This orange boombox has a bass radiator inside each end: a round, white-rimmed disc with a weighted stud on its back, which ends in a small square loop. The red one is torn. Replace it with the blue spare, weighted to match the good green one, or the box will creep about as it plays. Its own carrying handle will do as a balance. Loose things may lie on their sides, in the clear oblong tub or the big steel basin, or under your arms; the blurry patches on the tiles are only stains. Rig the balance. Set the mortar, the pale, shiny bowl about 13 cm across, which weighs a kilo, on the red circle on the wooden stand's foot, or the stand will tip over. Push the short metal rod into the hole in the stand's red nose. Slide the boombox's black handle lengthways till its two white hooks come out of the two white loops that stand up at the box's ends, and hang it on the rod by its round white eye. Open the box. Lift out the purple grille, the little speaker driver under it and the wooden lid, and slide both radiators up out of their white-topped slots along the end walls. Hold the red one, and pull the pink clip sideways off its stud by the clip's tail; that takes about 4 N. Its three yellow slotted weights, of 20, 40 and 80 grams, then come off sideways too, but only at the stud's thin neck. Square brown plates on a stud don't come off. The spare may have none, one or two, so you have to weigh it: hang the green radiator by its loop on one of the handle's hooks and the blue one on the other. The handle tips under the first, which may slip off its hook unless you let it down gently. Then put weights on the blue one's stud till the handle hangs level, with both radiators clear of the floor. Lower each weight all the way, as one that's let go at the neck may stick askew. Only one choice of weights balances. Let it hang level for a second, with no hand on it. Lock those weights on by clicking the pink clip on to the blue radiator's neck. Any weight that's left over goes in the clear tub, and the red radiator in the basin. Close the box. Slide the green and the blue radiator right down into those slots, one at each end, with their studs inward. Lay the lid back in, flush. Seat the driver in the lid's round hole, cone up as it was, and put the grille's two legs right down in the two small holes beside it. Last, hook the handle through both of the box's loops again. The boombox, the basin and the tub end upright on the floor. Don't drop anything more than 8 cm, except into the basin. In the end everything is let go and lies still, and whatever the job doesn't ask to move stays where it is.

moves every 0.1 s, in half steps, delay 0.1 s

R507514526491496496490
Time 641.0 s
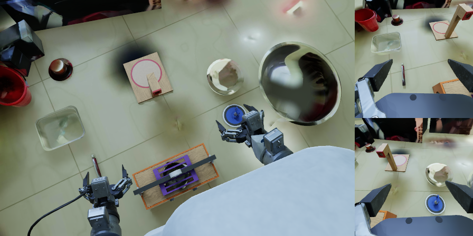C575 R541739324458557570587503550102e620668202 L446743281481559579598502522101e478665140

R513528550481492493490
R520526572483492489493
R513516545491496495500 Le470496495
R514516544489496494491e522522568 L493520497493498497485e463506503
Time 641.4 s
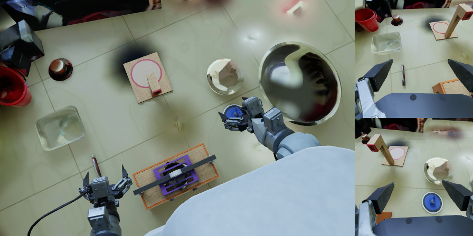C575 R543744334458567561584505553092e622674214 L446743281481559578597502523101e477666140

R514532548479492492491e530526597 L488542493482496496485
R520528572483492489493 L481548493481494495489
R514518544489496494500 L488526498489498496500
R514520544489496494490e546488599 L486528497489496496484e476516512
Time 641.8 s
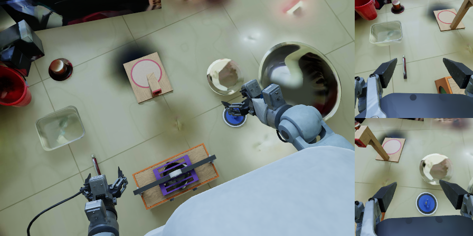C575 R546749342459576551582507556083e627678230 L444750280481568571597501525087e472669143

R513532550481492493490e582452663 L483542494483496494485e471524519
R529536571482490487493 L481548493481496495489
R519526541489494489500 L488528498490496498500
R518526539488494491490e519458603 L486528497491496496484
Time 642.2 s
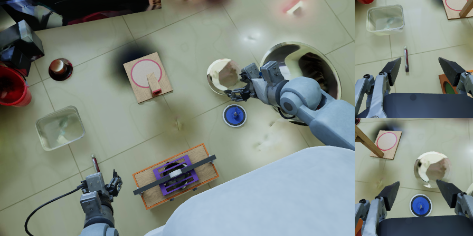C575 R549754354461583539580510559073e637670260 L440758278481576562596501528072e468674147

R514534544479492492490e515440636 L486544493483496494485e469524527
R533532577483492487493 L479550494481494495489e460530534
R521522546491496490500 L485528499488498498500
R519526541488496491491e486456589 L489530496489498496484
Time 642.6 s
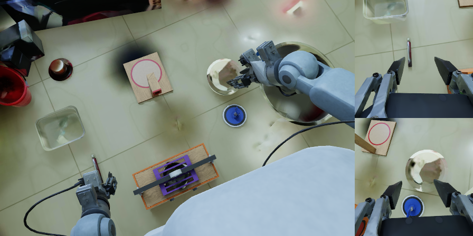C575 R550759362462588528578514561064e638661281 L438765277483583553595500531057e463678151

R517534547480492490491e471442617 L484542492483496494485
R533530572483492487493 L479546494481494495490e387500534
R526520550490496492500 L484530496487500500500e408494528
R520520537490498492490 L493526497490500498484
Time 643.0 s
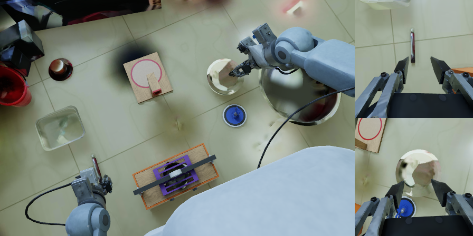C575 R554765372466593515575517563054e632652301 L434773275484589543594500534043e450679157

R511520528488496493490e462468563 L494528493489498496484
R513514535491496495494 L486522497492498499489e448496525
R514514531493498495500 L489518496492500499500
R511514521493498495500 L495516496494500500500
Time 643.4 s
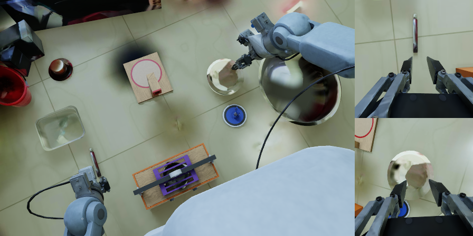C575 R555769377469595506574520564045e626648310 L433778274486592537594500535028e441679161

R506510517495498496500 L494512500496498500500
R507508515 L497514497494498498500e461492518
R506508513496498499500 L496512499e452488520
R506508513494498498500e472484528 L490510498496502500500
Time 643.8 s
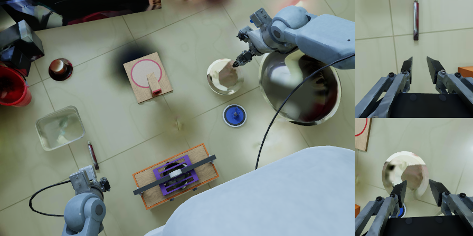C575 R556770379470595503574521564045e621646315 L432780274486593534593500536028e436678164

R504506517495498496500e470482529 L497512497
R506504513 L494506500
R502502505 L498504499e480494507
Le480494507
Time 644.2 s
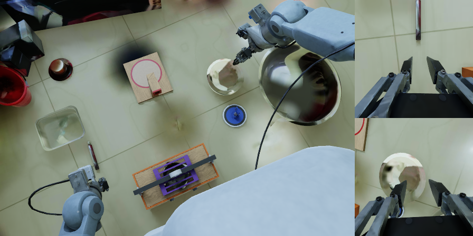C575 R557771382472596501573521564045e617645319 L432781274487594533593500536028e433678166

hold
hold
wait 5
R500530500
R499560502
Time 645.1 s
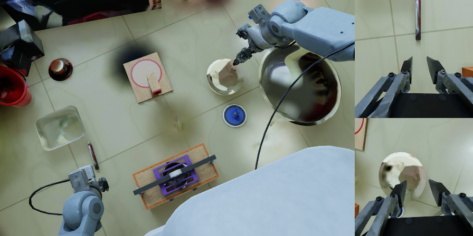C575 R556772382472596501573521565045e616645319 L432782274487594532593501536028e431677167

R501560498
R506552500 Le458480516
R507552505e464520510 Le447476521
R504556500e460522511
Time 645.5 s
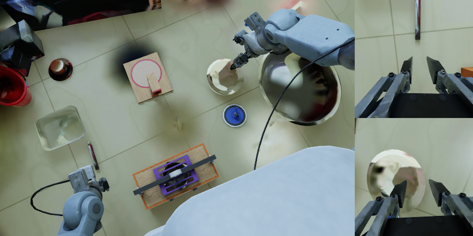C575 R556783382471596500573522565045e610651320 L431782274487594532593500536028e427675168

R509552504 L504500500
R506528507502502501460 Le479490511
R508510501500502500460 Le479490511
R506500502500500500467
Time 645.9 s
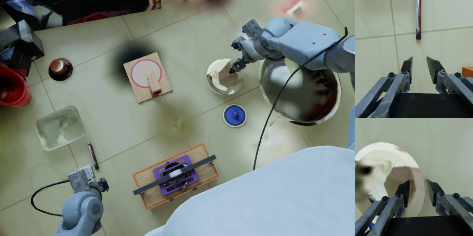C575 R556791381471596500573522565013e604655321 L431782274487594532593501536028e423673170

R503498503500500500487
R503498503503500499493
R505498504503500499494
R505498504500500500494
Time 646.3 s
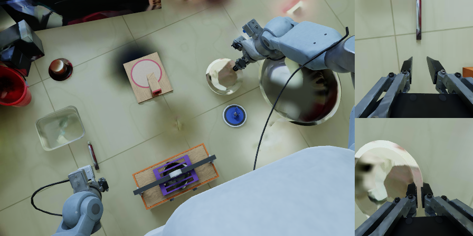C575 R556791381471596500573522565007e604655321 L431782274487594532593501536028e422673171

R505500504 L494500521
R505500504 L487500536
R503498503 L485500539e476504542
R503498503 L492502521e466492534
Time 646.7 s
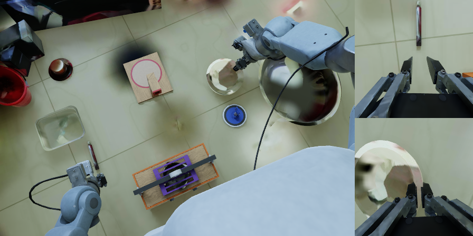C575 R556791381471596500573522565007e604655321 L430781278487594533593500536028e421674173

R500500504e496488509 L488500515
R502500505e494486511 L493502514
R502498505 L491502518e478494530
R503498503 L494502515e471490532
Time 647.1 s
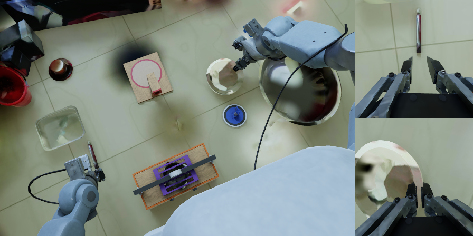C575 R556791381471596500573523564007e603654322 L429781282487594533593500536028e417673178

R503498503 L489502513
R503500503 L493502512
R503500503 L493502512e482494525
R501500503e495488509 L496502511e477490528
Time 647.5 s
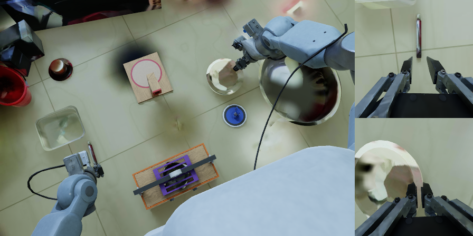C575 R556791381471596500573522564007e603653323 L428781285487594533593500536028e414672182

R501498503e495488509 L492502504
R502498505
R502500505
R502500505
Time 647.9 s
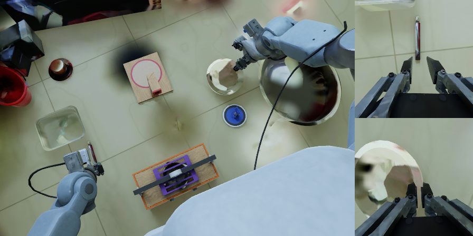C575 R556791381471596500573522564007e602652324 L427781286487594533593500535028e411670185

R502500505
R501498503
R501498503
R500500504
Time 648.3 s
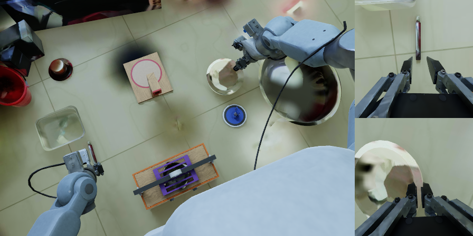C575 R556791381471596500573522564007e602652324 L427781286487594532593501536028e411671185

R501500503
R503500503
R503498503
R503498503
R501500503
R501478503 L496526509497500501500
R503460503 L492546516
R500452506 L494550517
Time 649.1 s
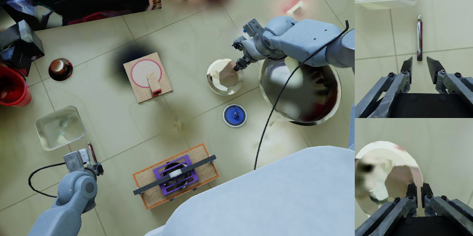C575 R558788380473596500573521565006e604650324 L426786288487594532593501536028e412672187

R491460507 L491536512e496506526
R482462508 L496522509e491498524
R485462507 L496512509
R488464510e509466510 L496512505
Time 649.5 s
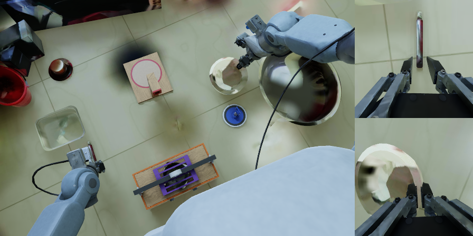C575 R558783380473596499573521565006e608646324 L425791289486594531593502536028e413674191

R488468510e504466512 L500510504
R488472508 L504506508
R493476508 L502506507e490494515
R492476510 L502506507e487492518
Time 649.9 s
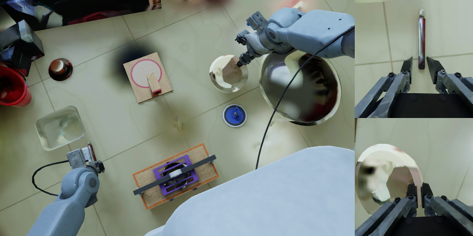C575 R558779380473596499573521565006e609641325 L425794290487594531593501536028e412675193

R490474509 L498506506
R490478509e499474508 L499504504
R490484509e496480509 L500500504501500498472
R490488509 L502498505501500498472
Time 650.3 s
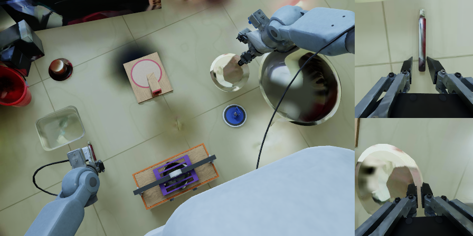C575 R559777381473596500574521564006e610639326 L425795290487594531593501536017e411674195

R486490508 L500498504500500500483
R486490508 L500498504500500500487
R488490508 L500498504502500501487
R488490508 L502498505502500501487
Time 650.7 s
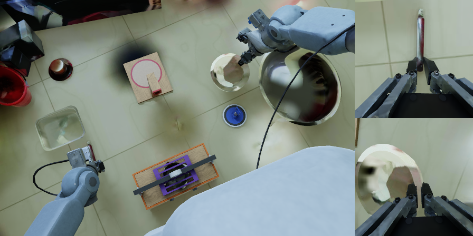C575 R558777380473596499573521565006e610638326 L425794290486594531593502536013e411674195

R488490508 L503500503
R488490508 L503500503
R491492507 L503498503
R492494505 L503498503
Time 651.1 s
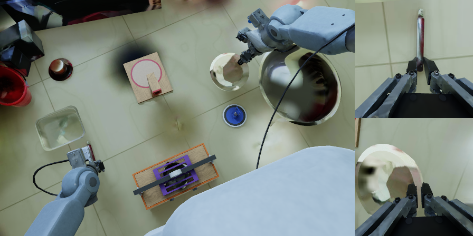C575 R557776381472596500573521565006e609638326 L424794290486594531593502536013e411674195

R495496502 L503498503
R495496502 L503498503
R495496502 L503500503
R495496502 L504500501
R495496502 L504500501
R497498501 L503498503
L503498503
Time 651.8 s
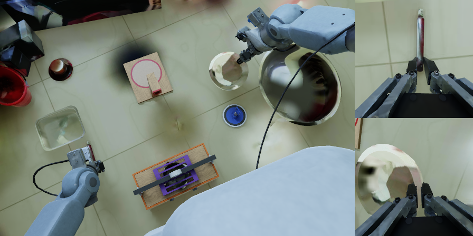C575 R557775381472596500573522565006e609638326 L424795290486594531593502536013e411674194

L503498503
L503498503
L503500503
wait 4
L520476503
L539454504498502499490
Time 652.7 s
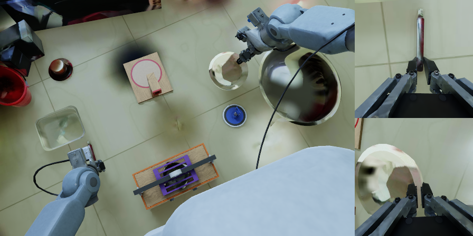C575 R557775381471596500573522565006e609638326 L425794290486594531593502536013e411674194

L547450507
R472500507501508498494 L549462506
R445500511501516496494e468498516 L561470502499502502490
R424500510503514499494e458500521 L576472503e508514518
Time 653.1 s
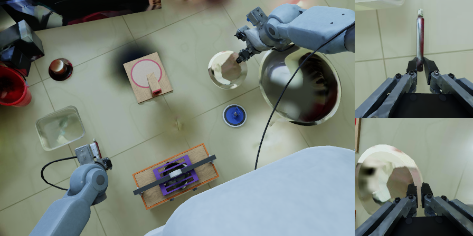C575 R555776383473596502577520560006e608638327 L434786291485594531593503535013e412674194

R421502507500512500494 L581472507498504499490e508514524
R434506510498514499494 L571472510
R438506513498516499494 L574470513498504499490
R433504513500516500494 L570472511
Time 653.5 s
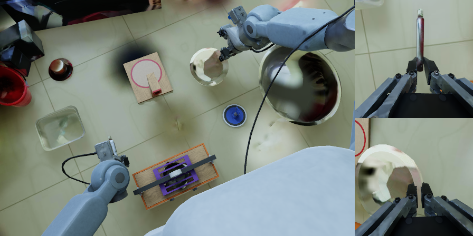C575 R538776385473596505584521550006e599641330 L450780292485595529594505534013e415679198

R432504511499516502494 L572470518
R432506511497516501494e446510512 L570470518e516520536
R432506511497516501494e442510512 L566468523e515518544
R435504514500514500494 L561466531501502503490
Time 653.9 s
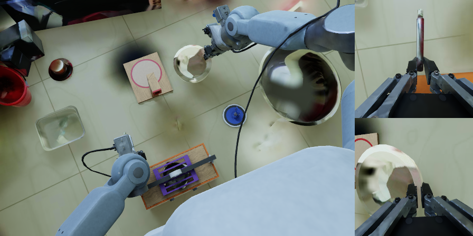C575 R525777386472596506589524539006e591644331 L462775295485595528594505533013e420683203

R436502517500516500494 L563466532
R434506511499518502494 L561468536
R430506506499516504494 L553468541e520514555
R432506504499516502494 L548468544e517508562
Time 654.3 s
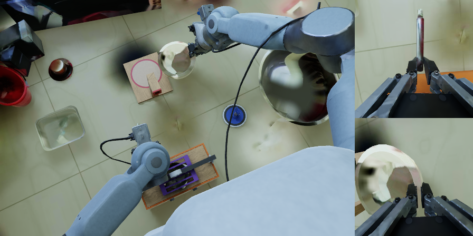C575 R510778388471595509593526527006e580648331 L476767303485595529594505533013e427689213

R434506501499516502494 L543468546502500501490
R432504494501516503494 L544468547503500499490
R436506489501514503494 L541472543503498499490
R457504488499508502494 L524482528e505494544
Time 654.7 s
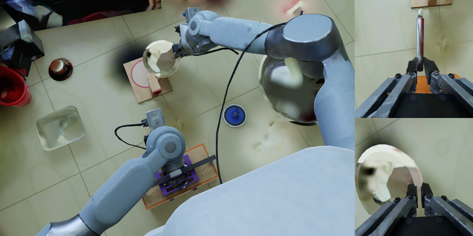C575 R498779388471595513595527516006e573652330 L484762311485594530594504533013e432691223

R467504486501506503494 L517484523503498499490e495488543
R474504488502506501494 L510484525
R470504482502504501494 L516486521501498498490
R467502479501502503494 L515488516
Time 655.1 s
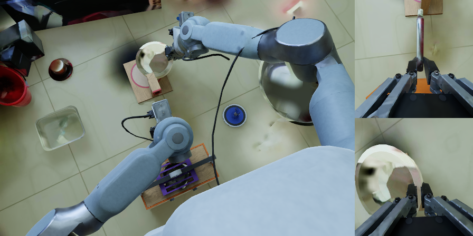C575 R493780386470594515595528511006e570654329 L488758316486594531594503534013e433690230

R472500483499502502494 L507490515500496500490e495490530
R481500489 L508492514e491486531
R482500491502502501494 L506492513502500501490
R482500491 L507494509
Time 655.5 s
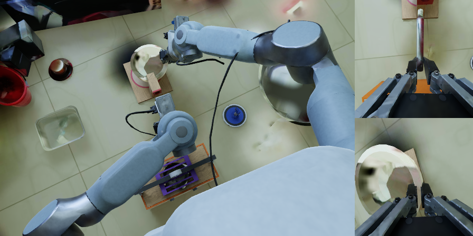C575 R488781384470594516595529509006e569655329 L491756319486594531593502536013e433689235

R483502487500502500494 L507494509
R482502487 L507494509501498498490e493488523
R484500492 L502496505e489488519
R491498495 L495498502
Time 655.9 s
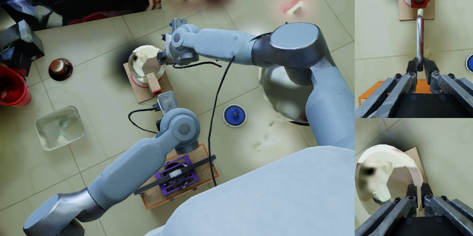C575 R486781382470594517595530507006e568656328 L493754321487594532593500537013e433688238

R494498498 L496502499
R496498499 L496502499
L496502499
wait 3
R496498499
hold
hold
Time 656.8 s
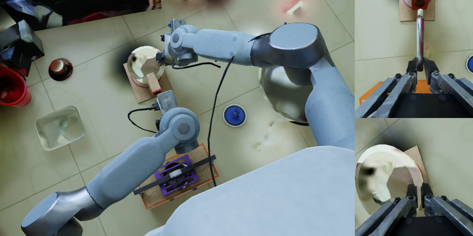C575 R486781382470594517595529507006e568656328 L492754321487594532593501537013e433687239

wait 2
R497512501501502503494
R495522502
R498528499
R503522497497502501494
R507518498
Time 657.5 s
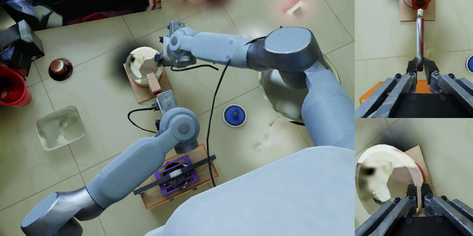C575 R484784382468593518595531507006e565658327 L492755321487594532593501537013e433687239

R506518500
R501518498
R501516496
R504518495
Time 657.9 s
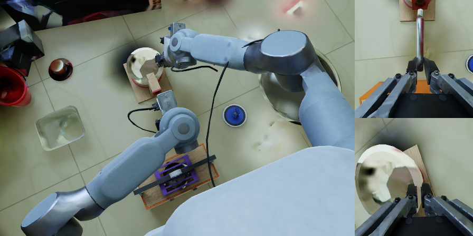C575 R484787382468593517595531506006e563660326 L492755321487594532593501537013e433687239

R507518498
R505514498500500500534
R505508498500500500534
R508508495499498497526
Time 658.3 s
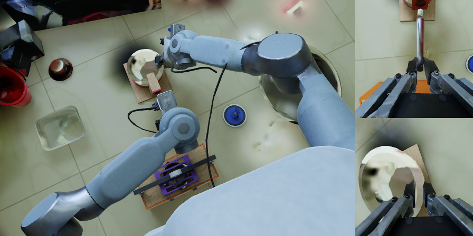C575 R483787383467593518594533506032e562661325 L492755321487594532593501537013e433687239

R512512492499498497508
R512514490
R516514491
R517516489
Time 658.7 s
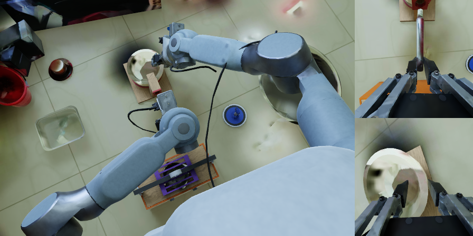C575 R482787383466592518594533506039e562660325 L492755321487594532593501537013e433687239

R518516492
R518516492
R518516492
R518516492
R518514492
R518514492
R518516492
R520516493
R520516493
R520516493
R520516493
R520516493
R520516493
R515512495
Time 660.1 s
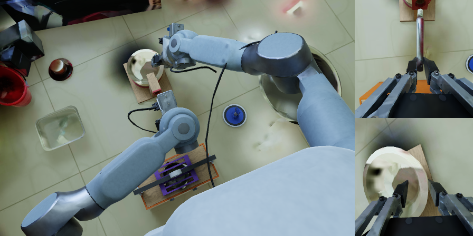C575 R483788382467593518594533506039e562661325 L492755321487594532593501537013e433687239

R510508497
R505504498
R503504497
R503504497
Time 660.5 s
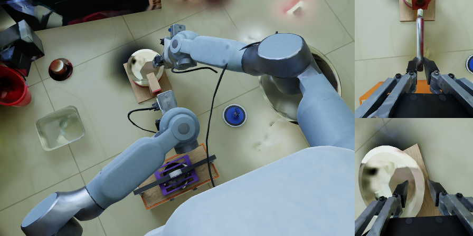C575 R484788383467593518594532506039e563661325 L492755321487594532593501537013e433687239

R503504497
R504504495
R502504494
R501502496
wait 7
R511474493 L499500502
R519446488 L500498506498498499490
R518426487499502502500 L498498510496498499490
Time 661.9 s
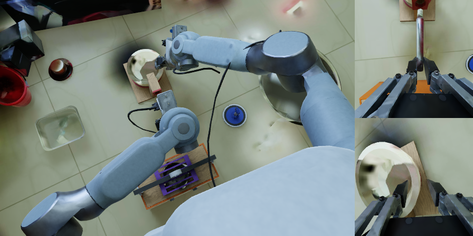C575 R487786381469593518595531506039e566659326 L492755321487594532593501537013e432687239

R497450486 L498496510e488482527
R503466469494506504500 L499498508e482476530
R525468456488516504500 L494498511
R529468462490516505500e570502490 L495500509
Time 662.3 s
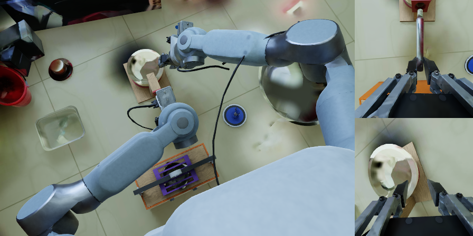C575 R491777377469594516595532500039e578654329 L492754323487594530593501538013e431684243

R524470458489520507500e569512481 L496500509
R526474441484524509500 L496500509e486480525
R521482455487518506500 L498498510e483474528
R522482459487518506500 L490498515
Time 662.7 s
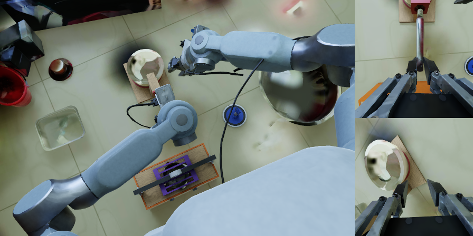C575 R500772368468594512592534481039e594655325 L491754325487594530593500538013e429682246

R528478448485522507500e566520465 L493500514
R530484460490518505500e558526464 L494500511
R521482456488520508500 L495500513e490478526
R527474450486524510500 L494500517e488472532
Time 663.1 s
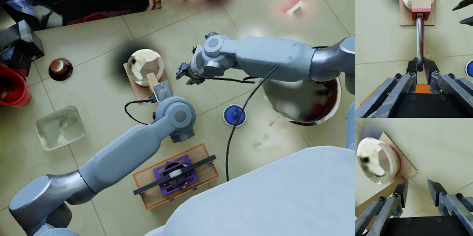C575 R505769358465593508586535464039e605657320 L490754327488595530593500538013e428679249

R529482462490518505500 L490500515
R526484459488518504500e547524456 L493500512
R527476450485522507500e555530444 L495500513
R527484461487520506500 L493500512e492478522
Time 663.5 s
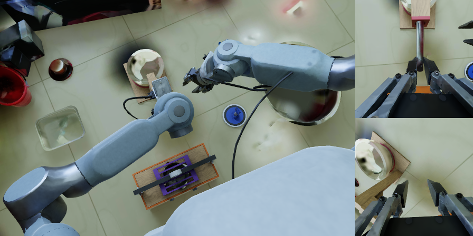C575 R513765349464593505578533448039e614658313 L489754330487594530593501537013e426675253

R525482460489520507495 L493500514e490474526
R530476454486524508495 L491500518
R529484462490518505500e541518447 L493500512
R525482462490518505500e538524439 L495500507
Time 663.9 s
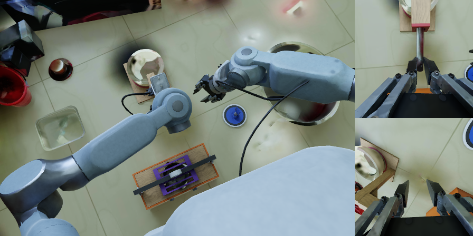C575 R519762342462592503570531435035e623658306 L488754332487595530593500537013e425672256

R529476451485524507500 L496500505e493478519
R529482462488518504500 L496500505e492474522
R526482465490518505500e536502449 L496500505
R532478454486524508500e542520417 L498500506
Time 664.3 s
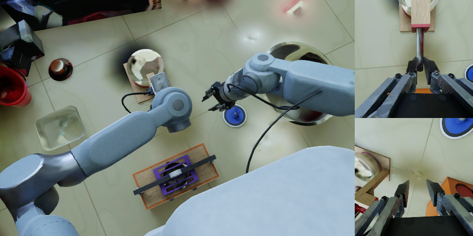C575 R526758332458591500557526422035e632659294 L488754332487595530593501537013e424669258

R532484461487520506500 L498500506
R529482462487520506500 L498500506e496478518
R535478458487526506500 L496500505e494474521
R527484461490520505500 L496500505
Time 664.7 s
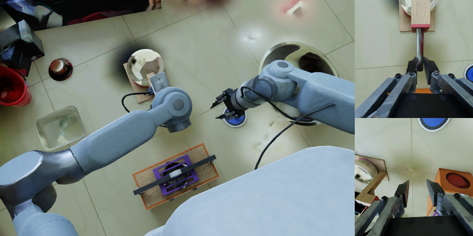C575 R532755325455589498545520413035e638662281 L488754332488595530593500538013e423668260

R525482460487520506500e512522411 L496500505
R533478457485526507500e510524388 L496500505
R531486463490520505500 L498500506e498480516
R530484466490518505495 L499500504e497476520
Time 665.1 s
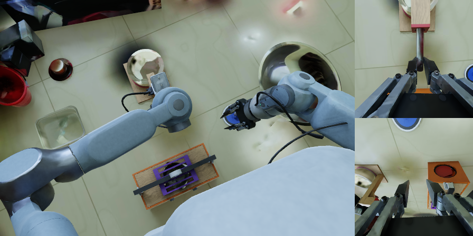C575 R540752314452587496529512405035e641666260 L488755332488595530593500538013e423666261

R530480464490522505495e496512407 L496500505
R529484464488522504500e491512405 L496500505
R516490480492512504500 L496500505
R515492489497510503500 L497500503e499482515
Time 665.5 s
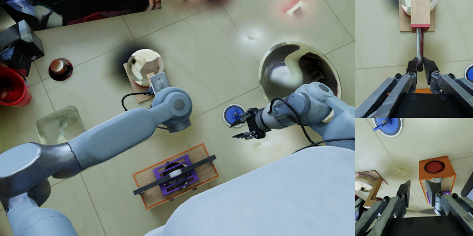C575 R544749308449586496518506402030e641667246 L488755332487595530593501537013e422663263

R515490484495510502500e478518440 L499500504e498478516
R513492482495510502500e468528432 L496500505
R508490490496510505500 L496500505
R509492493497508503500 L496498505
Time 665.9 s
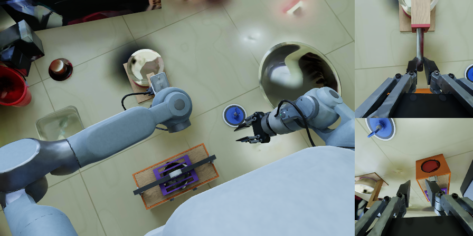C575 R547748305448585496512502401030e637669236 L488755332487595530593500537013e422660265

R507494492497506501500e467522456 L499498504
R508494490497506501500e457532450 L499500504e501482515
R505492493497508503500 L498500506e500478517
R508494496497506501500 L496498505
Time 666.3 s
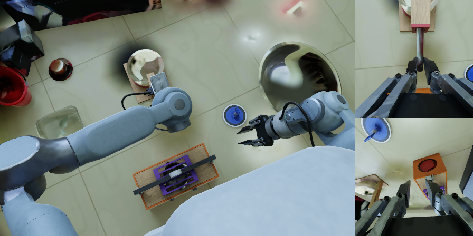C575 R549747302447584496508500400030e633672229 L488755332488595530593500538013e422659266

R503498497e480512480 L496500505
Re478514483 L496500505
R496498505 L497500503
R500498506 L499500504
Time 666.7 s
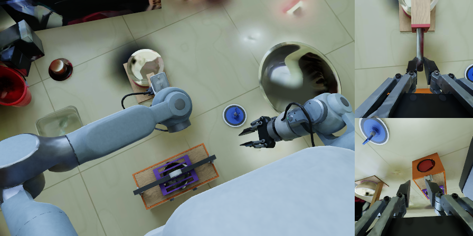C575 R550747301446584496506499400030e630674226 L488755332487595530593500537013e422658267

L499498504
L498498506
L498500506
L497500503
L496500505
L498498506
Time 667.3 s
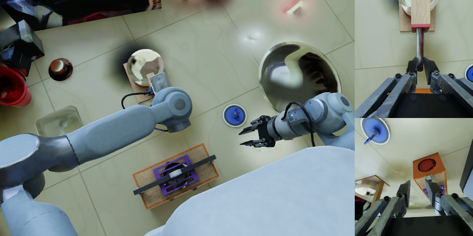C575 R550746302446584496506499400030e630674226 L488755332487595530593501537013e422658267

L499498504
L499500504
L498500506
L496498505501500503517
L496498505501500503517
L499500504502500501514
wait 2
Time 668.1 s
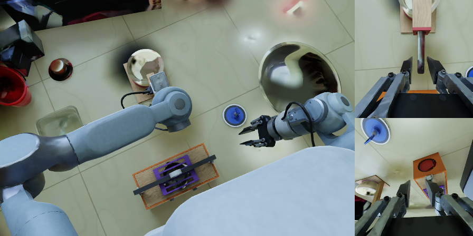C575 R550746302446584496506499400030e630674226 L487754333487594531593501538028e421658267

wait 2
L506480489
L510458480
L514460458496500499505
L516474440494498498505
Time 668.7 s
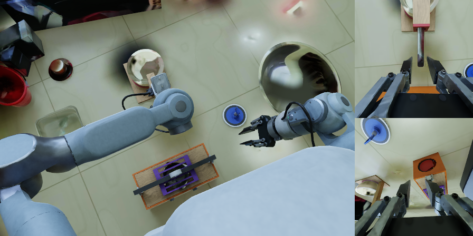C575 R550746302446584496506499400030e630674226 L488750329486594530593501538029e420657267

L516484434493498495500e484484496
L518488430493500495507e485480499
L512488434494502498506
L515490426493500497500
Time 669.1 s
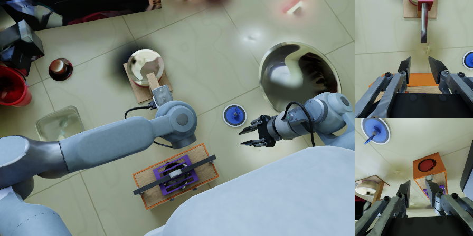C575 R550746302446584496506499400030e630674226 L492747315489596525592501539038e417654266

L511494455
L511494453496500499507e497474514
L510492440494500498507e494468517
L515488431494502498505
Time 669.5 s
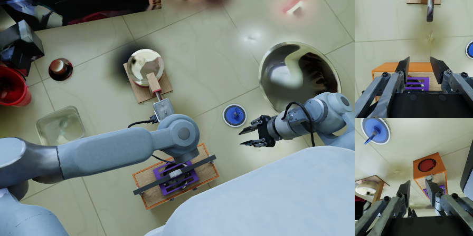C575 R550746302446584496506499400030e630674226 L494745303490597521592501540044e416652265

L512492457
L509494454494500498507
L510492440494500498507e500474517
L513492430493500497505e504468525
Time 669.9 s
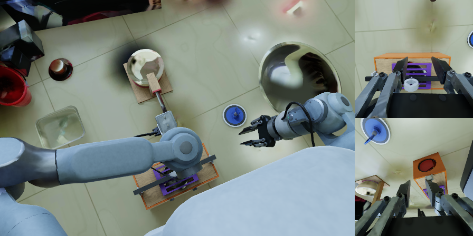C575 R550746302446584496506499400030e630674226 L496744292491598517591501542050e415650266

L508492460
L508494467498502499506
L509494465496500499506e509476522
L510494463496500499505e511468528
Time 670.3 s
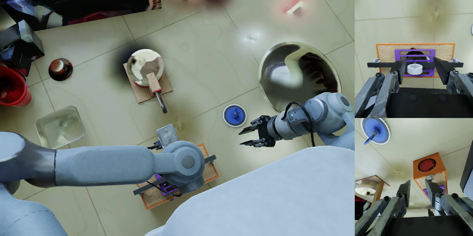C575 R550746302446584496506499400030e630674226 L498743284492599515591501541054e415647268

L503494480
L504496478498502499500
L505496481
L504498482e510478519
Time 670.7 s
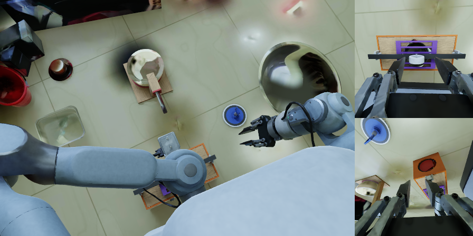C575 R550746302446584496506499400030e630674226 L499742279493599514591501541057e417643272

L503498482497500501500e511476521
L502496490
L502498488498500499500
L502498490
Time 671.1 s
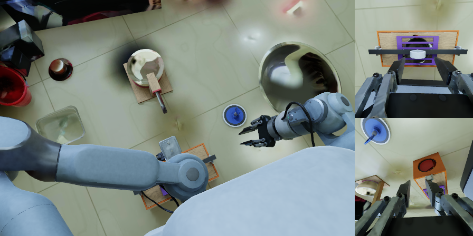C575 R550746302446584496506499400030e630674226 L499742277493599513591501541057e418641274

L500500494e502492505
Le502492505
hold
hold
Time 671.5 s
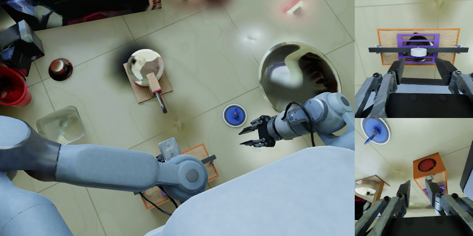C575 R550746302446584496506499400030e630674226 L499742276493599512591501542057e418640274

hold
L499516504
L496530505
L494534504
L495528502
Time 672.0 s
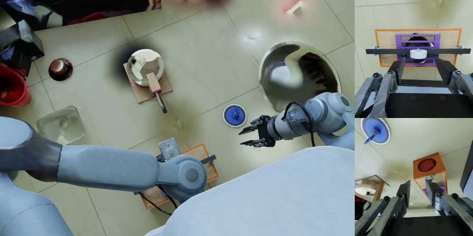C575 R550746302446584496506499400030e630674226 L499745276494599513591501541057e418641274

L497522503
L497514501
L499512504
L499514502
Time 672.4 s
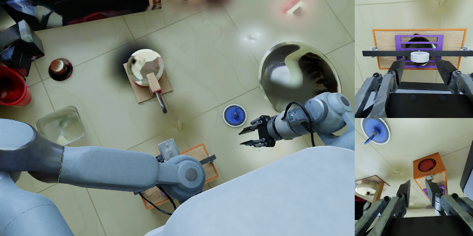C575 R550746302446584496506499400030e630674226 L499749276493599512591501541057e419643273

L499516502
L499516502
L499514504
L499508502500502500460
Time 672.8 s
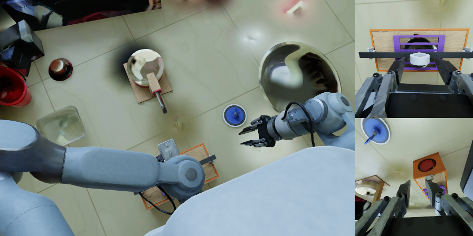C575 R550746302446584496506499400030e630674226 L498752277493599512591501541057e419644273

L500504500500502500460
L500502500500500500460
L499502502500500500463
L499502502500500500462
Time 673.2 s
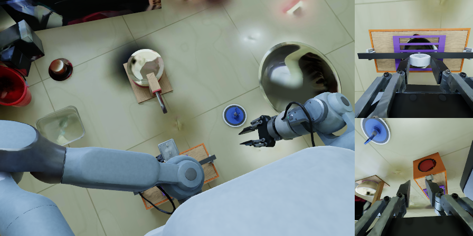C575 R550746302446584496506499400030e630674226 L498752277493599512591501541038e419645273

L500502500500500500462
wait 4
L514500507
L529500515
L534484517
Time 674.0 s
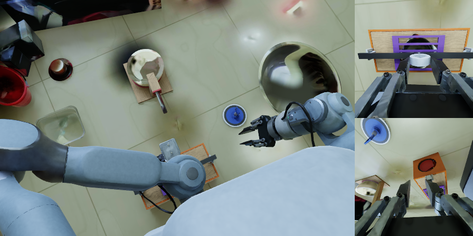C575 R550746302446584496506499400030e630674225 L500752278493599512591501540038e420645274

Re482512487 L525468514
Re480514486 L512446519
L502432524
L499450521
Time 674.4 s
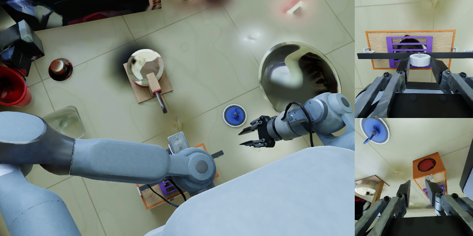C575 R550746302446584496506499400030e627676224 L504743281493599512591501541038e423643277

L490490537
L482516553499502502490
L476520570
R475504486501494503500 L478520571e491506490
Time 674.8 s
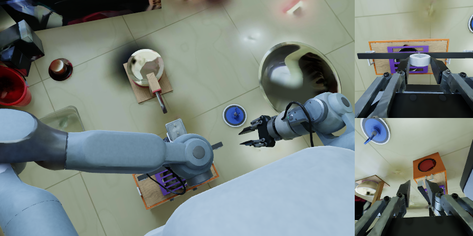C575 R550746302446584496506499400030e627676224 L502744288493599512592501539038e421640277

R450510473500490506500 L476522570502500501490e490512488
R437510468497488507500 L477522566
R438510471498488506500 L477522568
R438512471500486506500 L476522570
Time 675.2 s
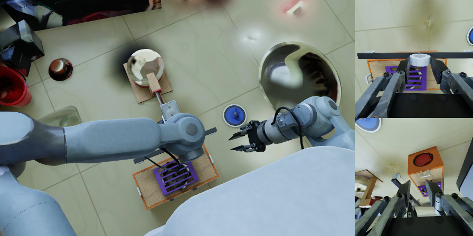C575 R539748296444582491514499401030e625678225 L498749303493599513593501538038e420642275

R439512469499488508500 L477522568499500502490e502520494
R439512469497488507500 L479522567e505526493
R437514468498486506500 L479524567
R441512469498486506500 L478522569502500501490
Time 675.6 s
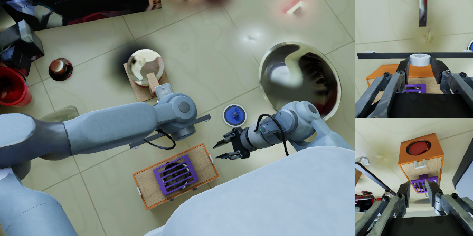C575 R529751291441580486522499402030e622682227 L494753314493599512593502537038e421644275

R440512467497488507500 L486510542
R439512469499488508500 L494502515e500516494
R443512470498488506500 L503498503e497518490
R466508483499494504500
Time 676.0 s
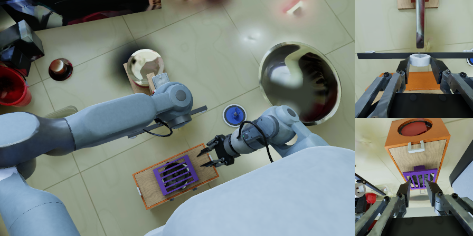C575 R517753285439576479531499405030e617686230 L493755321493599513593502536038e422646275

R473506486499494504500 L495498502
R474506484499494502500e498506516 L495498502
R471504485499494502500e498506516 L497498503
R479506488 L497498501
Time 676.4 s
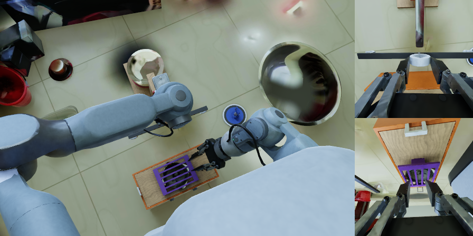C575 R511754282438575476535499406030e615688233 L493755321493599513593502536038e422647275

R482506491499496502500
R485504490
R486502493499498502500
R486502493
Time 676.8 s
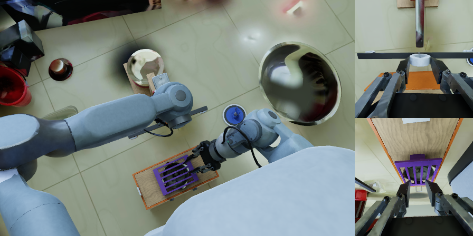C575 R507755279438574474537499407030e614689234 L492755321493599513593502537038e422647275

R486504493499496502500
R488504493e504500512
R493502495e507498509
hold
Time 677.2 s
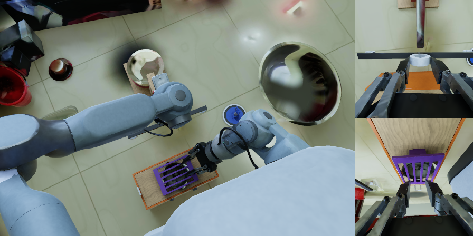C575 R505755278438573473539499408030e613690235 L492755321493599513593502537038e422647275

hold
hold
R486524493 L495500513
R470548484 L490498526501500496490
R477534483 L492498522
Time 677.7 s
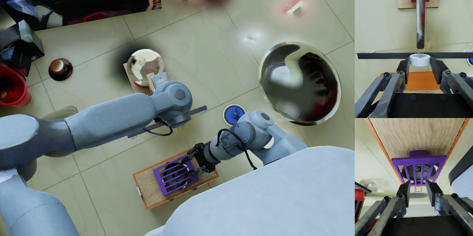C575 R502760277438574473539499408030e612690236 L492755323494599513593501536038e422647275

R485520488 L488500526
R483520494 L488502532
R486514493500500500470 L485498541e507512498
R495504496500500500470 L487498540e507516498
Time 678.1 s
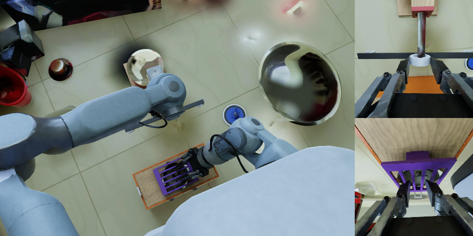C575 R499764275438574473539499408022e609692235 L489755329494599514593501536038e422646274

R497500501502500501479 L493502523
R497500501502500501479 L495502519
R500500500500500500479 L497502520
Re506498507 L496500522
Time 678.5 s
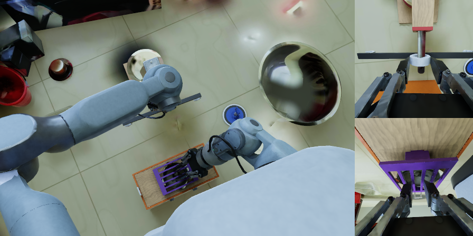C575 R499764276438574473539499408022e609692235 L487755333494599513593501537038e422648274

Re506498507 L495500519
L500498513e505510498
L500502511e505514498
L498506510
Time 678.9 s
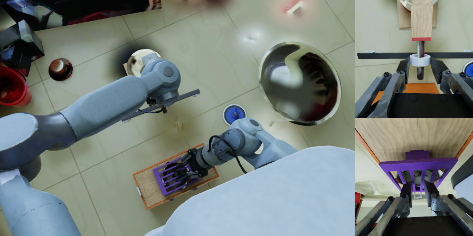C575 R499764275438574473539499408022e609692236 L486755336494599514593500537038e423648275

L495506513
L500504513
L500502506
hold
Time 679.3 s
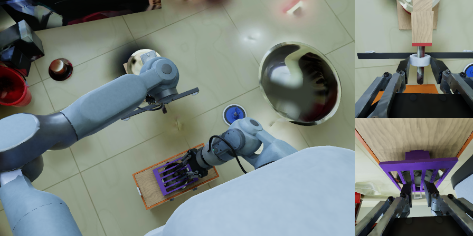C575 R499764275438574473539499408022e610692236 L485756338494599513593500537038e424649275

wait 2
R500484500 L502502501500500500516
R500470500 L502502501500500500516
R506446502 L502500501500500500514
R514430503498500499490 L503500499500500500505
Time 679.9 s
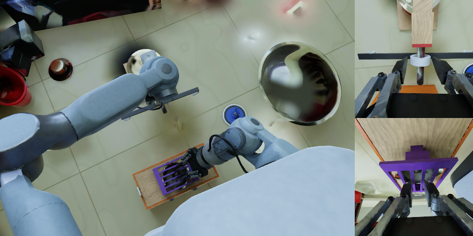C575 R499760276438574473539499408022e610691236 L485756338494599513593500537050e424649275

R509452504
R529474509499502497490 L503488499
R557482508496502494490 L503474497
R567480514496502492490 L505466498
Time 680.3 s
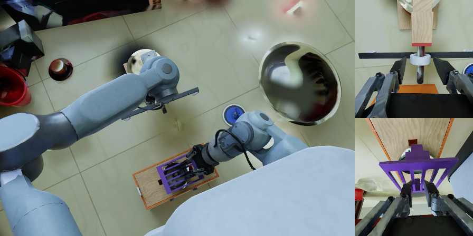C575 R506752277440575472538496408022e615688237 L486754338494599513593501537052e423648274

R567484514 L507474477498504499500
R570488513499500497490 L512482457496510499500
R570490511500500496490 L513488449496510499500e483504483
R569490511 L514498439496512500513e484508481
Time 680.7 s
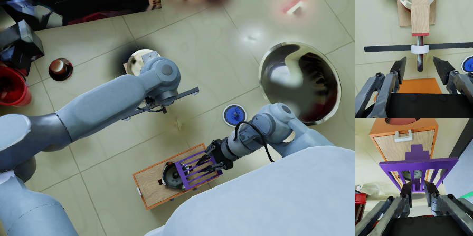C575 R519749280442576471537493407022e623684236 L487750333495599512594501533052e421647273

R569492511503498499490 L518508428496516500513
R571496510 L520512424494518498509
R569500509 L518512423494516498511
R570506511501500498490 L517512425494516500510
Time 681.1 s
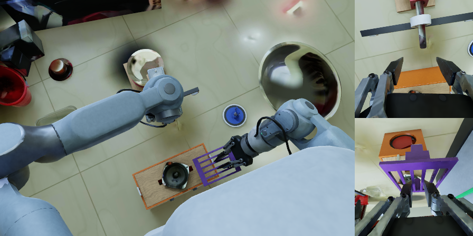C575 R534748282443577472538494408022e631676234 L490751318496599510598501522067e417648269

R572510512501500496490 L520512424494516500507
R566526512503498499490 L515512425494516500511
R558540511e500494483 L514512422494516500509
R555546512499500502490e493502485 L515512425494516498507
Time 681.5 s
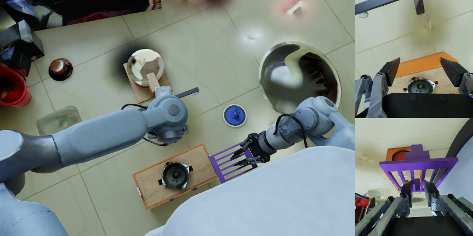C575 R545751285443578472539496408022e634672232 L493753306497600507599502512079e416649267

R539554510500502504490 L517510425494516498511e495496496
R526566510 L516510423494518500510e498496499
R517570506499500504490 L517510427496518500506
R510570508500500506490 L517510425494516500511
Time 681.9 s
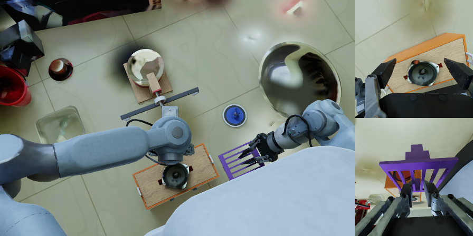C575 R553764287441576473539498408022e631675231 L496755290498600504600502499091e415650266

R509572505500500506490e464536504 L516512423494516500509
R506566502e461536502 L515510431494514498507
R501542503 L510506450496510499500
R501534503 L503502480e503490510
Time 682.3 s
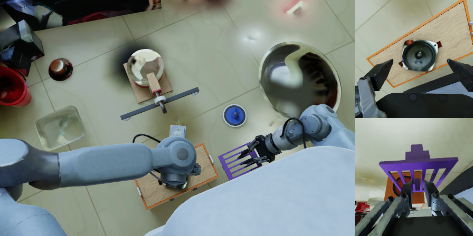C575 R554776288439575473539499408022e627680233 L499757279499600501600501490100e415651265

R499534502499500504490 L500502494e505484515
R499532497
R500526500e481514499
R498522499e482514497
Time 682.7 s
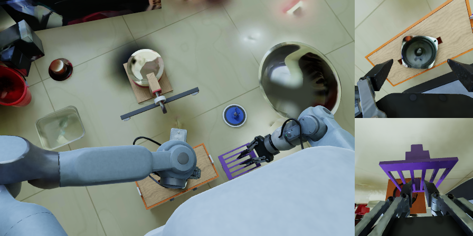C575 R554783289439574473539499408022e624682235 L499757277499600501599501489100e415650267

R498518499
R500514500 Le505486515
R498514499 Le505484515
R496514499
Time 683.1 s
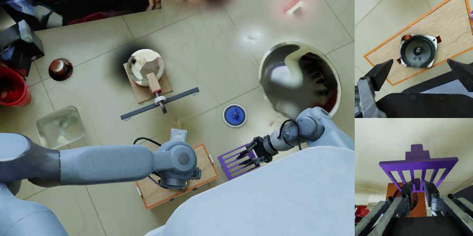C575 R555786289438574473539498408022e622684236 L499757277499600501599501489100e416649268

R496514499
R496508499
hold
R497500497
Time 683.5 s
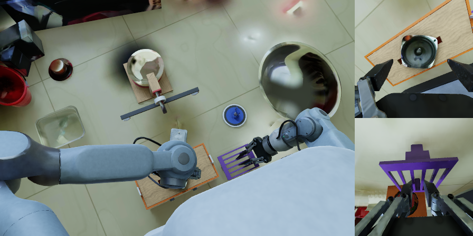C575 R555788289439574473539498408022e621685236 L499757277499600501599501489100e416648268

R496500499
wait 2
R499498497501500503514 L500526500500506500500
R499498497501500503508 L500548500500514500500
R501500498500500500506 L495544496497510501500
L494532498
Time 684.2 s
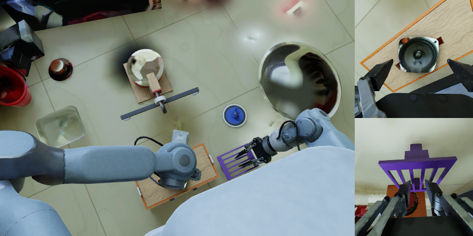C575 R554788289438573473539499408030e621685236 L499763277499600500599501484100e417650269

L497528501
R506492502 L499518497500502500460
R511486504 L499508497500502500460e499514491
R515484506 L500502500500500500460e497512490
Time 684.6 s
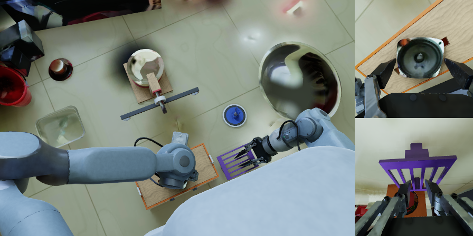C575 R555787290438573473539499408030e621685236 L499767277499600500598501482086e418652269

R511490504 L501502498500498500460
R510492502 L501502498500500500460
R512490502 L501502498500500500460
R513488505 L498500499
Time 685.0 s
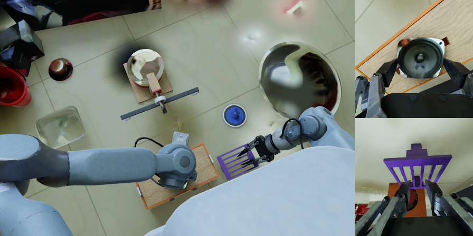C575 R556785290438573473539499408030e622684236 L499767277499600500598501482082e418653268

R511486504 L498500499
R511488504
R508494501
R504498500
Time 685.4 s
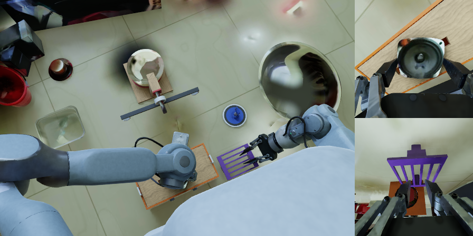C575 R558783291438573473539499408030e624683236 L499767277499600500598501482082e418653268

hold
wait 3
L500484500
L500468500
L482450504501496498490
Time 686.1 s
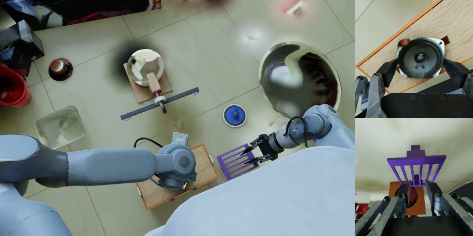C575 R558783291438573473539499408030e624682236 L498765276499600500598501482082e417651267

L462440505501490496490
L442454506503486497490
L440470507504486495490
L434480505504486495490e440474426
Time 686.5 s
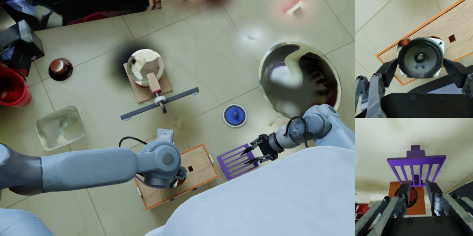C575 R559783291438573473539499408030e624682236 L488756277501600501600499492082e407644259

L461486502503492497490e464490452
L465490497501490496490
L451492499501488496490
L426494502503484499490
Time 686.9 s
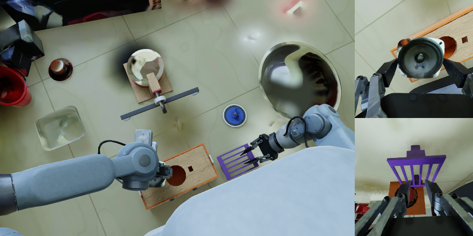C575 R559783291438573473539499408030e624682236 L476754277503600503600497500082e398640248

L461494500501490498490
L459502495500490500490e481496452
L446508495503486499490e478496438
L429514490502482501490
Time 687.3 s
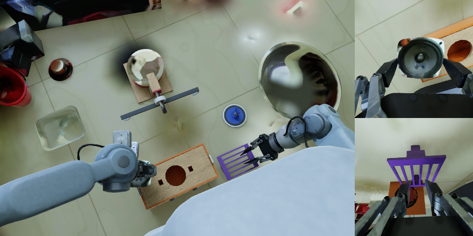C575 R559783291438573473539499408030e624682236 L465755276504600504600496509082e393637237

L459508495500490500490
L462516492500490500490
L453528489500486500490
L434538482499482504490
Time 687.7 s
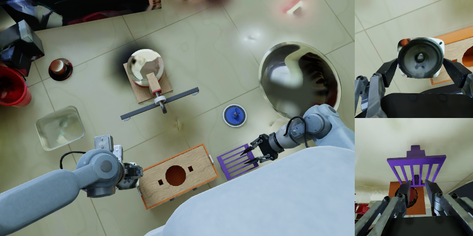C575 R559783291438573473539499408030e624682236 L456758274503600505598496518082e390635228

L445546482499484504490
L455554479497484503490e501522475
L457558478495484502490e504526478
L463560480497484503490
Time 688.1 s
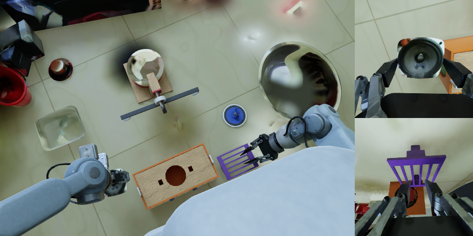C575 R559783291438573473539499408030e624682236 L446769269501600502596498529082e390638223

L466562483497486503490
L475560482495488502490
L482540491497492501490
L489534494500496500490
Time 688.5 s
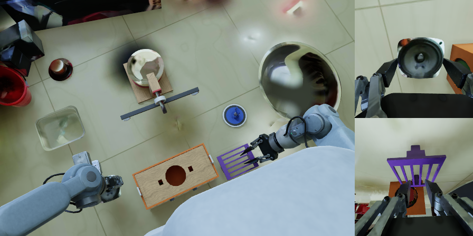C575 R559783291438573473539499408030e624682236 L441780266499600500593501537082e391642223

L494534498500496500490
L495534496
L496526499499498502490
L496522500e507520498
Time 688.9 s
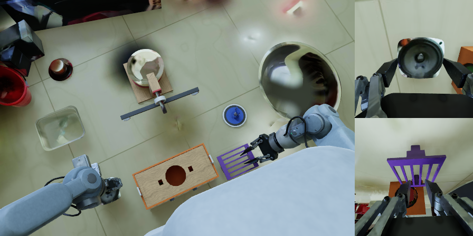C575 R559783291438573473539499408030e624682236 L439786265499600500592501539082e393645223

L499518502e506518496
L499516502500498500490
L499514504
L499514504
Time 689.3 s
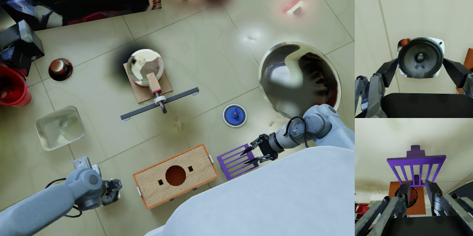C575 R559783291438573473539499408030e624682236 L439789264499600499592502540082e393648223

L499512504500498500490
L500508504
L502502505
L504500508
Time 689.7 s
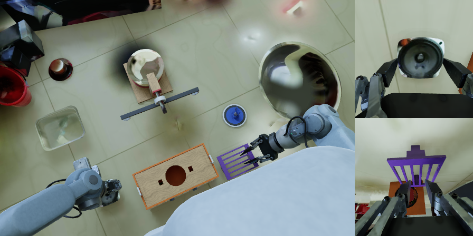C575 R559783291438573473539499408030e624682236 L438791264498600499591502540082e394649224

L504500506
L504500506
L504498506
L504498506
L504500506
L504500506
L504498506
L504498506
L504500506
L504500506
L504498508500500500514
L504498508500500500514
L504498508501500498512
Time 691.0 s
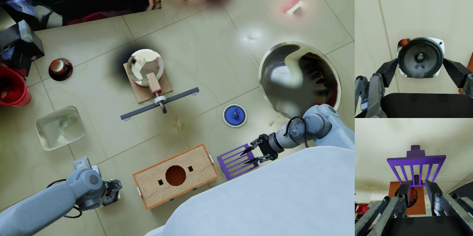C575 R559783291438573473539499408030e624682236 L438791264498600499591502540091e394649224

L502500505
L500500504
L500500504
L500500504
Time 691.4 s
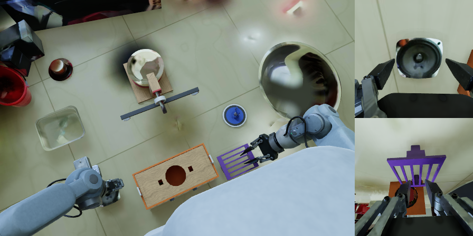C575 R559783291438573473539499408030e624682236 L439791264499600499592501540095e394648223

L500478504
L500458506
L518432513504500501500
L536418518
L556410521504504501500
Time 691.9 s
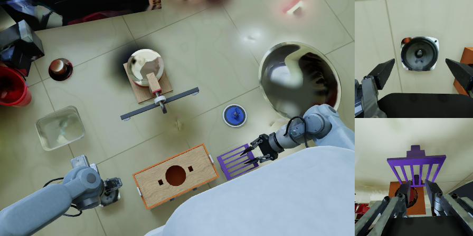C575 R559783291438573473539499408030e624682236 L441779264497600499591503541095e392644221

L559408526506504502500
L578418525e502508505
L585430523e511522517
L591456519500502496500
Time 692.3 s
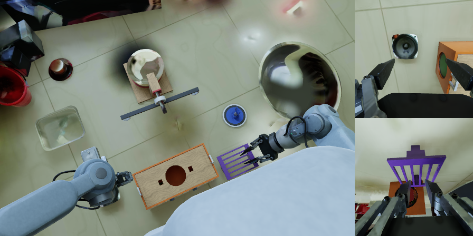C575 R559783291438573473539499408030e624682236 L453763268495600501592504540095e392644223

L587474520
L574484515
L574490513500500496500
L574494513
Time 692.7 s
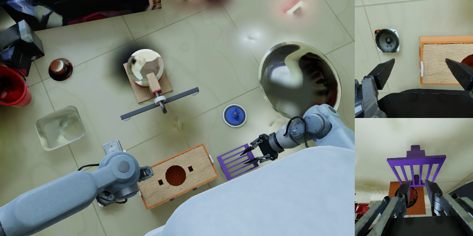C575 R559783291438573473539499408030e624682236 L469759271497600500592502539095e397650232

L570494513
L572496514498500499505
L572500514
L565500516
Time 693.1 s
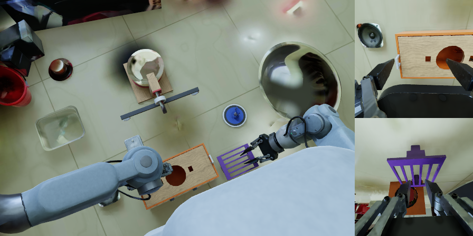C575 R559783291438573473539499408030e624682236 L483759274498600500592502539098e403656241

L540500508
L533500508501498498500
L534502506
L536500507e522494544
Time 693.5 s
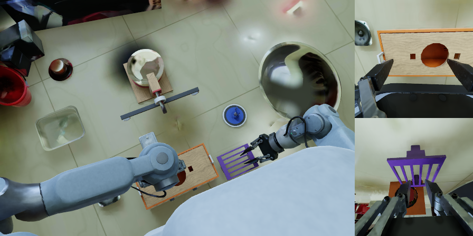C575 R559783291438573473539499408030e624682236 L491759275499600500592501540099e408660248

L528500506e519486548
L517500511
L516500504
L516500504
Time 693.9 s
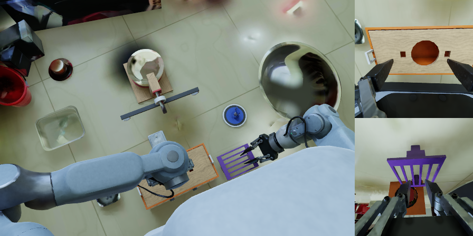C575 R559783291438573473539499408030e624682236 L495759276499600500592501540099e412659254

L516500504e513486533
L516500504e514480537
L510500508
L507500503
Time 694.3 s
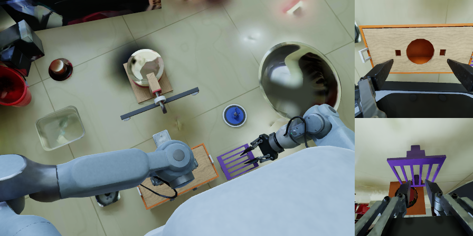C575 R559783291438573473539499408030e624682236 L498759277499600500592501540099e414658258

L504500501
hold
hold
L500518500
L500532500
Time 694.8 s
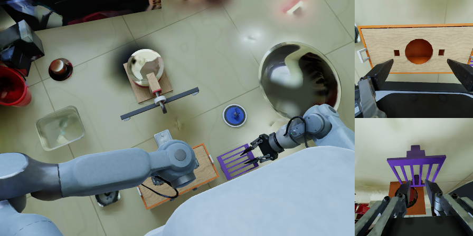C575 R559783291438573473539499408030e624682236 L499760277499600500591501540099e414658259

L501536498
L501528498
L500522500e506496513
L502518501e507492515
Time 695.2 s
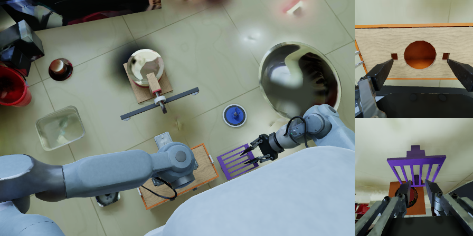C575 R559783291438573473539499408030e624682236 L499766276499600499591501540099e416660259

L499512504
L499512502
L501514503
L502516501
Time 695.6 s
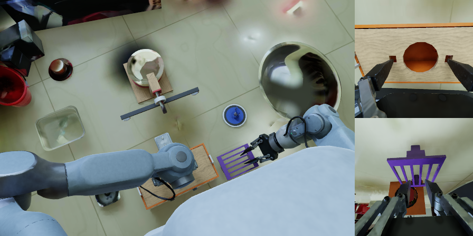C575 R559783291438573473539499408030e624682236 L498769277499600500591501540099e416660260

L502512501
L503504499500502500460
L502500501500502500460
L500500500500500500460
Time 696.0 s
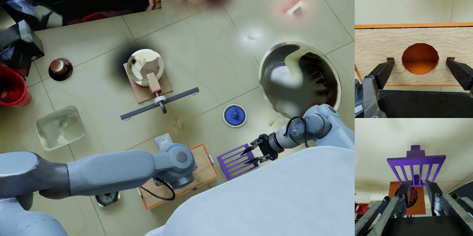C575 R559783291438573473539499408030e624682236 L498770277499600500592501540094e417660260

L501500498500500500460
L501500498500500500460
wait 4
L502484501
L502466501
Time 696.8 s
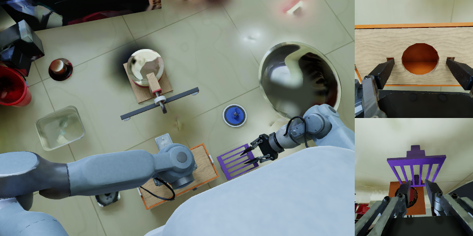C575 R559783291438573473539499408030e624682236 L498770277499600500592501540094e417660260

L499442497
L494430500
L495450502
L477472487
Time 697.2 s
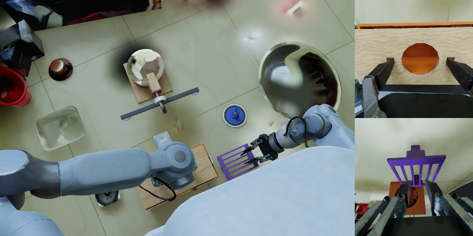C575 R559783291438573473539499408030e624682236 L498759276499600499592502540094e413656260

L452482467503498499490e454464468
L443482459e446458456
L469486475
L469488475503500499490
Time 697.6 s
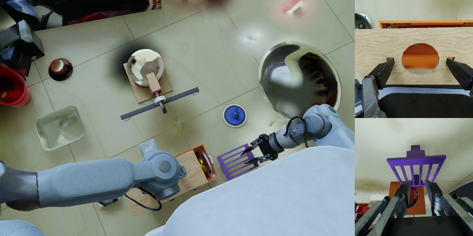C575 R559783291438573473539499408030e624682236 L489756270499600500591501541094e405650254

L454486470
L441484457503498499490
L470486476
R482478496502502501500 L469488474
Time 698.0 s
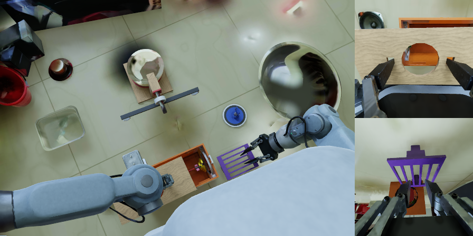C575 R559783291438573473539499408030e624682235 L479753263499600502591500542094e397643242

R467454490504502501500 L454486468503500497490
R456442488506500502500 L439486458
R471464493 L467490473
R471464491503500503500 L470492478503500499490
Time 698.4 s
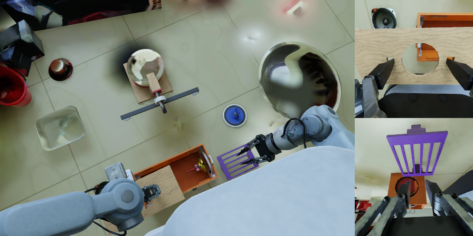C575 R552774289437574475539502408030e625680230 L470752256500600503591498542094e391636228

R464454487504502501500 L454492468503502497490
R454442485506502502500 L441494452501500496490e480458383
R469462491 L467496475e489478426
R469466491 L467504473499500497490
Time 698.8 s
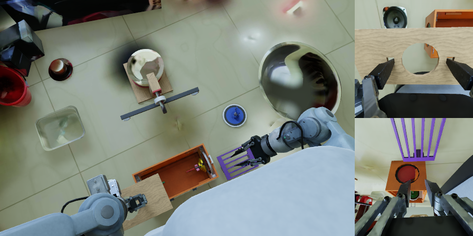C575 R547766287437574477537504407030e625678226 L462751250502600505591496541094e388630214

R460458487504502501500 L459512467500504494490
R446448484 L440518456500502496490
R439460481503500499500 L441530463499502497490
R434472482 L446542467
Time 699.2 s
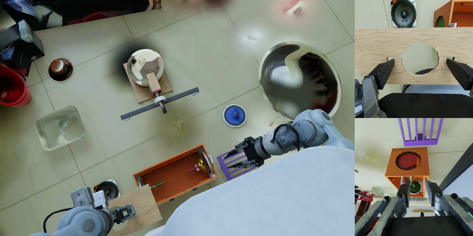C575 R538758284437575480536505407030e624678223 L453754242507600505592491538094e388625199

R429476480501500498500 L445548469497500501490
R456486488 L466530477
R452496486500498500500 L466532483e504508491
R444510485499498497500e484520520 L463546480499500504490e502514494
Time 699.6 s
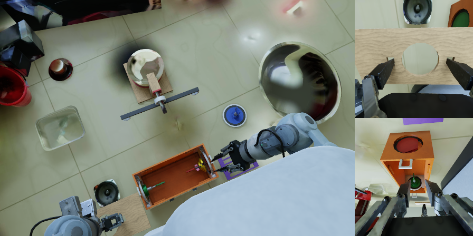C575 R528756282439576480536505407030e620681222 L446761238507600504592491538094e388624195

R427510479497498497500e482524525 L450556468495498507490
R456508488 L471534485
R455510489 L471536487
R445520488499500497500 L466548483499500504490
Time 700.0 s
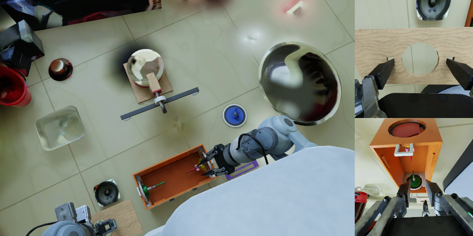C575 R518757279441578479538503407030e617684226 L440769234505600503592494539094e388626195

R430520482500500496500e474526529 L453560472495498507490
R456512488e495512530 L473536486
R460514487501496498495 L470536484498498506490
R449524487500498496495 L466548483
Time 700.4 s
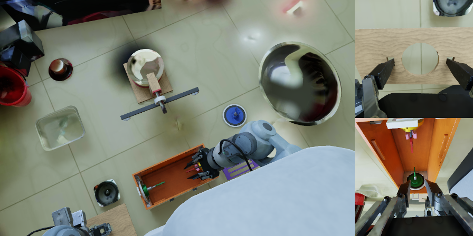C575 R508762276444580479538502408028e612689230 L433779230502600501592497540094e388630199

R435520484 L460554476498500506490
R456514488498500499500e482514525 L466536483498500506490
R467514490499500497500e491512531 L482532491e504522506
R471516493 L487534495499500502490
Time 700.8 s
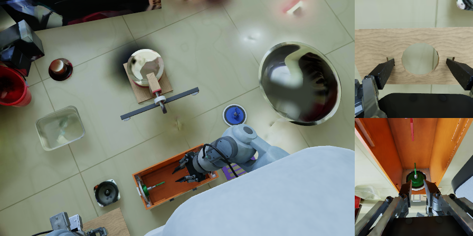C575 R498765274445580478538501408025e607692233 L428787226500600500592500540094e389634202

R467512490499498497500 L488532498
R472510494 L489526502
R479508494e493506523 L489522500
R483508494e502504524 L491518501499498502490
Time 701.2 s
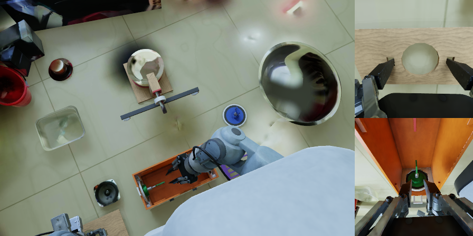C575 R492766272446581477538500408025e604694237 L426793225499600500592501540094e389637204

R486508497 L493516502
R486506497501498498500 L494514504
R484506496 L493514502
R482504496 L495514502
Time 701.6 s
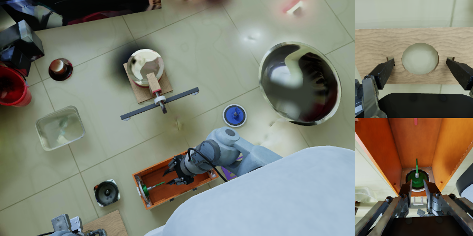C575 R490768272447581477539500408025e604695240 L425796224499600499591501541094e390639206

R491504496e501502515 L495508502
R496502499e505500515 L496502505
L498500506
L498500506
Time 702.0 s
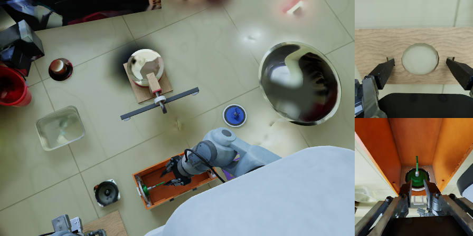C575 R489768271447581477540500408025e603695241 L425797224499600499591501541094e390640206

L498500506
L498500506
L499502504
hold
hold
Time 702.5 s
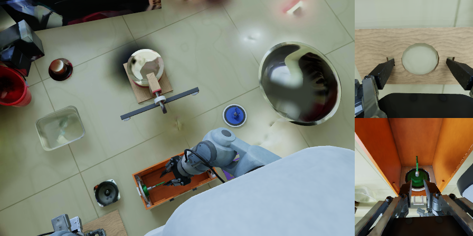C575 R489768271447581477540500408025e603695241 L425797224499600499591502541094e390640206

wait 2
R493522497
R486542493
R483544487497500501500
R489530489
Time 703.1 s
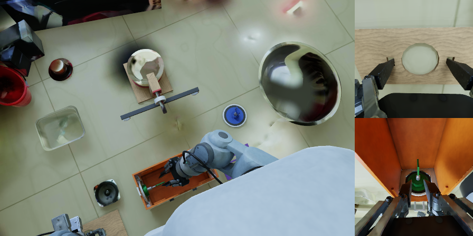C575 R487774270446581477539500408025e601696241 L425797224499600499591501541094e390640206

R491524495e501502513
R489520494e502500518
R495520496
R495516496
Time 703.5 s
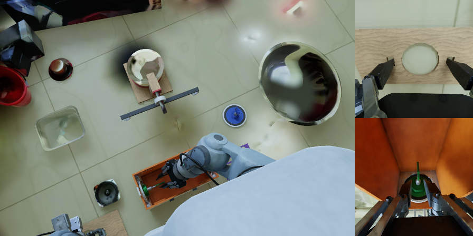C575 R485778270446581477539500408025e600697243 L425797224499600499591501541094e390640206

R493512495
R491510495e504500512
R491512495e504500517
R496514499
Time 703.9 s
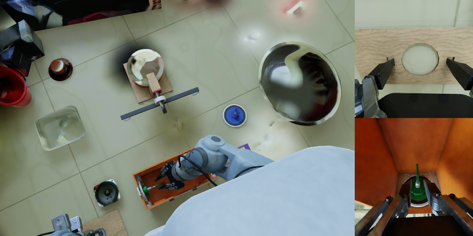C575 R484781269446581477539500408025e600697244 L425797224499600499591501541094e390640206

R497510497
R496504499499500502475
R494498498501500503475
R496498499502500501486
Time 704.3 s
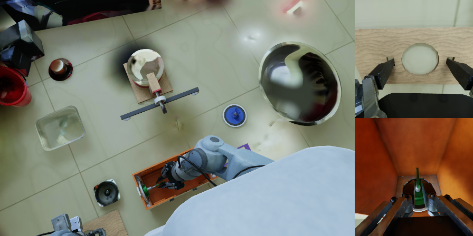C575 R484783269446581477539500408004e600697245 L425797224499600499591501541094e390640206

hold
hold
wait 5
R498498499499500502514
R500498500499500502507
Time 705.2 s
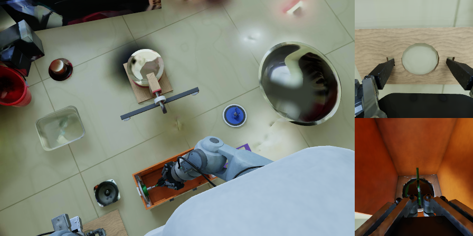C575 R483783269446581477539500408005e600697245 L425797224499600499591501541094e390640206

R500500500498500499505
hold
hold
hold
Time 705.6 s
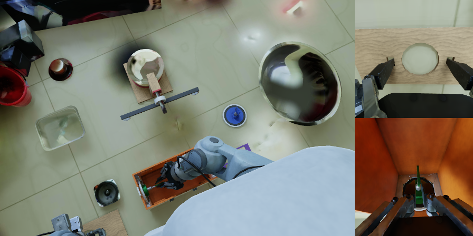C575 R483782269446581477539500408011e599697245 L425797224499600499591501541094e390640206

R501496498
R498492499
R496492499502500501489
R498496499502500501489
R498500499500500500495
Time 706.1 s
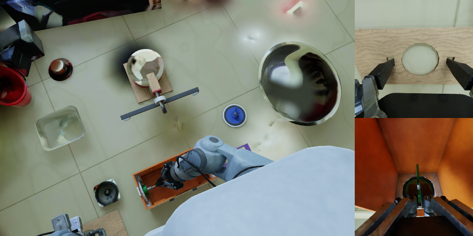C575 R483782269446581477539500408005e599697245 L425797224499600499591501541094e390640206

hold
hold
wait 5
R500482500 L500500500500500500514
R500462500 L500500500500500500507
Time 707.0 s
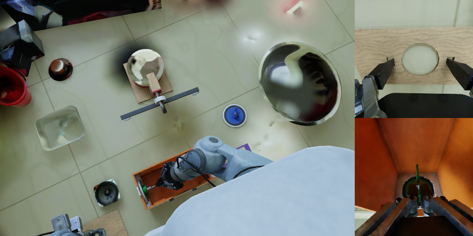C575 R483781269447581477539499408004e600697245 L425797224499600499591501541094e390640206

R498438499 L500500500500500500506
R498426499
R498440499
R498434499 L502476501
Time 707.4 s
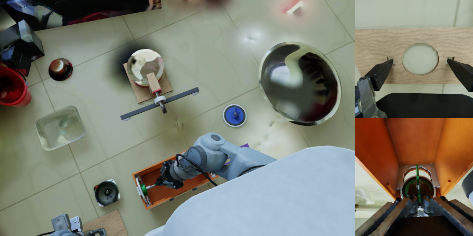C575 R483771269446581477538500408004e602696246 L425797224499600499591501541100e390640206

R501420498 L502454501
R515406510503498503497 L522438515498486493496
R532406523507496503497 L544434525497474486500
R533436536516488497497 L550438538499472485486
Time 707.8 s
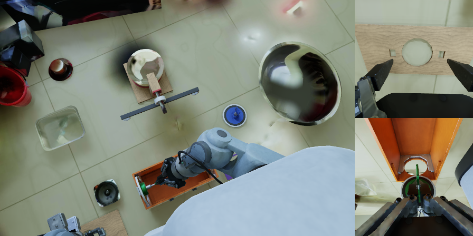C575 R487754270447582478539500408004e605695249 L429786226504600497587498550098e389634201

R520462537526482495497e506498530 L549444535499472485488
R511480528518486496497e497502514 L534462523498480489492
R508482518516486497497 L531462525497480490488
R512482530524482494497 L540454525498474489489
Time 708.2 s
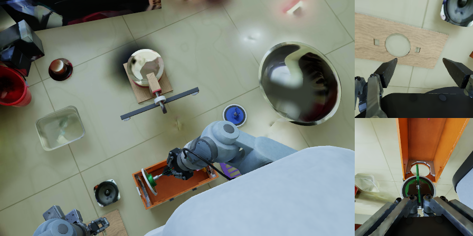C575 R490750276452586484548510413004e608694254 L436778231512599497577492563085e389630197

R511484523519484494497 L533462525500482489492e502490477
R511484523518484496497 L534464523498482489500
R517486530524482494497 L541460526497474486500
R512488526519486494497 L534468523499482491500
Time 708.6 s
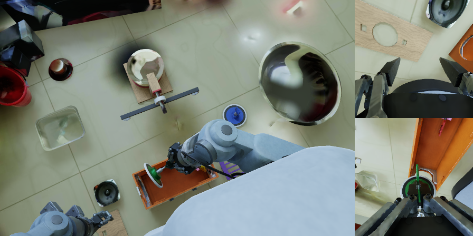C575 R494748283459591494559522423004e609693262 L445769237523597498562487577076e389628194

R510488525519486494497 L533470525499480491500
R517488534524482494497 L546464530496472488500
R514488526518486496497 L533474525499482491500
R515490529519486494497 L539478527499482491500
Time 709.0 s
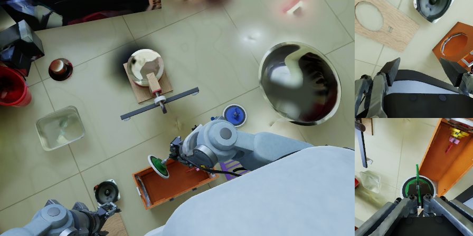C575 R496746290462593503567530432004e610691268 L452764242530596501549484586076e389627194

R518492537524482492497 L549476533496474488500
R514492531519488494497 L543480529498482489500
R513496528518488496497 L543486529497482490500e504520501
R518500539524484494497 L553488535495476490500e504530506
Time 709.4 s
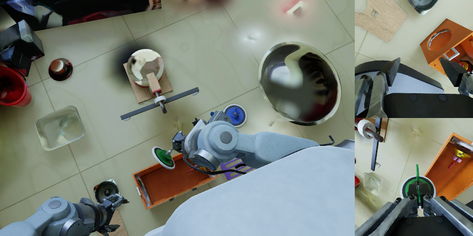C575 R499745296466593512574535443004e611689273 L460760247536593503534484592076e389629195

R515500535519488494497e513482533 L549490529497482490500
R512504530519488494497e511482532 L547494528497482490500
R514512537522484491497 L555498536496476488500
R514514531518486492497 L551500530497478490500
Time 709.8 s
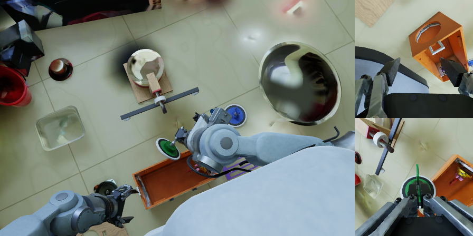C575 R502746303468592523581539456004e614686278 L470759254541591507519484597076e391636195

R512514530520488493497 L548506531495476492473
R512518530522486493497 L556508538495476490473
R512520526518486492497 L556510538495478490481
R515520529519488490497 L551512534495478490495
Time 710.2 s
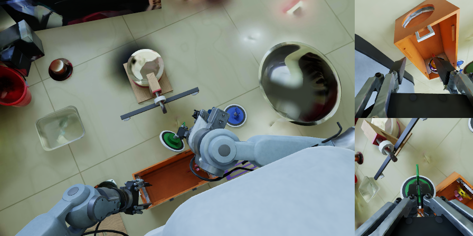C575 R504750310471589534587540471004e615684281 L482760263546588512499487599050e400654188

R511520532521486491497 L554514539495476490500e555576480
R514522526520486493497 L553514535495476492500
R514524526520488493497 L552514537495476492500
R514526526521486491497 L554514537493478489500e569570487
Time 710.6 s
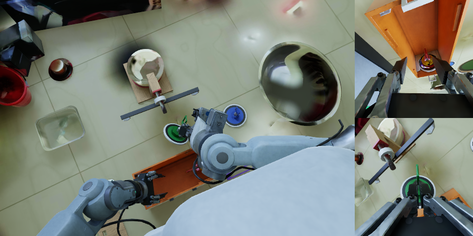C575 R506754317472585545591538486004e616683282 L494763271550585517481491598049e411669186

R514526526519486490497 L554516537495478490500e577572484
R513526528519488490497 L551520534493476491474
R512526530521488491497 L554522533490478492474
R511526528519486490497 L555524536492478493482e592562494
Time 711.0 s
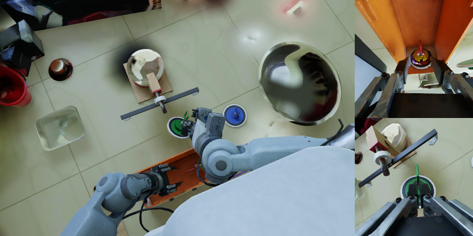C575 R508759323473579555594533500004e616682283 L505766278552583521465498594028e424681184

R514532531524484488497 L533514521495488496495e580544481
R515534540528482487497 L511506500497496497500
R519542539529482485497 L491502501
R519540541529480485497 L496502499e530510483
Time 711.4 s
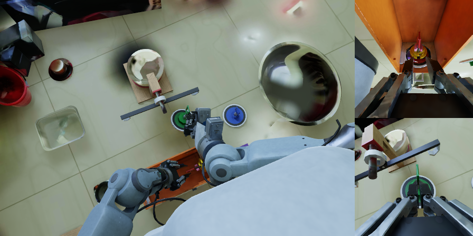C575 R510766331471569566596523518004e615682284 L510768281553582523460501592024e435688182

R516540542528482487497 Le542514479
R514536542526484488497
R510526531518488492497
R502514529508494495497e493506495 Le533510487
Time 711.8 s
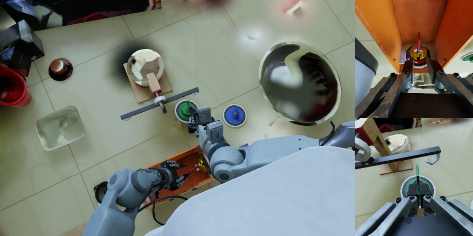C575 R512772337468560573594512531004e614683285 L509768281553582523460501592024e440689180

R494504528e493506495 Le542512484
R492498527504500500497
R496500522
R496500518
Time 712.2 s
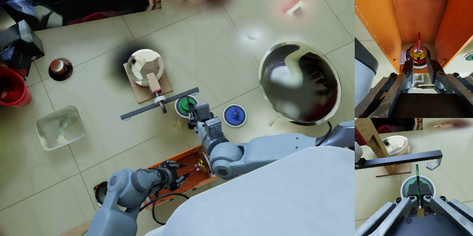C575 R512774342468559574594509533004e612684285 L509768281553582523460501592024e445690178

R496498518 Le526506493
R494498517502498501497 Le531508492
R496498518
R498498516
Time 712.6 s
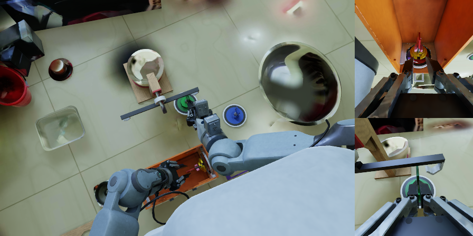C575 R511774345467558575594509534004e611684286 L509768281553582522460501592024e448691177

R498498510
R499496504
R497496501
hold
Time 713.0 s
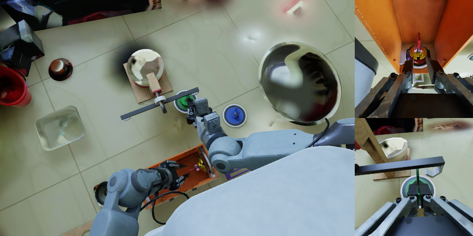C575 R510774347467558575594509534004e611684287 L509768281553582523460500592024e449692178

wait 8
R506496500501498498497 L511528506
R510494502 L521554512498500499500
R510496502 L517544506
R516500504 L509532504
R525502507 L509532505e525510507
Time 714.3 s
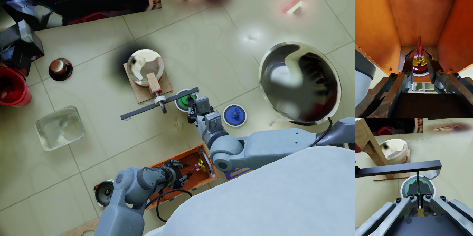C575 R512773347467558575593508535004e613682287 L512776283553582522460501592024e452694180

R529508509499500497497 L513532505e526510510
R521514506501500496497 L511530504
R512522502502500494497 L503518503500500500476
R511532500503500493497 L501506503500502500476
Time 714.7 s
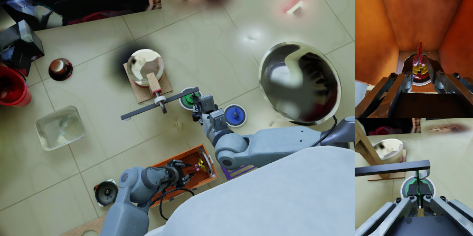C575 R516774349468558575593506535004e614681287 L514782283553582522460502592019e455695181

R502532494501500492497 L499500502500500500486
R500528494
R498522495
R499514497
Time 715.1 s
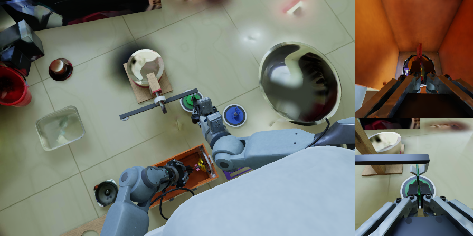C575 R516779349470558576594502535004e611684286 L514782283553582521461502592004e455695182

R499514497
R497516497501500498497
R496518494e488514487
R498516495e490512486
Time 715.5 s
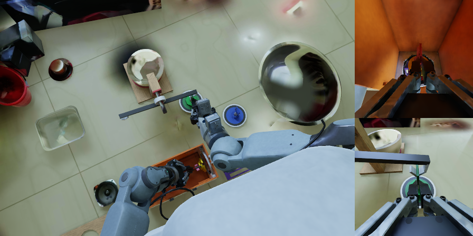C575 R515781349470558576593502536004e610685286 L514782283553582522460502592004e455695182

R503512497
R503506499
hold
hold
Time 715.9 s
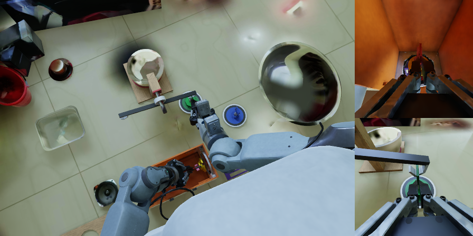C575 R515783348471558576594501535004e609686285 L514782283553582522460502592004e455695182

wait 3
R501502498500500500514
R501500498500500500512
R503500499500500500509
hold
hold
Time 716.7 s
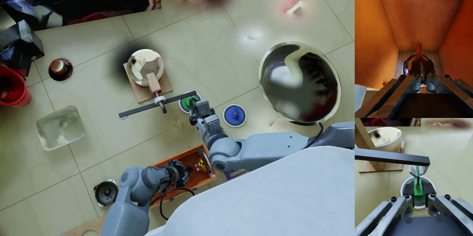C575 R514782348471558576593501535015e609686284 L514782283553582522460502592004e455695182

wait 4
R507488481
R514474463
R533474452497498497500 L500484500
R548478456495496496500 L500470500
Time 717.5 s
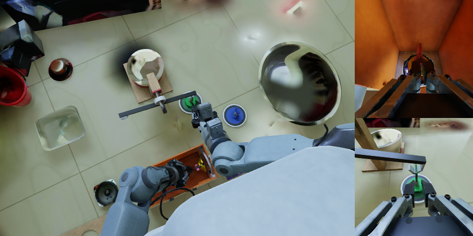C575 R518779343471559576593501536015e614684284 L514781283553582521460502592004e455695182

R546484468496496494500 L501470503
R546486468495496496500 L499458502
R551486466495494496500 L498442499
R554490469495496496500e551464485 L499440504
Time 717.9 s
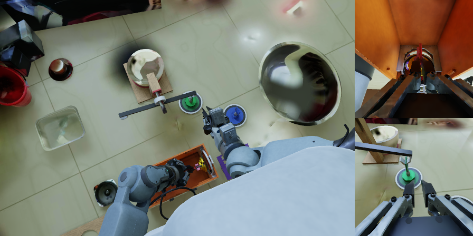C575 R530776337471562573592498538015e624677282 L515773283553582521460502592004e453694180

R552492468496494500500e548464481 L499438504
R559492469497494503500 L497436503
R561496474499496502500 L499440504
R555500474500494504506 L483442500504504501496e498494489
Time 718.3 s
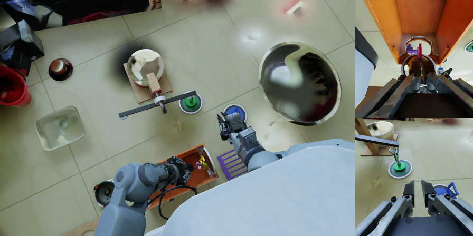C575 R540774332468563571591500541015e632669280 L515762283554582521460502592004e451693179

R560504471500492506506 L465438496506506502496e489490483
R565506475499494504500 L462442499507504503496
R569512487504498501500 L464462506513510505496
R571516499509500499500 L464478510519518507496
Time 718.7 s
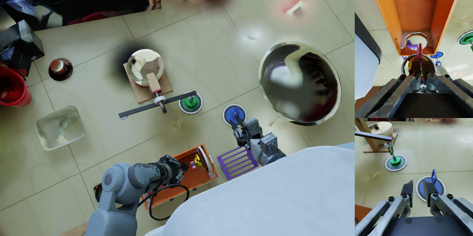C575 R552774327462560570589504545020e639662278 L508751282553582523466496594004e447691177

R568520500508500496500e516492474 L464490510517518506496
R539514500e512496474 L460488515521520508496
R515506501 L455488517524524511496
R500500504 L451486518526526512496
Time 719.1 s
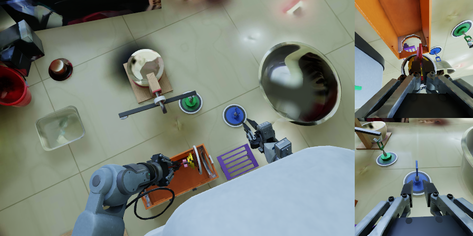C575 R561776327462558572589501545020e641660275 L502749284553581526480483596004e441688176

L450486520526526512496
L451490518526526512496
L455490517526526512496
Re504502484 L456496514526524512496
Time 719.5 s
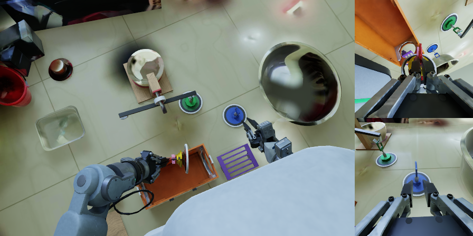C575 R561776327462558572589501545020e642660275 L492746287552580531504462592004e431682176

Re505502481 L458498514526526512496
L462500511524526511496
L463500514526526510496
L463502512526526510496
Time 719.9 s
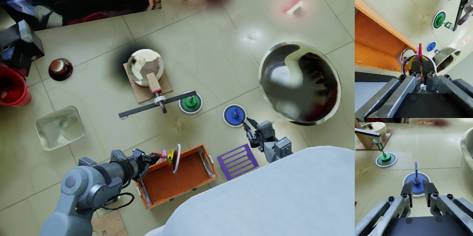C575 R561776327462558572589501545020e642661273 L486745290553577535522447582004e424678176

L464504510524526511496
L468502511524526511496
Re504500484 L468502511524526509496
Re504500482 L469504510524526509496e455462513
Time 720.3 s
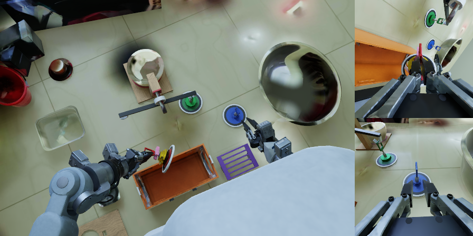C575 R561776327462558572589501545020e642661272 L481745291555574539542435564004e419673176

L468506511524524511496e449458517
L472508507524526511496
L476508506524528509496
L474508507524526509496e467470520
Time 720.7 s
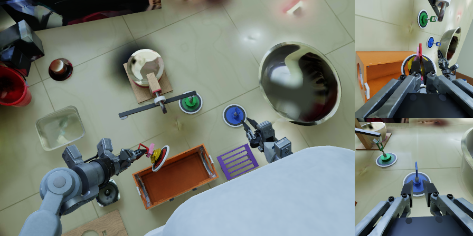C575 R561776327462558572589501545020e642661271 L476746293558570541557429541004e412667178

L471508508524526509496e459464525
L473510505524528511496
Re504500484 L476510506522526508496
Re504500482 L476508508524526509496e472474530
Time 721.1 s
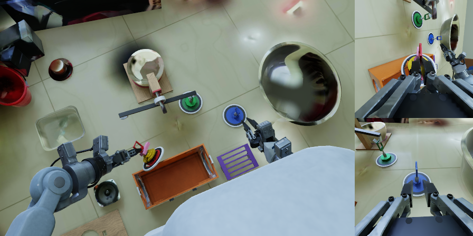C575 R561776327462558572589501546020e642661270 L471747295563566541568428511004e406662183

L471510508524526509496e466470534
L469512508524526509496
L471512508524526509496
L472514507524526511496
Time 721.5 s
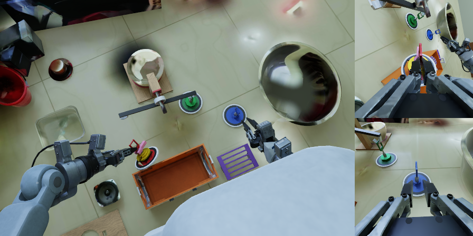C575 R561776327462558572589501545020e643661268 L468748296567562540572432486004e402659188

L471514508524524509496e485490529
L471514508524526509496e487492529
Re503500486 L468518505524526511496
Re504500484 L467518509524524509496
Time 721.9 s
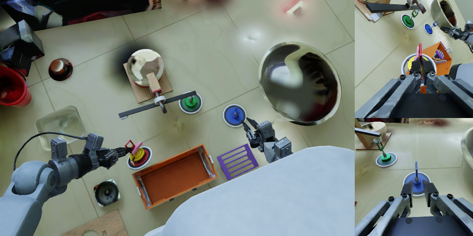C575 R561776327462558572589501546020e643661268 L462752297571560537570444457004e400658194

L472520507524526509496
L468524505526526510496
L467526507526526510496
L467532503524526509496
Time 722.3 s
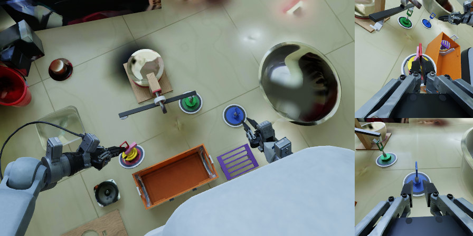C575 R561776327462558572589501545020e643662266 L457756297575558533562459433004e400661199

L464532504524524509496
L460540500524524509496
L458546497524526509496
Re503500486 L457554495524524511496
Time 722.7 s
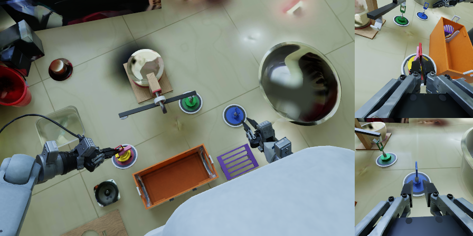C575 R561776327462558572589501545020e643662266 L452762296577556529550475417004e402664204

Re503500486 L455556496524524511496
L469534497512512507496
L472530500511508506496
L473532498515514506496
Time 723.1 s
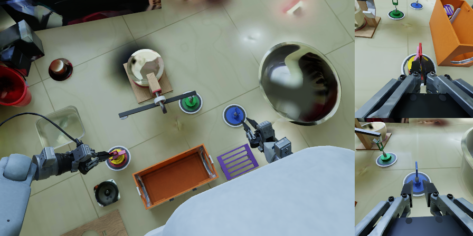C575 R561776327462558572589501545020e643662265 L446771295578557525537491407004e405669211

L474536496513514505496
L477526500509508504496
L484522503
L490522503501502503496
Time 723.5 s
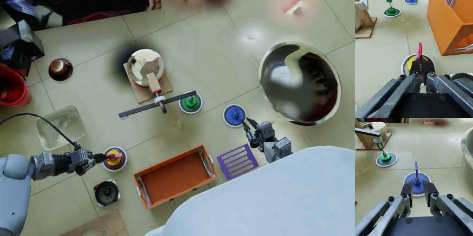C575 R561776327462558572589501545020e643662265 L443776294579557524530498405004e407672215

L495518502
Re503500486 L495514502e514516507
Re503500486 L493516502502500501496e515516506
L494514504
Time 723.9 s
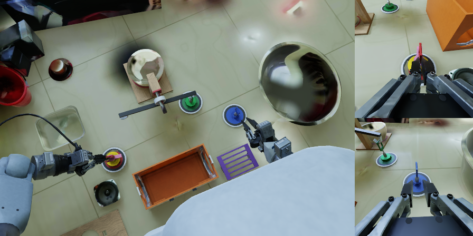C575 R561776327462558572589501545020e643662264 L442780294579557523528499404004e410675218

L493516502502500501496
L492510504
L496502505
L497502503
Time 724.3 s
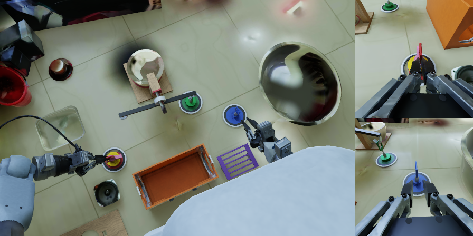C575 R561776327462558572589501545020e643662263 L442782294579557523528500404004e412676220

L497502501
hold
L497502503
L497502503
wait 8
R493510512
R487518523
R489518530
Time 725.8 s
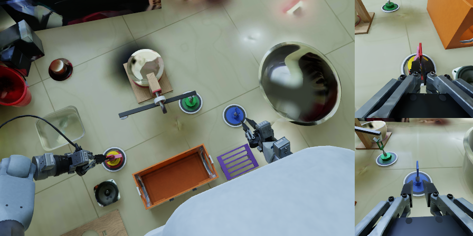C575 R560778328462558572589501546020e642663263 L442782294579557523528500404004e412676220

R493514525
R495510519
R496508516
R497508514
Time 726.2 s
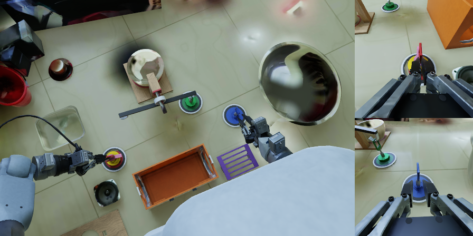C575 R558780332462558572589501546020e640667264 L442782294579557523528500404004e412676220

R497510514
R495508513
R496508516
R498504512
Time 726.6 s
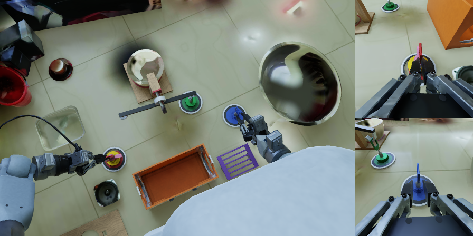C575 R557782334462558572589501546020e639668264 L442782294579557523528500404004e412676220

R500502506500500500479
R501500503499500502479
R501500503500500500489
hold
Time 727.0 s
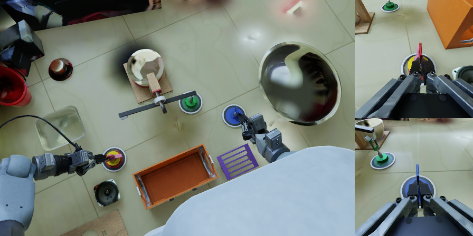C575 R556783335462558572589502546004e638669264 L442782294579557523528500404004e412676220

hold
R503500503
R503500503
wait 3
R478472490497502501497
R454442481496504505497
R429442473496502509497
R427462473497502507497
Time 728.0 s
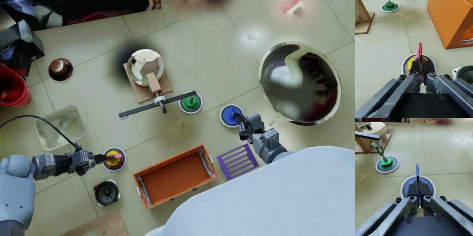C575 R551777333463559572590503544004e639668264 L442782294579557523528500404004e412676220

R428472471495504507497
R448480478497502507497
R449478483498502506497
R444478479498502506497
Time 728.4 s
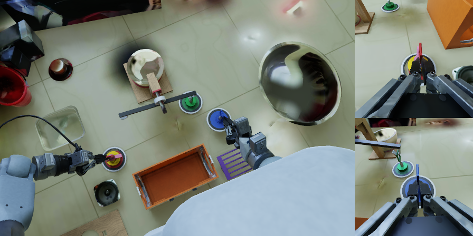C575 R541772329463559571591507542004e637671262 L442782294579557523528500404004e412676220

R421470472496502509497e474532471
R451482482e482524474
R453482482500502504497
R445484482502504505497
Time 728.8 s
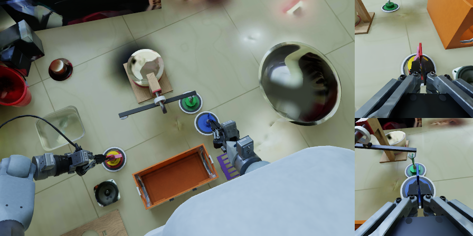C575 R529768325462559571591510540004e632676258 L442782294579557523528500404004e412676220

R425480472502502507497
R451486482
R450490490500500506497
R437494491500500506497
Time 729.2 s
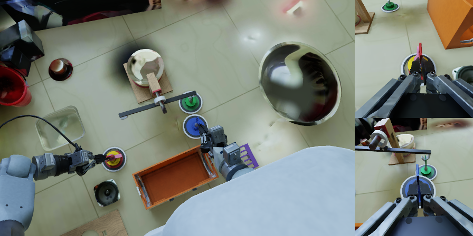C575 R518766321461557572591513539004e625683255 L442782294579557523528500404004e412676220

R421494488502498507497
R452498493
R453500493499498504497e468522482
R441500493498498506497e458526480
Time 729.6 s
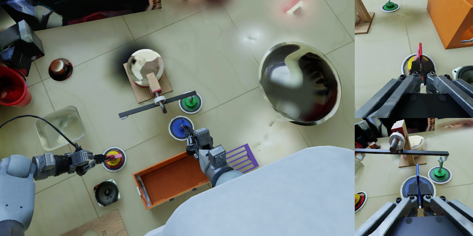C575 R506765319458556572590515541004e618688253 L442782294579557523528500404004e412676220

R425496489497498507497
R453500495
R450496496499498504497
R438498494499498504497
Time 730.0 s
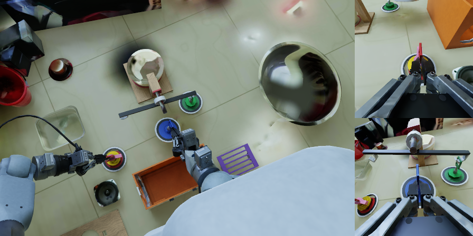C575 R495765317456555571589519541004e611692251 L442782294579557523528500404004e412676220

R423496490497498507497
R452498493
R452500493499498504497
R437500491498498506497
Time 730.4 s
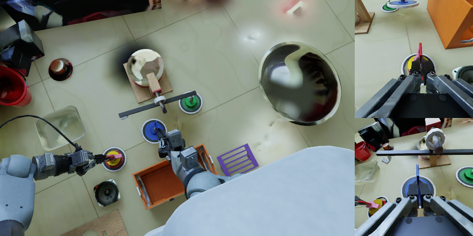C575 R483765316453555569588523542004e602696251 L442782294579557523528500404004e412676220

R423496490497498507497
R451498494
R451500494499498504497
R437502491499496504497
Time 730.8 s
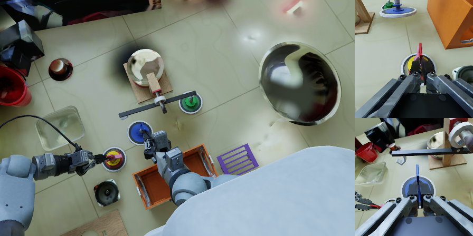C575 R471764315451554568587526542004e593699251 L442782294579557523528500404004e412676220

R421496489498496506497
R449498494
R457500505499498504497e470504529
R457502512e468504539
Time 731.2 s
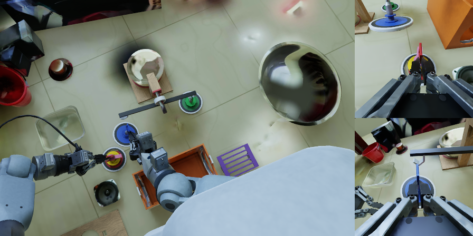C575 R459765313448554566585530543004e584701253 L442782294579557523528500404004e412676220

R454492519500498504497
R464496510
R480500514
R487498518e488498532
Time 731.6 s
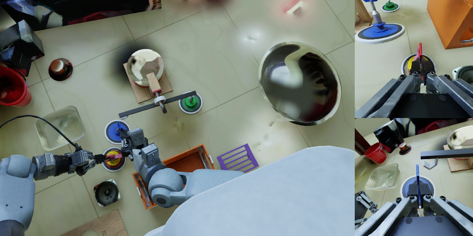C575 R452764316446553566584531544004e579701258 L442782294579557523528500404004e412676220

R490496522e492496538
R491494518
R495500513
R495500513
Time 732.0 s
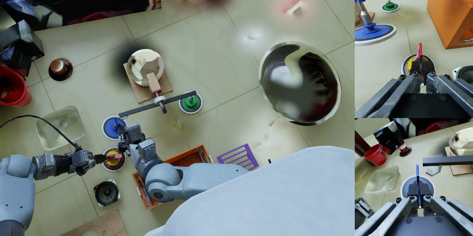C575 R451764320447553566584531544004e577701263 L442782294579557523528500404004e412676220

R493498514e493496529
R491496512e494496532
R495496507
hold
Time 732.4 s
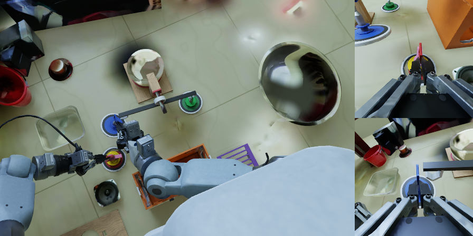C575 R449764322446553566584531544004e576701267 L442782294579557523528500404004e412676220

hold
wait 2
R506502502
R509506504501500498497
R519508507
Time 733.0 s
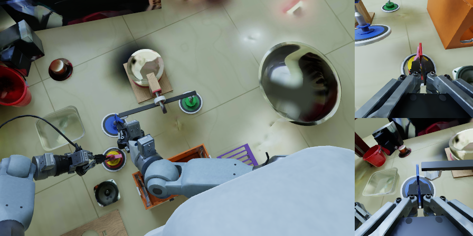C575 R450764322447553566584531544004e576700267 L442782294579557523528500404004e412676220

R522508508
R517504506e513494522
R507504503502500494497e499494525
R502504505506498489497
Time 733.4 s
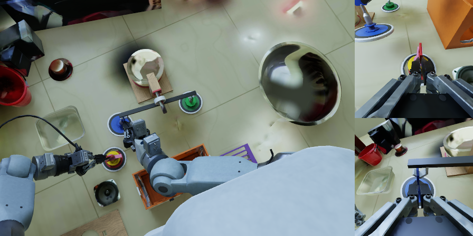C575 R455767324448554567585528544004e579700270 L442782294579557523528500404004e412676220

R503508503506496489497
R504510501507496486497
R504510501509496482497
R498508499506498483497
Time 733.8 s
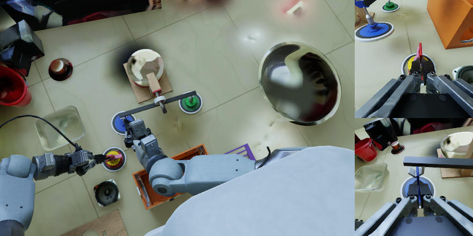C575 R456769325452555568587518546004e577699272 L442782294579557523528500404004e412676220

R500504500508496479497
R502500501511496476497e474494522
R499498502507498486497e482496519
R494498498
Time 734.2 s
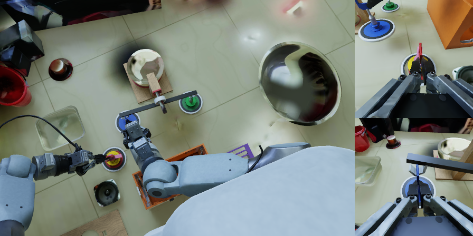C575 R457769325459558571587502549004e573699274 L442782294579557523528500404004e412676220

hold
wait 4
R498500499500500500514
R498500499500500500512
R498500499500500500509
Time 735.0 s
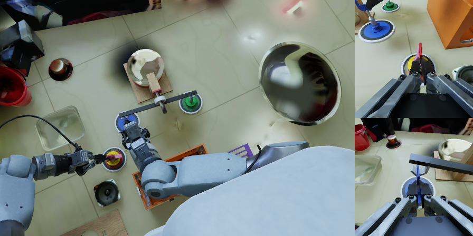C575 R457769325459558571587502549013e573699275 L442782294579557523528500404004e412676220

hold
hold
hold
hold
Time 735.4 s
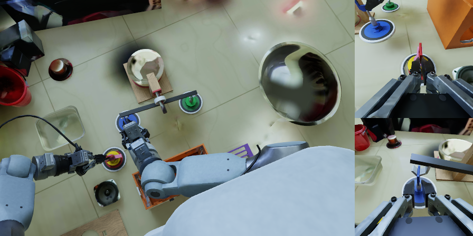C575 R456769325459558571587502549015e574699275 L442782294579557523528500404004e412676220

R511486481498496499500
R522472459498494499500
R514480456499480497500
R500496461496466494500
R498506476496464492500
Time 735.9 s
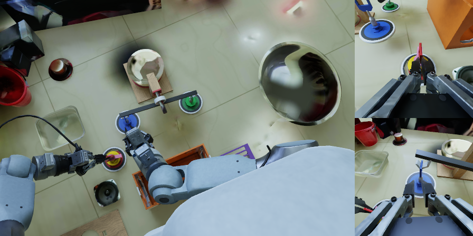C575 R459767318453560565581500558015e580698277 L442782294579557523528500404004e412676220

R493504480498464495500
R494508476498464495500
R497508480496464492500
R495508479496462492500
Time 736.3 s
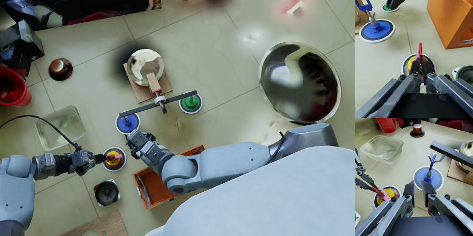C575 R458769313441564550563498577015e587693286 L442782294579557523528500404004e412676220

R494506483498462493500
R498510482498464493505
R497508480496464492505
R497510480496464492500
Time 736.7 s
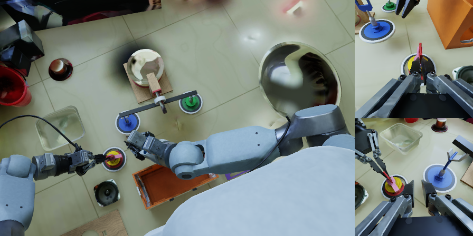C575 R456772307434569528536498593019e589687296 L442782294579557523528500404004e412676220

R496508483498464493500e499476538
R500514483499464491500e493476536
R502514484497464490500
R501508496500480496500
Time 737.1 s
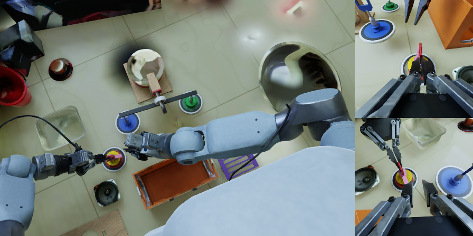C575 R455773302432573510513499599019e588683303 L442782294579557523528500404004e412676220

R502506501500484496500
R502510484498476495500
R498508493500476496500
R496506492500480496505
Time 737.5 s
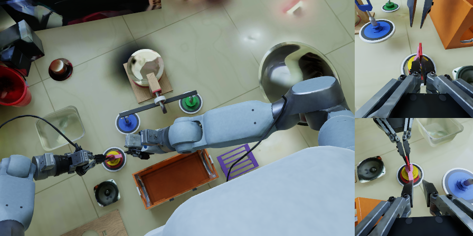C575 R455775300434575497495499600019e585678310 L442782294579557523528500404004e412676220

R497506490498480495505
R498506489498478495500
R500506496499484497500
R500502500500494500500
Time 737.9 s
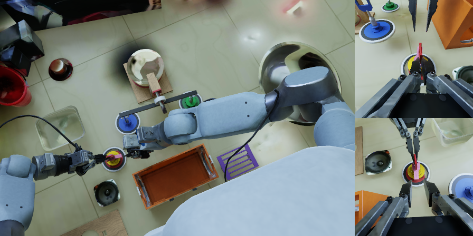C575 R454776298438577488482501598024e581676313 L442782294579557523528500404004e412676220

hold
hold
hold
R489514496500502500500
R479526494500504500500
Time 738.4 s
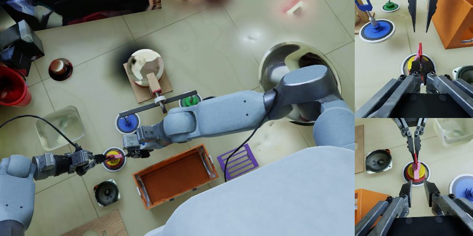C575 R453778298438577488481501598024e579676313 L442782294579557523528500404004e412676220

R478528492
R484524496500504500500
R487520500500506500500
R493514497
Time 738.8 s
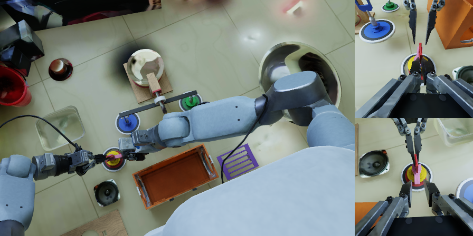C575 R450783297438577489484501599024e575678311 L442782294579557523528500404004e412676220

R492508499
R491508501
R487510500
R490512498
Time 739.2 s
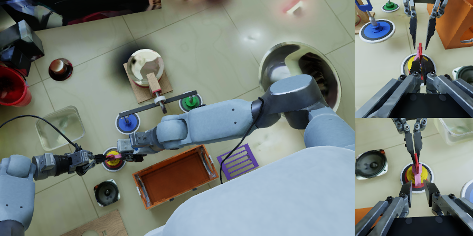C575 R448784296437577490485501599024e574680310 L442782294579557523528500404004e412676220

R493512497
R496506499498500499476
R499502497500500500476
R500500500500500500486
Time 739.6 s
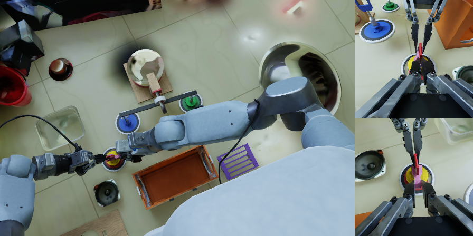C575 R447786296437577490485501599011e572680309 L442782294579557523528500404004e412676220

R500500500500500500490
R498500499500500500490
R499500497500500500490
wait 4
R515500501
R530500505
R540502507
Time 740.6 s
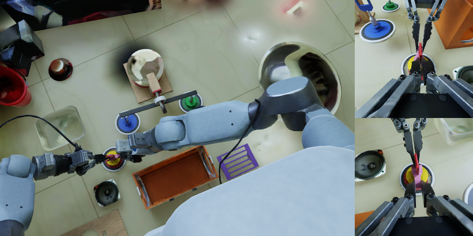C575 R448785297437577490485500599011e573680309 L441782294579557523528500404004e412676220

R539502504
R554472516500498496490
R574444532498496493490
R569442539501500496490
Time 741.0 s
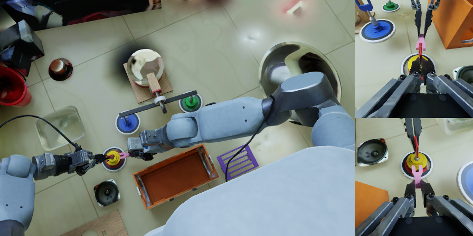C575 R459783299440579489484501599011e582677311 L441782294579557523528500404004e412676220

R560458529506502500490e571474503
R559470518506502502490e570480494
R538480512
R537484516506504502490
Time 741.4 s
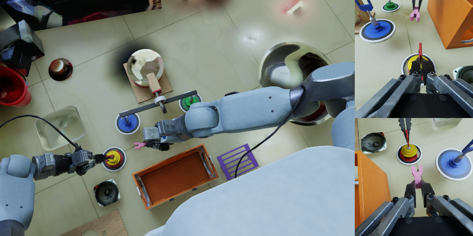C575 R473776306440580493486498599011e598670313 L441782294579557523528500404004e412676220

R550482521509506505490
R569486526507508505490
R544490514
R537494516
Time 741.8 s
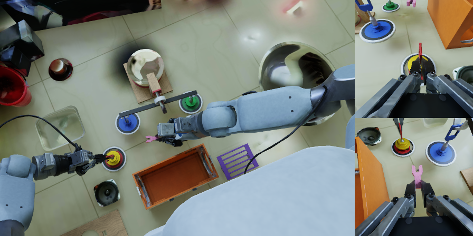C575 R482773311438579500490493599011e606666312 L441782294579557523528500404004e412676220

R547494528
R564500541500500500490
R541498528
R531504526496498500490
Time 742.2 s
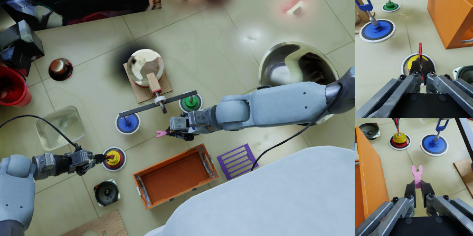C575 R491772315437578499490493599011e613662312 L441782294579557523528500404004e412676220

R527504525493496502490e512492496
R532508535494498498490e512494496
R524506528494498498490
R518502522
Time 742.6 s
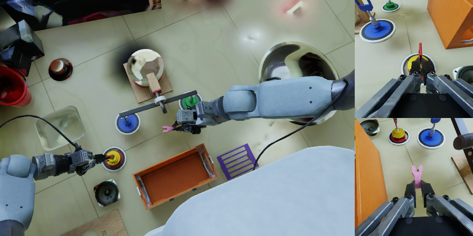C575 R497774319438578493486498599011e615660312 L441782294579557523528500404004e412676220

R516502521497500501490
R515502516
R515502518498498499490
R513500518496498499490
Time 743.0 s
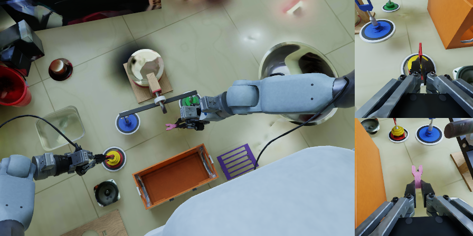C575 R499774322437577491485499599011e615659312 L441782294579557523528500404004e412676220

R513500518
R508500512
R504500506
R502498505
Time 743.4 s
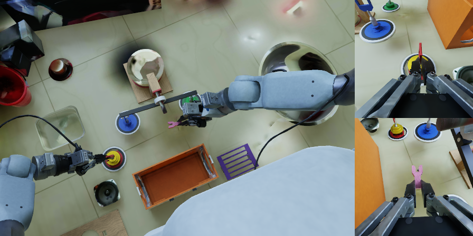C575 R501775324438578490485501599011e615659312 L441782294579557523528500404004e412676220

R503498503
R503498503
R503498503
R501498503
R501498503
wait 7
L499500497500500500522
L499500497500500500522
L503498499500500500518
L504496501502500501505
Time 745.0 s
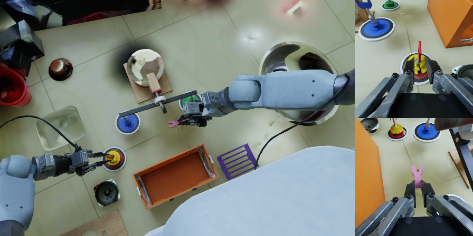C575 R501774324438578490485501599011e615659312 L441783294578558523529500404022e412676220

L504494501
L506496500
L506496500
L491484496500504500500
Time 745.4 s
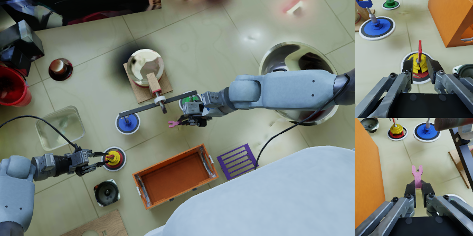C575 R501774324438578490485501599011e615659312 L441783294578558524529500404024e410675218

L477472493499504504500
L478474500498506516500
L494480504499512525500
L516480508499516525500
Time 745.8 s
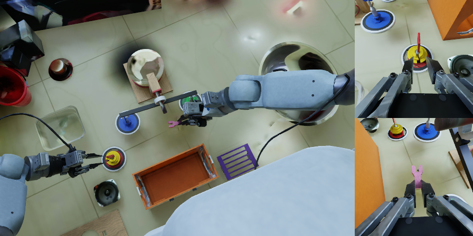C575 R501774324438578490485501599011e615659312 L435781292571568519526500403024e406671215

L522482510498514527500
L521484508498514527500
L523482507498516527500
L521484508496514526509
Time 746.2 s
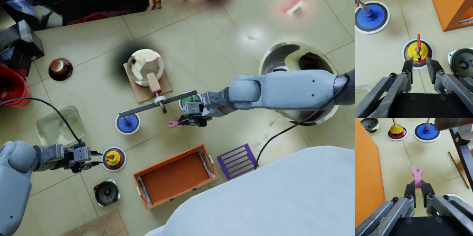C575 R501774324438578490485501599011e615659312 L435780293556582512518501402024e402666212

L522484508496514526509
L521486508496514526512
L521486506496514526508
L520490503499510515505e503504503
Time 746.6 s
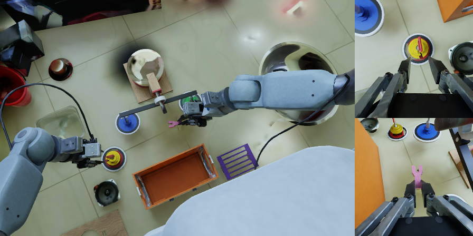C575 R501774324438578490485501599011e615659312 L435779294537593504511500401036e401663214

L525490503e505508498
L513496499
L509496499
L509496499
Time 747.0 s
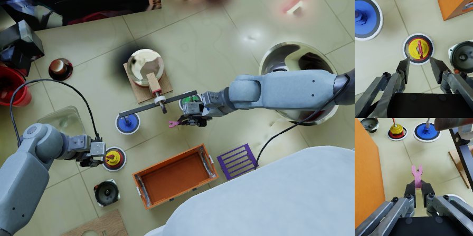C575 R501774324438578490485501599011e615659312 L437778294533594503508501400039e401664214

L509496499
L509496499
L509496499
L509496499
L506496500
hold
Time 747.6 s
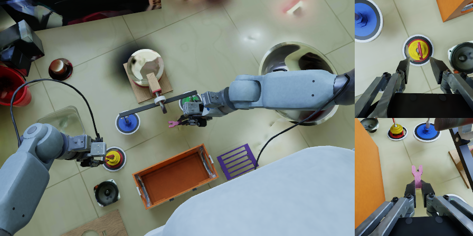C575 R501774324438578490485501599011e615659312 L438778294533594503507501400039e402664214

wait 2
L508516501
L513528500
L513532499
L508528496
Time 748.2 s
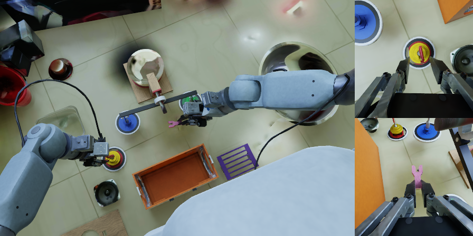C575 R501774324438578490485501599011e615659312 L440781295534594503507501400039e403666215

L507524498
L505518498
L503514497
L503516499
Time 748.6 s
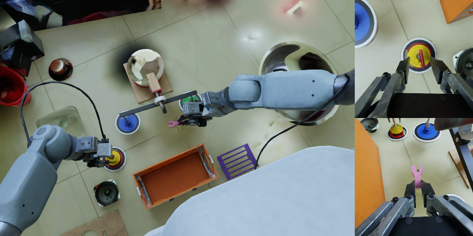C575 R501774324438578490485501599011e615659312 L441784295534594503507501400039e404668216

L505518498
L505518498
L503512499
L501508498500500500460
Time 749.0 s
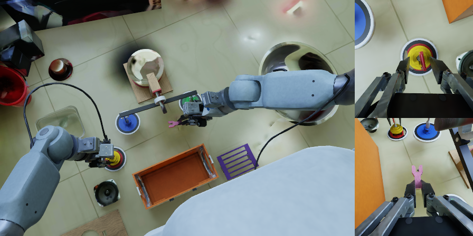C575 R501774324438578490485501599011e615659312 L442787295534594503507501400039e405669217

L499504497500500500460
L499504497500500500472
L499504497500500500472
L499504497500500500472
L499504497
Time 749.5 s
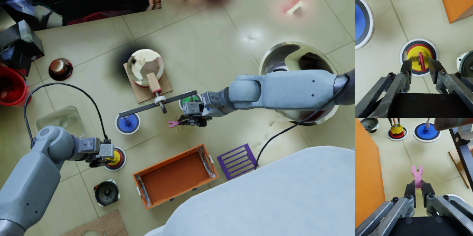C575 R501774324438578490485501599011e615659312 L442787295534594503507501400028e405669217

L499504497
L499504497
L499504497
L499502497
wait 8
L501496498
L500488500
L500482500
L499478502
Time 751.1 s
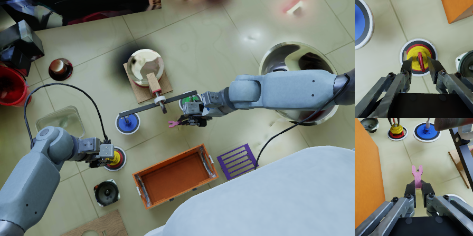C575 R501774324438578490485501599011e615659312 L442786294534594503507501400028e405669217

L521484508
L542490514
L552476515
L548462509
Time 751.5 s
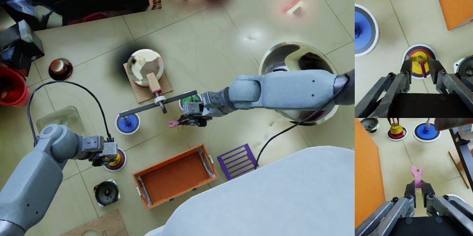C575 R501774324438578490485501599011e615659312 L448783296534594503508500400028e404668216

L523434513501498498490
L501412515503494499490
L466426528507482498490
L454452532508472496490
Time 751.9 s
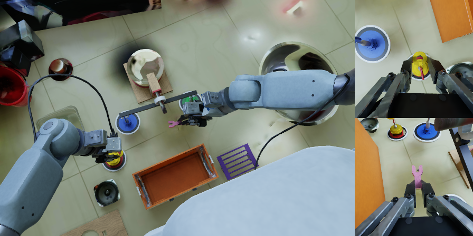C575 R501774324438578490485501599011e615659312 L450771298535594505512501401028e402665215

L456478520503478497490
L461484519501476498490
L454486526500468500490
L447490527500464500490
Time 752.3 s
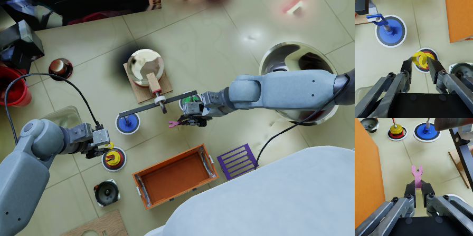C575 R501774324438578490485501599011e615659312 L441766302535593514531503405028e400663210

L452492527498464499490e507510486
L452498525497464501490e511514489
L458500527498464499490
L459504525498464499490
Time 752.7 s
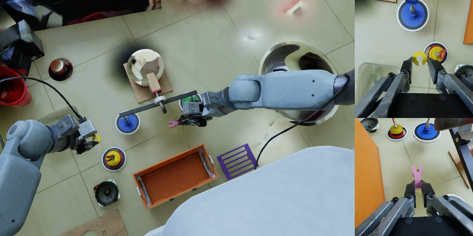C575 R501774324438578490485501599011e615659312 L430766308529593522558501419028e402664208

L455508524498462499490
L456514522498464499490
L456518520498464499490
L454522519498462499490
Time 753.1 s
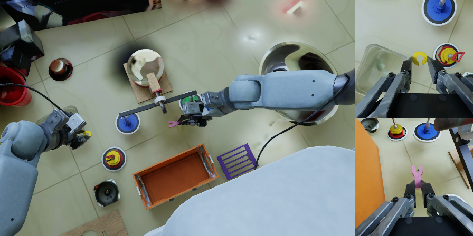C575 R501774324438578490485501599011e615659312 L421768312522593528578500437028e404668207

L452524519498464499490
L451526518500464500490
L451528518500462500490
L452532514498462499490
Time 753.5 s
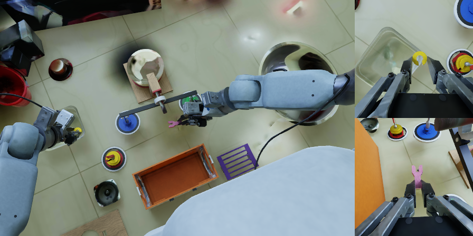C575 R501774324438578490485501599011e615659312 L412773316515594532590500457028e407672208

L452532514500464500490
L449532515500464500490
L448534513497464501490e481480533
L445532511497468503490
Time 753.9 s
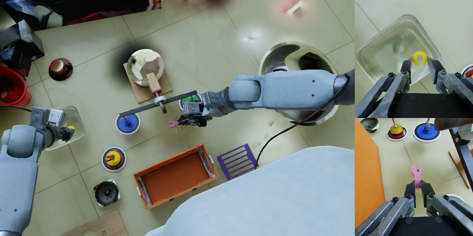C575 R501774324438578490485501599011e615659312 L403780319507594535599499484028e410674211

L452530508497474501490
L469526510500478500490
L482524508500486500490
L494524504500494500490
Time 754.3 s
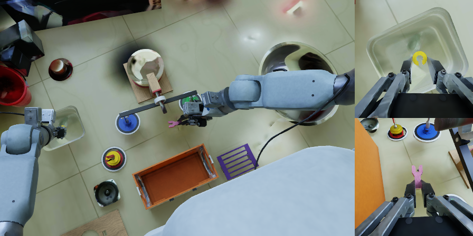C575 R501774324438578490485501599011e615659312 L395786320499594534600500502028e410675216

L497520503e494492517
L496514505e488486515
L491512501499498502490
L491510501
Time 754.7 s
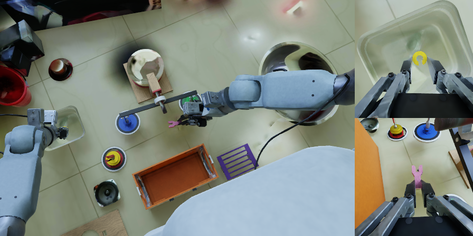C575 R501774324438578490485501599011e615659312 L394791320499594534600500504028e411675218

L499512504
L500512506
L499506504e493490512
L500500504e491488507
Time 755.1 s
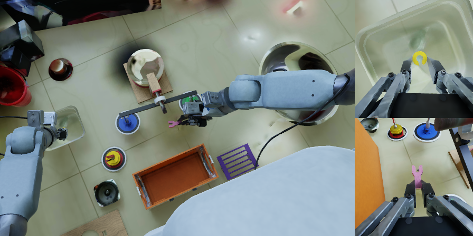C575 R501774324438578490485501599011e615659312 L394793321498594534600500505028e411675220

hold
hold
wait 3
L497498501500498500514
L497498501500498500511
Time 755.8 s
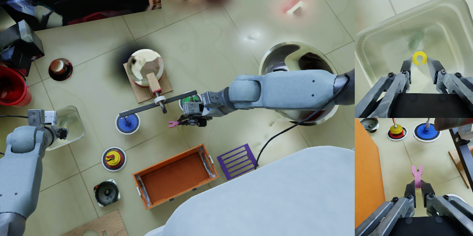C575 R501774324438578490485501599011e615659312 L394793321498594534600500505029e410674221

L500500500500500500509
hold
hold
hold
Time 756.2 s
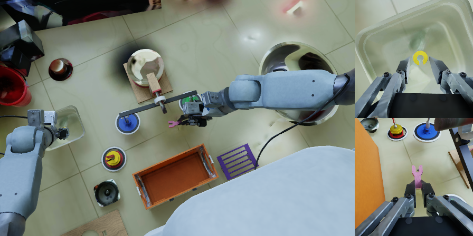C575 R501774324438578490485501599011e615659312 L394793321498594534600500505038e410674220

hold
L501476503
L501452503
L498422506501488498500
L502408507501476498500
L503398510499472502500
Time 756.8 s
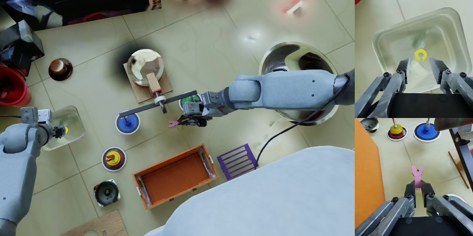C575 R501774324438578490485501599011e615659312 L392783320496594533599499514038e406669217

L506398507497470501500e449422500
L518406503498470499500
L524416498498468499500
L550434491501466498500
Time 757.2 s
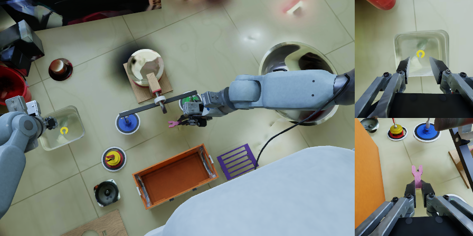C575 R501774324438578490485501599011e615659312 L393762318487595527591500542038e397657215

L565446486502466501500e493488491
L577470477500472500500e494490500
L576482479500478500500
L572490478501480498500
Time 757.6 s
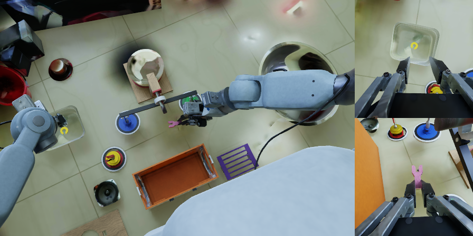C575 R501774324438578490485501599011e615659312 L403755315480595524579501561038e397657213

L579498478501482498507
L577502477501482498507
L583506478501482498505
L554502486501490498500
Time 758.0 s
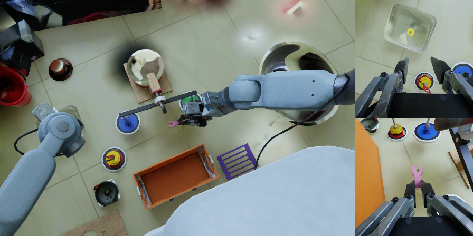C575 R501774324438578490485501599011e615659312 L416755309476595521569501573044e399661213

L554506486501492498500
L557510479501484503500
L580514474502484501500
L558510483501490498500
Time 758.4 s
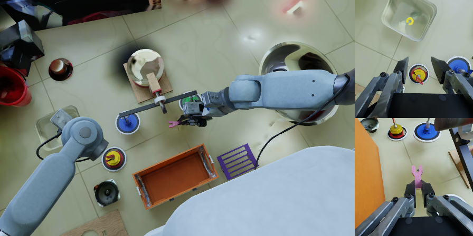C575 R501774324438578490485501599011e615659312 L427757305473594519560501580044e403666214

L549514484500488500500
L555518480501482503500e519524522
L577528471502482501500e527528525
L547514483501490503500
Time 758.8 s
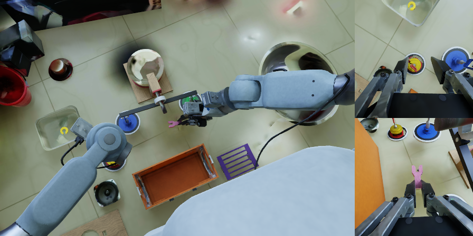C575 R501774324438578490485501599011e615659312 L438761301470594516550501587044e408672217

L539526482502488505500
L535540481505482510500
L547552471502482507500
L526532482500490504500e518514520
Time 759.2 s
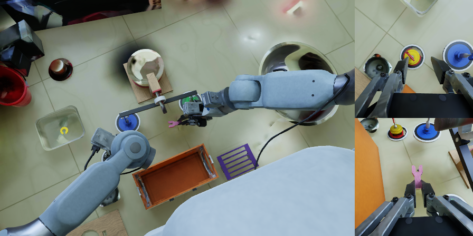C575 R501774324438578490485501599011e615659312 L447768297462591515538501593044e414678220

L508528490500494506505e513508518
L498528499503492510505
L505532493502492507500
L504528489500494504500
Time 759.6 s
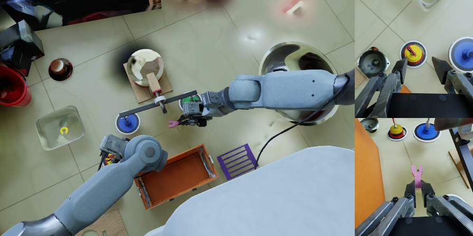C575 R501774324438578490485501599011e615659312 L447774295457589514533501595049e418682223

L502522494502496505500
L503518497500496504500
L504516495501496503500
L501514498501496503500e522520487
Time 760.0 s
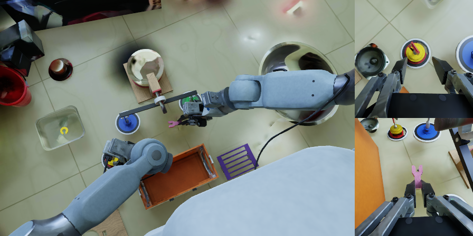C575 R501774324438578490485501599011e615659312 L447777294453587513529501596049e422684223

L504516495500498504500e528522483
L506514496
L503508497
hold
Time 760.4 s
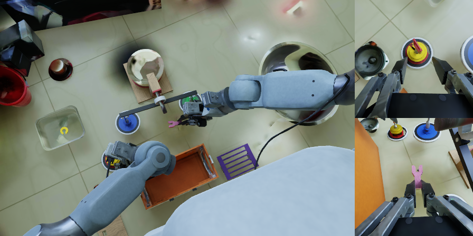C575 R501774324438578490485501599011e615659312 L447780293451586513528502596049e425687221

L503500503
L503500503
hold
hold
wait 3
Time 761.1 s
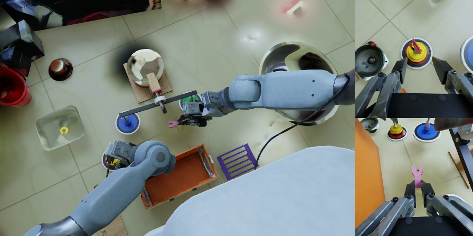C575 R501774324438578490485501599011e615659312 L447780294452586513528501596049e425687221

hold
L492514499500490500500
L485526499500484500500
L482528497500486500500
L482524497499490502500e526518482
L486518497499492502500e529520479
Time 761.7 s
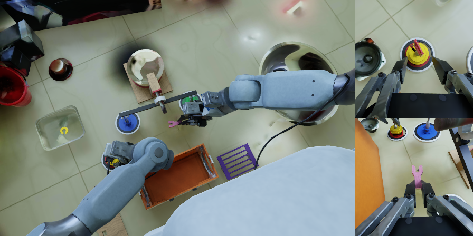C575 R501774324438578490485501599011e615659312 L444784295450586509519501598049e428689221

L494518493498494499500
L490514498
L491512501
L492512499e517510483
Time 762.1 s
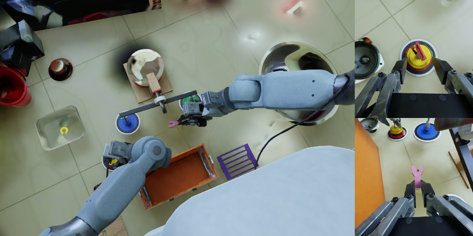C575 R501774324438578490485501599011e615659312 L443787294450586508517501599049e431691219

L492512499e522514481
L498510495500498500460
L496502499500498500460
L500500500500500500462
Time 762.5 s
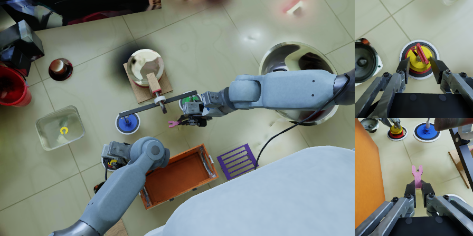C575 R501774324438578490485501599011e615659312 L442789294450586507516501599038e434693217

L500500500500500500462
L500500500500500500462
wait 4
L500490500500514500490
L500482500500528500490
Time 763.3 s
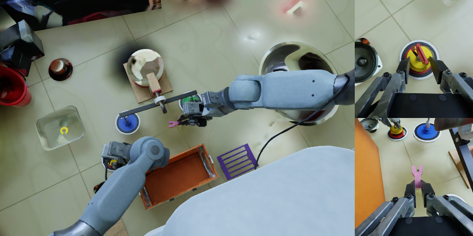C575 R501774324438578490485501599011e615659312 L442788294451587509520501598038e432692216

L499476497500534500490
L503476499500534500490
L522484508500518500490
L543494516e527516508
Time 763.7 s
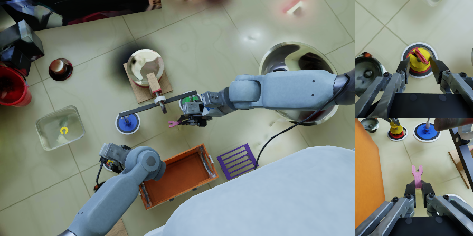C575 R501774324438578490485501599011e615659312 L443785294453586518539502592038e428689213

L552492526501510498490e532518512
L543490522500516500490
L527482525499526502490
L526476529500536500490
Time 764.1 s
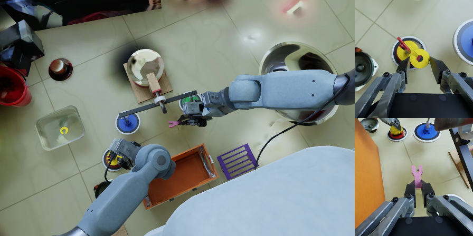C575 R501774324438578490485501599011e615659312 L452783299456587523549502587038e429690214

L514472531500538500490
L514474526499538502490
L518472532501538503490e479486499
L519472530501538503490e480486497
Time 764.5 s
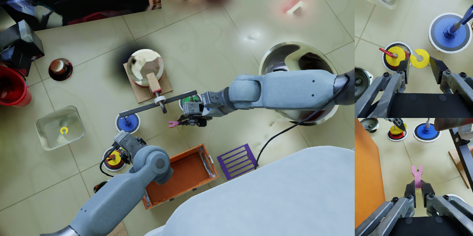C575 R501774324438578490485501599011e615659312 L456778306463586535572503569038e424687216

L519474530502536501490
L518474532501536503490
L516480532502536501490
L513484528503536499490
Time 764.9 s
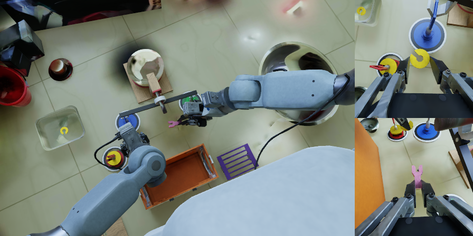C575 R501774324438578490485501599011e615659312 L461774312474586544588502548038e420684216

L500490513499522502490
L502492511499520502490
L509492516500524500490
L501492515500522500490
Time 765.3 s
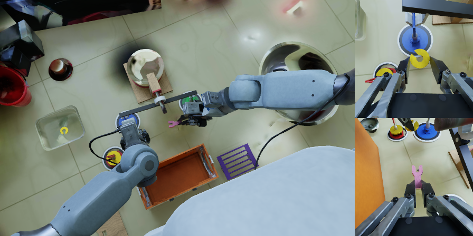C575 R501774324438578490485501599011e615659312 L462773315483586547595502531038e416680217

L498494510500512500490e491494495
L499496508500512500490e493494495
L505496508501518498490
L498494512500520500490
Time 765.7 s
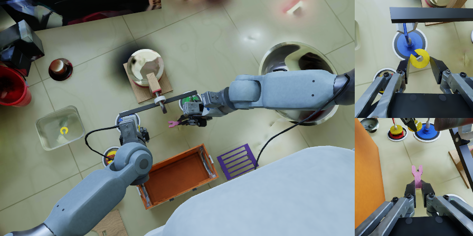C575 R501774324438578490485501599011e615659312 L463772318490586549598501520038e413678218

L498494512499518502490
L497496507499508502490
L494500500
L494502498
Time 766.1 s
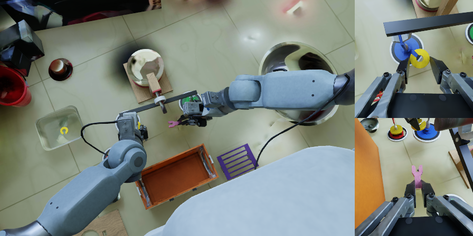C575 R501774324438578490485501599011e615659312 L464771319493587550599501513038e411676219

L496502499
L496500499
L496500499
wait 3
L488502510
L477504521
L473502522
L476500519
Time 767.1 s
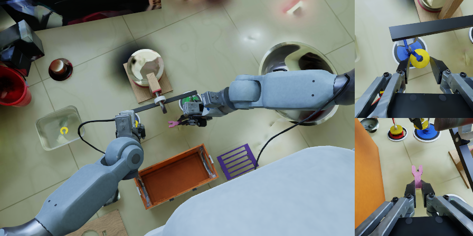C575 R501774324438578490485501599011e615659312 L461772321493587549599501512038e411675220

L477500515
L475500514
L475500514
L477500515
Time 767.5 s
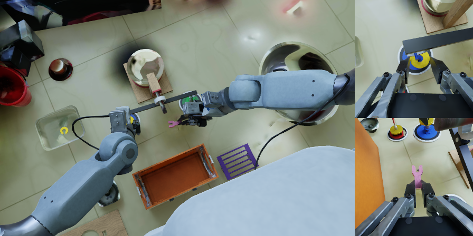C575 R501774324438578490485501599011e615659312 L457772324493587549599501512038e410674221

L484502509
L492506504e493492508
L498512499e495494509
L498516499
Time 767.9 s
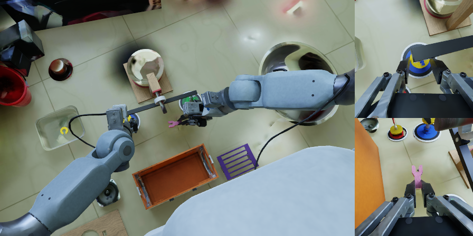C575 R501774324438578490485501599011e615659312 L455772326493587549599501513038e409673222

L498516499
L500514500
L503516499
L503518499
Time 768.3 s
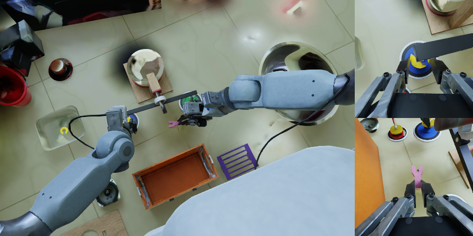C575 R501774324438578490485501599011e615659312 L454775326492587549599501513038e409673223

L503512499
L502504501
hold
hold
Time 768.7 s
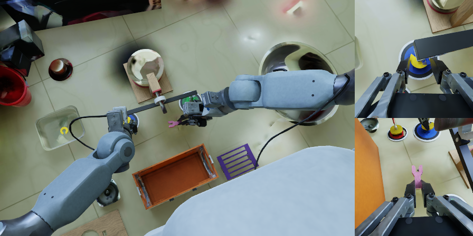C575 R501774324438578490485501599011e615659312 L454777326492587549599501513038e410674223

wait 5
L500500500500500500514
L500500500500500500511
L501500498500500500509
hold
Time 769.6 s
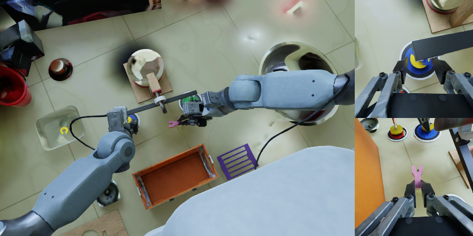C575 R501774324438578490485501599011e615659312 L454777326492587549599501513047e410674223

hold
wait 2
L504480474500498500500
L507458447501496498500
L509462435503480497500
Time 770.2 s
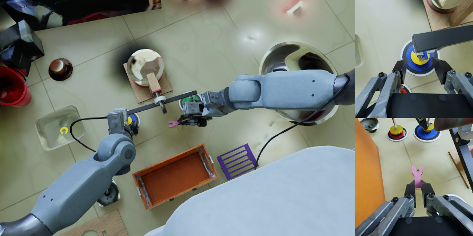C575 R501774324438578490485501599011e615659312 L455773320491587549599502514047e409674220

L508474439505468498500
L515486437502466494505
L505488442501464496505
L503490452503462499500e529530462
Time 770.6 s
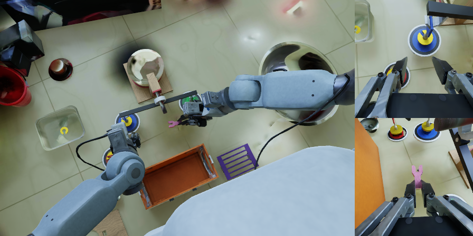C575 R501774324438578490485501599011e615659312 L455770310481585549593500536050e410675212

L508494456501464496500e536534467
L510498463500464496500
L500500470499462497500
L503506480499462497506
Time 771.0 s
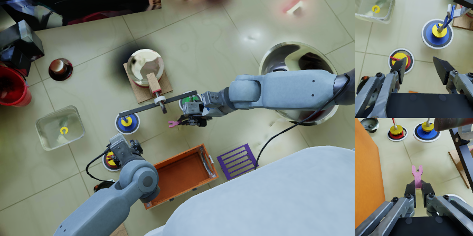C575 R501774324438578490485501599011e615659312 L455768301468585541577498563052e418682207

L496512482498462499506
L487522482497462501500
L482528480497464501500e550534493
L477534481497466501500e548530490
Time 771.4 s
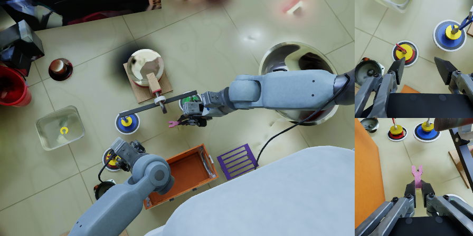C575 R501774324438578490485501599011e615659312 L454771297458586531558499582057e426688207

L477536481496468499500
L477528487496476499500
L480522490497482501505
L486520491497484501505e526514495
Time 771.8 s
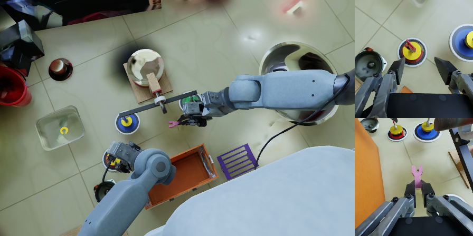C575 R501774324438578490485501599011e615659312 L450777295454586521542500591058e432692207

L490518492498488499500e526512493
L490514492498488499500
L489512494499490502500
L491512495500490500500
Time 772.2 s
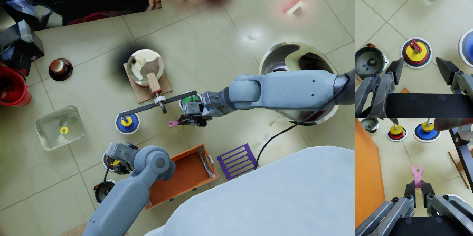C575 R501774324438578490485501599011e615659312 L448780294452586517534500594062e436694206

L490514492498490499500
L493510497498494499500
L498504499e515506493
Le514506492
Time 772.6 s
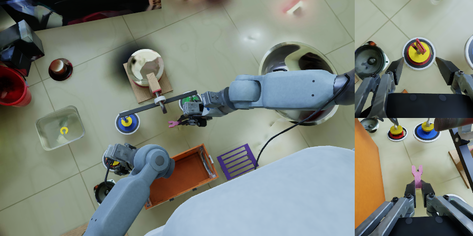C575 R501774324438578490485501599011e615659312 L447781293452586515530501595062e437694206

hold
hold
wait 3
L492516504500496500500
L487528506500492500500
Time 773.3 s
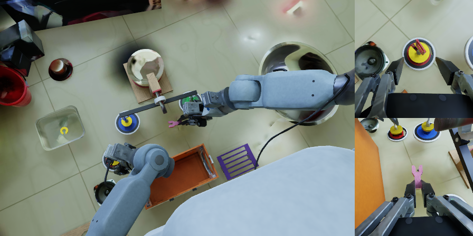C575 R501774324438578490485501599011e615659312 L447783293452587514529501596062e439695206

L484528503499492502500
L486522503499492502500
L490518503500494500500e522508500
L492510504e518508496
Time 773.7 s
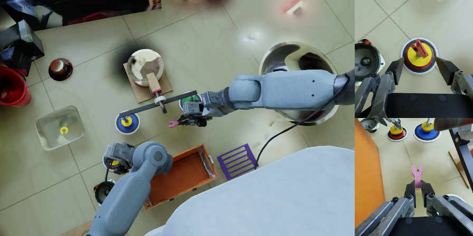C575 R501774324438578490485501599011e615659312 L445787294451586512525500597062e442696207

L493512497
L492512499
L491514501
L493514502
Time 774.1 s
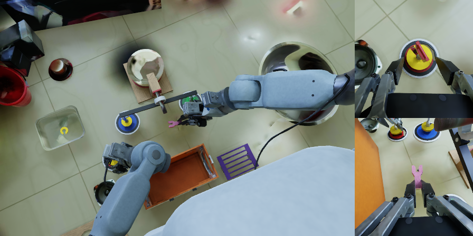C575 R501774324438578490485501599011e615659312 L443789294451587512524501597062e443697207

L493508502
L497502501500498500460
L499498502500498500460e509504499
L499498502500500500460
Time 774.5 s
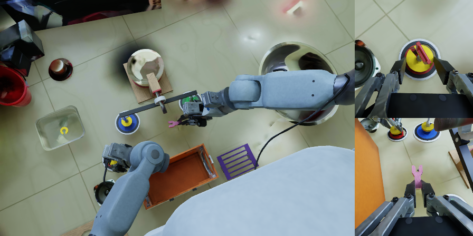C575 R501774324438578490485501599011e615659312 L443791295451587511524501597052e444697207

L499500497500500500460
L498500499500500500460
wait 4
L498488499
L500476500
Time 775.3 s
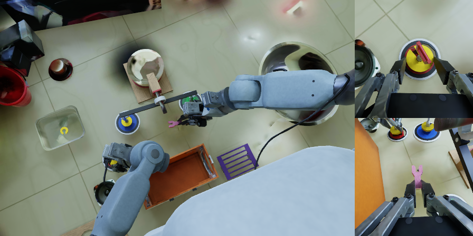C575 R501774324438578490485501599011e615659312 L443790294451587511524501597052e444697207

L500470500
L499470502
L503482503
L507494505e518506496
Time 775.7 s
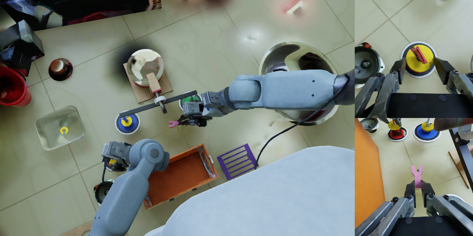C575 R501774324438578490485501599011e615659312 L443786294452587511524501597052e444697206

L526498512e535512504
L548502516
L552496522500508500490
L544490525500514500490
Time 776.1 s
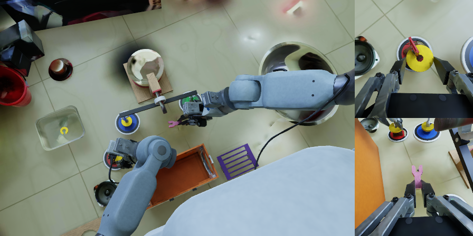C575 R501774324438578490485501599011e615659312 L449785297452587512525500597052e448699208

L531482525502526501490
L524474526506536502490
L518472522505538504490e478492473
L520472520504538501490e481492471
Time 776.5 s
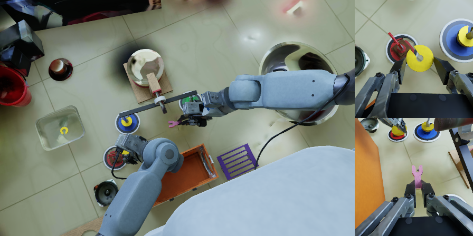C575 R501774324438578490485501599011e615659312 L455780303454585525547499588052e445698207

L521474518504538500490
L515474518503538503490
L517478517503538503490
L516478521504538501490
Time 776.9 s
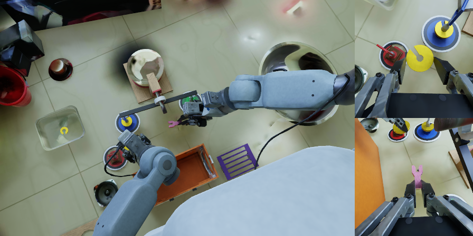C575 R501774324438578490485501599011e615659312 L460776307463585538570498571052e439695203

L509484516501538503490e465482485
L510490514499540502490e466482489
L508492518496538500490
L505492526495534502490
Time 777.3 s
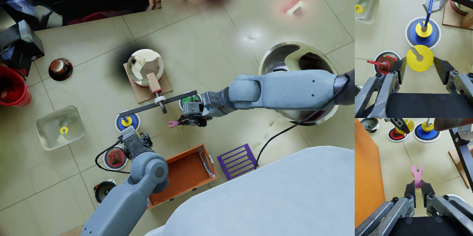C575 R501774324438578490485501599011e615659312 L462775310475585546588500548052e432691202

L505490526499520502490
L504494517499514502490
L506498513497514501490
L501496515497512501490
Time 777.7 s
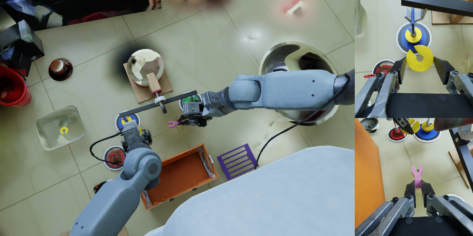C575 R501774324438578490485501599011e615659312 L463773315481586548593501536052e428689205

L499498515497510501490
L501498513498508499490
L501498513498508499490
L501498513497510501490
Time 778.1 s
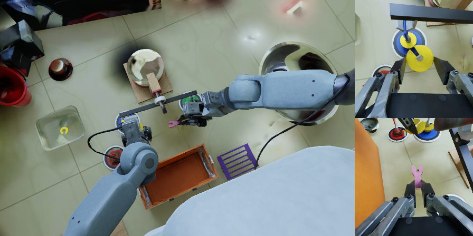C575 R501774324438578490485501599011e615659312 L464772317485586548596500530052e426688208

L497500507499506502490e482488521
L497500503e484490513
L496502499
hold
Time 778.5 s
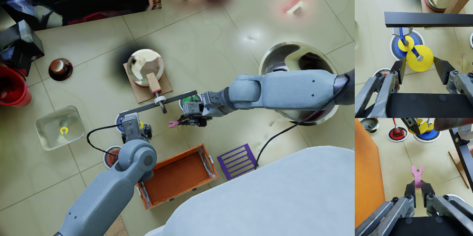C575 R501774324438578490485501599011e615659312 L465772319486586548596501527052e424687211

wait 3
L486502508
L475502516
L472500517
L475500516
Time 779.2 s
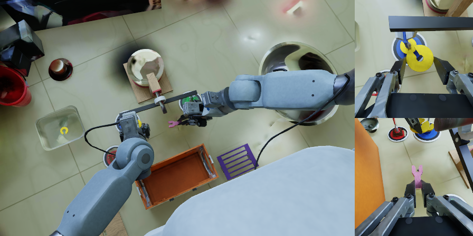C575 R501774324438578490485501599011e615659312 L461772321485586548596501527052e422686212

L477500517e482486519
L471500519e479482522
L470498523
L475500521
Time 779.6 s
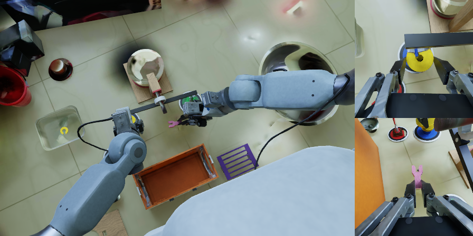C575 R501774324438578490485501599011e615659312 L457772324485586548596501527052e420684214

L485504511
L492506504
L498516499e494494511
L500526500e495496513
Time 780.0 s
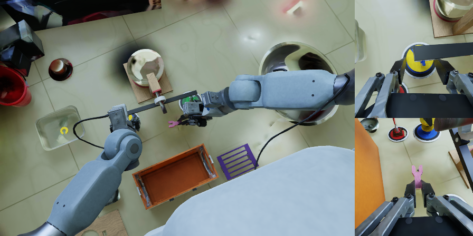C575 R501774324438578490485501599011e615659312 L455774326486586548596501527052e419683216

L498530499
L500526500
L506520500
L504512500
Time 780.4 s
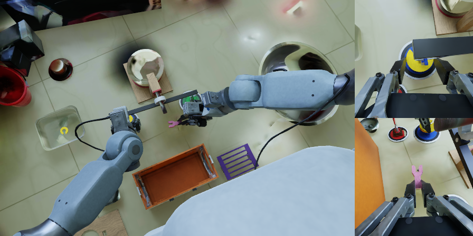C575 R501774324438578490485501599011e615659312 L455779326485586548596501527052e419683218

L503512499
L504514500
L504516500
L504518500
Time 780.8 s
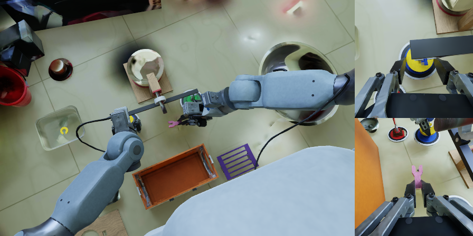C575 R501774324438578490485501599011e615659312 L455781326485586548596501527052e420684218

L504514500
L503508497
L503504499
L504502500
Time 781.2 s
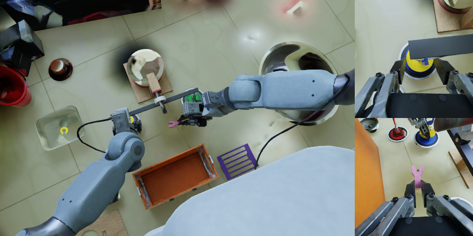C575 R501774324438578490485501599011e615659312 L455783326485586548596501527052e421684219

L504502500
L504502500
hold
hold
L503502499500500500514
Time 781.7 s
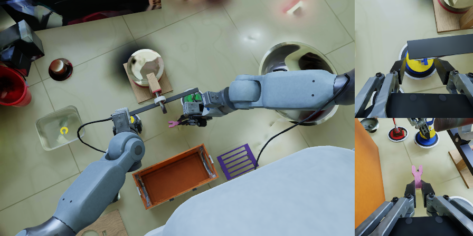C575 R501774324438578490485501599011e615659312 L455783326485586548596501527052e421684219

L503500499500500500510
L501500498500500500508
hold
hold
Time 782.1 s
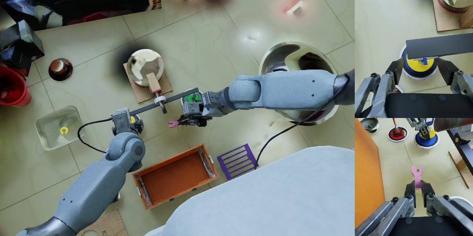C575 R501774324438578490485501599011e615659312 L455783326485586548596501527061e421684218

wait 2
L506476479504500501500
L514454456507498503500
L519456460519496505500
L521464478529496507500
L515476476531494507477
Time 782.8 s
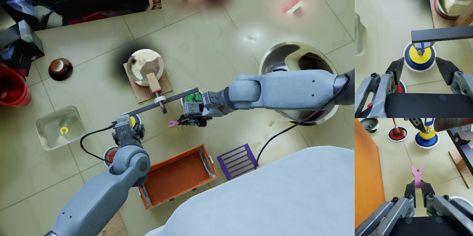C575 R501774324438578490485501599011e615659312 L457774320479578560595502530061e420684210

L510478478531492509477
L512482479531494509465
L513482483533494510477e531518463
L507498486517496506486e524514475
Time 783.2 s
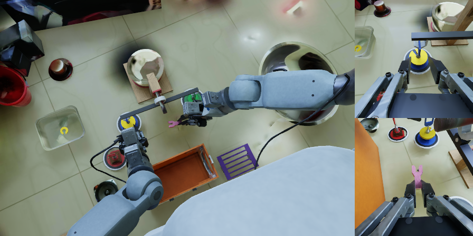C575 R501774324438578490485501599011e615659312 L458768318472560575594501535028e422685203

L502510488
L493500502
L495498502
L497498503
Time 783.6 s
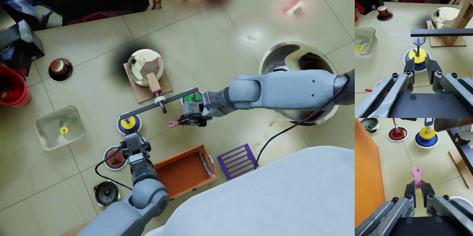C575 R501774324438578490485501599011e615659312 L459769316470557576593501536020e425687201

hold
hold
L497500501
L497500501
L497500501
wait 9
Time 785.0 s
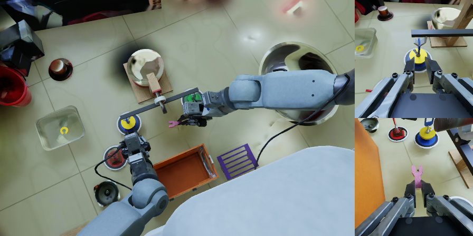C575 R501774324438578490485501599011e615659312 L459769316470557576593501536020e425687201

hold
hold
hold
hold
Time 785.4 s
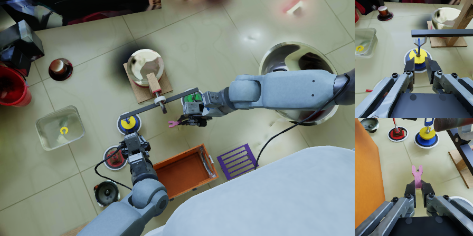C575 R501774324438578490485501599011e615659312 L459769316470557576593501536020e425687201

hold
hold
L494510515500496500500
L490518526500494500500
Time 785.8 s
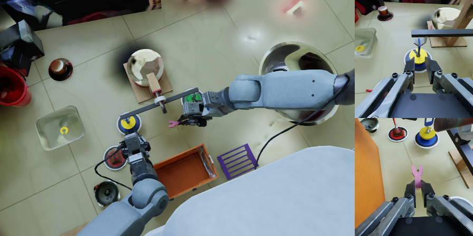C575 R501774324438578490485501599011e615659312 L459769317469557576593501537020e425687201

L488520527499494502500
L489520519499494502500
L494516515
L494512511
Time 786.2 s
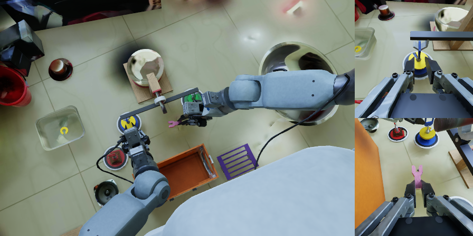C575 R501774324438578490485501599011e615659312 L457773322466557575591501541020e429690205

L494510511
L494510511
L496510511
L494510511
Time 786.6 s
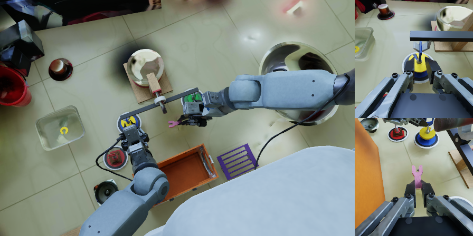C575 R501774324438578490485501599011e615659312 L456775324466557575591502541020e429690207

L498506506
L499502502498498499479
L502502501498500499479
L502500501500500500489
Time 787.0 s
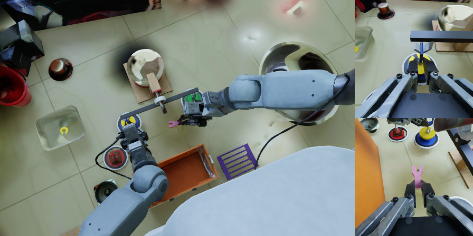C575 R501774324438578490485501599011e615659312 L456776325465557574591502541004e430691208

hold
hold
hold
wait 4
L495484496495502507496
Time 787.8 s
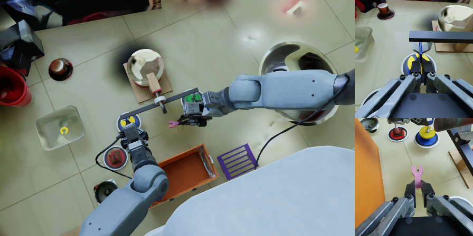C575 R501774324438578490485501599011e615659312 L456776325465557574591502541004e429690208

L491466495492506516496
L494454500493508519496
L497456503494508517496
L497466501494506515496
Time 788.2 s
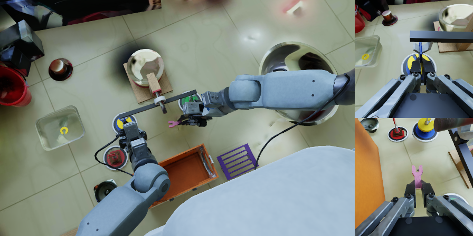C575 R501774324438578490485501599011e615659312 L454770324461557572592514538004e428689208

L497472501497502514496
L494478500499500508496
L493482502
L476482491
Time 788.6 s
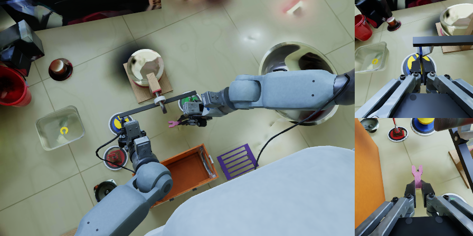C575 R501774324438578490485501599011e615659312 L453765323458556571591522536004e426688208

L461482479
L482486457
L514488441501504498496e492488446
L527494446500504496496e499492451
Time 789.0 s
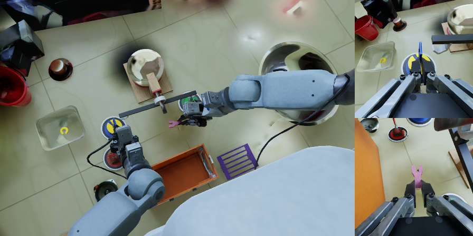C575 R501774324438578490485501599011e615658313 L449763315458556572591523535004e421684202

R492474482500486500490 L534466449499514491496
R482450461498472499490 L547430456501526485496
R473434453500466500490 L561420452501532481496
R473434452500466500490 L570422456501534481496
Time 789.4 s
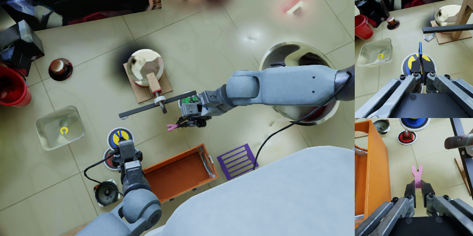C575 R498767318441578480469501595011e615655315 L457754305475559576597515521004e414676193

R479440454500470500490 L572442463502530484496
R481452465500476500490 L567464474505524487496
R482462468500480500490 L559478479504520489496e493482478
R487476478500486500490 L533488485503512493496e498488482
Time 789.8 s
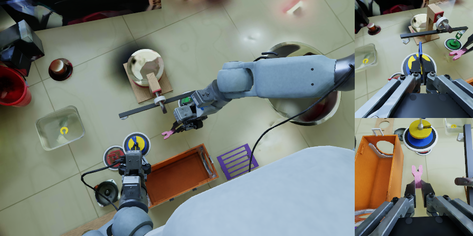C575 R495757311446578470453502588011e613651319 L470746299495559580600505502004e407667188

R491478479500488500490e495502502 L526494488502510494496
R493480480500488500490e495502502 L527496491501512496496
R487476482499490502490 L527498491501510498496
R490482486500490500490 L522496493503508497496
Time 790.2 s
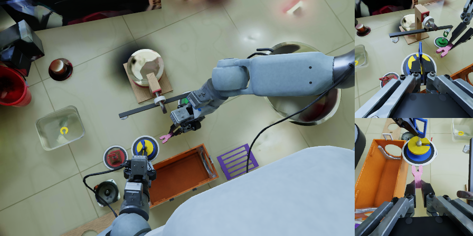C575 R494753308448578466447502585011e612651320 L475746296502559581600503496004e407665186

R492486488500492500490 L519496494501508496496
R494488487500494500490 L514500492501506498496
R496488488500494500490 L513500494501506498496
R494488487498492499490 L515500495501506498496
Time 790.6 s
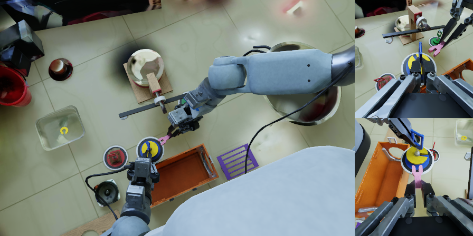C575 R493751306450578464443502582011e610650321 L479746295507558581600501491004e406665186

R493488489500492500490 L513500494501506498496
R496494494 L507498498
R500498496
R500500496
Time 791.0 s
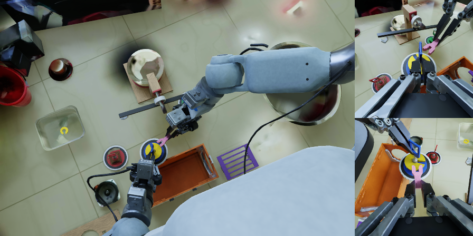C575 R492749305451578462440502580011e609649322 L481746294510558581599499488004e406664186

R500500496
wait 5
R492500493
R483500487498500499490
R480500486
R481502489498498499490
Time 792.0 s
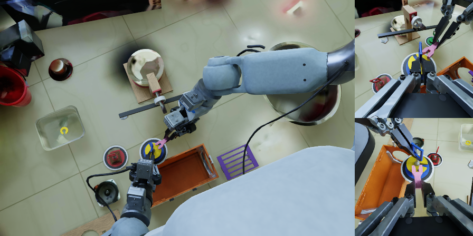C575 R490749303452578461439502580011e608650322 L480746294510558581599499488004e406664186

R484502492
R486502493
R488502493
R487502495
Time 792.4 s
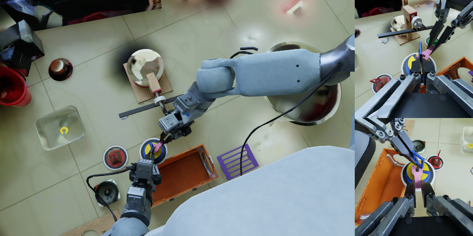C575 R486749300452578460438503579011e605652323 L480746294510558581599499488004e406664186

R491502495
R490500492
R487500489
R489498489
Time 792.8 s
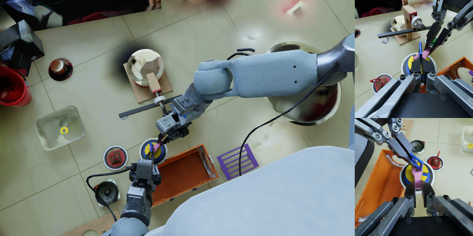C575 R484749299452578460439503579011e603652323 L480746294510558581599499488004e406664186

R495500496
R497500497
R497500497
R497500497
R497500497
R497498497
R497498497
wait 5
R499498497500500500514
R499498497500500500513
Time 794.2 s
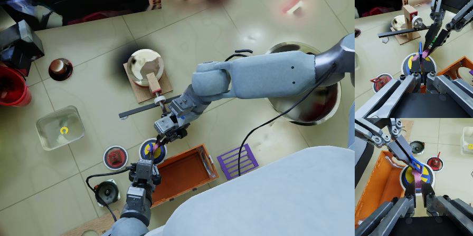C575 R484749299452578460439503579012e603653323 L480746294510558581599500488004e406664186

R499500497500500500511
R505504508
R505504510 L498502499
R504504512
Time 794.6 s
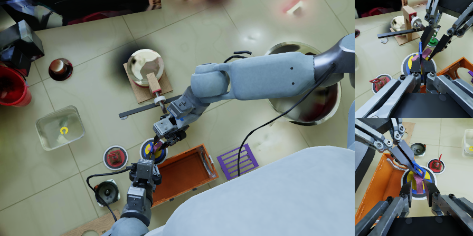C575 R483749297452578459438504579024e603653323 L481746294510558581599499488004e406664186

R504504512
R505504510
R507504511
R517488523502504501500
R530472535502508501500
R534488545504522501500
R532512546505532504500
R537530539502536505500 L503500497493492491496
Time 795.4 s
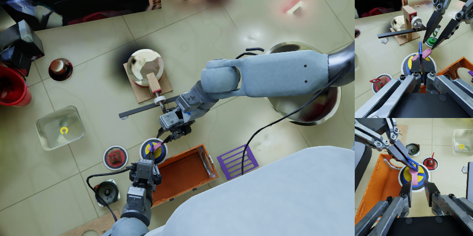C575 R488747304445577467450501587024e611651320 L481746294510558581599499488004e406664186

R533530538500538504500 L508500496484484479496
R531528537502538505500 L513490499482482474496
R533528538502536505500 L513488500483480472496
R533530536502536505500 L513488499485480473496
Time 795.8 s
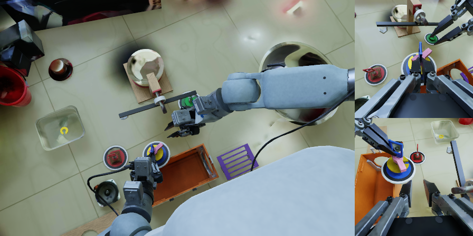C575 R492751310435574482472499596024e620652313 L482747293510566575599485501004e407665186

R532530540502538505500e538514456 L513488499484482475496
R533530536502536505500e533516457 L513488499484482475496
R535530539503536503500 L515488501484480475496
R535530539503538503500 L515490501482480474496
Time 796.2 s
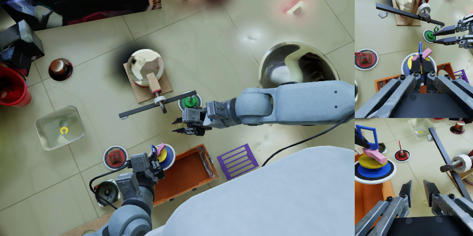C575 R497757316429571501499497600024e626656305 L484746292513573567593468518004e407666185

R535530539502538505500 L515490499485480473496
R537532537500536504500 L513490500486478475496e515512489
R538534540503536503500 L514492497483478477496e519516490
R536532541503536503500 L517492496484478475496
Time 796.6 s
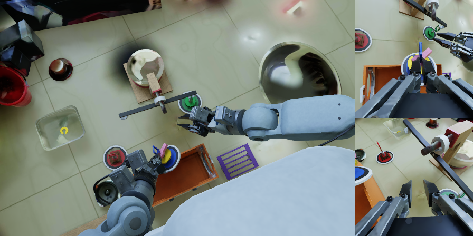C575 R504762325430567524530497595024e629660298 L487745291517580558579454540004e410669185

R533532536502536505500 L514492497484478475496
R534530540503536503500e501532464 L517494496483478477496
R535532537503536503500e497536463 L517492496485478477496
R533530538502538505500 L519492494483476477496
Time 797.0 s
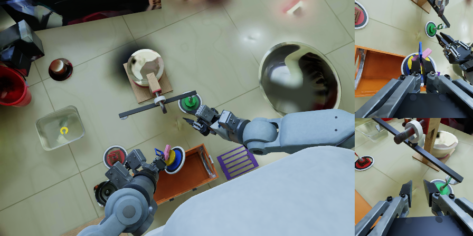C575 R509768331435563543554498584024e628666292 L490745289523583551562448558004e413672184

R535534537502536505500 L517494494482476478496
R535532539503536503500 L519494494484476479496
R537532539503536503500 L518496492482476478496
R533530538502536505500 L521496491482476478496e530522488
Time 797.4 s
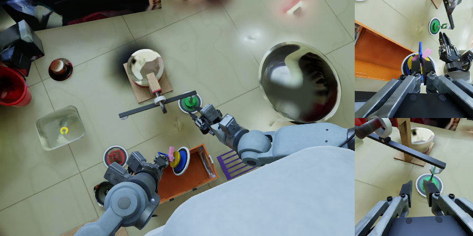C575 R513773336445560558572500569024e626673286 L493744287527586544545448573004e416675183

R537532539503536503500 L517498494484474479496e533522485
R526520527502522501500 L519502490482474478496
R515508512501506498500 L516502491480474480496
R511502511 L515502493480474480496
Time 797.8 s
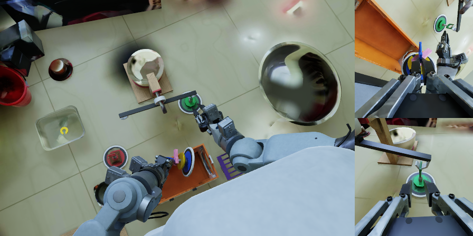C575 R517777341455558568584503554024e622679282 L498744285533587537519455587004e423679181

R509500510 L517502494482476480496
R509500510 L516506491482476480496
R509500510 L516506491480476480496
R510502508 L516508491479474482496
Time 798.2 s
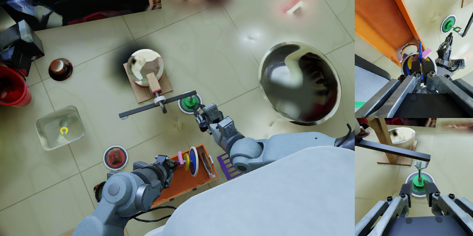C575 R517777341455558568584503554024e622679282 L501745284539586532500465594004e427682180

R510502508e503500493 L515508495479474482496
R508500507 L518508492480476480496
R507502505 L515510493479476482496e549520484
R503502503 L518516492479476482496e558522483
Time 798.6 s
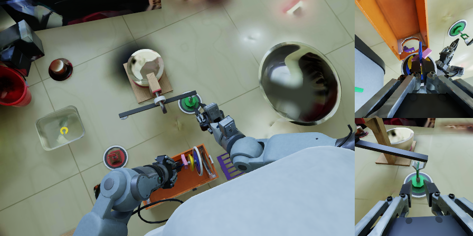C575 R518777342456558568585502553024e622679281 L505747282546585526476483596004e435686178

R503500503 L522518493480474480496
R503500503 L517526496486482486496
R503502503 L515528501492492493496
R503502503 L512524502495496496496e535512498
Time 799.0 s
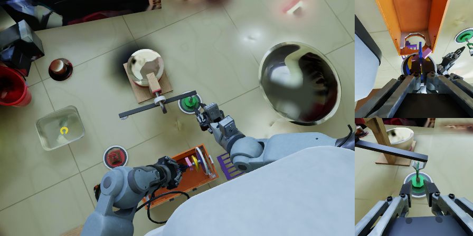C575 R518777342456558568585502553024e622679281 L508750281551583524464495593004e444689176

R503500503 L512518502e536512496
R503500503 L511514500497496497496
R503500503 L509514499
R503500503 L508514501497498497496
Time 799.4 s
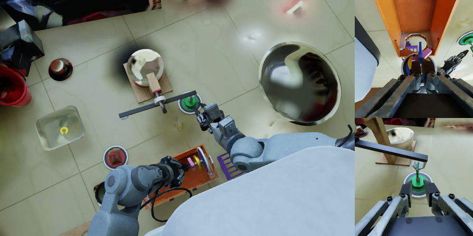C575 R518777342456558568585502553024e622679281 L510754282551583523461498592004e450691176

R503500503 L509514499
R504500501 L508510501499498497496e525506496
L506504500e521504495
L505502498
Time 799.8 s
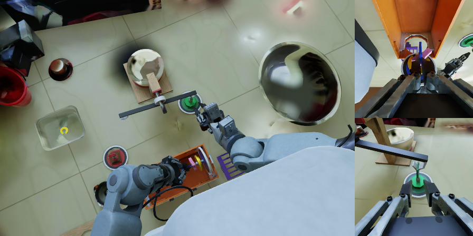C575 R518777342455558568584502554024e622679281 L511756282552582523460499592004e452692176

hold
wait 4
R489514519500504500500 L511518504
R475526538500508500500 L521538508
R475524540 L520544503
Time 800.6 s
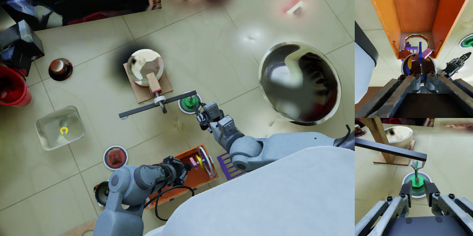C575 R517779344457558569585502552024e620680281 L513759283552582524460499592004e454693176

R484522532 L510540502
R496516518501500498476 L502550501
R497504507500500500476 L500556500
R497500501500500500486 L500540496
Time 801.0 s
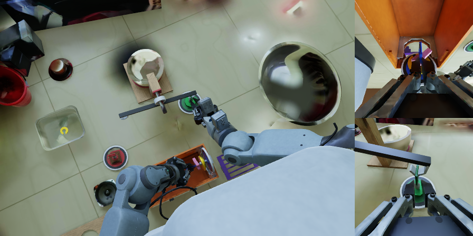C575 R514783349458558569586501551004e615683282 L515769283553582523460499592004e457694178

L498534499
L497534501
L498532499
L500526500
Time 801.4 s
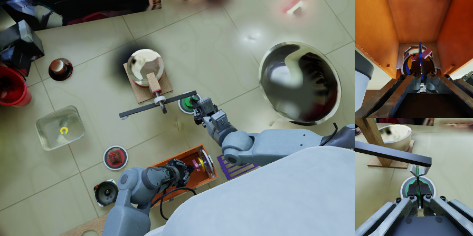C575 R514783349458558569586501551004e615683282 L515775283553582523460500592004e458695179

L500520500
L500516500
L500516500
L500516500e486500508
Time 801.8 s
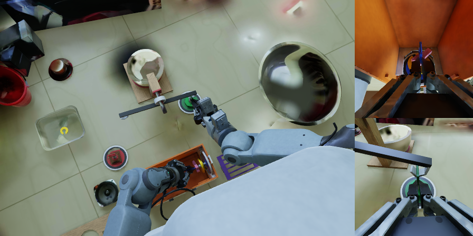C575 R514783349458558569586501551004e615683282 L515779283552582523460500592004e458695180

L502516501e486500510
L498512499
L498506499
hold
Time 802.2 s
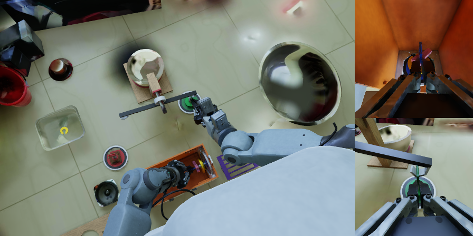C575 R514783349458558569586501551004e615683282 L515781283553582523460500592004e457695181

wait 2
R506484500500508500497 L498502499501502503514
R511468500500518500497 L498502499501500503511
R504458500499520502497 L500500500500500500509
R502460501501520503497 L499500497
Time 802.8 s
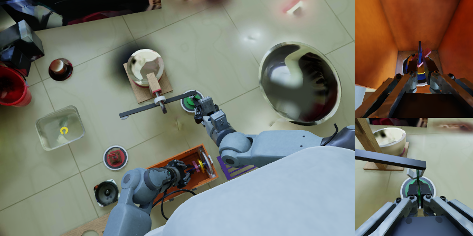C575 R516779349465559573590500544004e615684282 L515782284552582524460499592013e456695180

R494468500501512503497 L486474493
R489476496 L471448487
R493484497 L475452493
R492488499 L485448494501502503500
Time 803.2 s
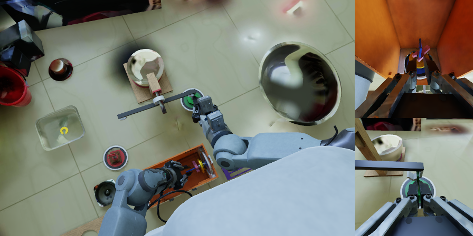C575 R516774348469558575593501537004e615685280 L512776282552582523460500592014e454693178

R492492499 L487438489501504503500
R488490498 L483430494503506503500
R475490486 L466448483504516508521
R462492477 L447464471507526511521
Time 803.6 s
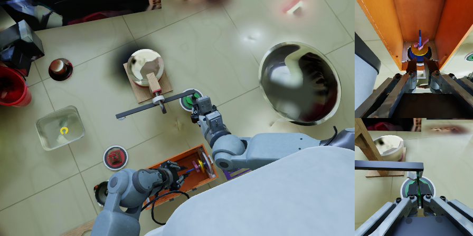C575 R514773348470558576593500536004e614685280 L508763279552583520466498594020e447690176

R466496477 L455482479505520508514
R488494459497500503497e504508474 L459486478505518508512
R508490439494502504497e521502461 L454484470505524510509
R508492439493504506497 L454486474503520510506
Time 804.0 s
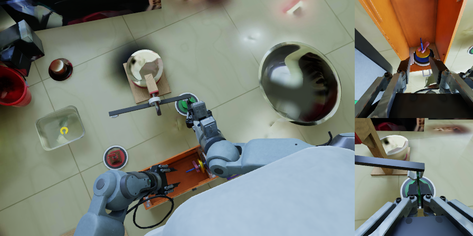C575 R511773341470559575593501536004e612687277 L499760274549585516481493598039e438686175

R500480461486508508497 L452486475505520510500
R495470474479514511497 L445488464504526512500
R489466485483512511497 L453492472503520510500
R489468485484512509497 L453492472503520510500
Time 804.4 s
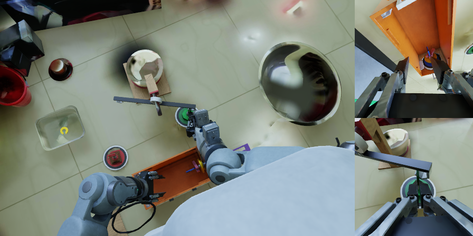C575 R511769332472567569595511528004e615687273 L488758267545589510499489599042e427679173

R492470482479516509497 L446492463505524510500
R487468484483512511497 L448494468503520510500
R484468485483512511497 L451496467503520510530
R490470481479514509497 L446496463504524512530
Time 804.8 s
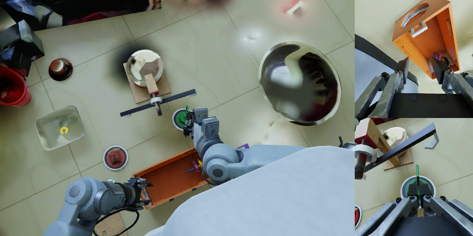C575 R510766329474574562597519517004e615687272 L479757261541591506514487598046e420672172

R487468484483512511497 L448498463502520511521e455448494
R487468484483514511497 L451504465503522510506e459448495
R489470479479516511497 L445510460502526511500
R485470484483512511497 L453510465501520509500
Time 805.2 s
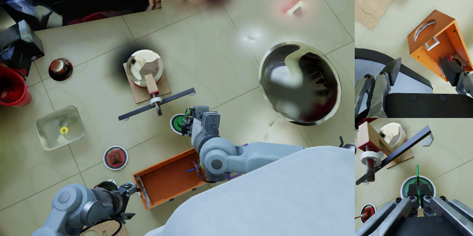C575 R508761324476581553596526504004e614688270 L468757254534594502531486594072e412662171

R487470484483514511497e491510478 L453516465503520510500
R488472476479516511497e486514474 L445524460504524512500
R488474481483512511497 L456520464500520511500
R490474481484514509497 L458524465500520511500
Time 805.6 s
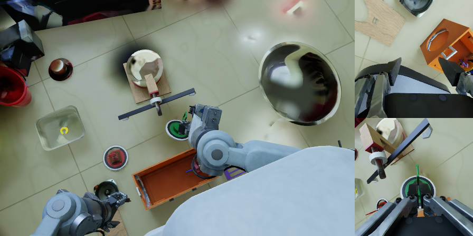C575 R506756319474587543594533489004e612691266 L458761246527596499548487587072e407653169

R490474475479518509497 L449530464502526511500
R486476480483514511497 L456526464501520509500
R488478481483514511497 L459528467501518509500
R489478472479518511497 L452536463502524511500
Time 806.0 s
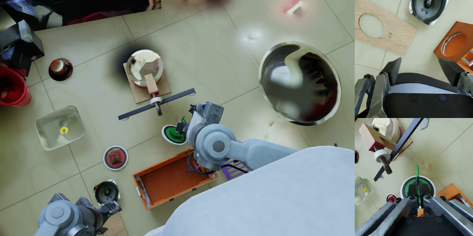C575 R504753315474590534590536476004e609692264 L450765242520598498561489578072e405648169

R489478477484514509497 L459530466501520509500
R489480477484514509497 L460532464501520509509
R488480470479518509497 L453538465502524511509
R488482474484514509497 L460534464500520511506
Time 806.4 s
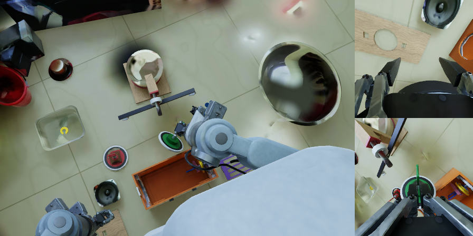C575 R502749307471593523584536458004e606694260 L440773235512599498576492565079e403645169

R488482474484514509497 L459534466501520509512
R489484466479518509497 L454538464503524510511
R487486472484516509497e499500497 L458534465500520511508
R489488472482516508497e505498504 L460534464498520510512
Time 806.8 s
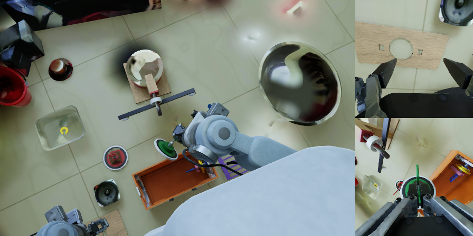C575 R499746301468594514576534445004e604695257 L432780229504600499585497552090e402643169

R490488469479516509497 L455538466503524510510e493492508
R492490476484514509497 L461532468501518509507e490490509
R489492468479516509497 L475516480498508506500
R486492458475520510497e506498496 L493504497
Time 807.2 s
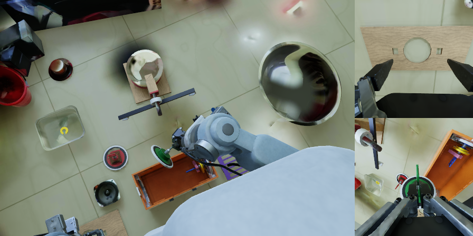C575 R497745294463593503567530432004e604695255 L426785224499600499591501541100e402642170

R484496451472522511497e511496498 L496500500
R487502455473520509497
R488508453471522508497
R486512452469522510497
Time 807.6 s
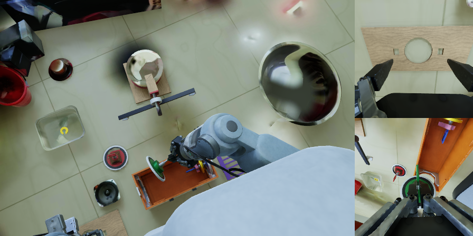C575 R494745283456589490554518418004e605695251 L425785224499600499591501541100e401642170

R485518449469522510497e508496467
R487522455471522508497e512494473 Le492492510
R498518471484512503497 Le491492512
R497524484491506501497
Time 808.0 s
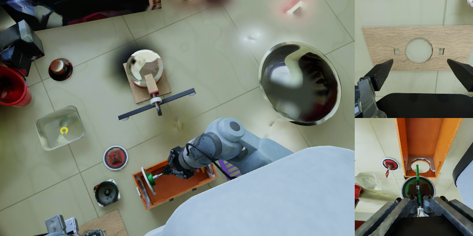C575 R491748274449584480542504410004e604695244 L425785224499600499591501541100e401641171

R486524491495504502497
R490528488496504500497
R491522490496504500497e503500503
R492516488e505498508
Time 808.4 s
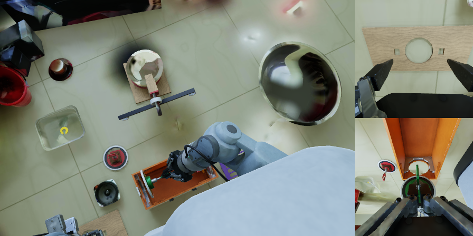C575 R488752272447582479540502408004e604695242 L425785224499600499591501541100e400641172

R498516495
R496514494497502501497
R496514494
R494512493
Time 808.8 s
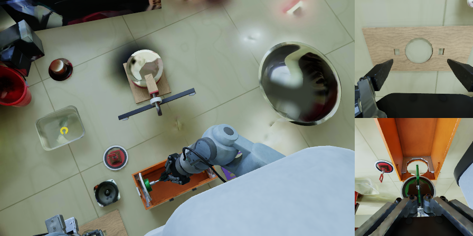C575 R487755271447582478539500408004e604695243 L425785224499600499591501541100e400641172

R495510496 Le493494508
R497504497 Le493494508
hold
hold
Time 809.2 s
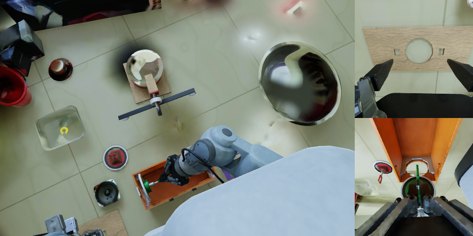C575 R487757270447582478539500408004e603696242 L425785224499600499591501541100e400642173

hold
R489514494 L500530500
R480530490498498499497 L499560502
R483532487 L503560499
R491530496 L497540497
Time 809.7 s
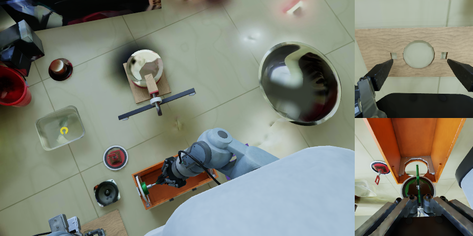C575 R484760269447582477539499408004e601696241 L425792224499600500591501541100e402646173

R494532498 L496528499
R498548499 L501516498500500500460
R500556500e500502511 L503506499500500500460
R503542499e504500517 L502500501500500500460
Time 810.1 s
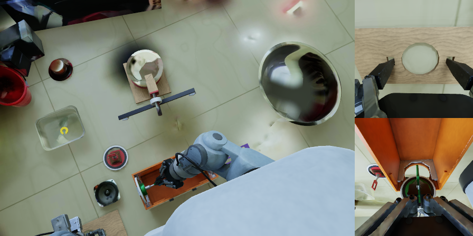C575 R483768268447581477539499408004e599697241 L425797224499600499591501541094e404651173

R504536500 L502500501500500500460
R502534501 L502500501500500500460e493496508
R504534501 Le492496510
R501526503
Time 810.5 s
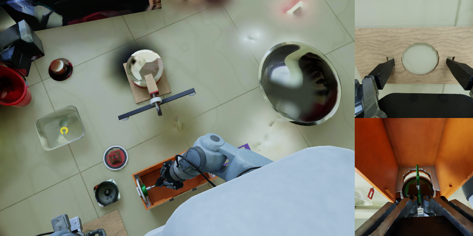C575 R483775268447582476540499408004e599697243 L425797224499600499591501541094e403650173

R502520501e507500520
R501518503e510498525
R504518501
R502516501
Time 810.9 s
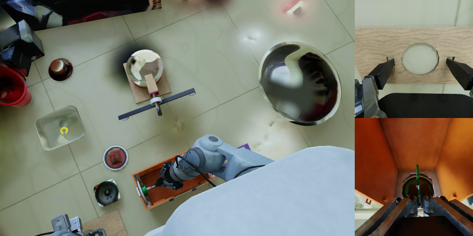C575 R483779268447582476539499408004e599697245 L425797224499600499591501541094e403650174

R502516501
R501514503
R501508503e505498515
Re508498514
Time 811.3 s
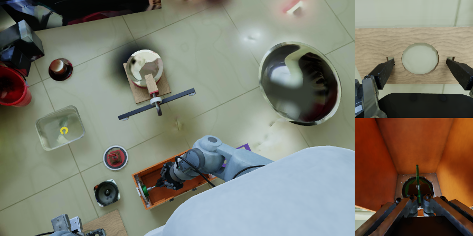C575 R483782268447582476539499408004e599697246 L425797224499600499591501541094e403650174

R504502501
hold
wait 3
R502502501501500498514
R502500501501500498512
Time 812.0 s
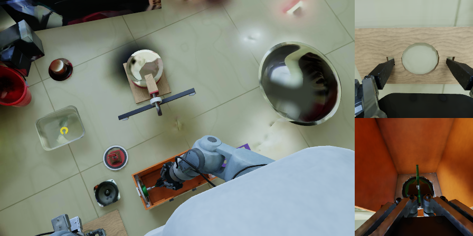C575 R483782268447582476539499408005e599697247 L425797224499600499591501541094e403650174

R500500500500500500509
hold
hold
hold
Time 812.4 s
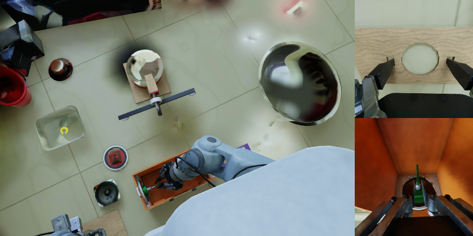C575 R483782268447582477539499408015e601697248 L425797224499600499591501541094e403650174

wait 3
R512472507
R526446512
R520450514
R510446508504496501500
R511434506504492500500
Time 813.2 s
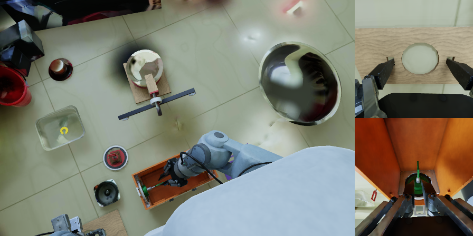C575 R487774270448582477540499408015e604695249 L425797224499600499591501541094e403650174

R507430509506492500500
R509450521513482500500
R518468526515472499500e507494543
R523478534518468498500e507494550
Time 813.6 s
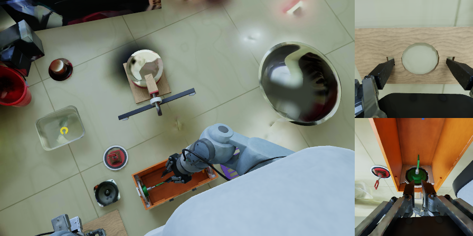C575 R490763273451584476549504413015e608694255 L425797224499600499591501541094e403650174

R521480536520468497500 Le493496508
R522484534520468497500 Le492494510
R521484529518468498500
R524486533518468496500
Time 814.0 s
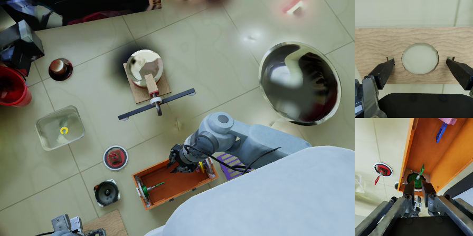C575 R496760281459588478570515431015e610691267 L425797224499600499591501541094e402650175

R523484534520468497500e513476567
R522482532520468499505e515470568
R522484532520468497505
R518486526516472497505 L506472507503500499490
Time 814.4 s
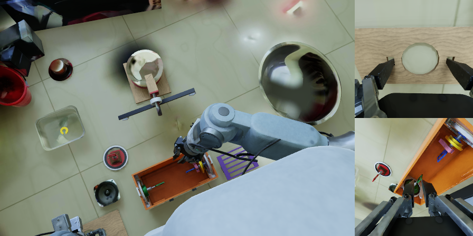C575 R501757288466592482585522451019e613686278 L425797224499600499591501541094e401648175

R516488521513476499500 L512444513504498500490
R518490522511478498500e509474544 L514432520504500500490
R516490519511478498500e510470548 L524434528508500496490
R514490525514478497500 L526434533510500497490
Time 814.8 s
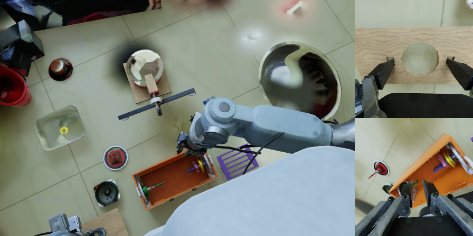C575 R504755292470594484591524466021e614683285 L427787226500600502591500542094e399642175

R514490520513478499500 L529436532507500498490
R516488519513478499500 L534438534508500496490
R518490522513478499500e510470536 L538438536508500496490
R514488520511478498500e507468539 L536440535507500498490
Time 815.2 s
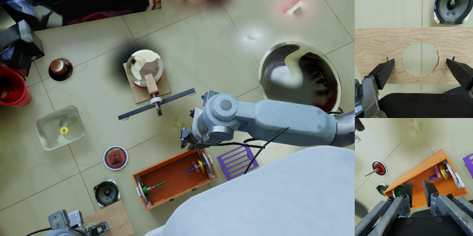C575 R508753297473596489595525483021e616678290 L433775232501600507590496543094e396635175

R516490521514478497500 L544446538507502498490
R515490518513478499500 L548450537507502498490
R517490517511478498500 L552452539507502498490
R515490523511480498505 L557460541
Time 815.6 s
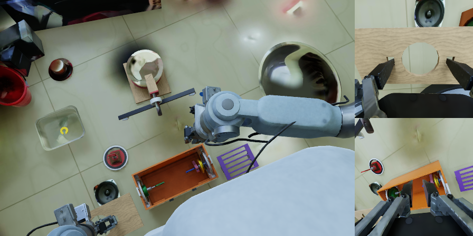C575 R511751302476597494597524501021e618673296 L441764238502599510591494542094e396633176

R514488520513480499505e509470527 L563468543
R516490521513478499500e511466528 L566472542505502498490
R516490519511476498500 L566476542
R514490520511478498500 L566480540
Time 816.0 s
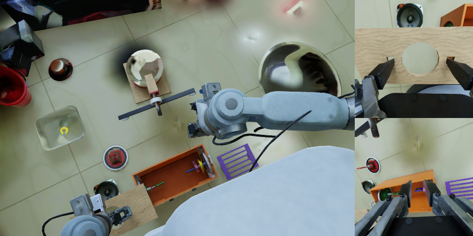C575 R514749307478598499596522518025e620668300 L453759245502599512591493541094e399642176

R514488520513480499500 L568482540
R515488518513480499500 L566486542e546590509
R515490516511478498500 L566488542500502500490e549592516
R515490518511478498500e511468517 L566488542
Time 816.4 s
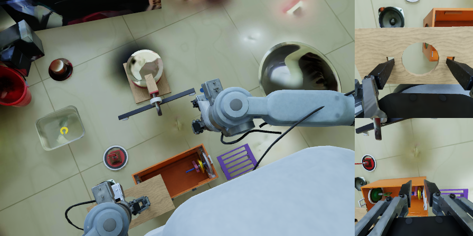C575 R518747311479598505592518535025e623664302 L466756252502599512591494541094e406659178

R516490521513478499500e512464519 L566490542
R516490521513478499500 L564492539
R515490516511478498500 L563494538500500500490
R515490518511478498505 L563494538497500501490e543562563
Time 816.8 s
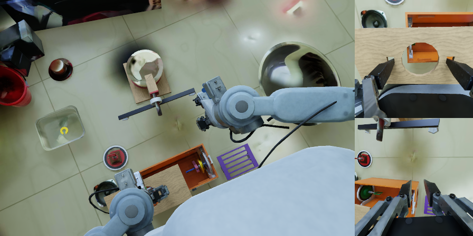C575 R521745316479597511585513550025e625657304 L479754260502599512591494541094e416675186

R515490518511480498505 L563496536e508538603
R515490516511482498500e510460519 L555496540
R508494507507488498500e504462523 L530498528
R507494509505490498500 L521498523e474482603
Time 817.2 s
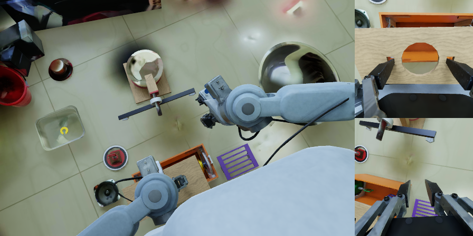C575 R524743320479596516578507562030e628652306 L492753266502599510591494541094e418682204

R505494508504488500500 L527498519e479478607
R507496509506490500500 L524496526
R507498505504492500500e501472513 L520498520501502503490
R506498500503494499500e499470519 L517498513e500488564
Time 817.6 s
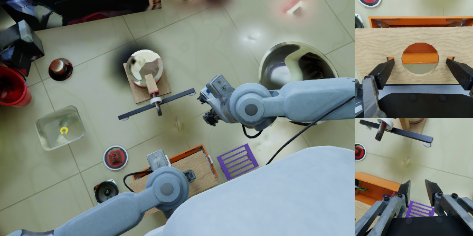C575 R525743322478596518573504568030e629648307 L497752269501599510591495541094e415679221

R504496506503494499500 L511498515e497484559
R501496503502494501500 L510498514
R503498503503496499500 L513500511
R504498501503496499500e497478514 L513498511e504490542
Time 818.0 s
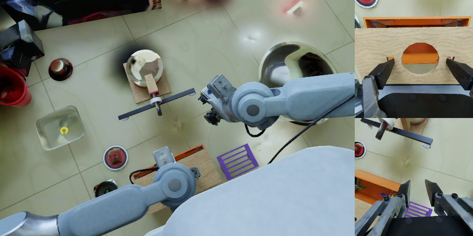C575 R526742324478596519570502571030e629644310 L501752271501599510591495540094e415677231

R504498501e496472516 L511498511e500482551
L504498512
L500500504
hold
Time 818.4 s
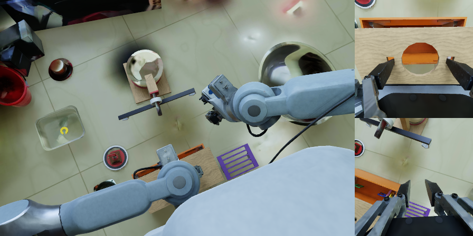C575 R527742324478596520569501572030e629641311 L502752272500599510591495540094e415675236

L500500504
L500500504
L500500504
L500500504
L500500504
L500498504
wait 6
L489522517499500502490
L478544535
L474542535
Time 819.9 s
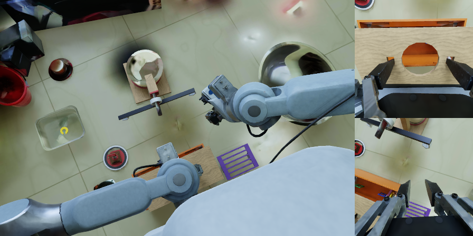C575 R526742324478596520569501572030e629641311 L501755275501599510592495540094e415675237

L481534516e491480524
L490532505e492480527
L485524499
L488514493
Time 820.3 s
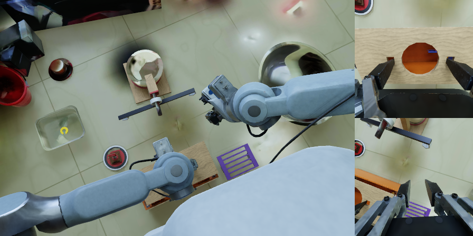C575 R526742324478596520569501572030e629641311 L498762278500599510591496540094e415673240

L491520495496498505490
L493528495494498511490e516498538
L499524497495500509490e515492544
L495518502
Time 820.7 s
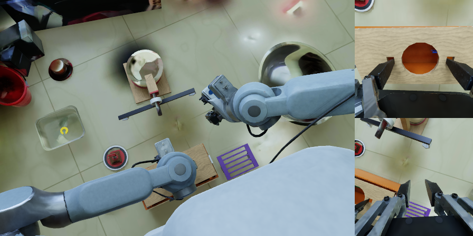C575 R526742324478596520569501572030e629641311 L498765277496600507591500541094e416673243

L496518500
L497514497
L501508492e499486521
L504504489e499482525
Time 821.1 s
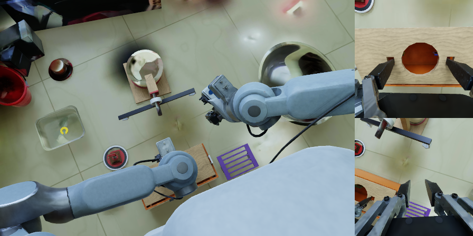C575 R526742324478596520569501572030e629641311 L498768277495600507591501542094e417672246

L502508494494502498490
L502514494488502493490
L498514499487500495490
L496508500493498497490e497488514
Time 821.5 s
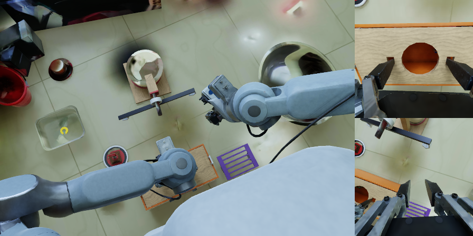C575 R526742324478596520569501572030e629641311 L498770276499600500592501540094e417669249

L496504500e498488512
L496504500
L498504499
L498502499
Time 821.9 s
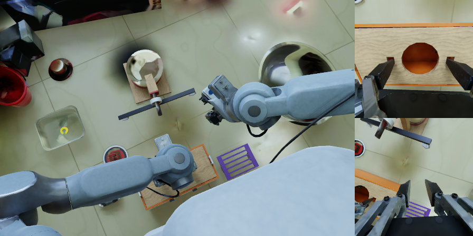C575 R526742324478596520569501572030e629641311 L498770276499600499591501541094e416668250

L496502499
L496502499
L496502499
L496502499
L496502499
L498502499
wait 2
L498502499500500500514
L498502499500500500507
L498502499500500500506
hold
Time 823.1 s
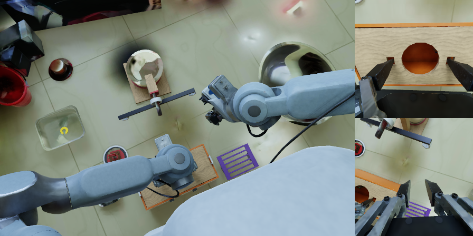C575 R526742324478596520569501572030e628641311 L498770276499600499591501541099e416668250

hold
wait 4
R469506497500488504500 L500486500
R441514493500480506500 L500472500
R430518489499478508500 L501464503
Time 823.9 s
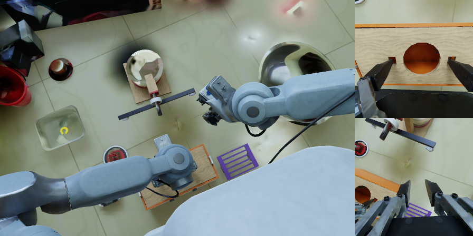C575 R522742323475595519565502576030e627642312 L498769276499600499591501541100e416667250

R459512495500486504500e468496529 L501476503e494476521
R464514493499486504500e467490530 L482478497501498496500e474464505
R445518492500480506500 L462470494504496495500
R434522488501478509500 L452466491502494494500
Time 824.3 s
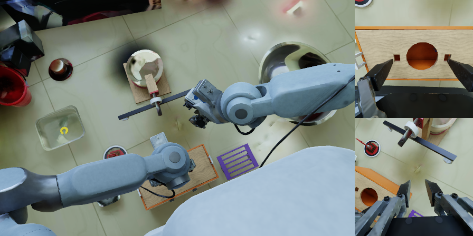C575 R511745321468593515555506584030e620643318 L495764276500600500591500542100e412662250

R435526484501480509500 L450470490502496494500
R439530481501480509500e448502530 L441478491
R437530479502478511500e446498531 L438482488
R442530483505478510500 L438484488499500497500
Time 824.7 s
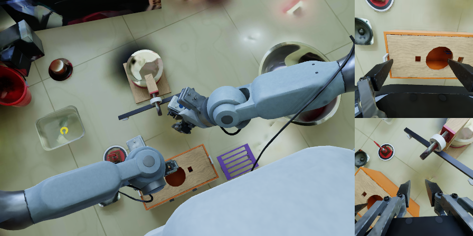C575 R495750317457590509538509592030e609646323 L481759274503600501589497545100e400653239

R443534481503480510500 L437486487
R442536478502480511500 L437488487498502499500
R445540477502482511500 L439498486
R447542476502482511500 L437506487
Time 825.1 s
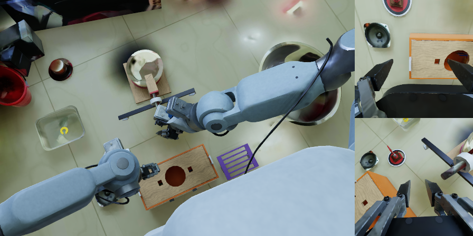C575 R483755313449586504524510597030e601649326 L469757272504600500590496544100e394646230

R447542476502480511500e450522507 L435512484499502502500
R450546479504480512500 L437524487
R452548480506480513500 L443534487499502504500e495500462
R453550478505482510500 L442538485e498504465
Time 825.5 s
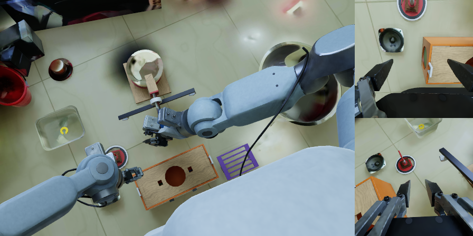C575 R470764307439579497506508599030e590655326 L455761269503600500591498542100e391641221

R453550478505482510500 L452544484
R450548479504482512500 L452550486500500504500
R458548482505484510500e460540481 L458550482
R476534491502490505500e478530483 L475534486
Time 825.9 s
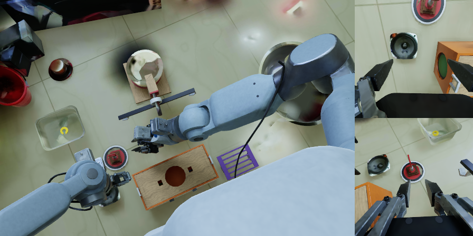C575 R460772301433573491491505600030e581661324 L446771266501600501591499541100e391642217

R479526494500494504500 L478526492497500501495
R472522496504492508500 L481526493499502502495
R474522490502492507500 L481526493
R484524492500494504500 L488522493
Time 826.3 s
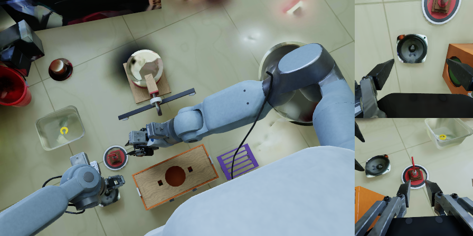C575 R455777299430570487486504599030e576666322 L441776265500600500591500541096e391643216

R487520495503494503500 L489518496
R489514496 L493514495
R489512496501496503500 L495512496
R488510493 L496512499
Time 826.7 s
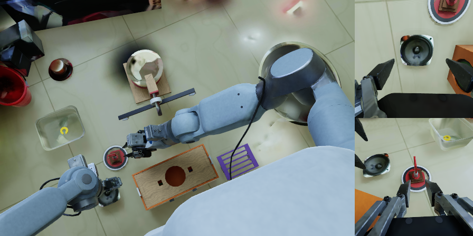C575 R452779299429568486482502598030e573668321 L439779264500600500591500541096e391644216

R489514494501496503500 L494512498
R489512494 L497512497499502502500e504512495
R494508498 L499508497e504510495
R498504499e503508493 L504502500
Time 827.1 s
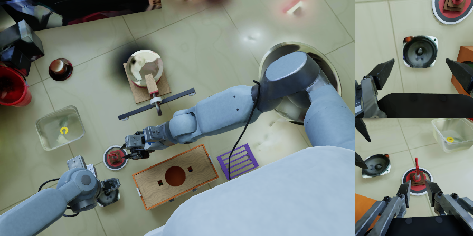C575 R451781298428568485480501598030e571669320 L438781263499600500591501541096e391644215

Re505508493 L503500503
L503500503
R501502503 L503500503
L504500501
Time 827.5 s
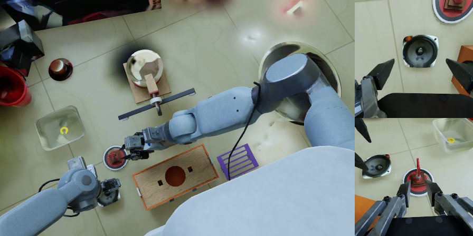C575 R450781297428568484480501598030e571670319 L438781263499600500591501540096e392645215

L504500501
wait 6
R489514500 L502516501
R479524499 L503530499500502500500
R476524495 L499534497500504500500
R480518497 L496528494
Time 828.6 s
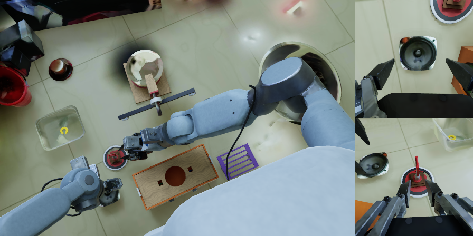C575 R448784297428568485480501598030e569672317 L439784264499600500592501539096e392647217

R485516501 L496522494
R490508498 L497514497
R490506498e499514487 L499512497
R487506495e497518484 L499514497
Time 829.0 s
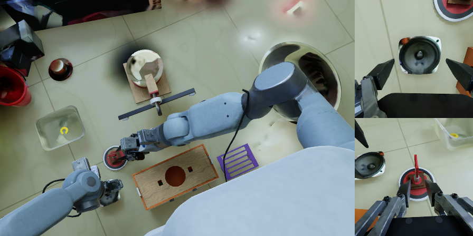C575 R446787297428568485480501598030e566674315 L438788264499600500592501538096e393649218

R487508495 L499514497
R487508495 L497514497
R488508498 L498512499
R491502496499498502470 L499508497500502500460
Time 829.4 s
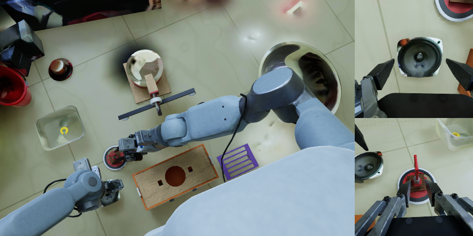C575 R444789297428568485480501598030e565676313 L438790264499600500592501538096e394650219

R495500496499498502470 L499504497500502500460
R497500497500500500481 L499502497498500499460
R497500497500500500489 L497498497498500499460
R497498497500500500489 L496496499500500500460
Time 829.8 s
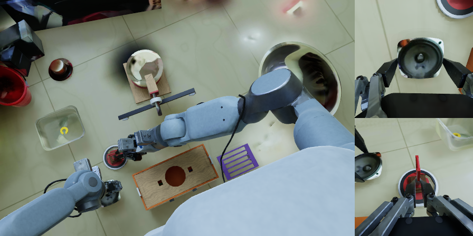C575 R444789297428568485480501598012e564677313 L438791263499600500593501537082e394650219

R497498497500500500489 L498498499500500500460
hold
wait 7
R520462510499506502490 L510460508500498500490
R540424519498512506490 L519420518501496498490
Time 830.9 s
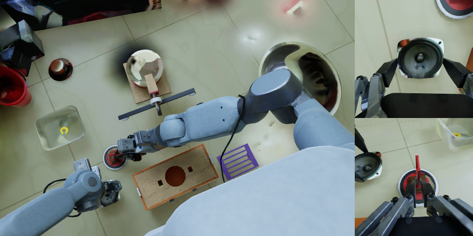C575 R444788297428568485481501598012e566676313 L438789263499600499593501538082e394650219

R561412531497520507490 L537404539504496495490
R570416530496524509490 L546408547507494494490
R568436519495520509490e607484493 L545424540507496494490e495492490
R558450517495518507490e590490482 L537436533504498495490e499498491
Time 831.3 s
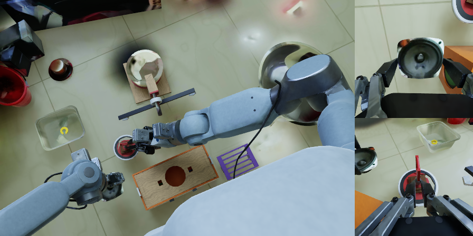C575 R458774304424565496495501600012e585670318 L444772269502600501591498542082e391644217

R553458518495520507490 L533444525501496496490
R532472512499512504490 L523464519
R537478514499512504490 L526466522504498500490
R552474522496516505490 L535458522
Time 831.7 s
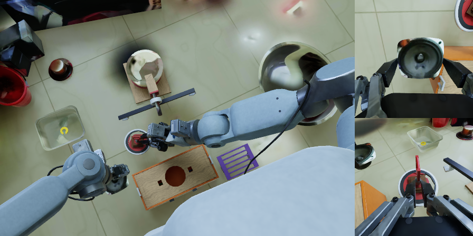C575 R468766308421562504507503600012e601667315 L449762273503600502589497545082e391643216

R569478528497520503490 L548448526505500498490
R539484515499514502490 L533464521
R538484512497514503490 L541482511
R554482522497518503490 L557488507501500503490
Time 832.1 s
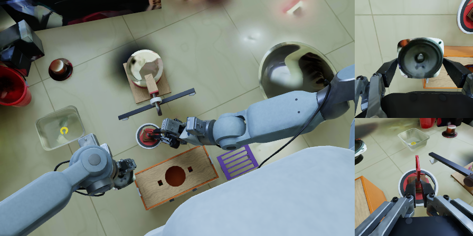C575 R478763311422561511518505598012e609664312 L456755276503600504589495545082e392644219

R572486531497520501490e564482466 L573486506
R541488515497512503490e542492473 L551490502e514528520
R539488515497514503490 L547498500500504500490e518532522
R554484522497518503490 L558502500
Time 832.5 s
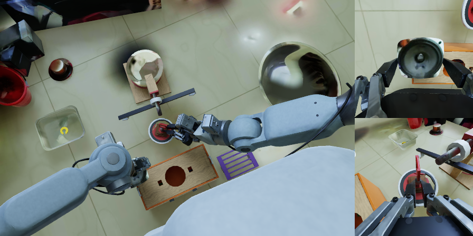C575 R489761316423560520530508595012e620661307 L467754277501600504590497545082e395650226

R570488529497522501490 L575500500500504500490
R544492519497514501490 L546500498
R541490515497512503490 L548502497497502501490
R555488523497518503490 L556504498
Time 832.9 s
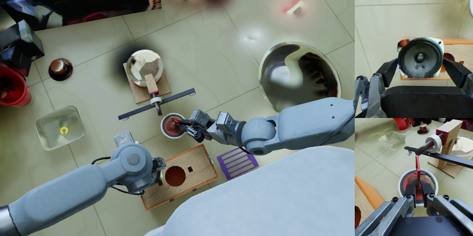C575 R500760320425560527540510591012e626657304 L477754277501600503590498543082e399656233

R573494527497522501490e544478467 L574504498498504499490e537524565
R543494516497514501490e529488474 L543506495e523504551
R544494519497514501490 L539504500499502502490
R557490525497518501490 L553504501497502503490
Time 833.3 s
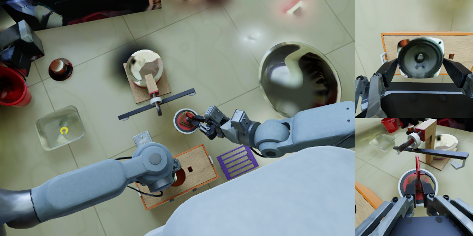C575 R511758324428560534551512585012e632653300 L488754276500600502591499542082e406659243

R574494530498522499490 L572504497
R545494517497514501490 L543506499e532500552
R543494516497512501490 L513504499e510478542
R557492524497518501490 L495500507
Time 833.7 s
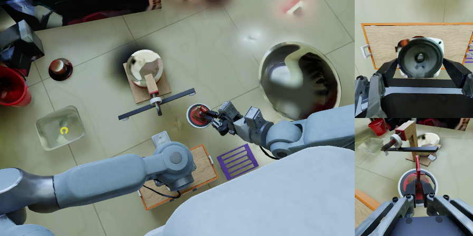C575 R523757328433561542562515577012e637648297 L498755276500600500591500541082e412662252

R572496529497522501490
R544496519499512502490 Le505480527
R544496519498512499490 Le505472532
R559494526497518501490e521480478 L499500504
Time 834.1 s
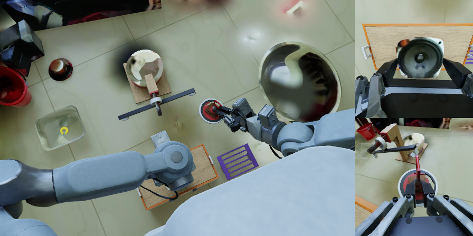C575 R533757332437562548569516570012e641644294 L498755276500600500591500541082e412658256

R572496529497522501490e524476475
R547498518497514501490 Le505482521
R546498519498514499490 L504500501e507478528
R559496526497518501490 L500498506
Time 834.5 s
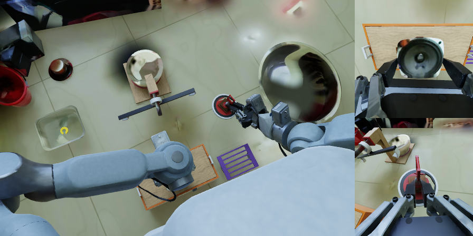C575 R544757336443563554577518561012e644641291 L498755276500600500591500541082e412655259

R574496530498522499490
R548496520500514500490
R548498520500514500490 Le507484520
R560500527497518501490 Le506480524
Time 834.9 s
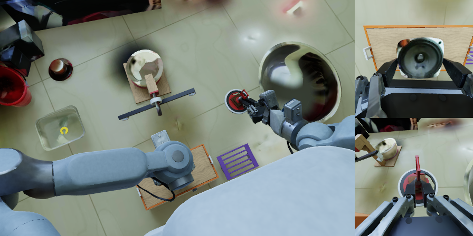C575 R556756340451563560585520549012e646636290 L498755276500600500591500541082e413653261

R574500532496520499490
R549498523498514499490
R545498521500514500490
R559502526498518499490e510490485
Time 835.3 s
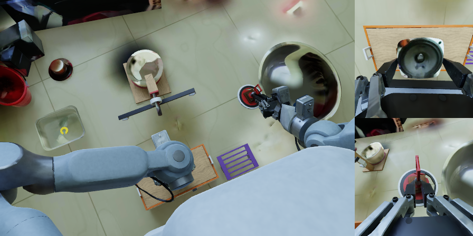C575 R567757344459565563590521537012e648633288 L498755276500600501591500541082e413650264

R575502533498522499490e511488483 Le504490512
R551500523500514500490 Le504488512
R547504524499514497490
R560506529498520499490
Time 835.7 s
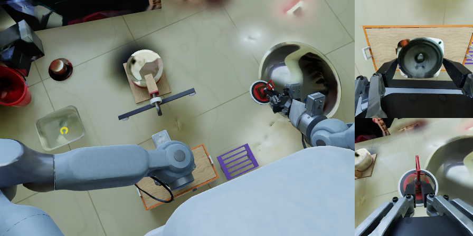C575 R578758349467567567594522525012e649632287 L498755276500600501591500541082e413649265

R572506536499524497490
R550504525499516497490
R546508526499516497490
R558516533499522497490
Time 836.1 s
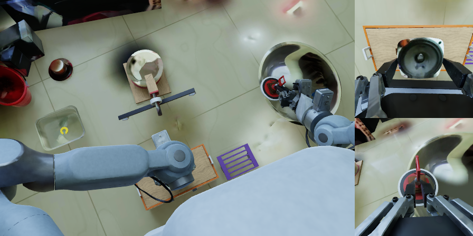C575 R588760353476569569597521512012e649632287 L498755276500600501591500541082e413649265

R567520538498524495490
R549536535498524493490
R535550537498524493490e486560493
R525554531498522495490e485564490
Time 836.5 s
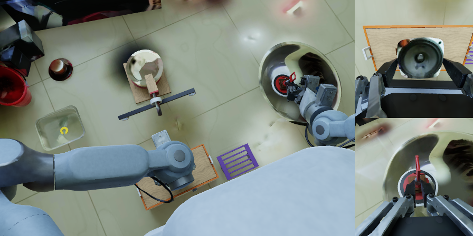C575 R598768359492571570598517493012e647637287 L498755276500600501591500541082e413649265

R524530522500514496490
R515526516500508494490
R509530516498508493490
R504530517498508495490
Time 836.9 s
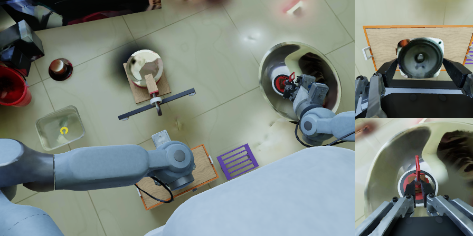C575 R601775361500573569598514485012e645645286 L498755276500600501591500541082e413649265

R506522517500508496490
R508518514501508496490e490528492
R507514511e493524489
R507514509501504498490
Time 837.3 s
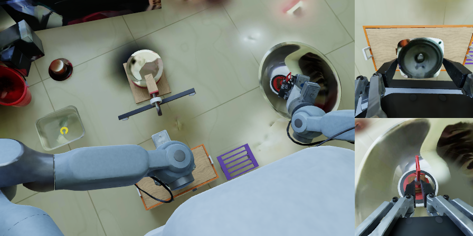C575 R601779363505573568597511481012e642652286 L498755276500600501591500541082e413649265

R509512510499504497490
R505512508499504497490 Le504494508
R506510513501506498490 Le504494508
R505506508
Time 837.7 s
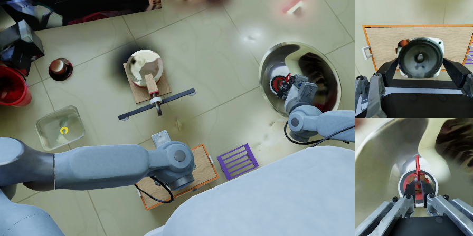C575 R601783364508574567597510477012e640655285 L498755276500600501591500541082e414649265

R504500506
R506498507
R506498507
R504496506
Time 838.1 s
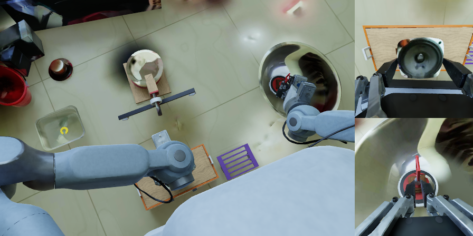C575 R602783364509574567597510477012e640656285 L498755276500600501591500541082e414648266

R502496505
R504496506
R502496505
R502496505
R502498505
R502498505
R502496505
R502496505
R504496506
R504496506501500498521 L500524500499502502490
R502496505503500499521 L500548500
R502498505502500501517 L499550497
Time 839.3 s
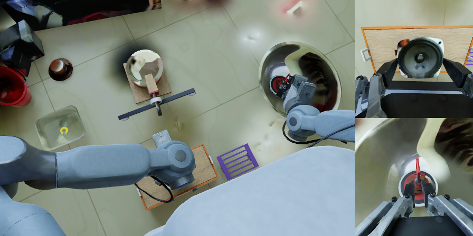C575 R602783365509573567597509477027e640656286 L498759277499600501592500540082e415650266

R501500503500500500505 L497540497
R501484485 L500524500
R499466470 L501516498e500516489
R485458456491504507500 L501512498e500514489
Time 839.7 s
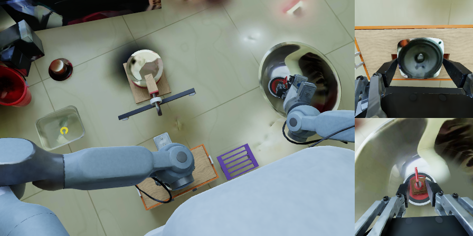C575 R601781363509573567597509477032e641654285 L498765277499600501592501540082e416653266

R471460446484508515500 L501512496
R475466465487506512500e521466489 L498508499
R472470462484506513500e519466488 L498504499
R469466452478510518500
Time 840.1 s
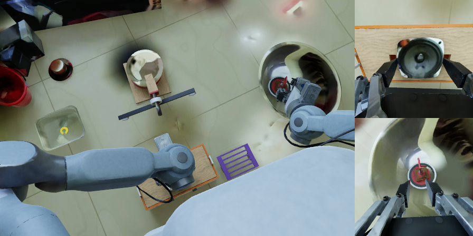C575 R597774354506581559594514471032e645646284 L498766277499600500592501540082e417655265

R475470469486506514500
R471470470485506516500
R469470452478510519500
R474470473486506514500
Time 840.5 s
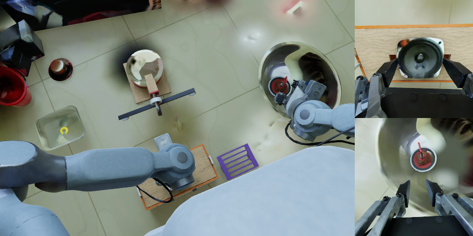C575 R592769344500589546590521461032e648639284 L498767277499600500592501540082e417655265

R471474468484508513500
R467476451477512517500
R476478472487506512500
R476484472486506514500
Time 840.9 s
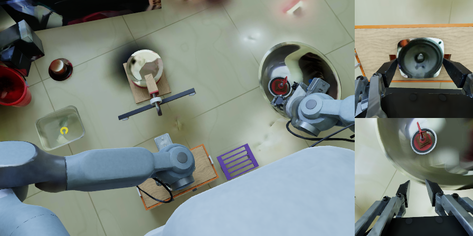C575 R585764336492594534584524452032e650632284 L498767277499600500592501540082e417655265

R471486451476512519500
R466488449473514520500
R466496449473512520500
R470506448474512518500
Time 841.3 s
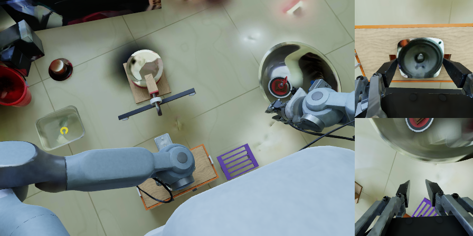C575 R578763325481597518576526440032e651628284 L498767277499600500592501540082e417655265

R477514453474514518500
R476522455474516518500
R478526456472516517500e499530485
R480530456472516517500e503546469
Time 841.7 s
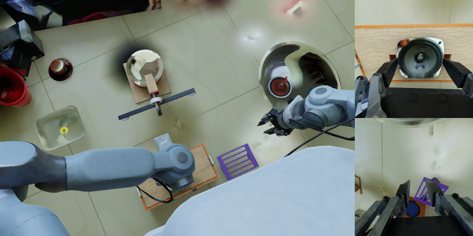C575 R570766312466594498565521427032e651633281 L498767277499600500592501540082e417655265

R488532459472518517500
R489536460472518517500
R491538462473522515500
R500524483485514507500e483574419
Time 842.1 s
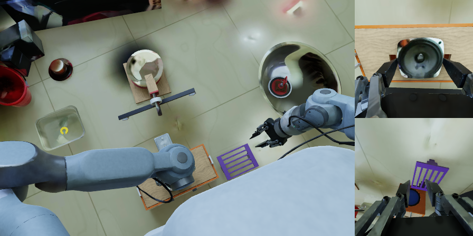C575 R565772302453587483553513416032e650648268 L498767277499600500592501540082e417655265

R499520485486512508500e479560437
R493520485485512511500
R494526476483512511500
R502516490490508505500e470550450
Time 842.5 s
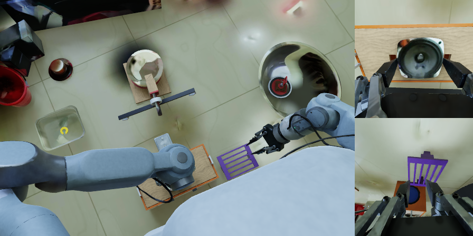C575 R563775298447582478548508412032e646660256 L498767277499600500592501540082e417655265

R500512494492508504500e473540458
R498512493492508505500
R500514489492506505500
R501512492492504504500e471534470
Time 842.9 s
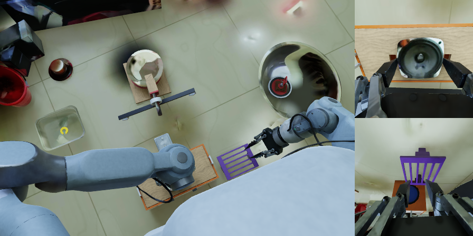C575 R562778295442577475543503410032e640668248 L498767277499600500592501540082e417655265

R498510493494506504500e467538464
R497510497494508504500
R501510492492506504500
R500508494495502502500e469530475
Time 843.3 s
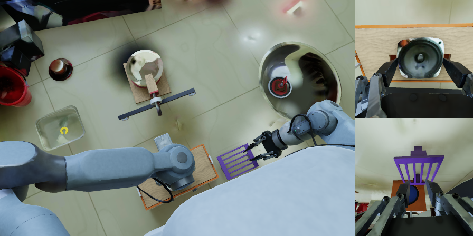C575 R561779293439574474540500408032e635673244 L498767277499600500592501540082e417655265

R503506497e471526474
R500500506
R504500506
R504502501
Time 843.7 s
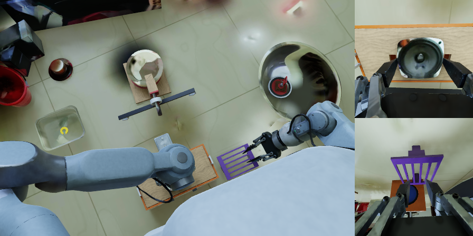C575 R560780292438573473540499408032e632677241 L498767277499600500592501540082e417655265

R504502501
R504502501
R504502501
R504502501
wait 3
R483522494 L500500500500502500514
R464544487 L500500500500502500514
R458540480e449540481 L500500500500500500512
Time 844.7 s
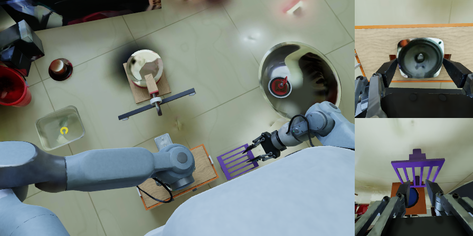C575 R559783292439574473540499408032e630678241 L498767277499600500592501540087e417655265

R471528487e453534478
R485512499499502502468 L499480502
R497502501500502500468 L500458506
R502500501500500500479 L496456535503502499495
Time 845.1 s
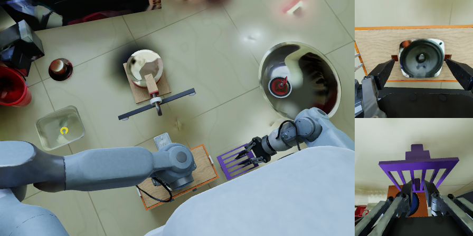C575 R554788290438574473539499408022e623684238 L497763277498600500592502540095e416653265

R498500499500500500479 L492468557504504500495
R499500497500500500479e485508488 L486478561
Re483510487 L485480563504504501492e495488502
L484480566504504501493e496492500
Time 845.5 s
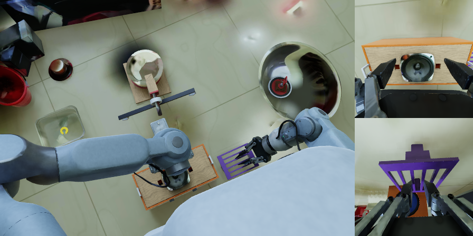C575 R554788290438574473540499408022e622684237 L495758289498600503593501537089e415648267

L485480563504502501495
L482480564504502501491
L484480566504504501492
L488480566506504500494
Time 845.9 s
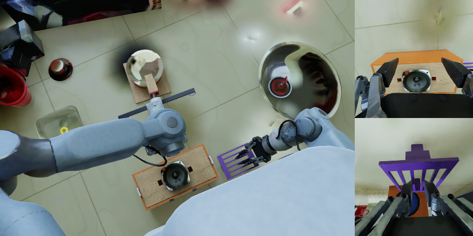C575 R554788290438574473539499408022e621685237 L490754302497600505594501535078e414646268

L488480566506504500491e504496506
L487480568504504501492e504500506
L487482563504502501494
L489482564504502501491
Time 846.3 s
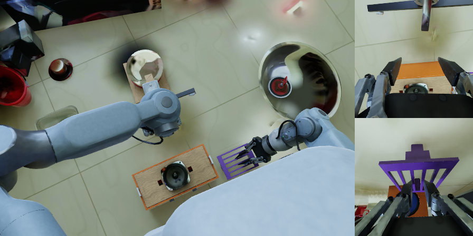C575 R554788290438574473539499408022e621685237 L487751315496600509595501532069e415644269

L489480564504502501492
L489480562504502500495
L494488538e503502503
L495490530502502501492e506506502
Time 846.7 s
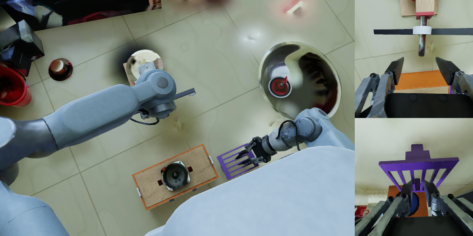C575 R554788290438574473539499408022e621685237 L484747326496599511595501531062e416642272

L498492527502502501492
L498492529502502501494
L499492525
L501492520
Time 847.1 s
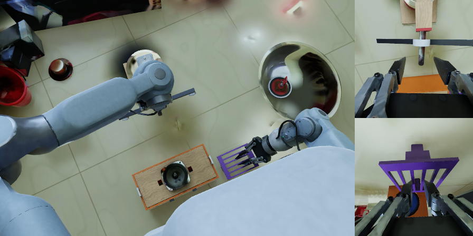C575 R554788290438574473539499408022e621685237 L482746331495599512596502530055e417642272

L503494516
L503494514501502498500
L503494514
L503494514
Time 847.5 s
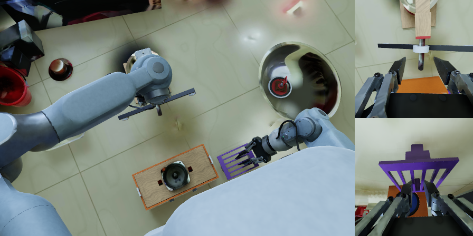C575 R554788290438574473539499408022e621685237 L482745334495599512596501529055e417641273

L504494512502502501500e504508500
L506496507e503510499
L509500499
L507500498
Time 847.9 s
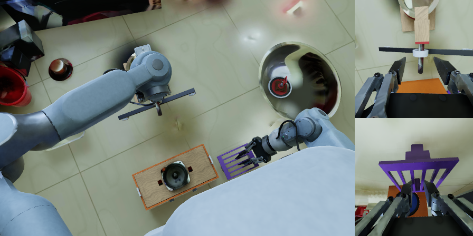C575 R554788290438574473539499408022e621685237 L481745336494599514596501529055e418642273

L507498498
L507500498
L507500498
L507500498
L507498498
L507498498
L507500498
L507500498
L505500498
L504500500
L504500500
L505500498
L505500498
L505498498
L505498498
L505500498
R499470497 L504520501
R497440497500502500490 L503540503
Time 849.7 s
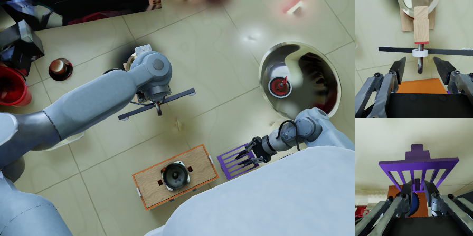C575 R554786289438573472539499408022e622684236 L482746337495599514596501528055e418643273

R496426499 L499552502
R499454502 L500532500
R496454499504502501490 L501520498
R496440492 L504518501
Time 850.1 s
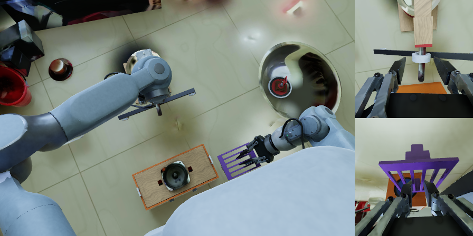C575 R553776288437573474538500408022e625680232 L481753337495599514596501529055e420646273

R495426490504502501490 L504524500e508522495
R496454499e504486474 L503516499e505520493
R491456495502502501490e501490475 L505506498499502497460
R484442492502504501490 L504498501500502500460
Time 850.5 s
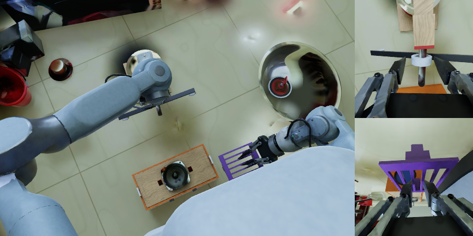C575 R552764286437573476536501407022e628676226 L482756337495599513596501528044e421649273

R481428489 L502498501500500500460
R488454493 L500498500500500500462
R473464492504500500490 L500498500500500500462
R458460486 L500498500500500500462
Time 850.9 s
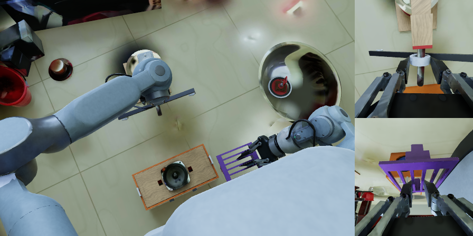C575 R549755284437574477536502407022e629674222 L482756337495599513596501527038e421649273

R443450481503500499490
R439466481503498497490
R429480480501496496490e496514518
R423486482501496496490e493520529
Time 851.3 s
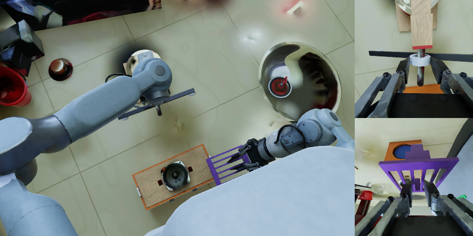C575 R537748280439576478536502407022e627675221 L482756337495599513596501527038e421649273

R454492491
R452498493499496502490
R439506492
R426506487 Le500510494
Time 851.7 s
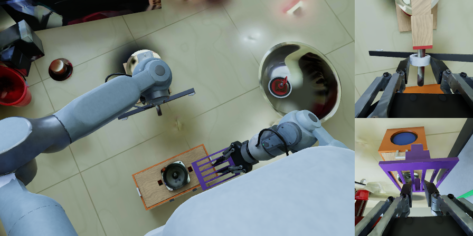C575 R526748278440577477538502408022e625678225 L482756337495599513596501527038e421649272

R456504492e497514531 Le500512494
R455508496497498501490e497516537 L503504499
R446520497
R432518494497500503490
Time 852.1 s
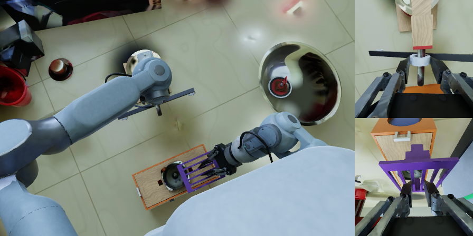C575 R515750276441577475539501408022e621683230 L482756337495599513596501527038e421650272

R455512494
R466512500e489514524
R468512501497500501490e490514526
R470512500
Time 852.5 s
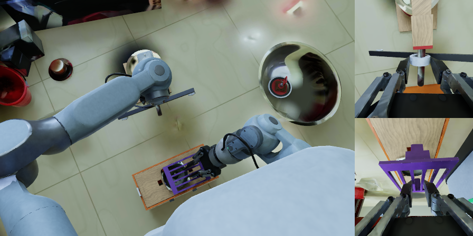C575 R507751276439575475539500408022e616687232 L482756337495599513596501527038e421650272

R477512500
R477510500497500501490
R482508502
R485508501
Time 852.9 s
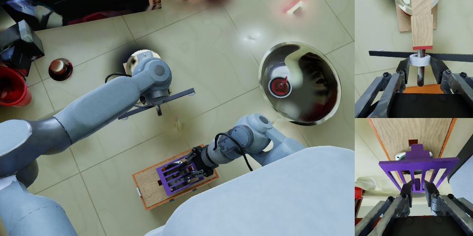C575 R501753275439574473540499408022e613690235 L482756337495599513596501527038e421650272

R485506499
R485506501499502502490e500502513
R486506503e501502513
R496506500
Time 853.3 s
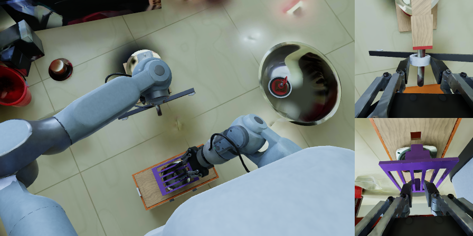C575 R498754275438573473539499408022e611691236 L482756337495599513596501528038e421650272

R499504502
hold
R501502503
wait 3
R501502503
hold
hold
R502516501
R504528500
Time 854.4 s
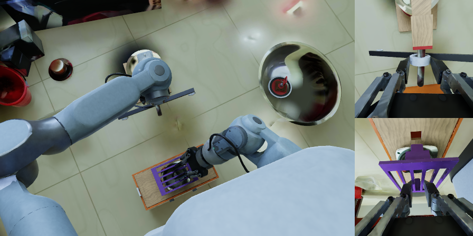C575 R498755275438574473539499408022e611691237 L482756337495599513596501528038e421650272

R503520497
R501514498
R499512497
R499514497
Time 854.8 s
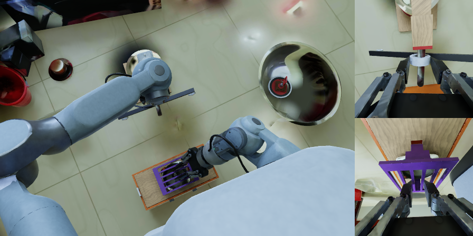C575 R499759275438574473539499408022e611691237 L482756337495599513596501528038e421650272

R496514499
R496514499
R498516499
R500516500
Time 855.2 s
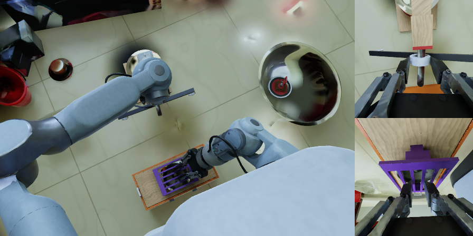C575 R499762275438574473539499408022e611691237 L482756337495599513596501528038e421650272

R498516499
R498510499
R498504499
hold
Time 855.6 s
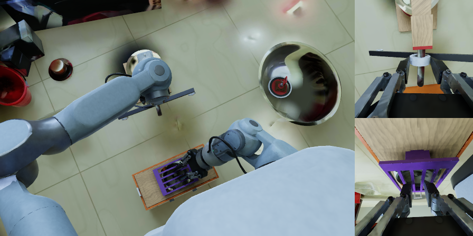C575 R499764275438574473539499408022e610691237 L482756337495599513596501528038e421650272

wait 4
R501502498500498500514 L504496501
R501502498500498500508 L508494501
R501502498500500500506 L513494477
R504502501 L518496453
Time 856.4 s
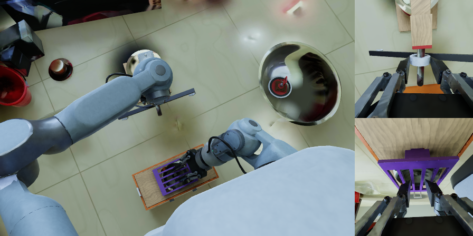C575 R498764275438573473540500408029e611691237 L483755336495599514596501528038e421650271

R518486509 L521498437
R533470514 L521500433
R548466525501506496500 L521494439
R556470532502510494500e526480478 L519488443
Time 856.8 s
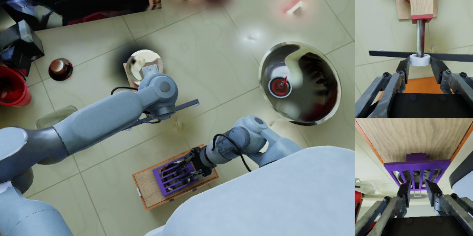C575 R503761277438574473538499408029e613690236 L485755326495599513596501528038e418651268

R558474528501510496500e522482476 L518486451500500500490
R556476532501512496500 L521474450502496501490
R559478531502510494500 L523462445
R561478531503512493500 L528456442503496499490
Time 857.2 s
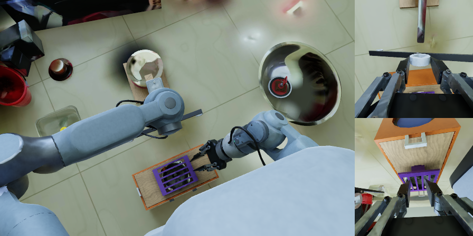C575 R514757283439576479531499405029e618686233 L488751316493599514595502530038e416651266

R540484519501508496500 L520470463
R538484518501506496500e507490481 L523470462503498499490e497468518
R550480525501510496500e508486478 L519464449e498460523
R558476533502512494500 L528456442502500501490
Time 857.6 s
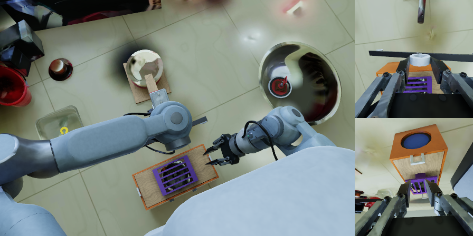C575 R524754288441579484524498403029e622683230 L492745306492599515594502534038e415649266

R540484519501506496500 L520472458
R539484521501508496500 L527482457499500497490e507476520
R551480523501510496500 L529486445e512472526
R559480531502510494500e507486481 L533484440499500497490
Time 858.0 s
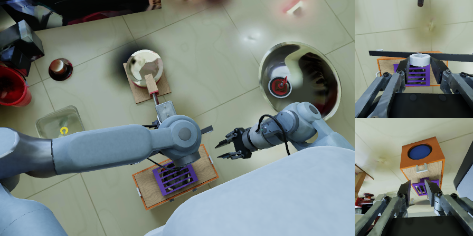C575 R535751294442581489516498401029e624679227 L497739296492599515593502536038e416644270

R540484519502506494500e499494485 L523490455
R528486517503506497500 L520498463499498497490e515480523
R527486514501506498500 L522504465e521476529
R527486512501506498500 L516504470500500500490
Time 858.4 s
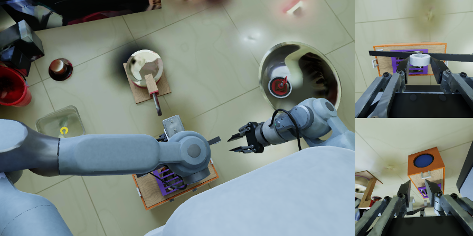C575 R543749298444583493511499401029e626677225 L502739287493599514593501538038e419643273

R524488511501504498500 L514504473498498499490
R518490509501504498500 L513502477
R514492507 L511502481498498499490e515488516
R513492505 L509502482e515484518
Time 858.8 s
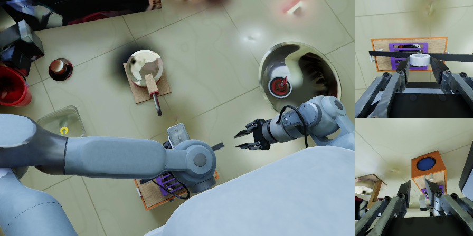C575 R546748300445584495508499400029e626676224 L504740283493599513592501539038e421643276

R513492505501502498500 L507500488
R513492505 L507500486500498500490
R511492504 L510500485
R507492503 L507500488
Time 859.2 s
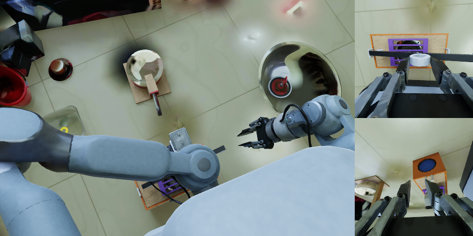C575 R549747301446584496506499400029e627676223 L505740281492599513591502541038e423641278

R502494501e495502496 L505500493
R500496500e493504495
R497496501
R500496500
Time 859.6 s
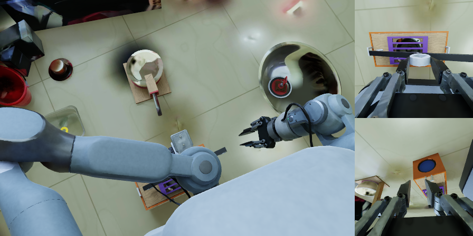C575 R550747301446584496506499400029e626676223 L506740280493599513591502541038e424642278

R498496499
R498496499
R498496499
R498496499
R498496499
R498496499
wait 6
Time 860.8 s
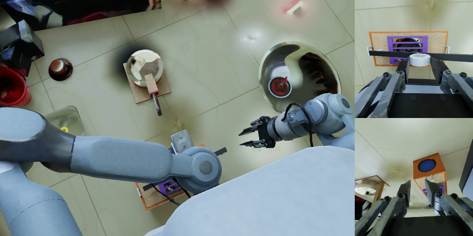C575 R550746301446584496507499400029e626676223 L506740280493599513591501541038e424642278

L496510500496502499490
L490522503491504496490
L488526504494500498490
L493522508
L497522501
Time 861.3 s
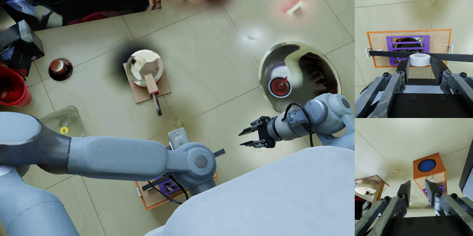C575 R550746301446584496507499400029e626676223 L505744280495599509592501539038e422643276

L497522503
L497520501
L497518501
L497514501
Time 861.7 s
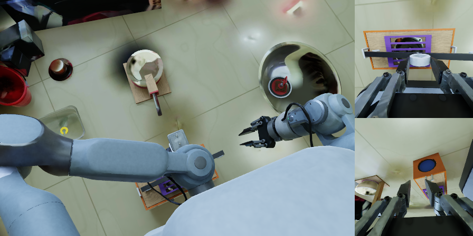C575 R550746301446584496507499400029e626676223 L505748279495599509592501539038e422645276

L499514502
L499516504
L499516504
L497508503
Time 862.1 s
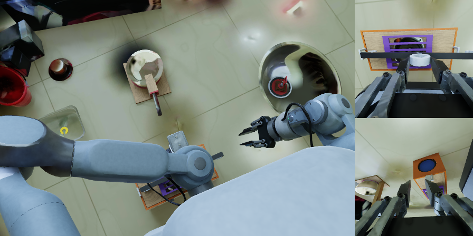C575 R550746301446584496507499400029e626676223 L504750279495599509592501539038e423646275

L499502502
hold
hold
L494502500499498504490
L490504498497498507490
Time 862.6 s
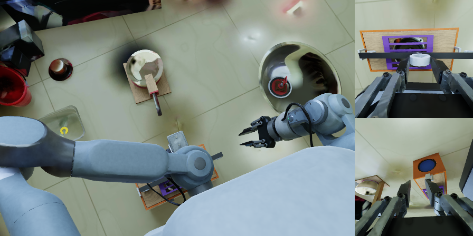C575 R550746301446584496507499400029e626676223 L504751279494599509592502539038e423646275

L486504497498498506490
L484502496
L483500494
L485500494
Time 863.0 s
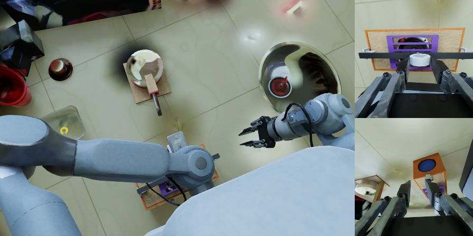C575 R550746301446584496507499400029e626676223 L501752278491599508591505540038e423646275

L486500497
L484500496
L490498498
L496500500
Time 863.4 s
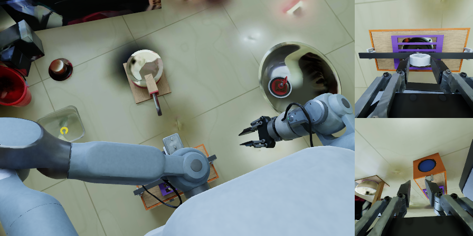C575 R550746301446584496507499400029e626676223 L499752277491599508591505540038e421646274

hold
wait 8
L500500500500500500516
L500500500500500500516
L500500500500500500514
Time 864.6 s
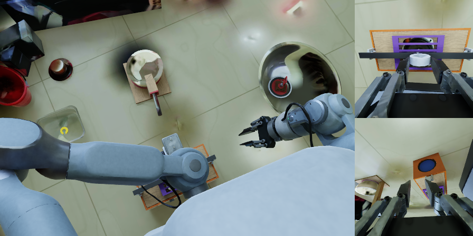C575 R550746301446584496507499400029e626676223 L499752277491599508591505540044e421645274

L500500500500500500505
hold
hold
hold
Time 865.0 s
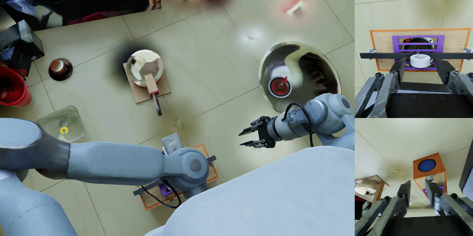C575 R550746301446584496507499400029e626676223 L499752277491599508591505540053e421645274

L501482498
L501464496
L506454496
L507456494
L506456496
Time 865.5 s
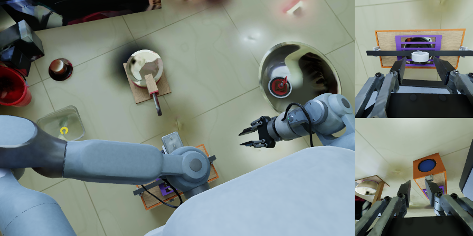C575 R550746301446584496507499400029e626676223 L499745277491599508591505540053e420642275

L506456496
L506454496
L507456494
L506474496
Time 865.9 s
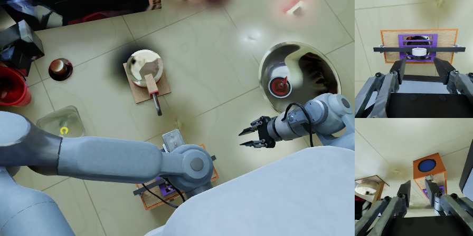C575 R550746301446584496507499400029e626676223 L500736277491599508591505540053e419639276

L503490497
L501498496
L501498496
hold
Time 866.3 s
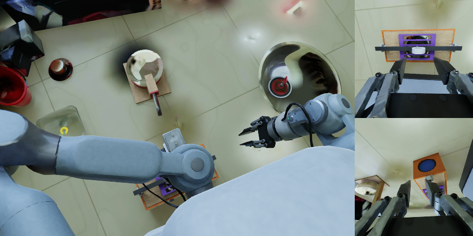C575 R550746301446584496507499400029e626676223 L500734276491599508591505540053e419637276

hold
hold
hold
hold
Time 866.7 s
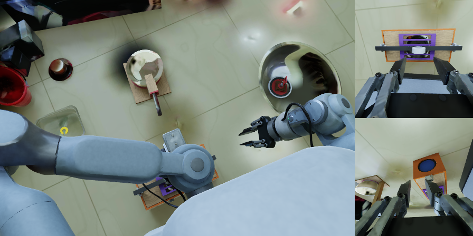C575 R550746301446584496507499400029e626676223 L500734276491599508591505540053e419637276

hold
hold
hold
hold
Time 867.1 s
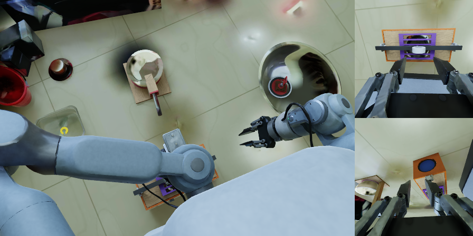C575 R550746301446584496507499400029e626676223 L500734276491599508591505540053e419637276

hold
hold
hold
hold
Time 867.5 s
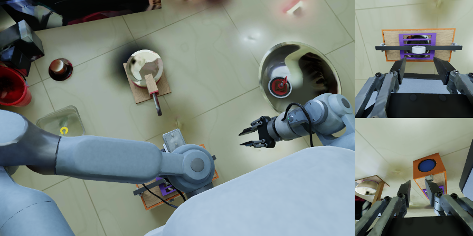C575 R550746301446584496507499400029e626676223 L500734276491599508591505540053e419637276

done
